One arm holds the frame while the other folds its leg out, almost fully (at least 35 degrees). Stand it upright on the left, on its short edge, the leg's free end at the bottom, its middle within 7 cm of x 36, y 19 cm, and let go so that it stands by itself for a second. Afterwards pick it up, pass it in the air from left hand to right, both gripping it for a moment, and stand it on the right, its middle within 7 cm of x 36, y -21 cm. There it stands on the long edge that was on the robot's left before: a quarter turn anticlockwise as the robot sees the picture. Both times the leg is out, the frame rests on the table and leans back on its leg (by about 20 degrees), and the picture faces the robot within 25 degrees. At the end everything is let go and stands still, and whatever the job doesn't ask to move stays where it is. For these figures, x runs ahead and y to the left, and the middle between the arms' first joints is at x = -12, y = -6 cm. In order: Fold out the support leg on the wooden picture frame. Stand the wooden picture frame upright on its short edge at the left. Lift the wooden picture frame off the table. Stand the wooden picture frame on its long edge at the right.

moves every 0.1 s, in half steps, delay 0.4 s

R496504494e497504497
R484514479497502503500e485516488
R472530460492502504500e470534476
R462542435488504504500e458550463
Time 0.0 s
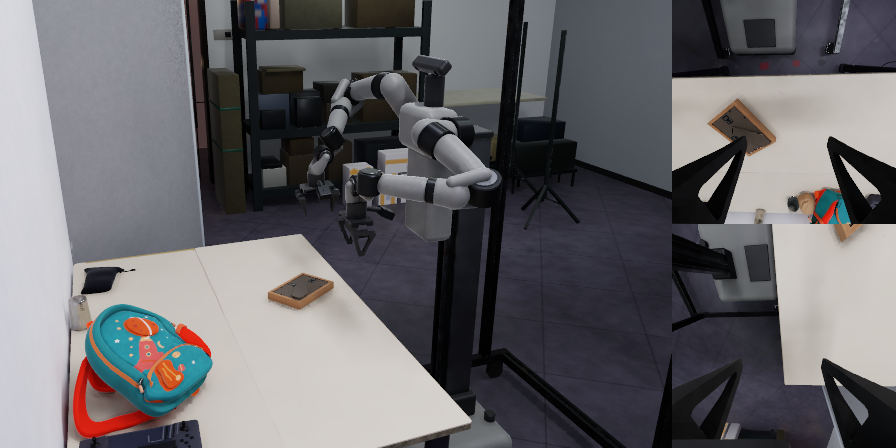C520 R482672746505600504405506471089e511582811 L510668657499600502534502406089e588611620

R456554411484506503500e451566448
R457558386482506504500e448576432
R463558369480508503500e451582420
R475556354477510500500e458584410
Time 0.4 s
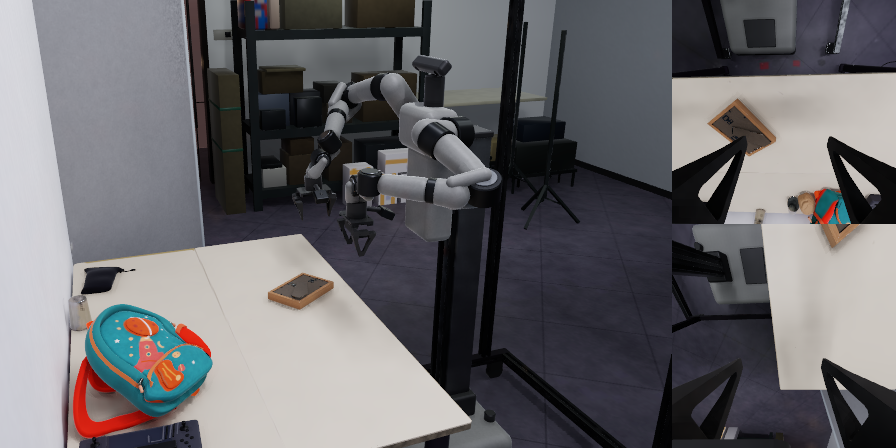C520 R478676741503600501404504471089e507586808 L510668657499600502534502406089e588611620

R481550348477514500500e467582403
R493544346477516498500e478578396
R505536346478516496500e487570395
R514528358481516495500e496560401
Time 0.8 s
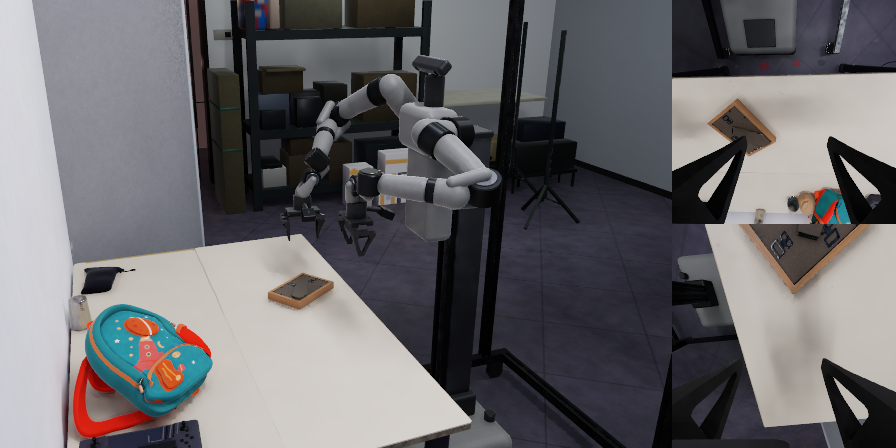C520 R469688720501599489403498476089e498600794 L510668657499600502534502406089e588611620

R518520375483516494500e503548410
R521512397488514493500e507536424
R517506423492510493500e507524441
R513502454495508496500e505514463
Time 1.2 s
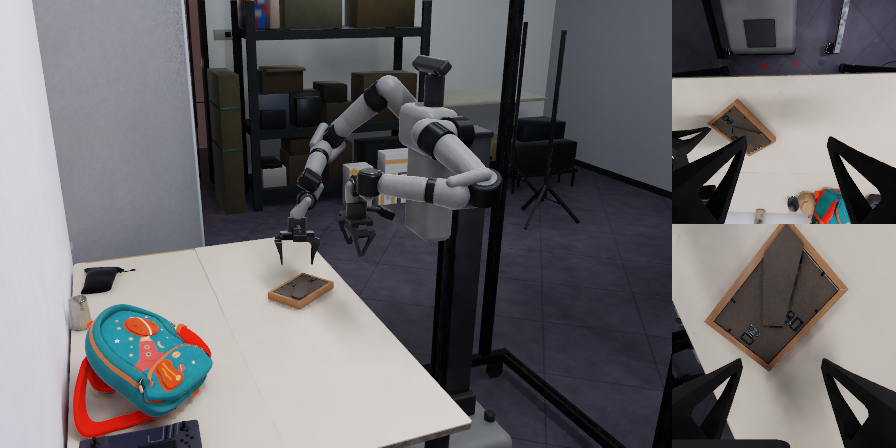C520 R467697691499597474401496488089e494614775 L510668657499600502534502406089e588611620

R502502482e503506486
R501502496
R497502503
R497502501
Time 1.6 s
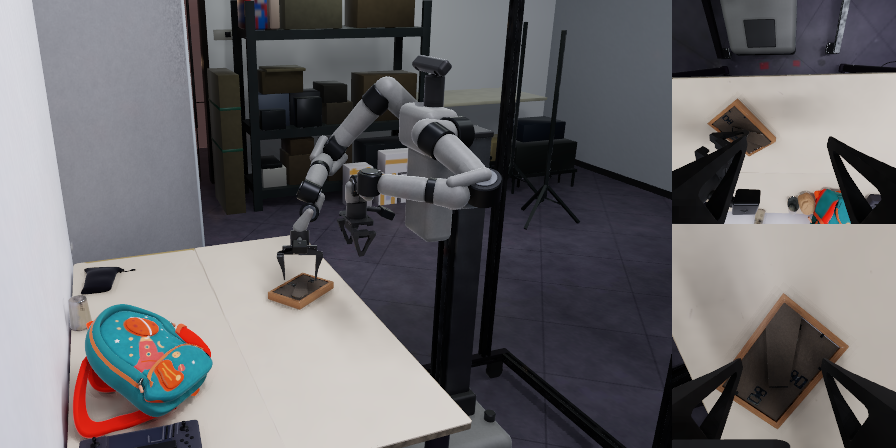C520 R470699672501594466400499495089e494621762 L510668657499600502534502406089e588611620

hold
R495500502
R497502501
hold
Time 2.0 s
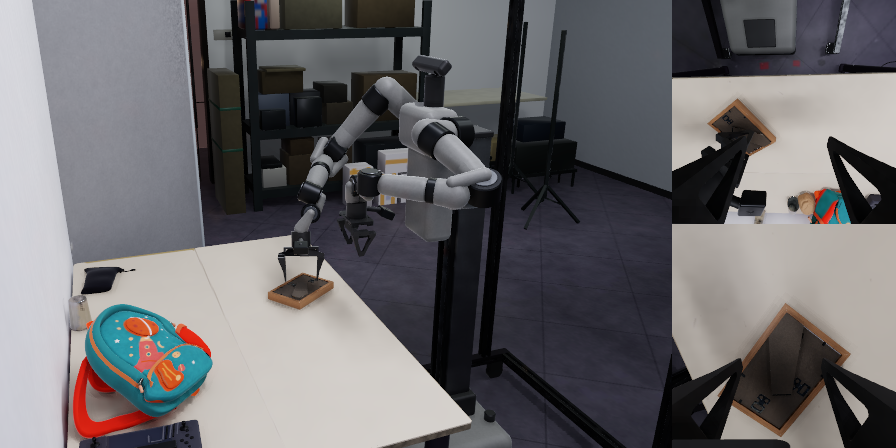C520 R471699671501594465400499496089e495622760 L510668657499600502534502406089e588611620

hold
hold
hold
R500504500500500500471
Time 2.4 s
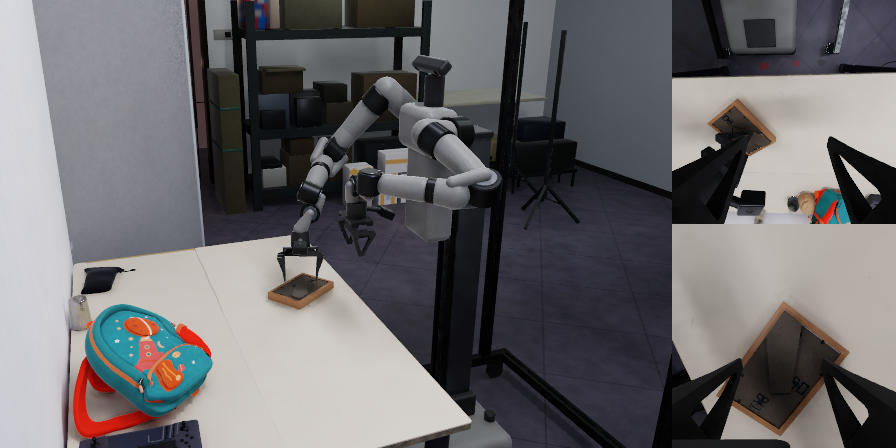C520 R471699671500594466400499497089e495622760 L510668657499600502534502406089e588611620

R500508500500500500471
R502510501500500500484
R502506501
R501506498
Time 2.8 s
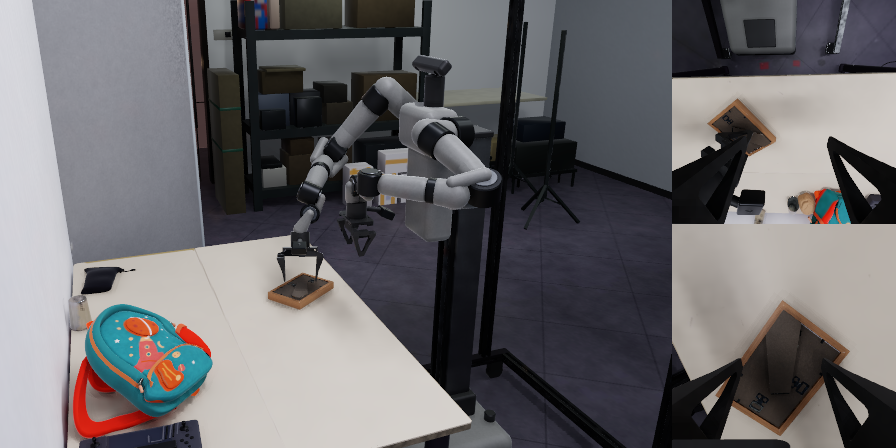C520 R470700671500594466400499498082e495622760 L510668657499600502534502406089e588611620

R500508500
R500512500
R501508498
R500508500
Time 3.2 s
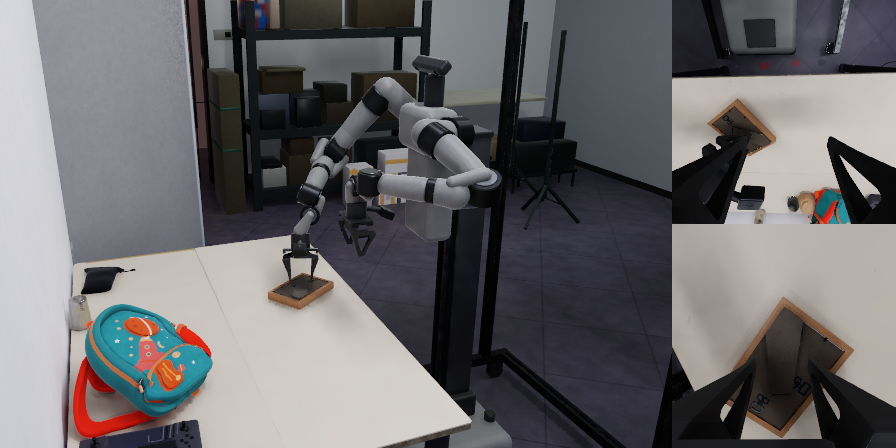C520 R471701672501594466400500498058e495622760 L510668657499600502534502406089e588611620

R501508498498500499500
R500512500
R500510500
R501508498
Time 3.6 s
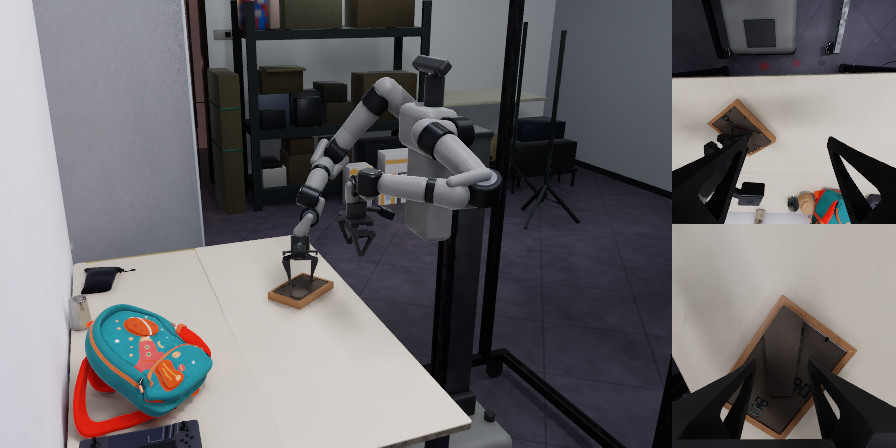C520 R471703672501594466400500499058e495623760 L510668657499600502534502406089e588611620

R501508496
R501510496
R501508498
R501508498
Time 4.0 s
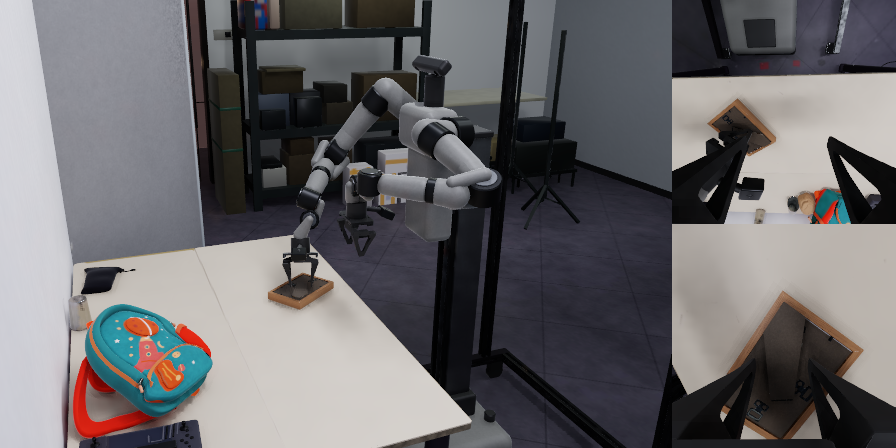C520 R471705673501594466400501499058e496624760 L510668657499600502534502406089e588611620

R501508498
R501510498
R501510496
R500500500
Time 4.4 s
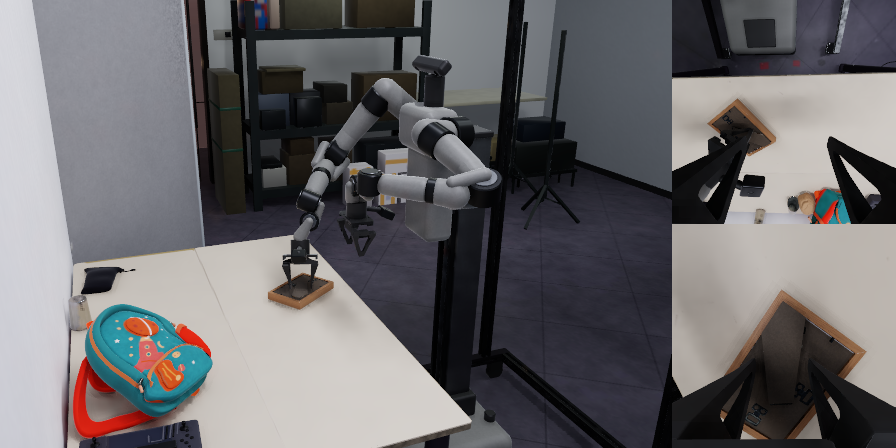C520 R471706673501594466400501499058e496624760 L510668657499600502534502406089e588611620

R500500500
hold
hold
R502502501500500500460
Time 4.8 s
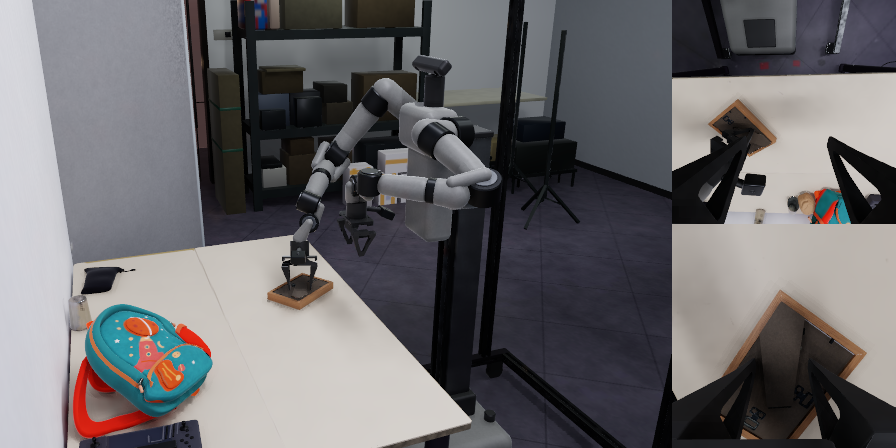C520 R470707672500594465400500499058e496625759 L510668657499600502534502406089e588611620

R502502501500500500460
R502502501500500500460
R502500501500500500462
R500500500500500500462
R500502500500500500462
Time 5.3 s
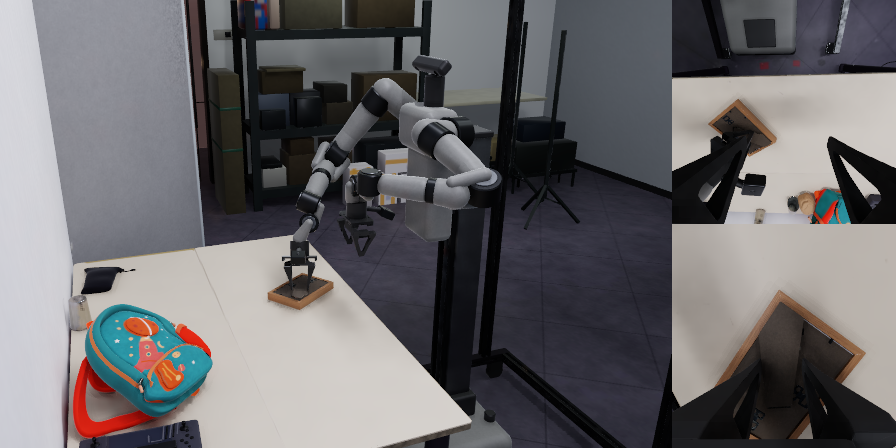C520 R470707672500594465400500499042e496625759 L510668657499600502534502406089e588611620

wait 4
R498498499501502498490 L497506509506494500482
R495496496501504496490 L493514519511488500482
R497496497502504494490 L492516523513486500491
R496494499502504494490 L489516524515486501500e495484496
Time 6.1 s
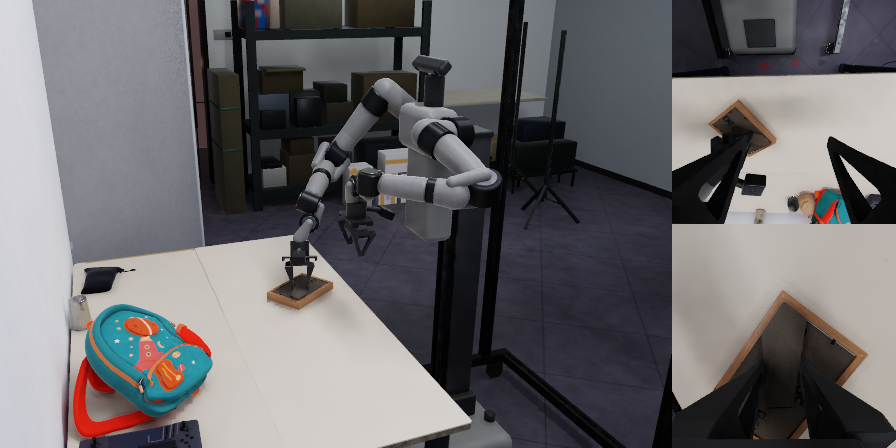C520 R470707672500594465400500499039e496625759 L510668657499600502534502406089e588612621

R494494498502504494490 L488518521515484501500e493478495
R492492497502504494490 L487514512511484500500
R494494500501504496490 L484510509508486501500
R494494500500504494490 L485514518512486502500
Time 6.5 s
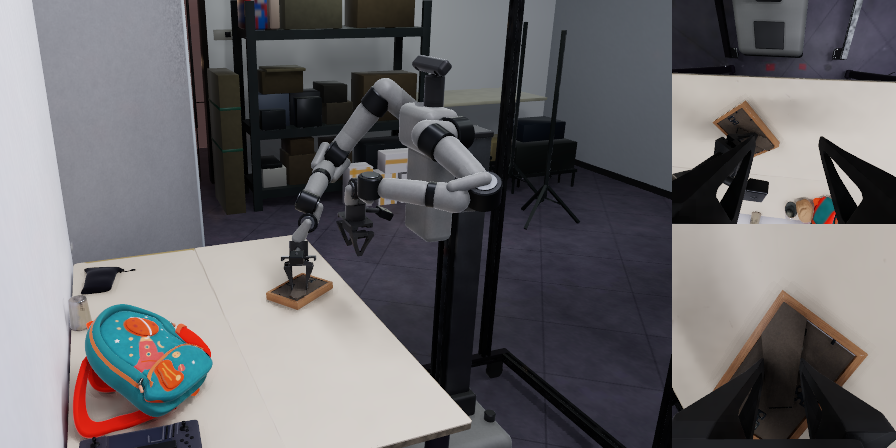C520 R469707671501594466400502501039e496625758 L510671661499600509541508409070e588614621

R492492497500506494490 L485518522516482504500e499502502
R492492497500506494490 L486522520516480502500e501504503
R495494496502504494490 L490516509511486500500
R495492496500504494490 L484514509510484502500
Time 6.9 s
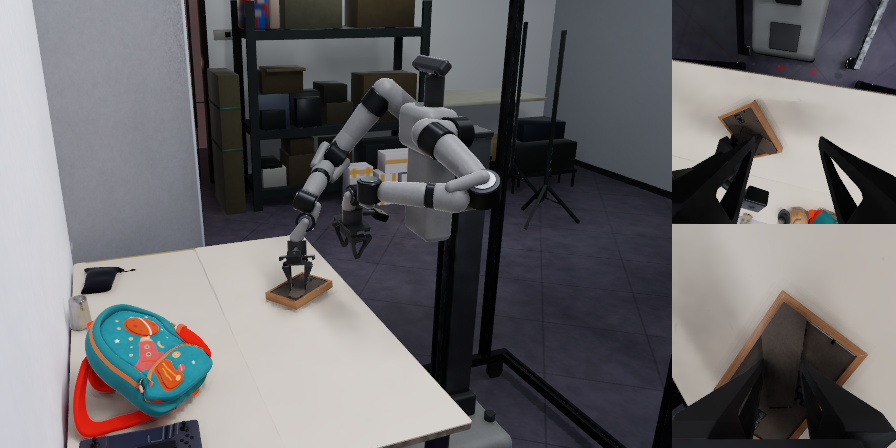C520 R469706671503594466400505503039e496624756 L507673664497599516549515414070e588613621

R493492495500506494490 L481518517514480503500
R491490495501506492490 L479520516515480506500
R493492495500504494490 L486514508509486503500
R495492496500504494490 L485514507509484503500e501504503
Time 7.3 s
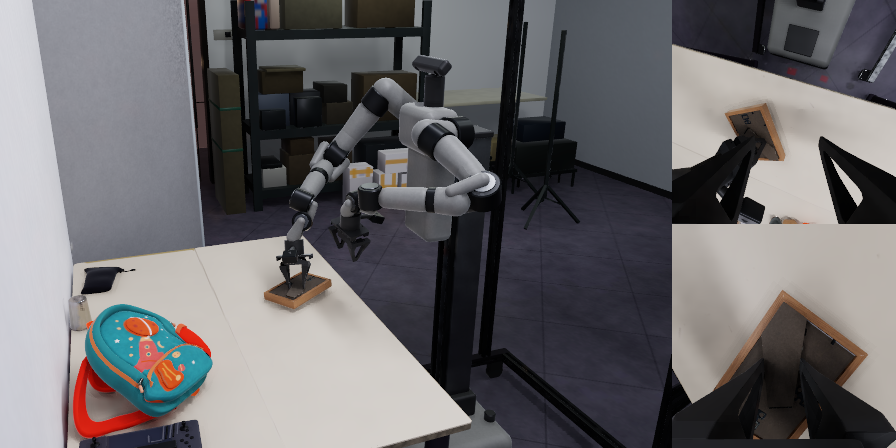C520 R468705670506594467401508506039e496624755 L505676667494597525558524422070e588615622

R493490495500506494490 L478516509511480504500e503506503
R493490495501506492490 L479522510513478505500
R491490495501506492490 L476520506512476507500
R489490494501508492490 L480522508512476507500
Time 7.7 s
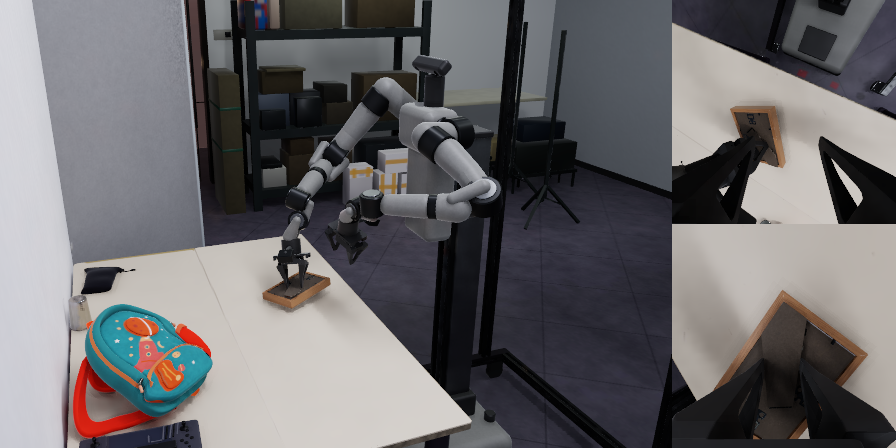C520 R466704670508594467401512510039e496623753 L501679670488594532566532432070e589618623

R491492495498506493490 L477518504510476508500
R491492495498506493490 L477520504509476510500
R491490495499506491490 L476520506511476510500
R491490495501506492490 L478516507509478510500e507516509
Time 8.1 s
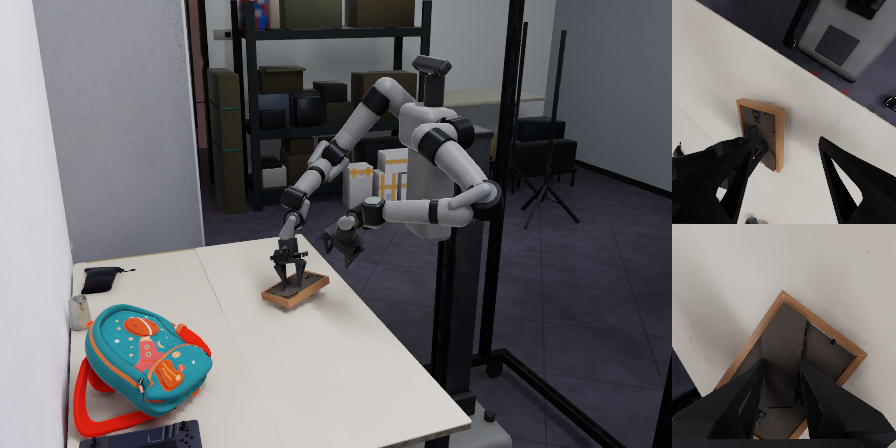C520 R465703669512594467402517514039e495622751 L497683672480590538575539446070e591621624

R489490494501506492490 L478516502509476512500e509514510
R489490496501508492490 L478518502506474513500
R491492497500506494490 L482516502505478510500
R491492495498506493490 L483516506506476513500
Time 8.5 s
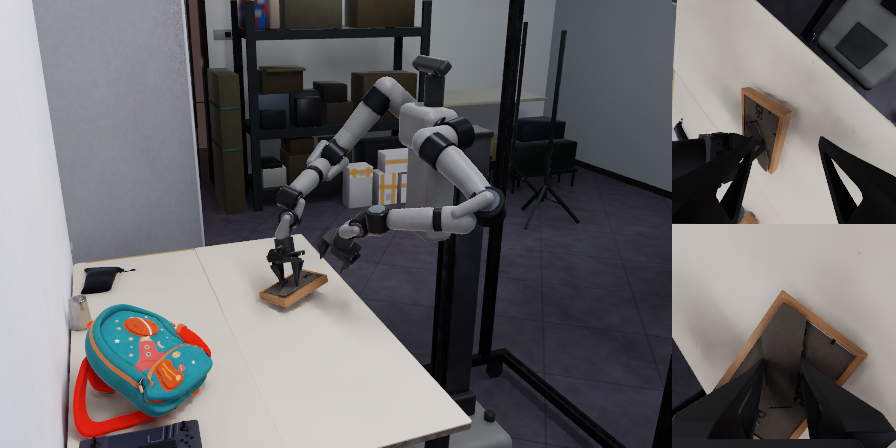C520 R463702668515593466404522518039e495621749 L493687672468586539580547462070e593626627

R489490494498508493490 L477516504504472518500
R489490496500504496490 L487514506503480514500
R491490497500504494490 L490512509503480514500e513520517
R487490495499508491490 L483512506499472521500e516528527
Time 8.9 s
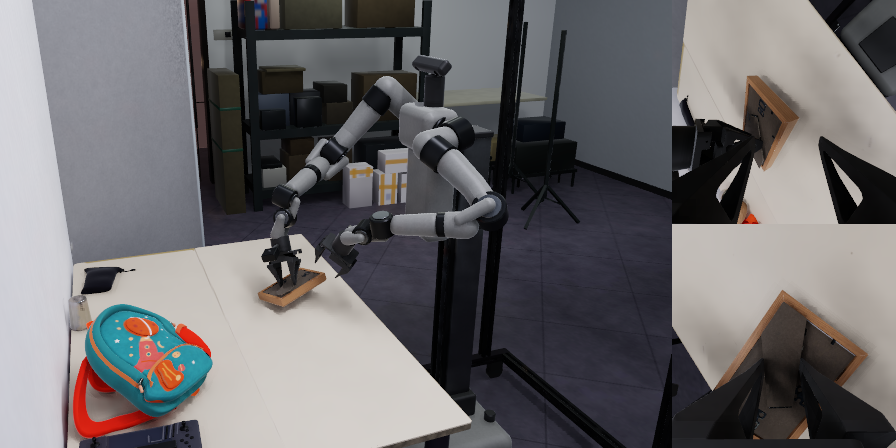C520 R462701668518592465406527522039e495620746 L488691672455582536581554478070e596630630

R489492496500506496490 L487514512497470525500
R494494498 L492512516497472526500
R497494497 L496506516494474528500
R497494497 L501502515492474529500
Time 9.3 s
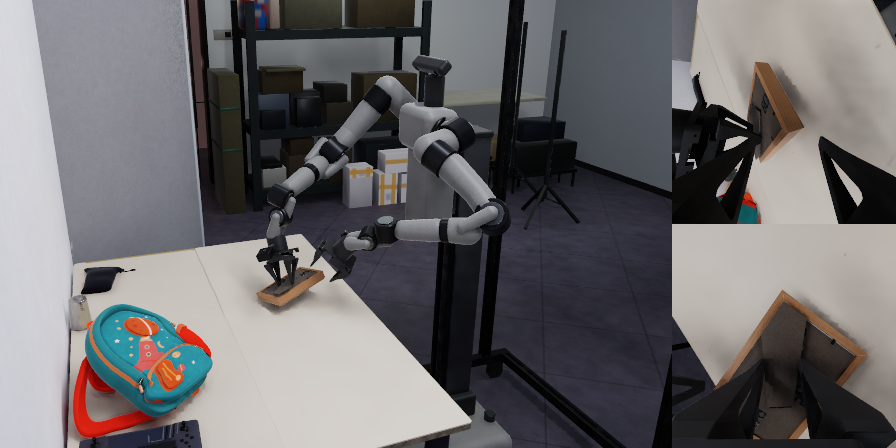C520 R460700667522591464409532526039e495618743 L485693672440576526577564491070e599636635

R497496497 L507500515490478526500
R497494497 L510500514492484523500e514516531
R499496497 L511502506491486518500e510510521
R499496497 L509498503492490516500
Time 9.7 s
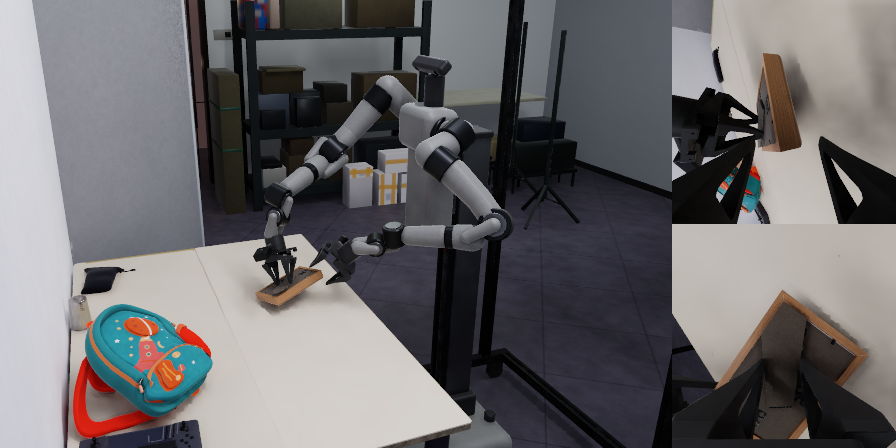C520 R459700667522590463410533528039e495617742 L483695674423563509563577501070e604644644

L508494503493492512500
R498496499 L510500508495494509500
L509498505496494511500
L508496503496494511500e500502504
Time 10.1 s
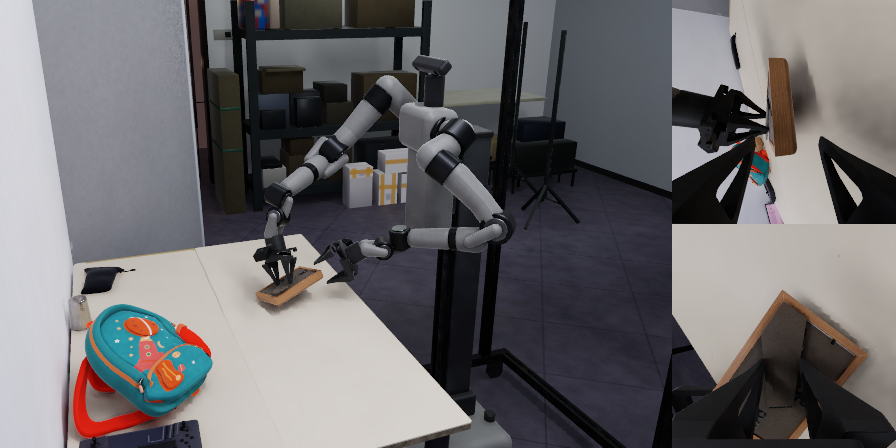C520 R459700667522590463410533528039e495617742 L485695676414551497551586502070e607649651

L509500503495496507500e498500499
L508498503495498507500
L505492498494496511500
L508496501495496509500
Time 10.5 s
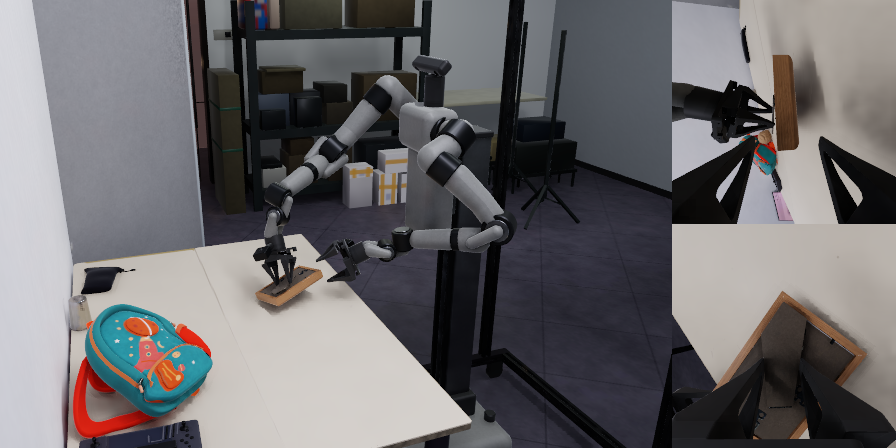C520 R459700667522590463410533528039e495617742 L486694677410544491544590501070e609650655

L510498502495496507500
L509496505495496507500e498498499
L509496503495496509500e496498499
L506498502496498505500
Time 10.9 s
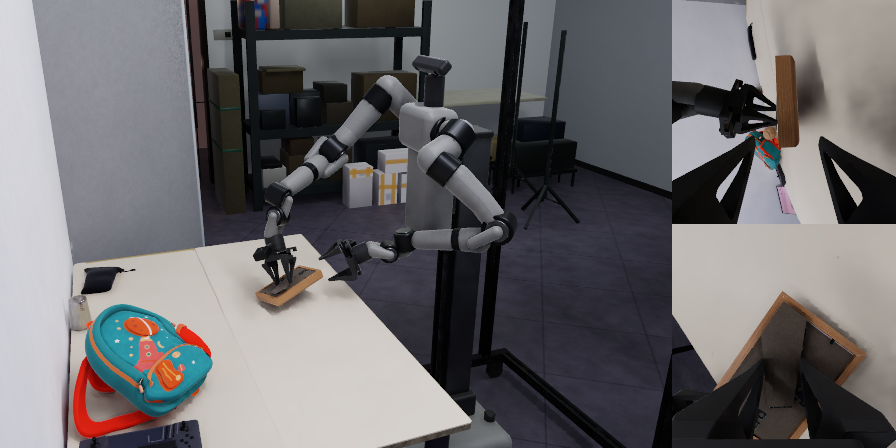C520 R459700667522590464410533528039e495617742 L487693678408538488539592498070e609650655

L500494494
hold
hold
hold
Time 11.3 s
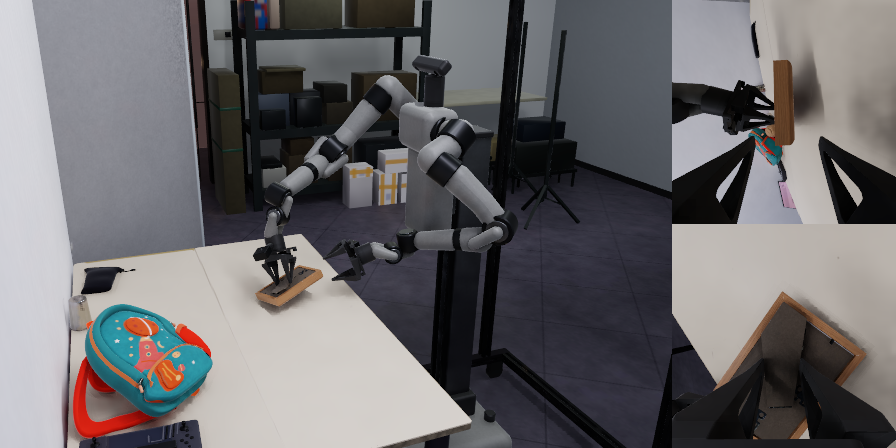C520 R459700667522590463410533528039e495617742 L490693680407535486535594498070e610650657

hold
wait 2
L489502496502500501500
L477506492504500501500
L471508487506500502500
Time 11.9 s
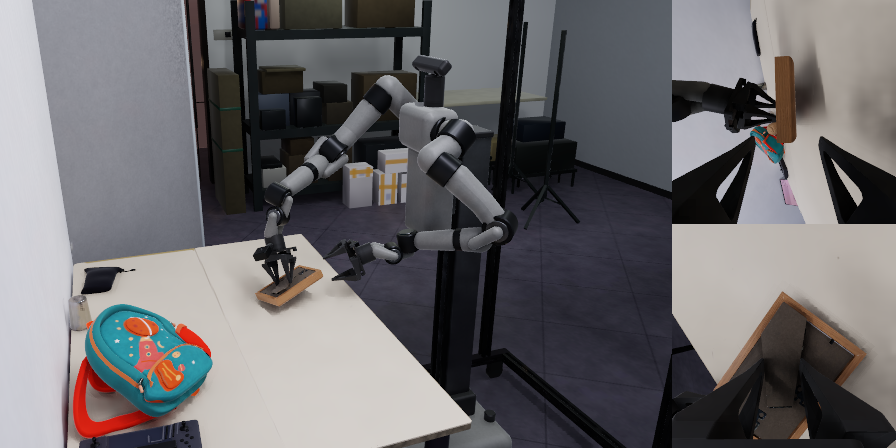C520 R459700667522590463410533528039e495617742 L490693679407534485535594497070e610650657

L471506492506500502500
L472506494
L469508497
L468508495
L470508495
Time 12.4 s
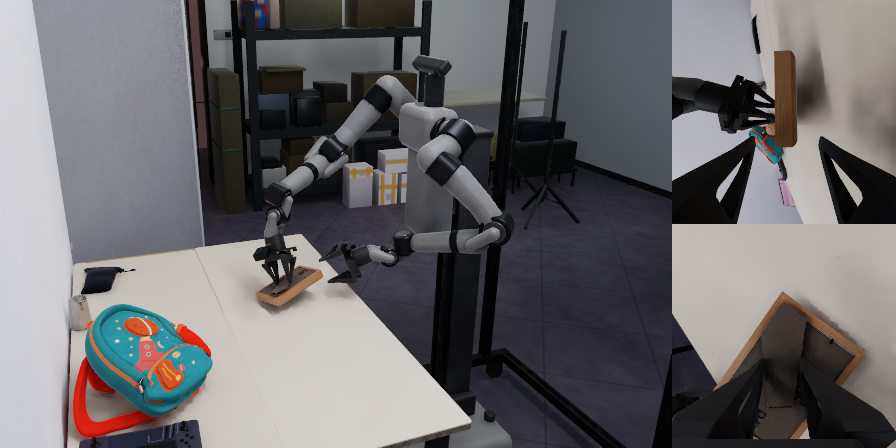C520 R459700667522590463410533528039e495617742 L486694677407534484534594498070e608652657

L469508497504502500479
L471510498504502500479
L475506497502500501489
L485504501502500501460
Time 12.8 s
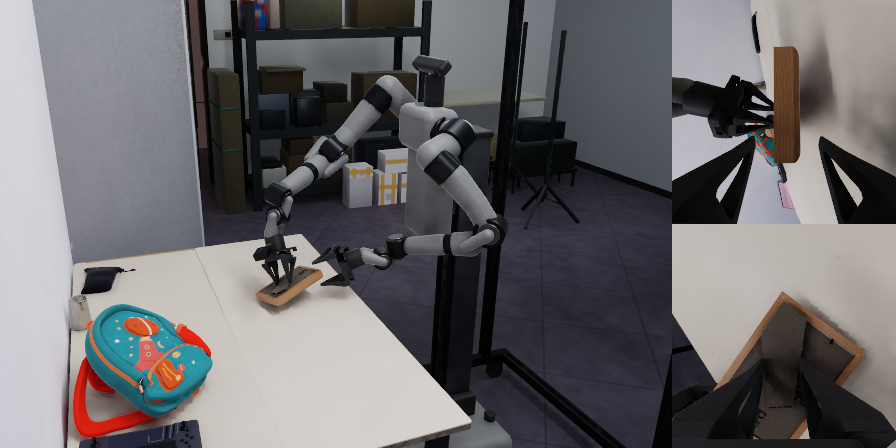C520 R459700667522590463410533528039e495617742 L481696675407533484534594499070e604654658

L492500504502502501460
L497500503502502501466
L497498503502502501472
L497498503502502501472
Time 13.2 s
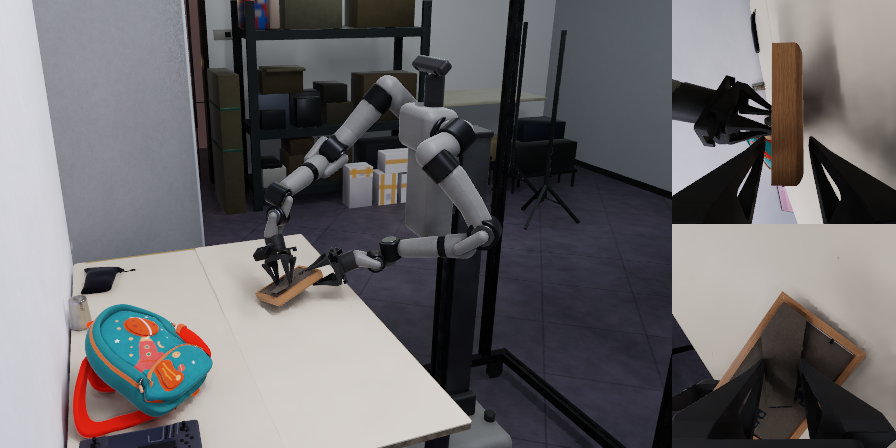C520 R459700667522590463410533528039e495617742 L476697674407533485534594500041e600655659

L497498503502502501472
R498496499491502501490
R497492501483504505490
R497490501476508506490
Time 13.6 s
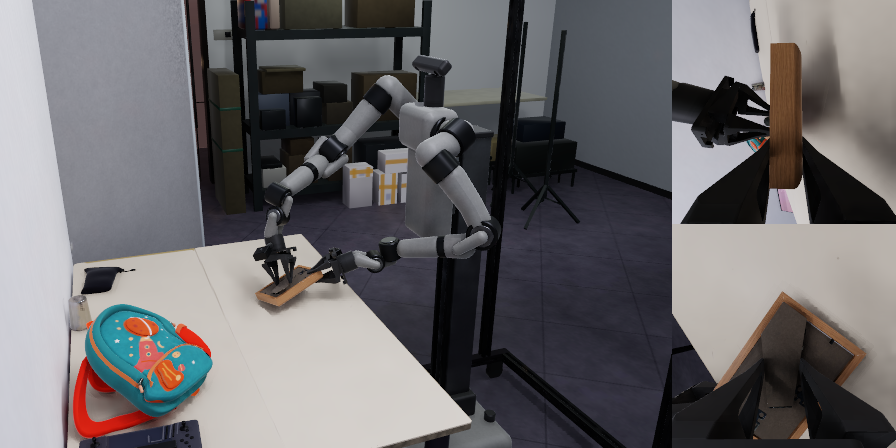C520 R459700667522590463410533528039e495617742 L476698675407534485534594500028e600656660

R498492506475510506490 L500504504
R499492508472510507490 L501504503
R500492506472510507490
R502498505482508502490
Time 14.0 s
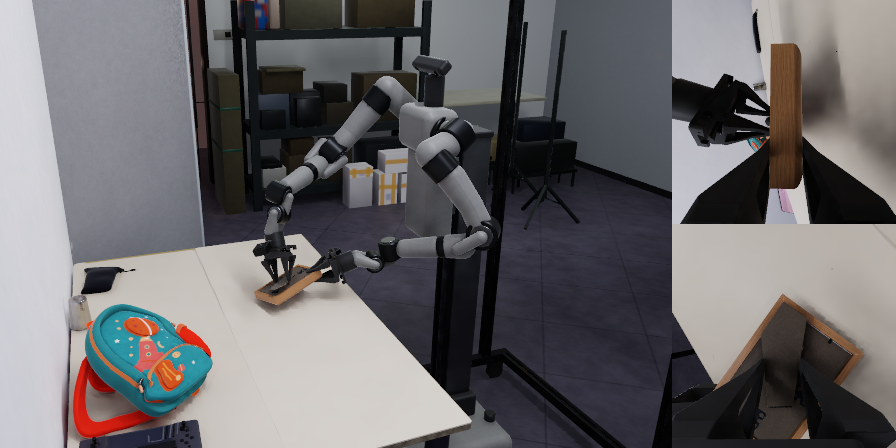C520 R458698666518588456409532527039e495621748 L476697674407533485533594500028e600656659

R502498505484506503490
R503492503479506505490
R503492503482506504490
R503496503484506503490
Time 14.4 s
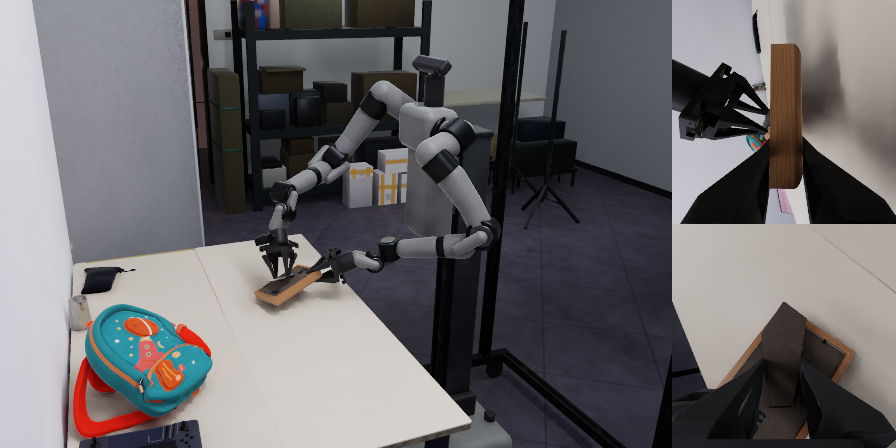C520 R458696667510579440409532527039e497629762 L476697675407533486533594500028e600656659

R503494503482506504490
R503492503480506503490
R504494501487506501490
R503496503487506501490
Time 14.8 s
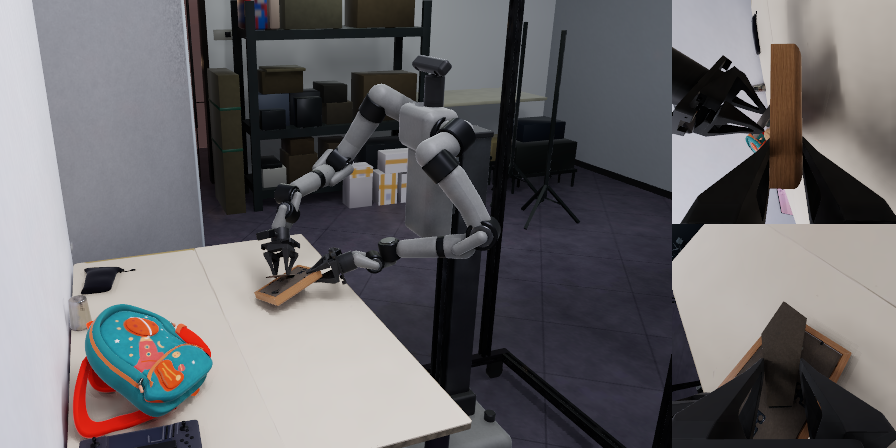C520 R457694668505572431409532527039e500633769 L476697675407533486533594500028e600656660

R504494501484506503490
R503492503482506504490
R504496501489504502490
R506496502489504502490
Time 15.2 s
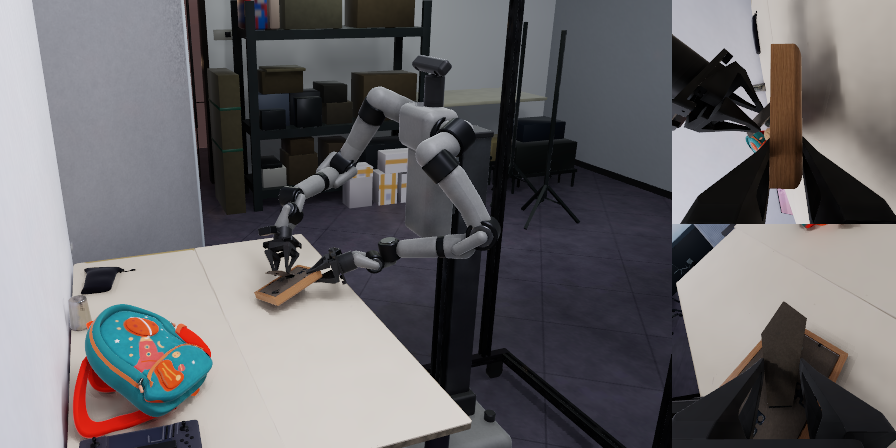C520 R457693669500564423409532527039e503637774 L476697675407533486533594500028e600656660

R504492501484506503490
R504492500484504503490
R506494502486504503490
R504492501484506503490
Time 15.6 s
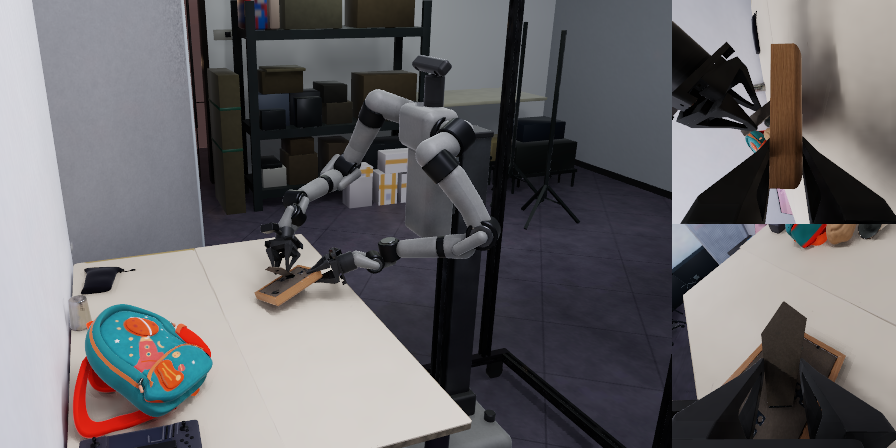C520 R457692670495556417410533527039e507640778 L476698675407533486533594500028e600656660

R504496500489502502490
R505498498
R505498498
R505496498
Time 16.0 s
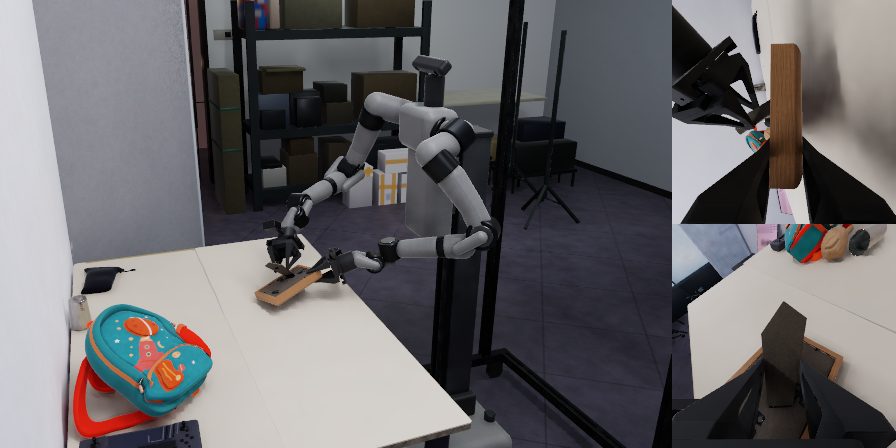C520 R457690671491548413410532528039e510642781 L476697675407533486533594500028e600656660

R506496496
R504496495
R503496497
R503498497
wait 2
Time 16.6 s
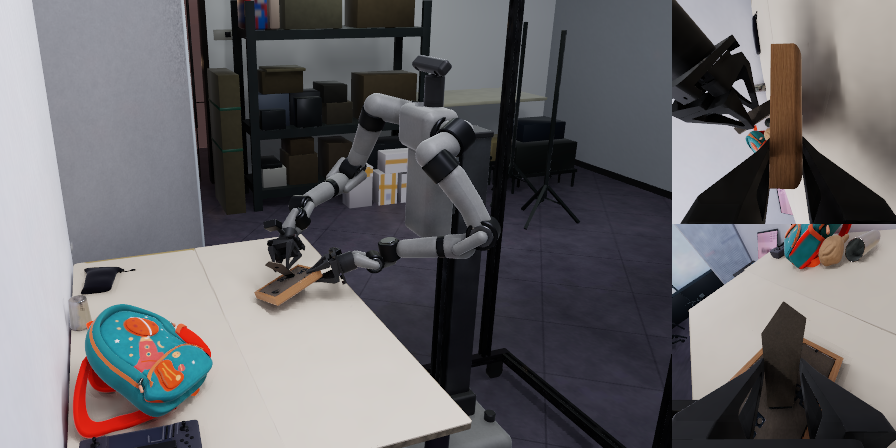C520 R457690671489545411410533528039e511643782 L476697675407533486533594500028e600656660

R501498498500500500528
R503498499500500500528
R503498499500500500524
R496508505503502499506
R496508505
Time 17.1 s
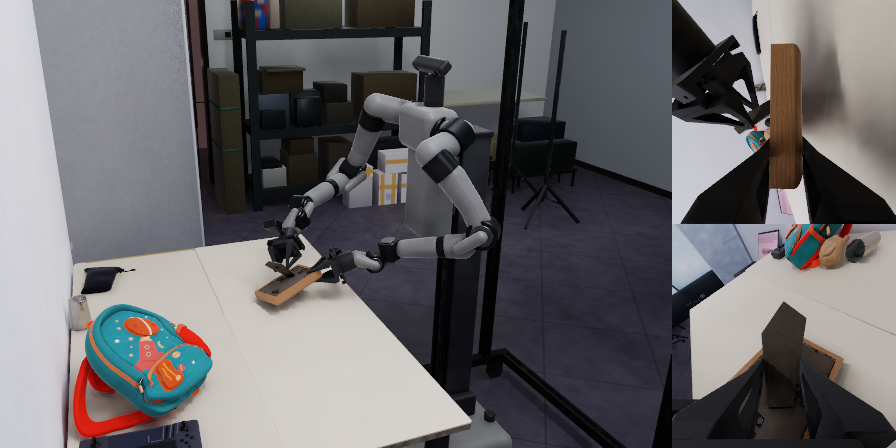C520 R457690671489545411410533527040e511643782 L476697675407533486533594500028e600656660

R496508505
hold
R500496513
R502490522
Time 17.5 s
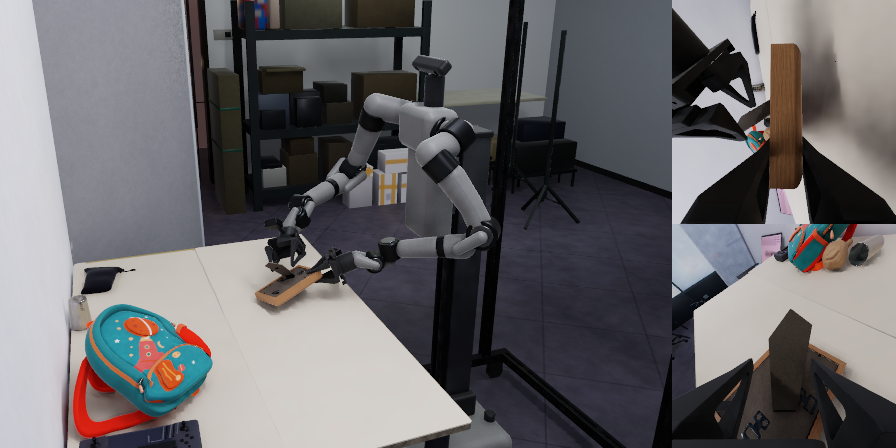C520 R457689670490544411409533526064e511643782 L476698675407534486534594500028e600656660

R502488530
R500496534
R497498525
R499488532506498502500 L501486498495500492490
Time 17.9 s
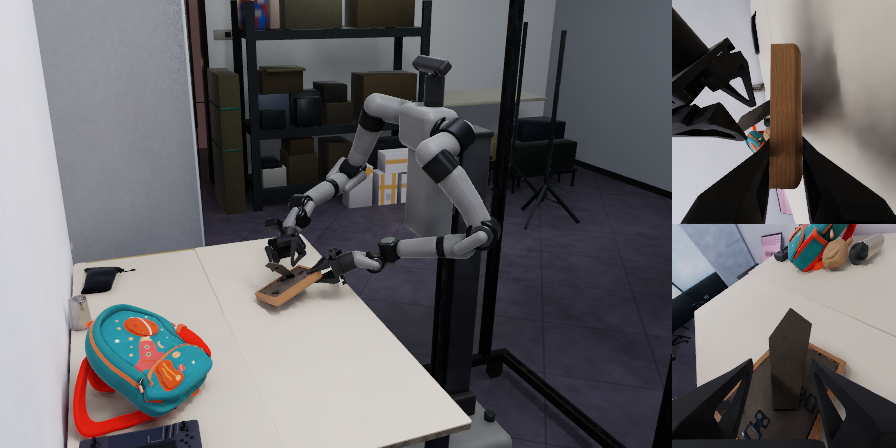C520 R458688670491543410409534525064e511643782 L476698675407534486534594500028e600656660

R499478542509494505500 L500474494491500484490
R496480541508492507500 L499468491492498480490
R491484531508494507500 L500470487492496482490
R497484520507494505500 L500468489494496483490
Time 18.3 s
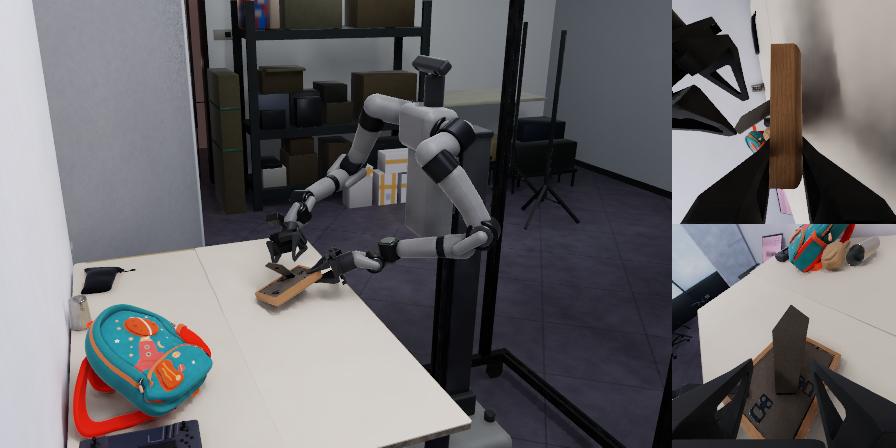C520 R459686675491544411409533525064e512641787 L476697675407534486535594500028e600655659

R498484518505494504500 L499470491495498485490
R498486516505492504500 L498468489495498485490
R498490516507492505500 L499468487494496483490
R496488516507492505500 L497464486494494483490
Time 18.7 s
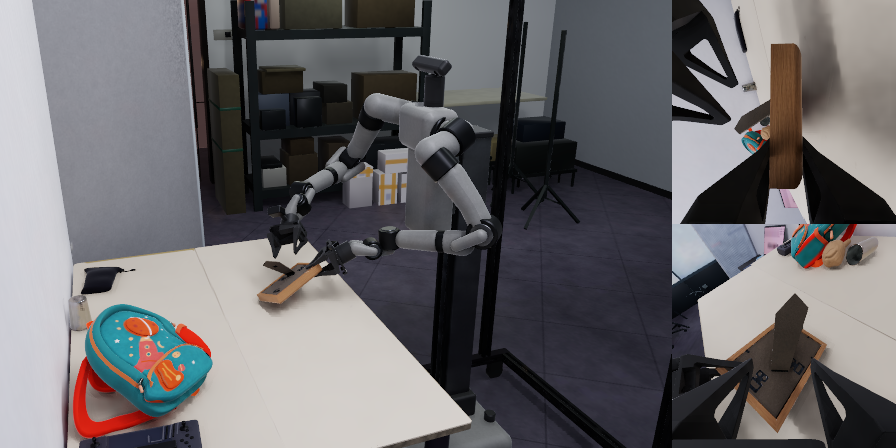C520 R459683681493548413407529523064e511636793 L476693674413546483548588497028e599653655

R497486514507494505500 L494464487495494485490e469480469
R498488512507492505500 L494464487497494486490e466478466
R500490513506492507500 L494462481497494484490
R497490514506492507500 L493458478497492484490
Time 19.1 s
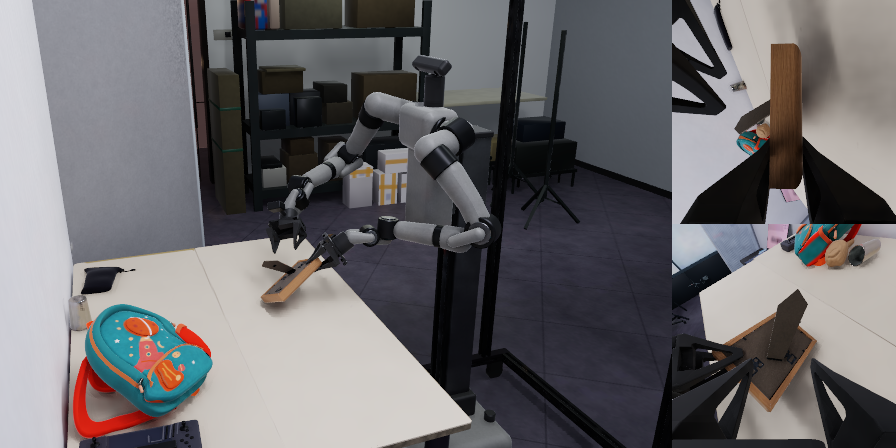C520 R458680684496551414406526520064e509633795 L476688672421557480559580495028e596651651

R498492512507494505500 L495464485497492486490
R498492510507492505500 L494470487499492485490
R498490510508492507500 L494468487504490484490e459480479
R498490512508492507500 L491462484504488484490e454474475
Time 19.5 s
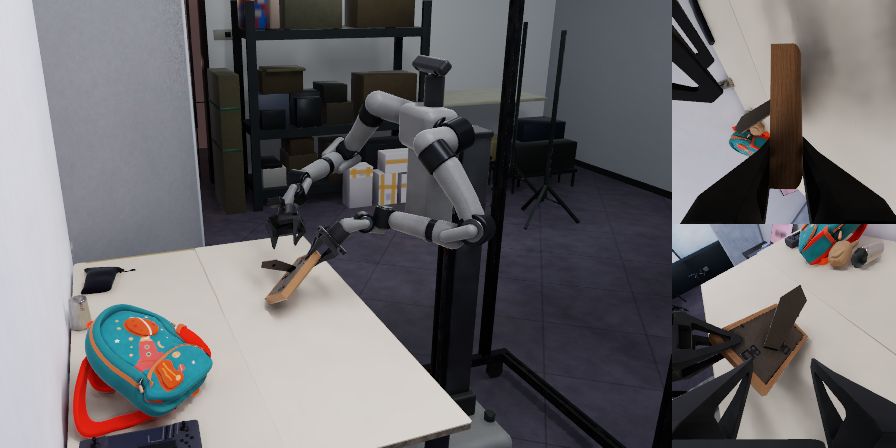C520 R458678686499553415404523516064e508630796 L476683670430567476570571497028e591647646

R497492509507494505500 L491468484502492488490
R497492509507492505500 L495476483504490489490
R498492510507492505500 L498478482508488484490
R496490511508492507500 L493470478510486484490e458468476
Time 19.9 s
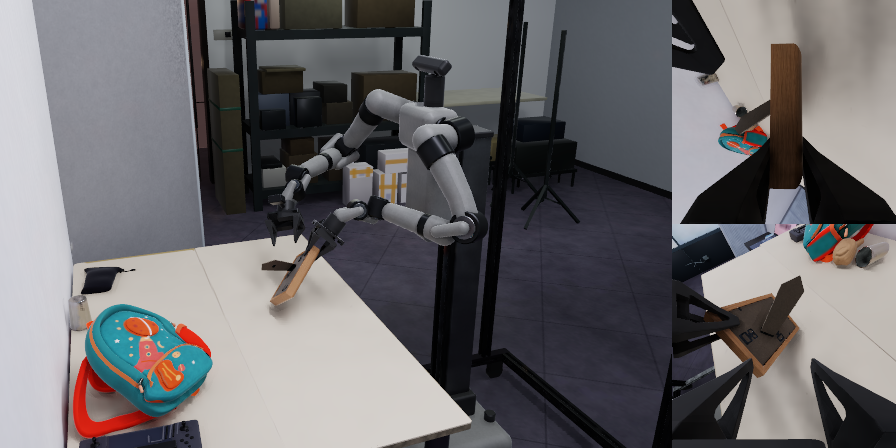C520 R458676688501557418403519512064e506627797 L476679667441576472579561501028e585645643

R497492509506494507500 L491472484505490491490e459460472
R497492508507492505500 L492476480505490491490
R498492510507492505500 L500484477512488485490
R496490511508492507500 L500484470512486485490e473460475
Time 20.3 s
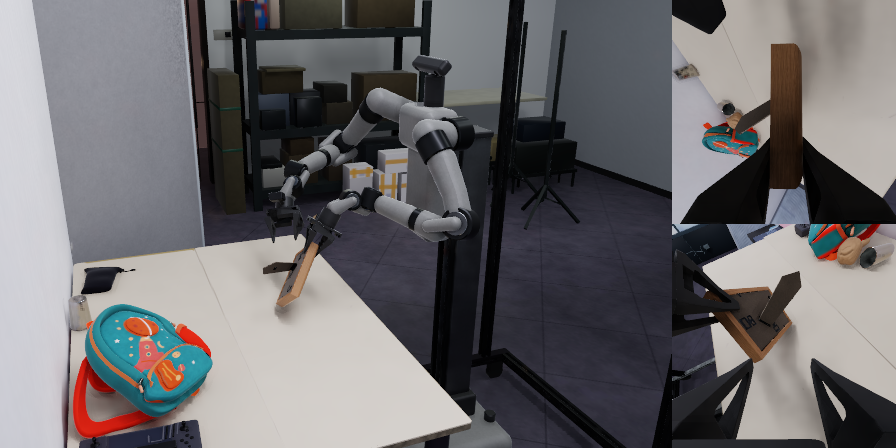C520 R458674689503560420402516508064e505624798 L476675663453584471585551509028e579642640

R496494511507494505500 L495482479507490492490e474454473
R497492508507494505500 L498482476510490491490
R497492509507492505500 L501488475515488488490
R496490511508490507500 L503488469516486487490e488464481
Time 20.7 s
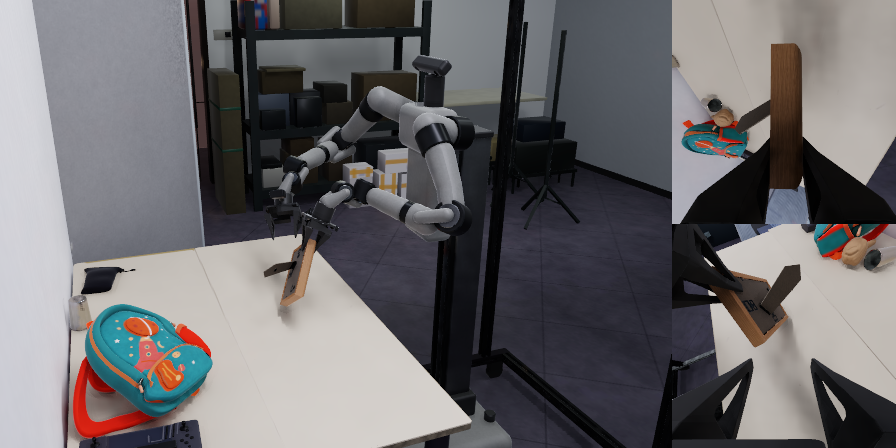C520 R458673690505563422401513504064e503621798 L475672660463589474589542519028e573636636

R494492511506494507500 L501490479512490491490e487456478
R497492509507494505500 L500488472511490493490
R498492510507492505500 L498490470515490495490
R496488511506492507500 L499492468518488492490
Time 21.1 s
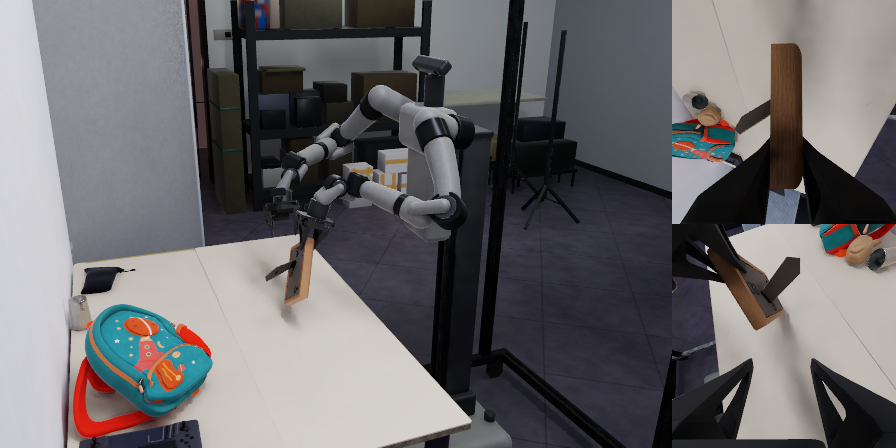C520 R458671691507566425401510499064e502618798 L475669656472594481590533529028e569630632

R495490509506494507500 L505502481512494491490e497468486
R497492508507494505500 L508506484514494490490e497464484
R499492508507492505500 L504498472516492491490
R497490509507492505500 L492486459517488495490
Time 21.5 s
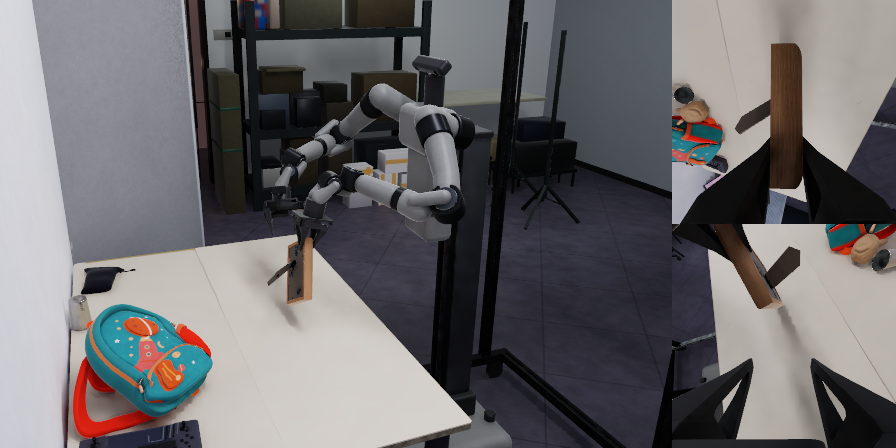C520 R457670693509569428400507495064e501615798 L475666650477597489588525539028e568624629

R497492509505494504500 L500498477513494494490
R495494509505496504500 L507510486515496493490e502476488
R497494509507494505500 L511514483521496490490e505470487
R497492509506492507500 L502502460515492493490
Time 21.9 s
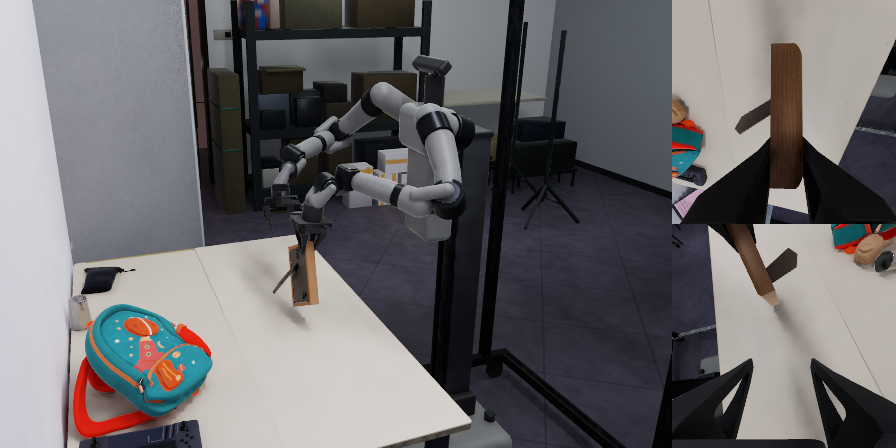C520 R457668694510572431401505491064e500613798 L475667646484599500587514547028e568621627

R494492511506494507500 L493492466510494497490
R497494509505496504500 L501500481515496495490
R500492506505494504500 L506508483522496493490e501476492
R497492508507494505500 L505510476522494491490e499470491
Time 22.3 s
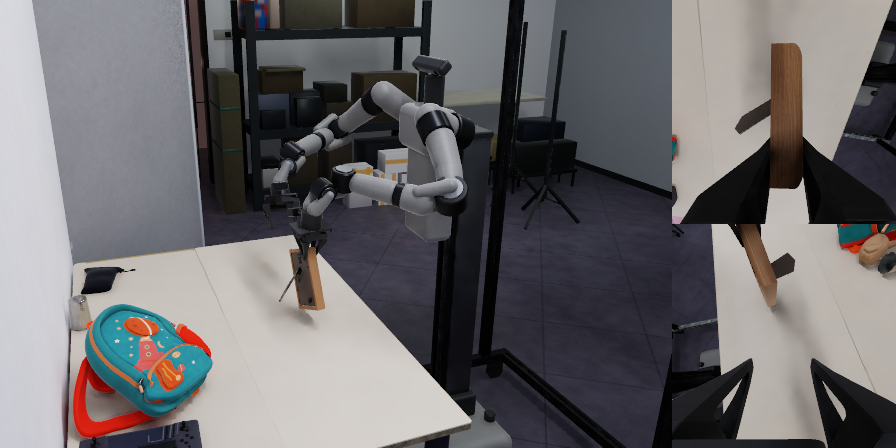C520 R457667695511574434401503487064e500611798 L477669642491599513586501551028e569618625

R495492507505496504500 L504504472513496494490
R495494507505496504500 L498500476514496497490
R497496509505494504500 L501504481518498496490
R497494509505496504500 L507514481520498492490e493480495
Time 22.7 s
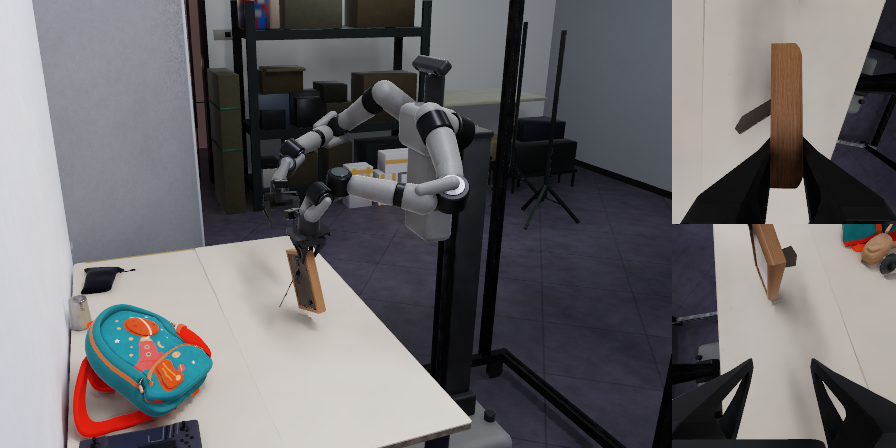C520 R457665696512576437401501483064e499609798 L477670638494597525583491554028e569616624

R495494507505496504500 L507512488520498492490e491472495
R498496506 L500502487511498498490
R499498504 L492492480508498501490
R499500504 L495498490511500500490
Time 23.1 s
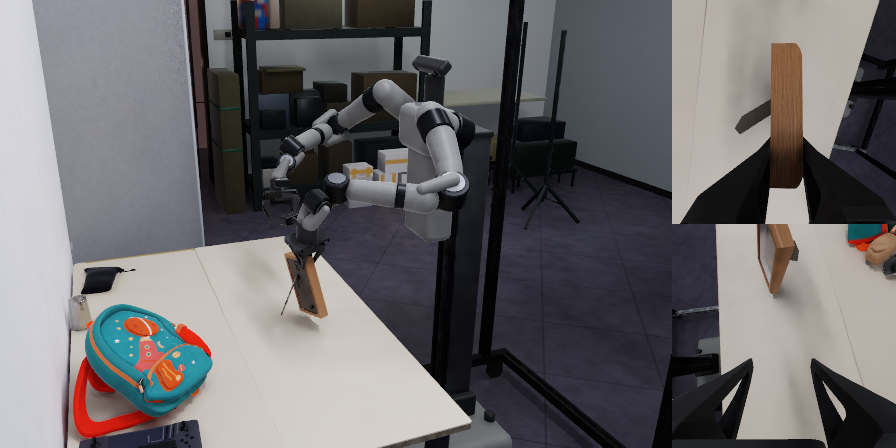C520 R456664697512578439402500480064e499607798 L477671632496594534581483556028e568614624

R497500503 L502506490512500496490e489482500
R497500503 L501504496514500497490e487478500
L496500492509500499490
L493498489506500500490
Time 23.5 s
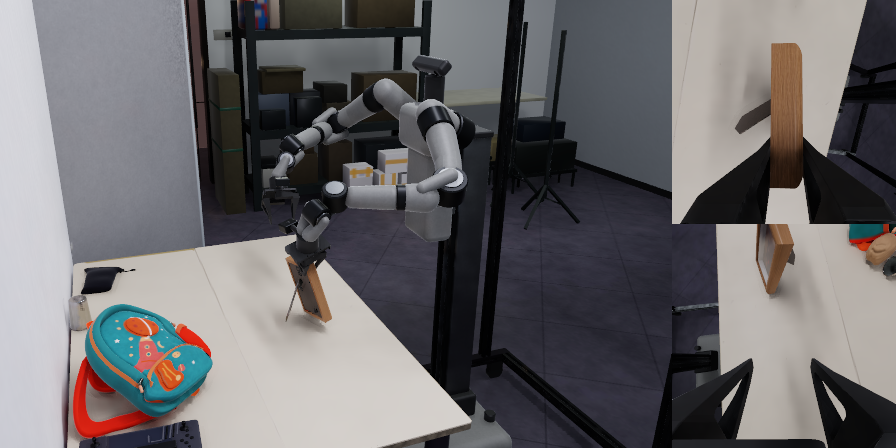C520 R456664697512579440402499479064e499606798 L478674629498591542580476555028e567611623

L495498496508500501490
L498498499506500500490e491482501
L500500500507500498490e489478500
L498500495506500500490
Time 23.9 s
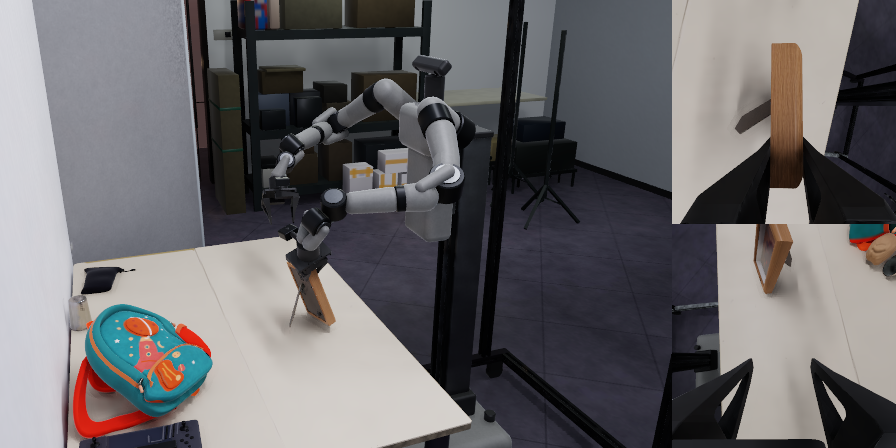C520 R456664697512579440402499479064e499606798 L479676627501587549578469554028e565609624

L495496490506500500490
L494498498508502501490
L497500501509502499490
L499502497507502498490e486484503
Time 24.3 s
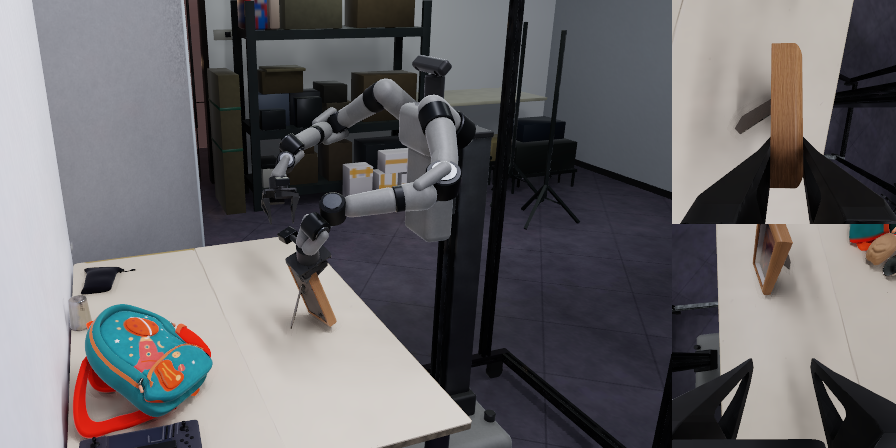C520 R456663697512579440402499479064e499606798 L480677626502585552577466553028e563608624

L501504498507502498490e484480503
L496498499506500500490
L491494497506500502490
L494496500506500500490
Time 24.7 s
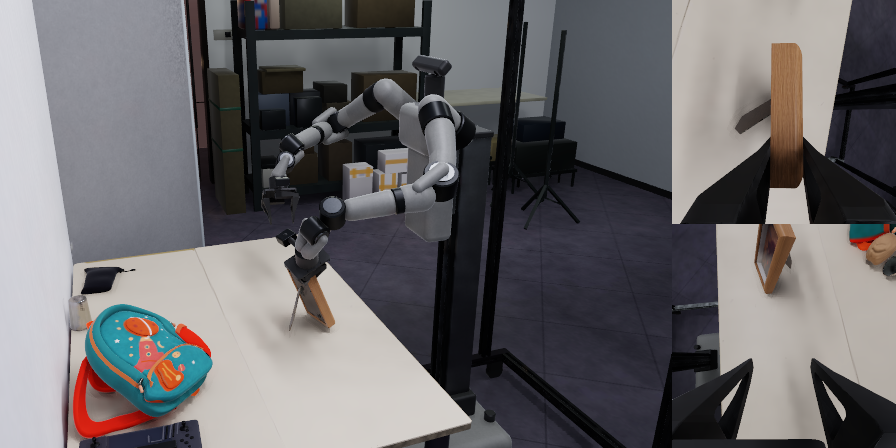C520 R456664697512579440402499479064e499606798 L479678624502583556577463552028e561608625

hold
L497496503e493490502
L497494503e493490502
L497492503
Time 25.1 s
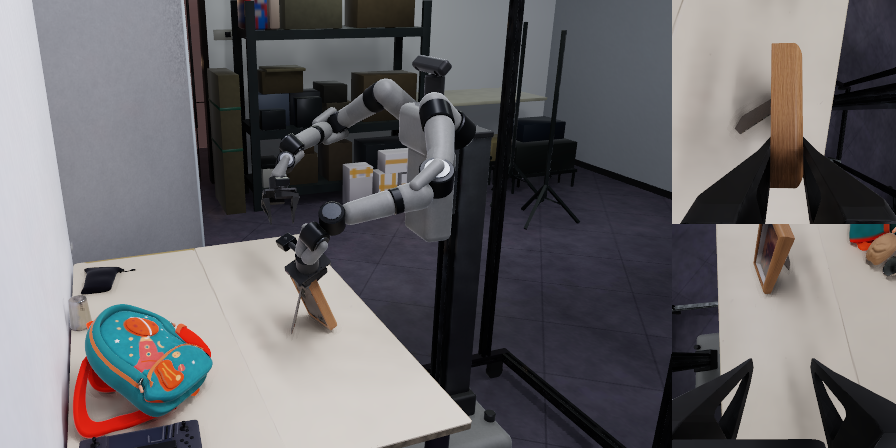C520 R456664697512579440402499479064e499606798 L480679623503581559576461551028e559606625

L497496503
hold
hold
hold
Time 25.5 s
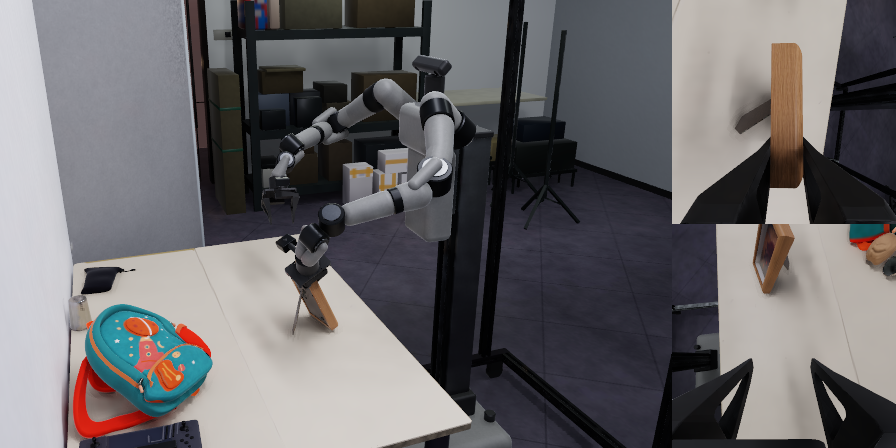C520 R456664697512579440402499479064e499606798 L480679623503580559576459551028e558606626

hold
hold
hold
hold
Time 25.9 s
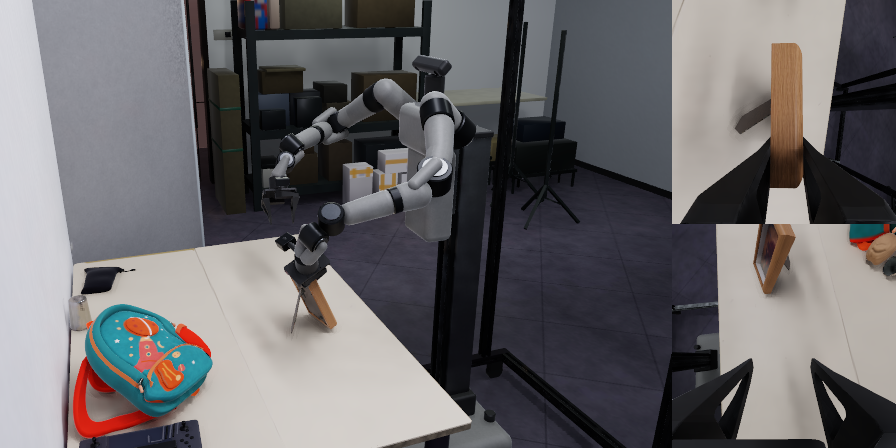C520 R456664697512579440402499479064e499606798 L479679623503580560576460550028e558606626

L502504501
L502508501
L504510501
L506512502
L506514502e495490502
L504514501e493488502
L501510496
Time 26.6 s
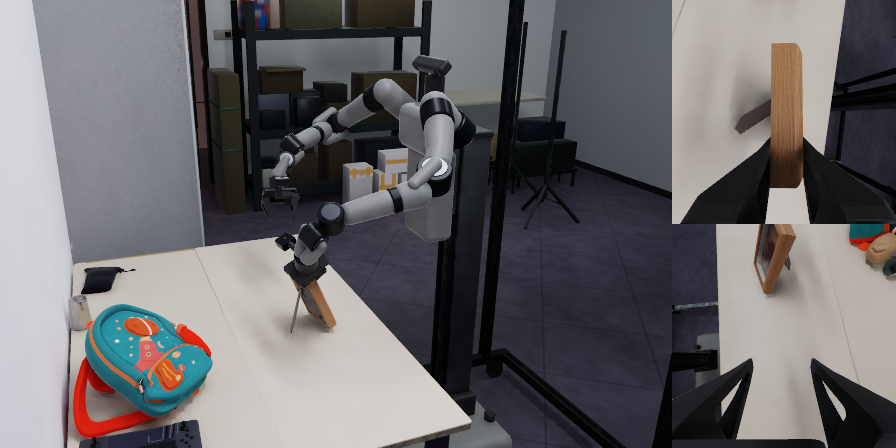C520 R456664697512579440402499479064e499606798 L479679623503580560577460550028e557606626

L499508497
L503510499
L503514499
L504518500
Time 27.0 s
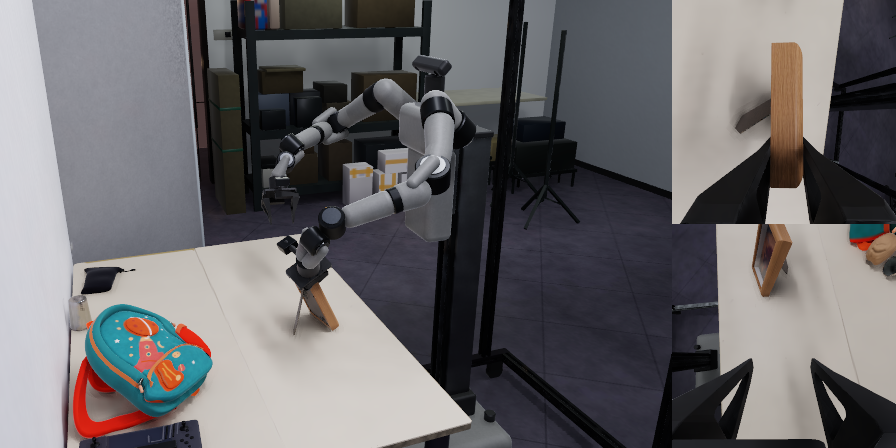C520 R456664697512579440402499479064e499606798 L480681624504579561576459549028e557605626

L504516500e495494502
L500500500500500500490
hold
L502504501
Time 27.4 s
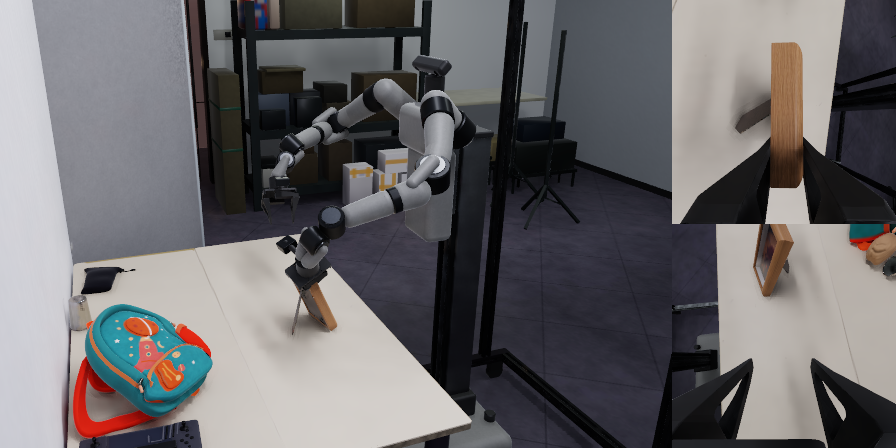C520 R456664697512579440402499479064e499606798 L480681624503580560577459549028e557604626

L504506501
L504506501501500498540
L504506501500500500540
L502504501500500500537
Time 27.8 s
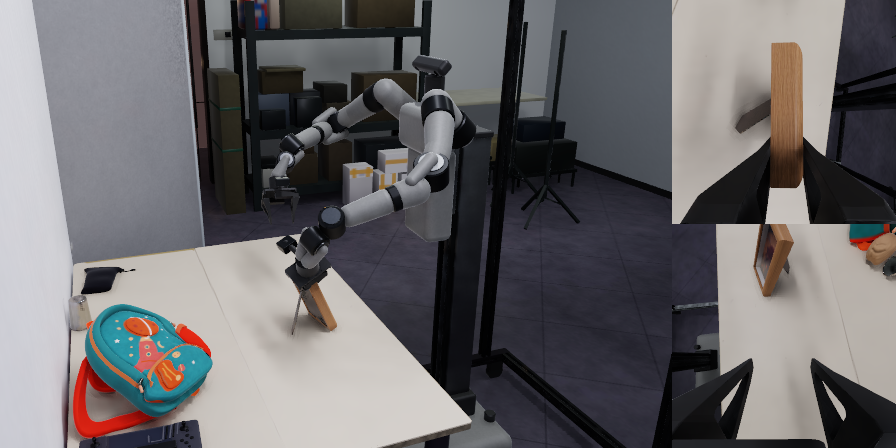C520 R456664697512579440402499479064e499606798 L480681624503580560577460549028e556603626

L503502499500500500517
hold
hold
hold
hold
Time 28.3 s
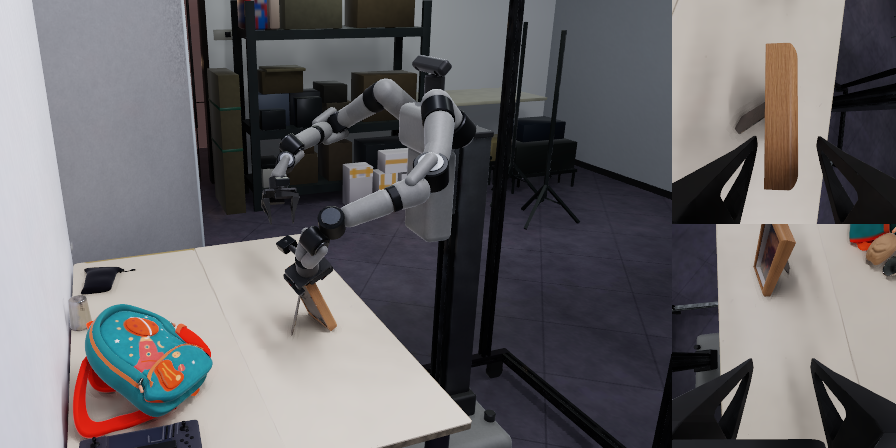C520 R456664697512579440402499479064e499606798 L480681624503579561577460549067e556603626

L500488489
L501474479
L501460468
L498448459
L496462471
L499484487
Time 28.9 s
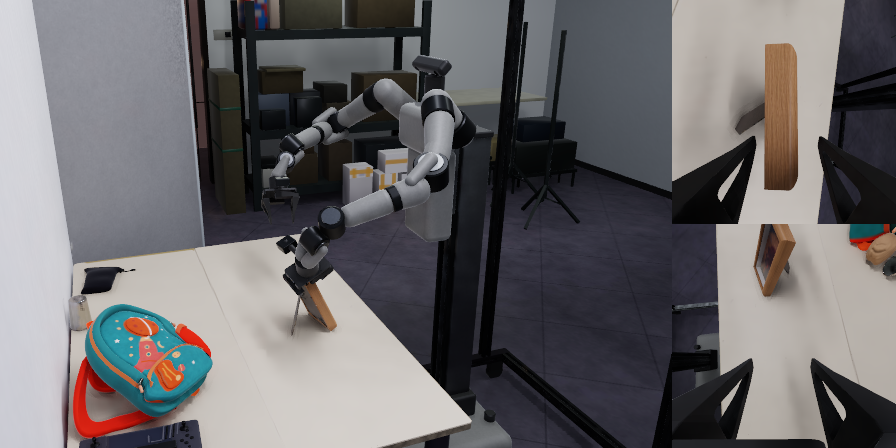C520 R456664697512579440402499479064e499606798 L480681624503579561577459549069e556603626

L501496496
L503500497
L503498497
hold
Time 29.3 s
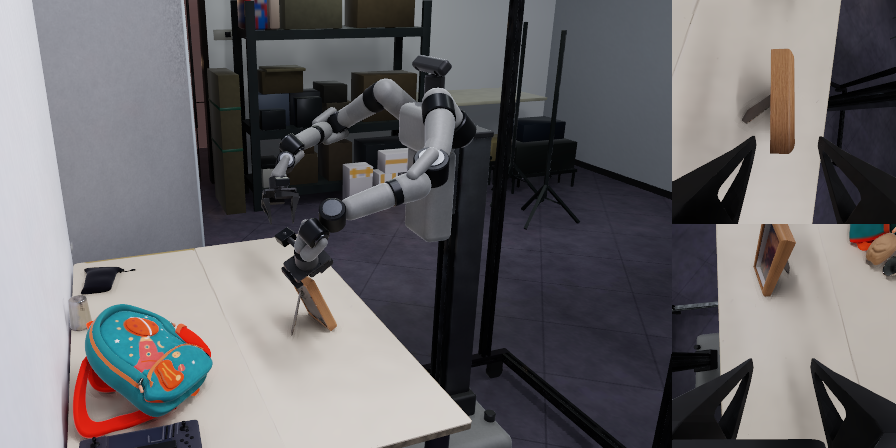C520 R456664697512579440402499479064e499606798 L479674619502579561577460549069e556600626

hold
hold
hold
L497510508501500496500
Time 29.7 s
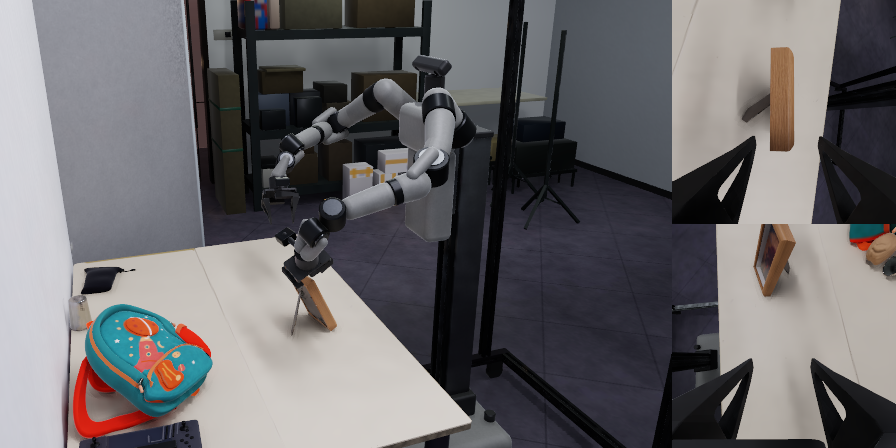C520 R456664697512579440402499479064e499606798 L480673619503579561577460549069e555600626

L493520512502498494500
L492518516
L495518519
L500522517501498496500e489498507
L501522515e489496507
L496518518500500500481
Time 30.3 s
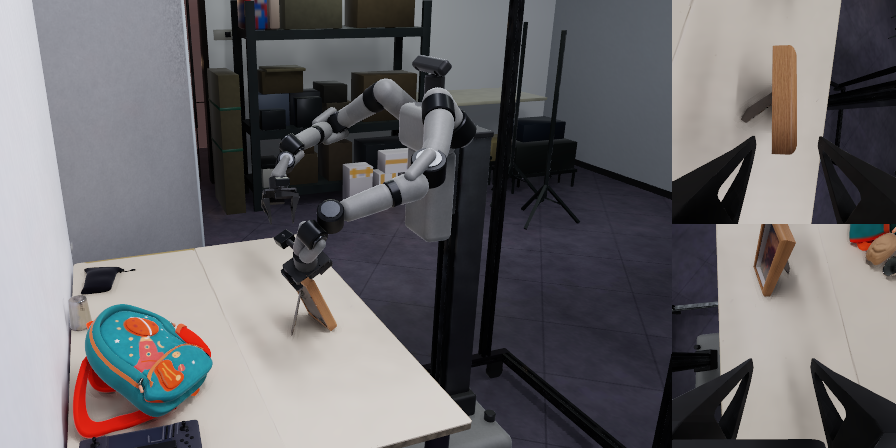C520 R456664697512579440402499479064e499606798 L479675619504579561577458549069e554601627

L492514516500500504481
L493510514500500504460
L497504509499500502460
L498504506500500500464
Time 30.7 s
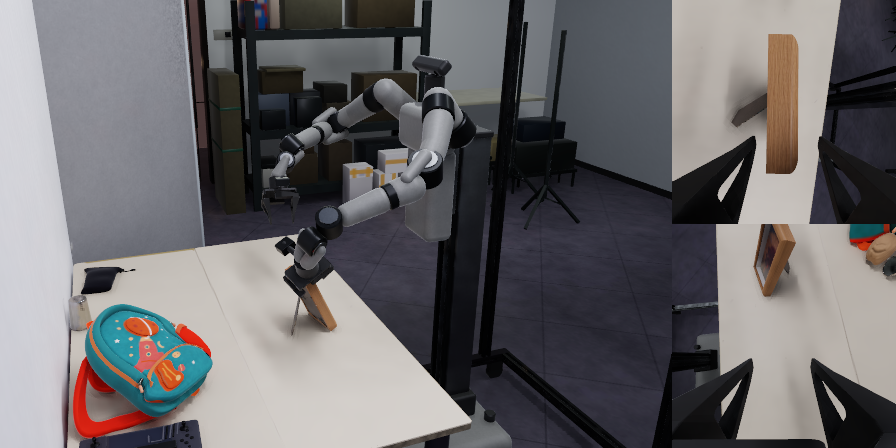C520 R456664697512579440402499479064e499606798 L481680622507578562574455549065e552602628

L499504504500498500472
L499504502500498500472
L499504502500498500472
L497492508505498504490
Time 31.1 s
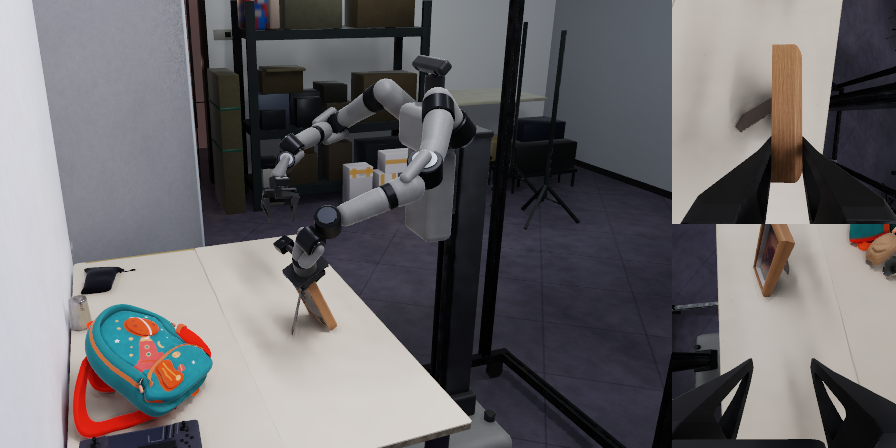C520 R456664697512579440402499479064e499606798 L479680624506579561576457549028e552602628

L496482511508498507490
L496474511508498507490
R502500494499498497500 L496474511509496510490
R502500488498496495500 L494472517512496513490e518482492
R502500484496496494500 L496474518512498513490e517482494
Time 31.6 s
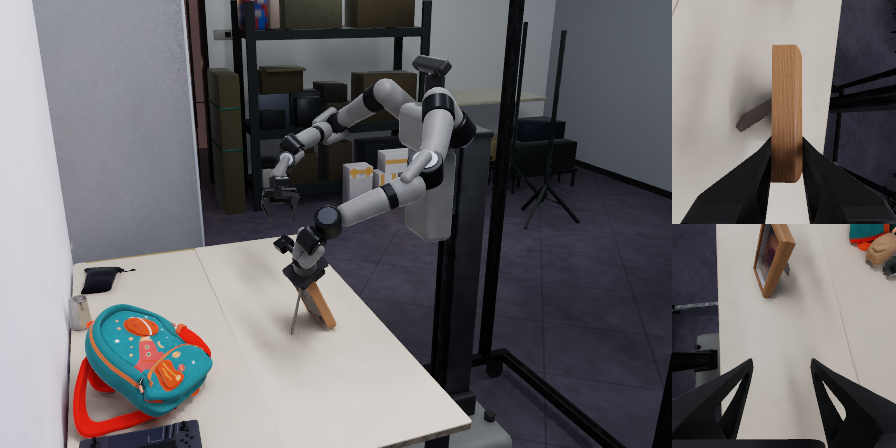C520 R456664697512579440402499479064e499606798 L479680625504577563576456548028e553602628

R506496479494496493500 L495474513510498512490
R507496475495494492500 L489468513512496515490
R506496472495494490500 L492474521513496516490
R508494467493492489500 L491478524515496516490
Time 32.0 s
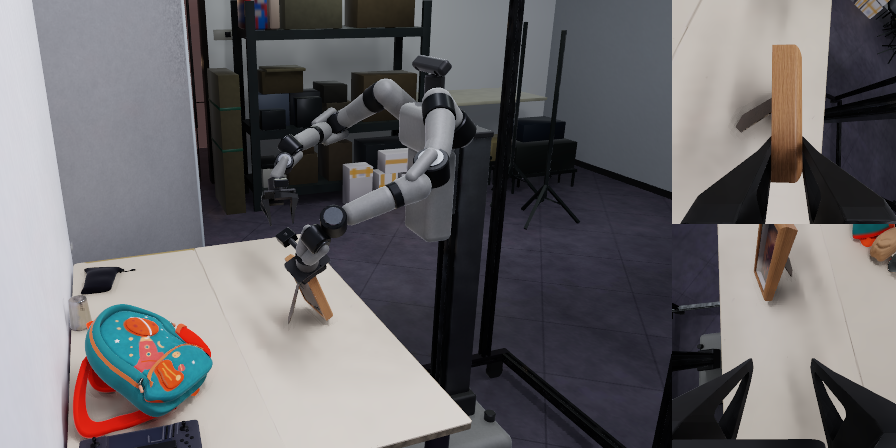C520 R456665697514579441402501478064e498606797 L479676629498572569578457546028e556600626

R507492470493494491500 L495484519514498514490
R504494472493494491500 L494484517514498514490
R505494470493494489500 L491484518513496516490
R507494469493494489500 L491484520512496515490
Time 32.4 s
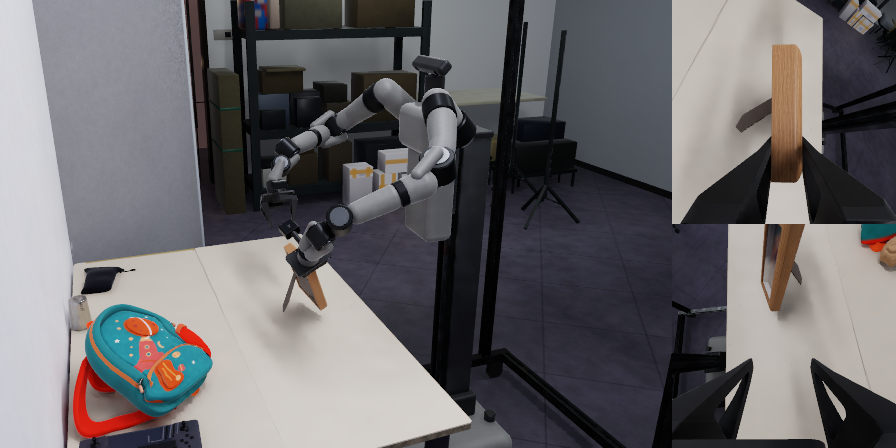C520 R457665694522577440404507474064e497608794 L477671633490565575581461545028e560599624

R507492470495494492500 L491484518512498513490
R504492478496494494500 L491486512509498512490
R503492480496496494500 L491488512507498511490
R501494479496496494500 L491488512509498510490
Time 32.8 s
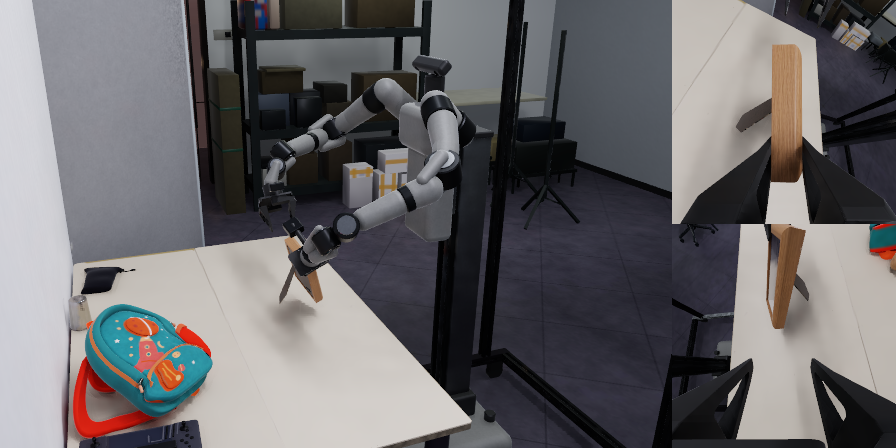C520 R458665689529573438405513471064e495610790 L477670638483556581583463543028e563601624

R503496480496496494500 L491488514509498510490
R502494482496496494500 L491488512507498509490
R502494484495496496500 L493490512507498509490
R502494484495496496500 L492490510507498509490
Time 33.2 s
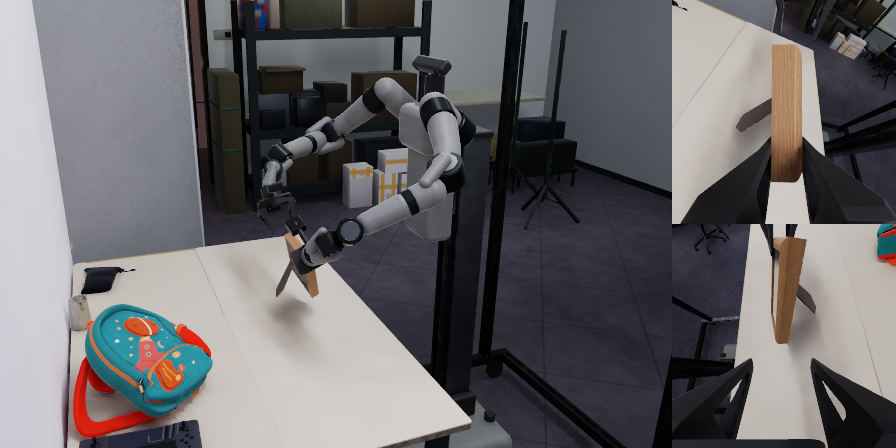C520 R458665686535570438407518468064e494612787 L476669641479550584584466542028e565603623

R504494484497496497500 L493490508505498508490
R502496488 L493488506504500508490
R500494487497498497500 L493488506505500508490
R503496486497498497500 L492490505505498508490
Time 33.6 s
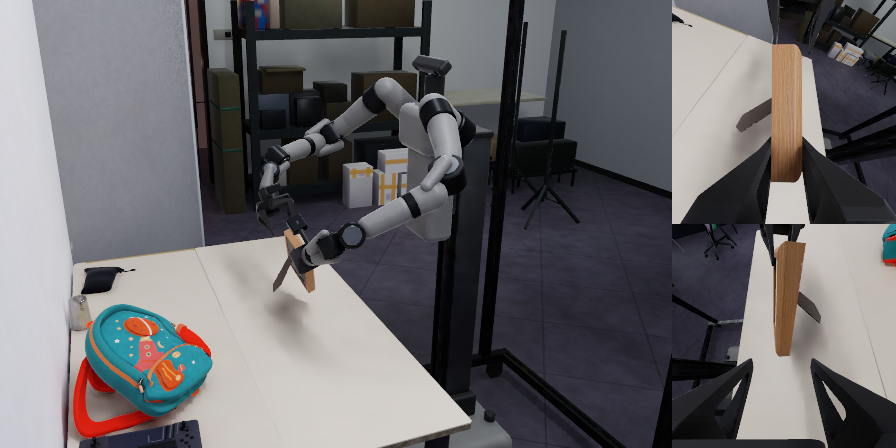C520 R459665683539568438409521465064e494613784 L475669643476545586585468541028e566604623

R503496486495498496500 L491490507506498507490
R504494484495496496500 L492490510505498508490
R503496486498496495500 L490488509507500509490
R504496484 L492490510507500509490
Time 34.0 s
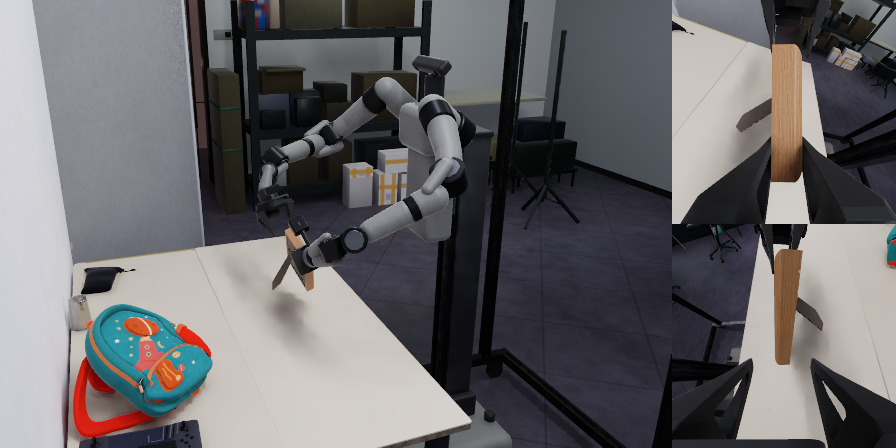C520 R459665682541566438409523464064e493613782 L475669645474541587586469540028e566606623

R504494484497498497500 L492490510505498508490
R503494486495496496500 L492492510506498507490
R501496492 L493490506504500506490
R500498494 L493490502
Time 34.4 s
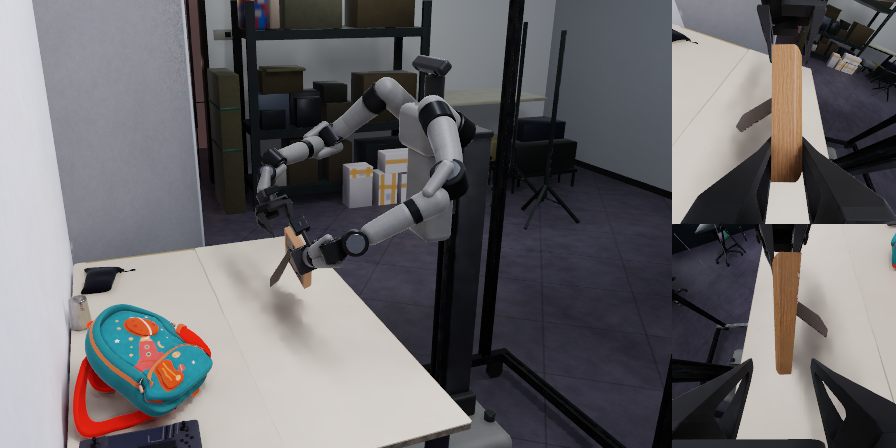C520 R459665680544564438411525462064e493614780 L474669646471538588587471540028e567607623

R502498494 L492488499
R502496494 L493488502
R502496494 L493488502
R502496494 L494490500
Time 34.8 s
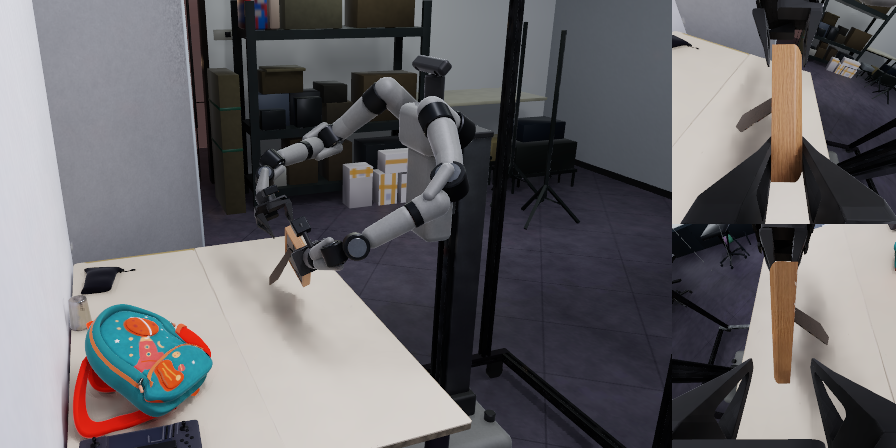C520 R459665679546563437412526460064e492615778 L475669648470535589587472540028e567608624

R501496496 L494492500
L497496501
hold
hold
hold
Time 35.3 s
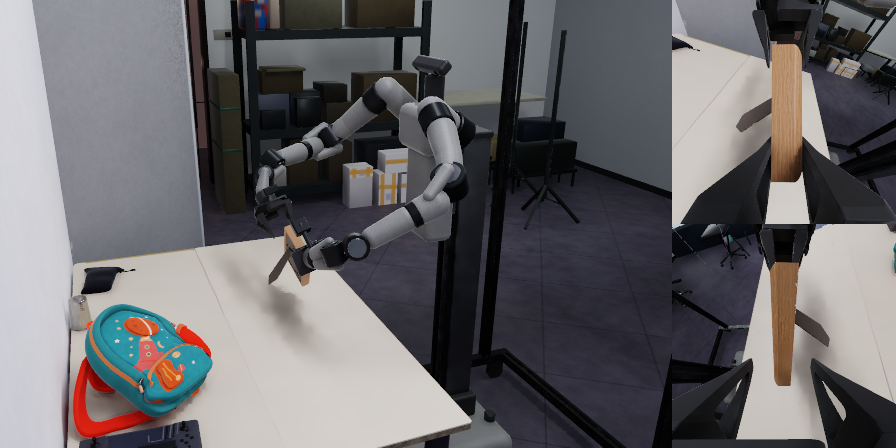C520 R459664678546562437412526460064e492615778 L474669648470534589587472540028e567609624

R510516491
R514528484501502498500
R517534483
R512526491
R507520492503502499485
R506518489502502501485
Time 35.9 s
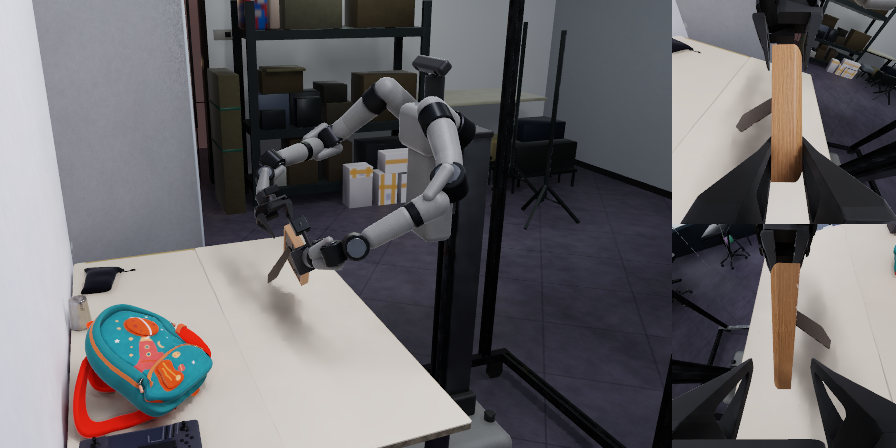C520 R460665677547562437412525460064e493615777 L474668648469534589587473540028e567609624

R509518488502502501492
R510516491
R506516496
R506516496
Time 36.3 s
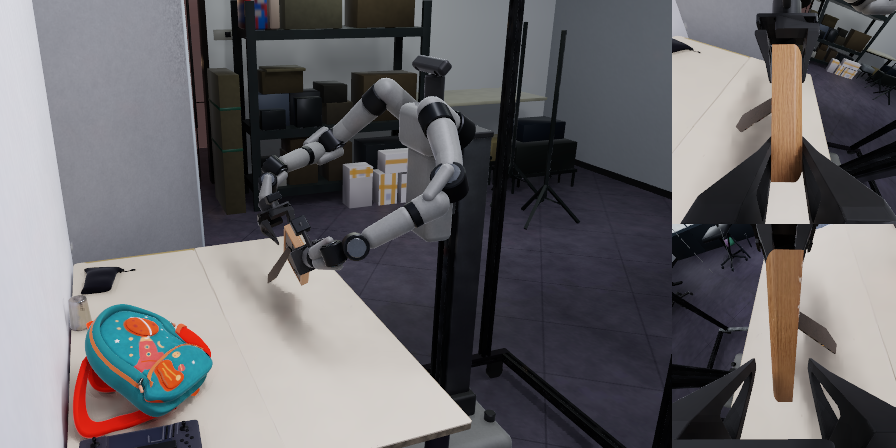C520 R462669675547561437412526460053e493618776 L474668648469534589587473540028e567609624

R504516495
R506516496
R506514496
R503510497502500501460
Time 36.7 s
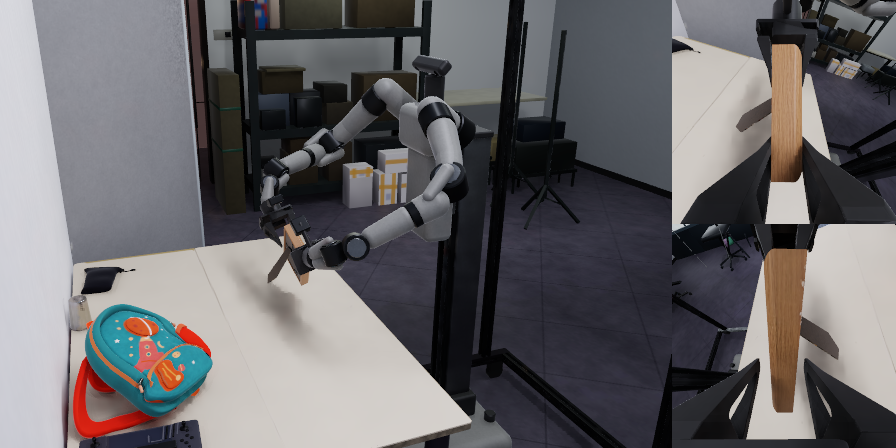C520 R464670672547562436412526460049e493619774 L474668648469534589587473540028e567609624

R502508501502500501460
R501506503500500500465
R501506503500500500473
R501506503502502501473
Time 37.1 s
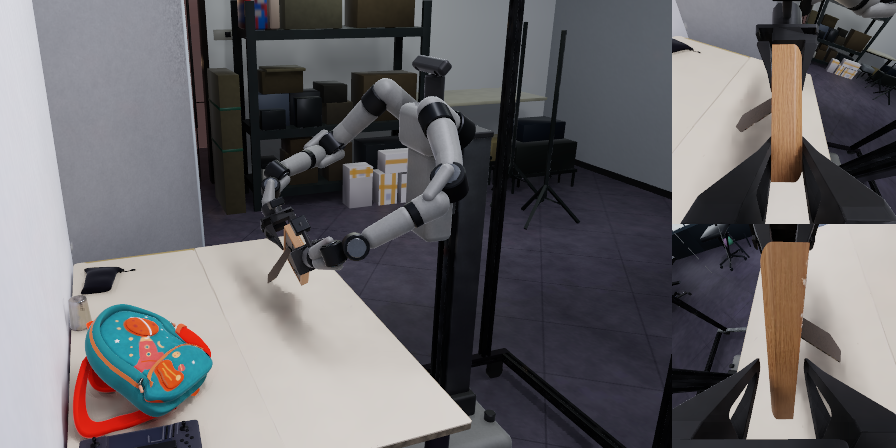C520 R465672671547562437412526460042e493619774 L474668648469534589587473540028e567609624

R501506503502502501473
R502506501
R502506501
R502504501
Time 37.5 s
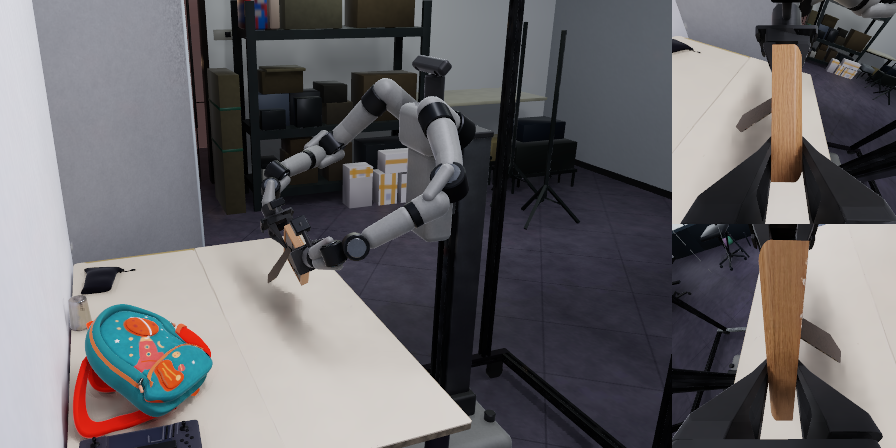C520 R465672671547562437412526460028e493620773 L474668648469534589587473540028e567609624

hold
hold
hold
hold
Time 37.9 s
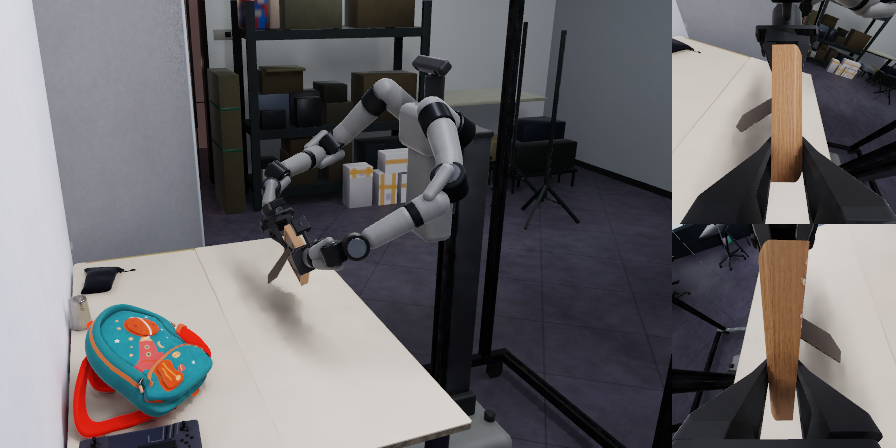C520 R465672671546562437412526461028e493620773 L474668648469534589587473540028e567609624

hold
L500498500500500500540
L498498499500500500540
L500500500500500500537
R492490497 L502502501498500499517
R491486497 L502504501
R492488497 L502504501
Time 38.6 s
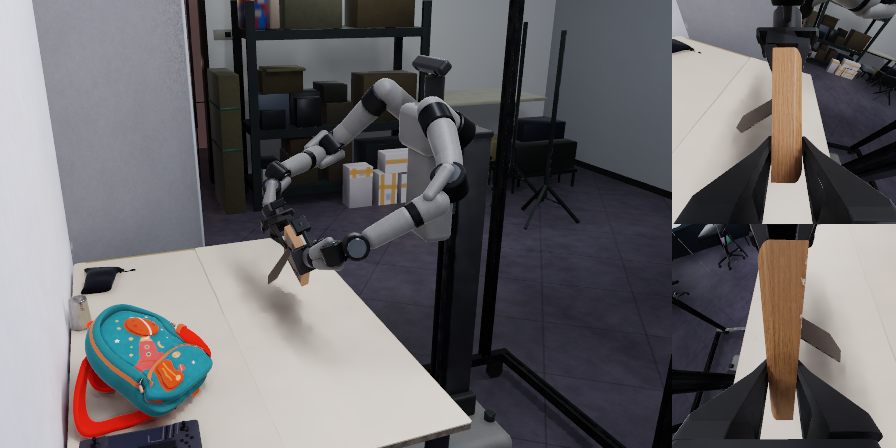C520 R465673671546562437412526461028e494620773 L474668648469533589587473540043e567609624

R496494499 L503504499
hold
L502482482
L504460465
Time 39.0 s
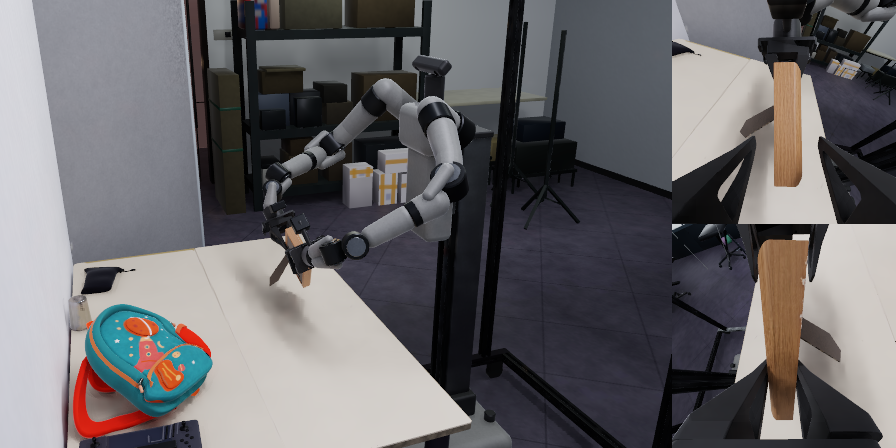C520 R465674672546562437412527462028e494620774 L473667648469533589588473540069e567608624

L504444455
L502438449
L502462471
L503490486
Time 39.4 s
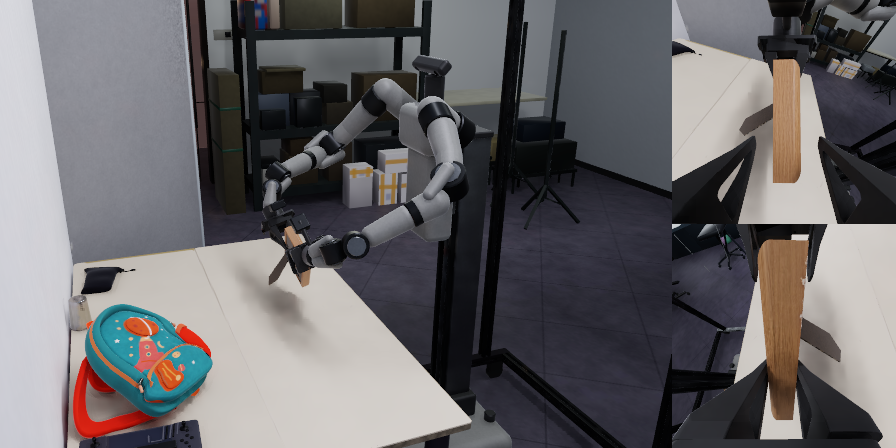C520 R465673671546562437412527462028e494620773 L474666647469533589588473540069e567607623

hold
L504502501
hold
hold
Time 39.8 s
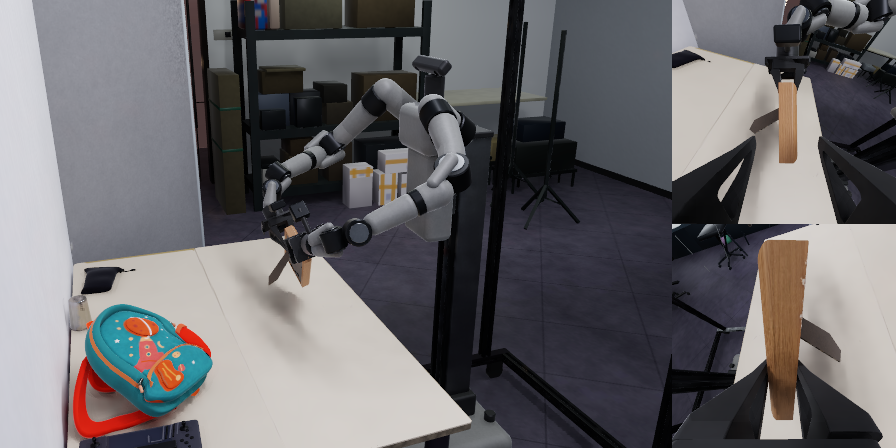C520 R465673671546562437412526462028e494620774 L473656639469534589588475541069e568602622

R492498516506498502490
R484496532514498503490
R474498554523500506490
R470504566529500508490
R478504549521500506490
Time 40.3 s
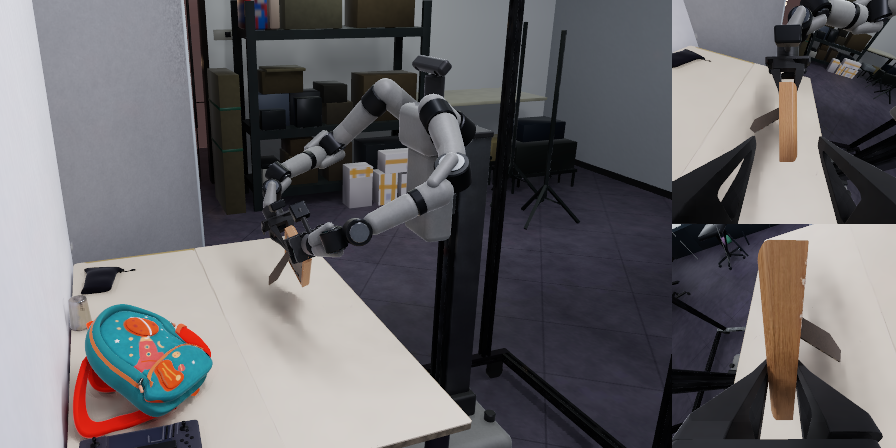C520 R465673672546563437412527461028e493619774 L474656639469534589588474541069e568602622

R478506547521500506490
R479514558528500506490
R477510556525500507490
R470512559527502508490
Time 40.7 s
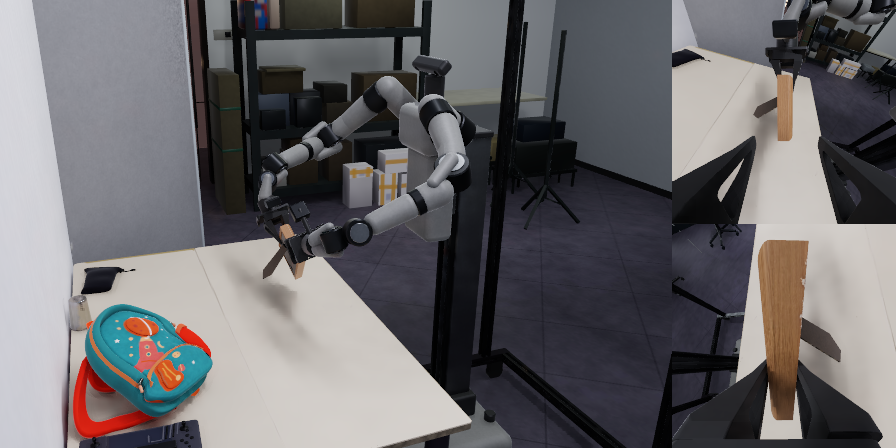C520 R460673682544573448411528465028e492613776 L474656639469534589588474541069e569602622

R470516564530500507490
R476514555526500505490
R476518553525500507490
R474522561529500508490
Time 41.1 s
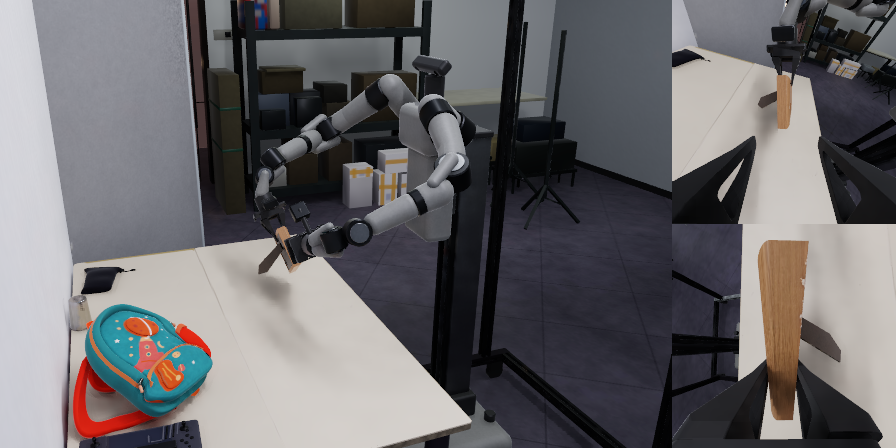C520 R455674692541582461410529469028e491607777 L474656639469534589588474541069e569602622

R476520555525500507490
R478522547523500506490
R483524541521500506490
R482520536519500505490
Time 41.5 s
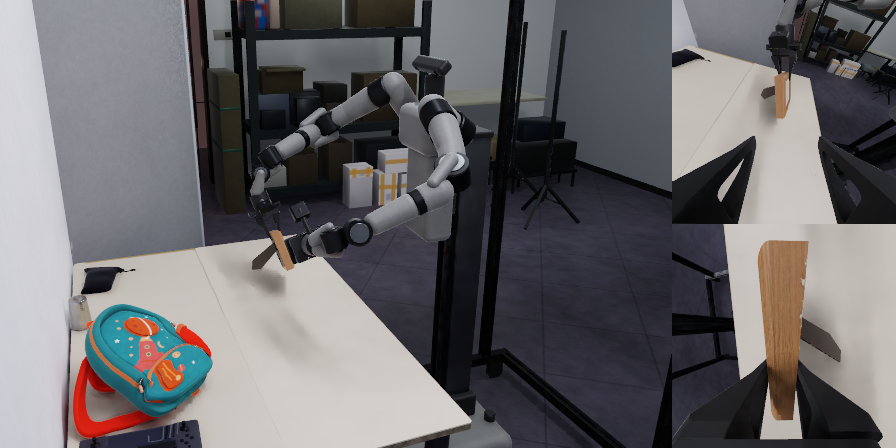C520 R450678704536590477408530474028e490602776 L474656639469534589588474541069e569602622

R488516527514500503490
R491514520512500502490
R494516517510500502490e498490482
R495516513508500503490e498490482
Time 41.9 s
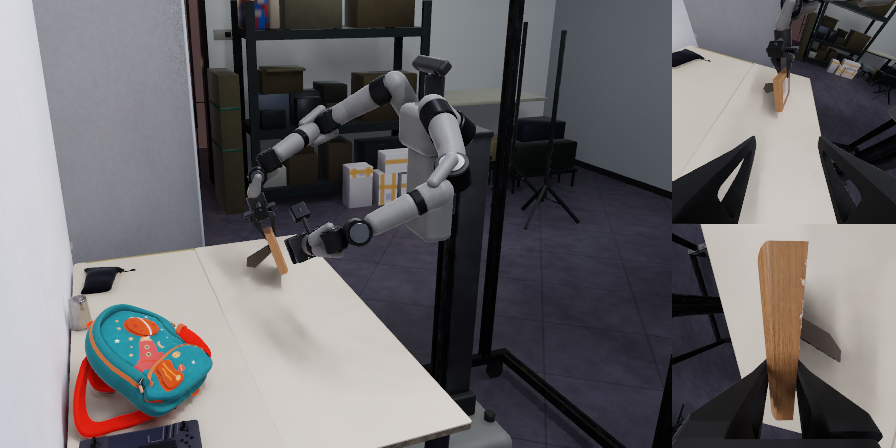C520 R445682715532594492407530479028e490600774 L474656639469534589588474541069e569602622

R495510509506500502490
R493508506506500502490
R496508505
R497508508504498501490
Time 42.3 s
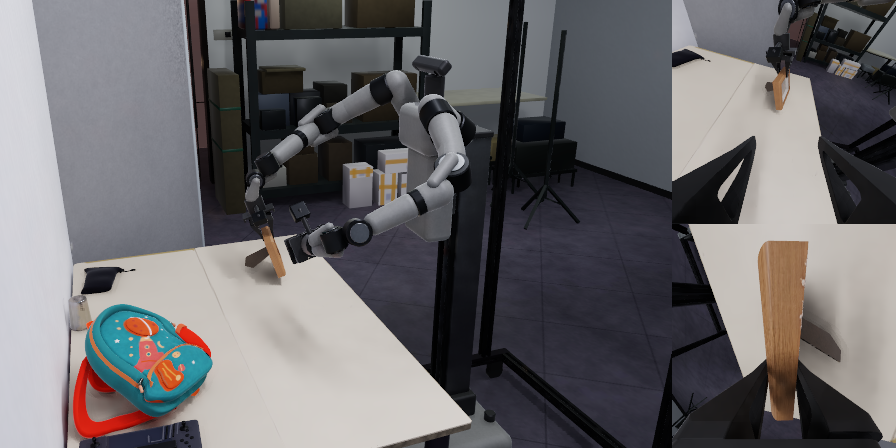C520 R443685720531595501407531482028e489599771 L474656639469534589588474541069e569602622

R497510509506498502490
R498512510506500502490
R500510506
R500506504
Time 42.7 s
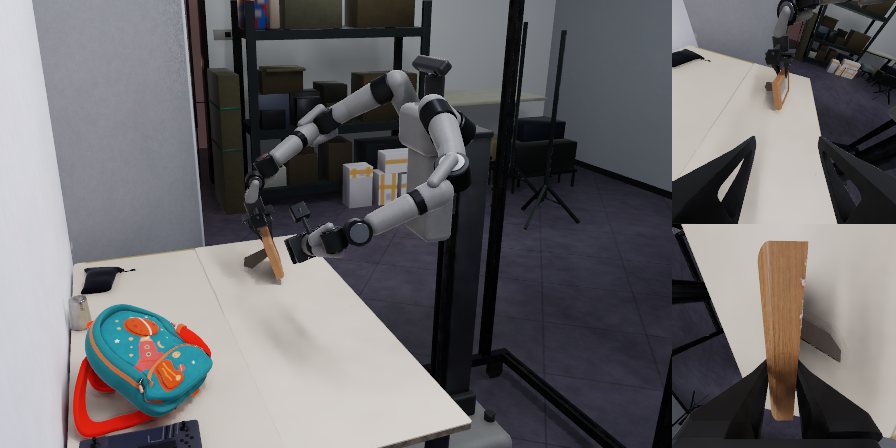C520 R442686721530595502406530482028e489599770 L474656639469534589588474541069e569602622

R500506504e501494492
R503506503e501494492
hold
hold
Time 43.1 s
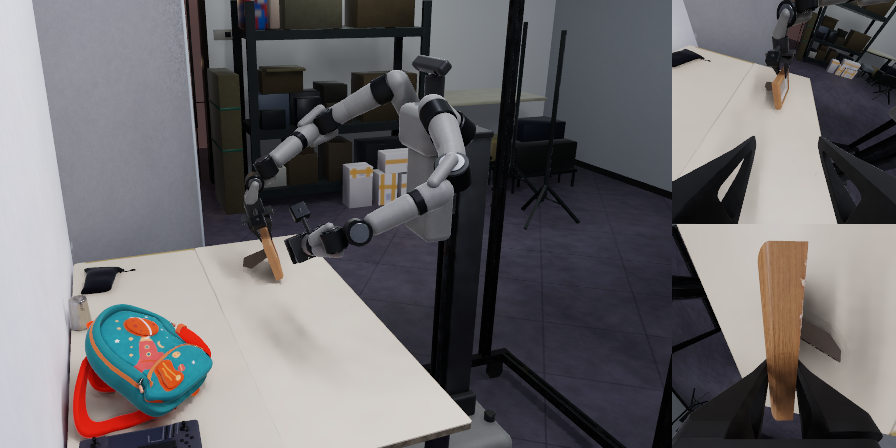C520 R441688723529595505406530483028e489599769 L474656639469534589588474541069e569602622

hold
hold
hold
hold
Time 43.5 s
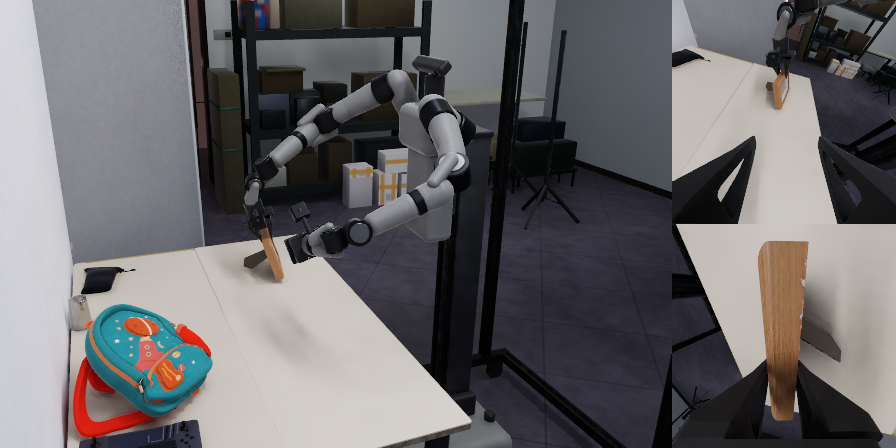C520 R441688724530595506406530483028e489598769 L474656639469534589588474541069e569602622

R500504500
R502508501
R504510501
R505514504
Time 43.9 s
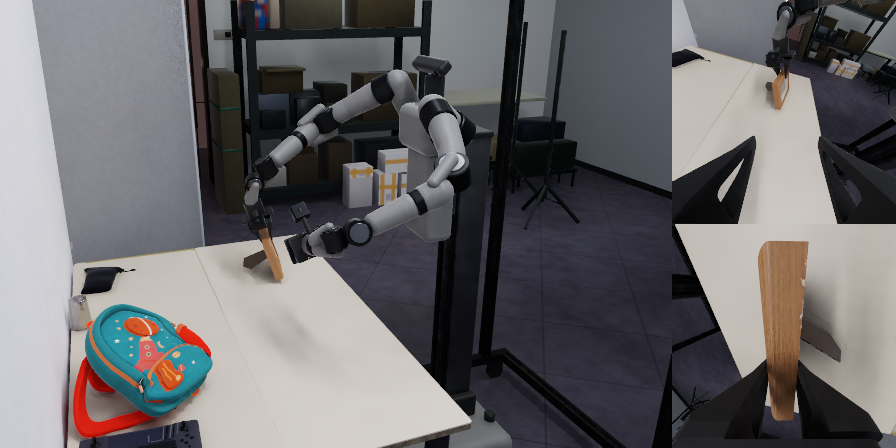C520 R441688723529595505406530483028e489598769 L474656639469534589588474541069e569602622

R505516504
R505514504
R504514506
R504516506
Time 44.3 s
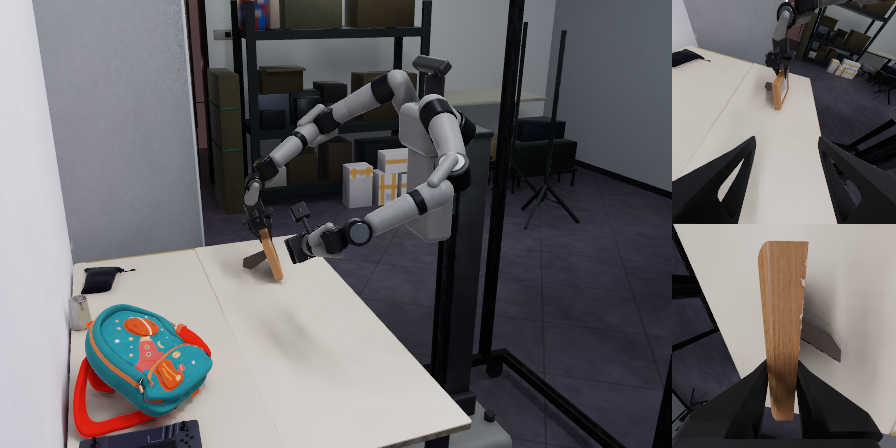C520 R441689723529596505406529482028e489598769 L474656639469534589588474541069e569602622

R502516505
R500500500
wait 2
R501504503
R500504504500500500540
R501504503500500500540
R500504504500500500537
R499502502500500500517
hold
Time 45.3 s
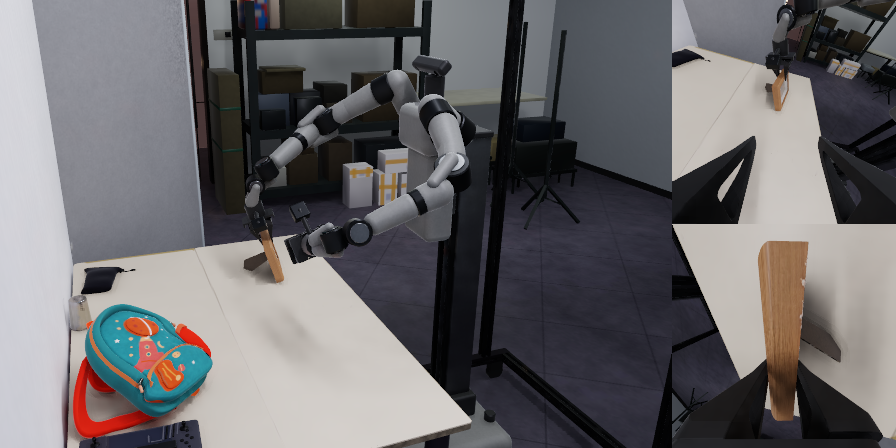C520 R442690722529596505406529482030e489599768 L474656639469534589588474541069e569602622

hold
hold
hold
R496482500
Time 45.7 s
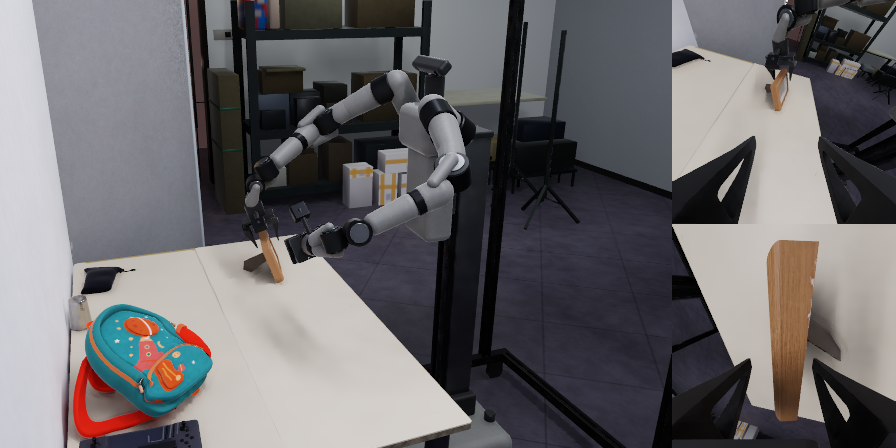C520 R442690722529596505406529482068e489598768 L474656639469534589588474541069e569602622

R490462498
R488436498
R487418500
R494420504
R504428508
R508460507e504464506
R502488505e503480497
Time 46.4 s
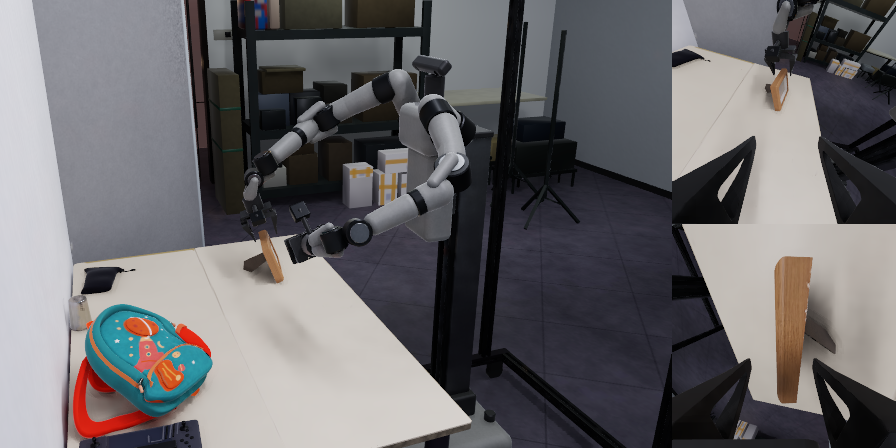C520 R440682722529596505406529482069e489595769 L474656639469534589588474541069e569602622

R497498503
hold
R503500497
hold
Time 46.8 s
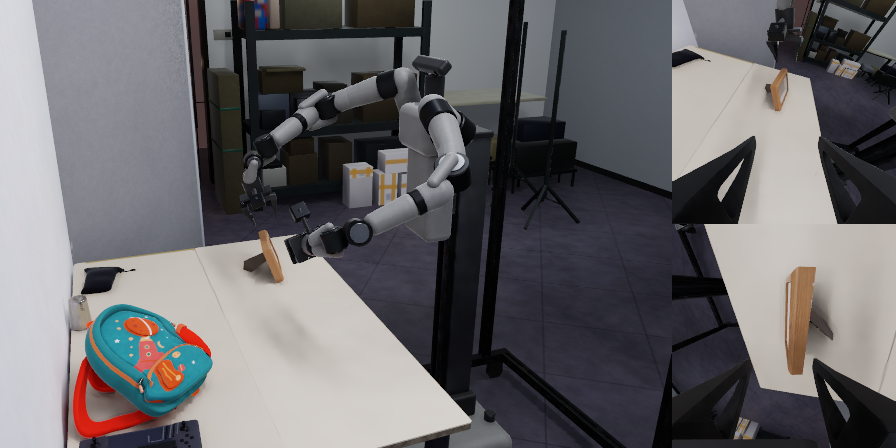C520 R440670723529596505406529482069e490587771 L474656639469534589588474541069e569602622

hold
hold
hold
hold
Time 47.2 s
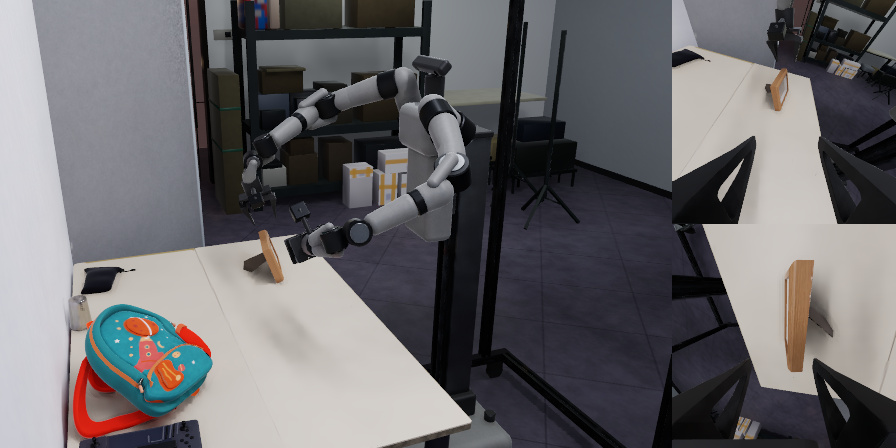C520 R440671723529596505406529483069e490586771 L474656639469534589588474541069e569602622

hold
hold
hold
hold
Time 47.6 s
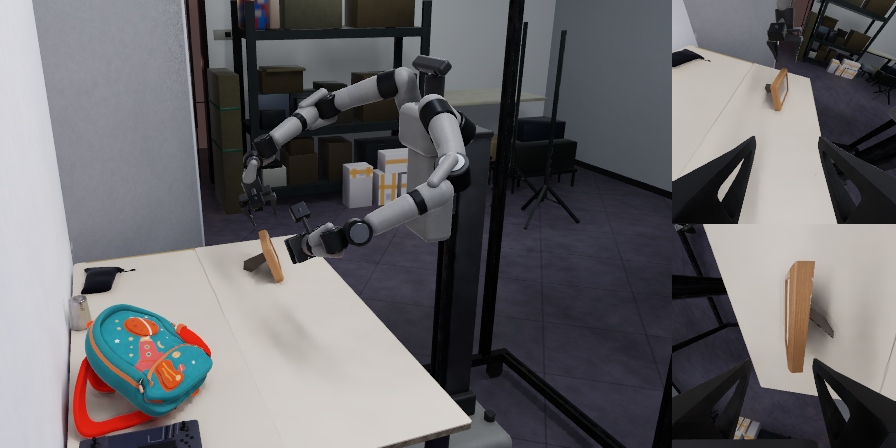C520 R440671723529596505406529483069e490586771 L474656639469534589588474541069e569602622

hold
hold
hold
hold
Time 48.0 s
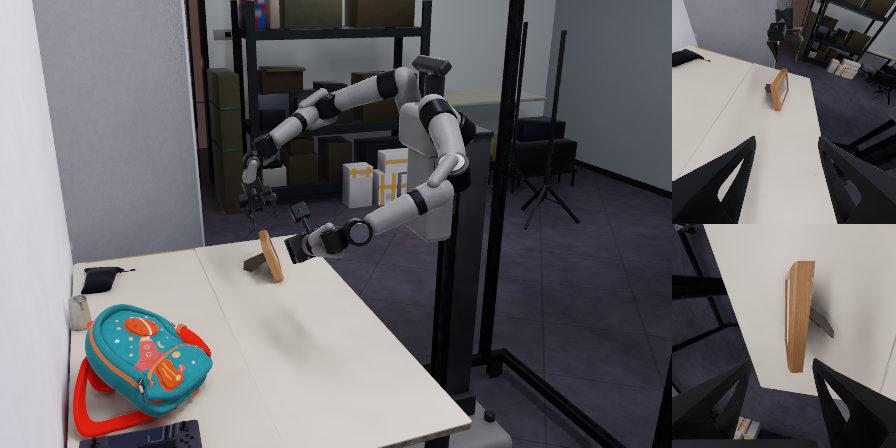C520 R440671723529596505406529483069e490586771 L474656639469534589588474541069e569602622

hold
hold
hold
hold
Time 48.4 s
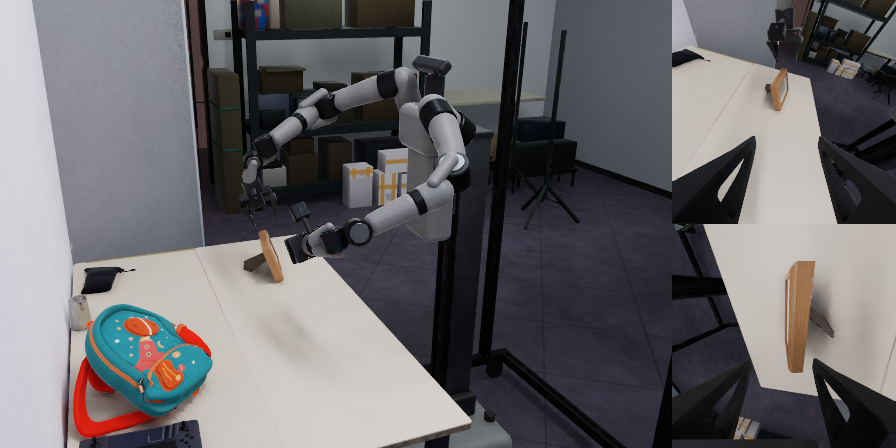C520 R440671723529596505406529483069e490586771 L474656639469534589588474541069e569602622

done
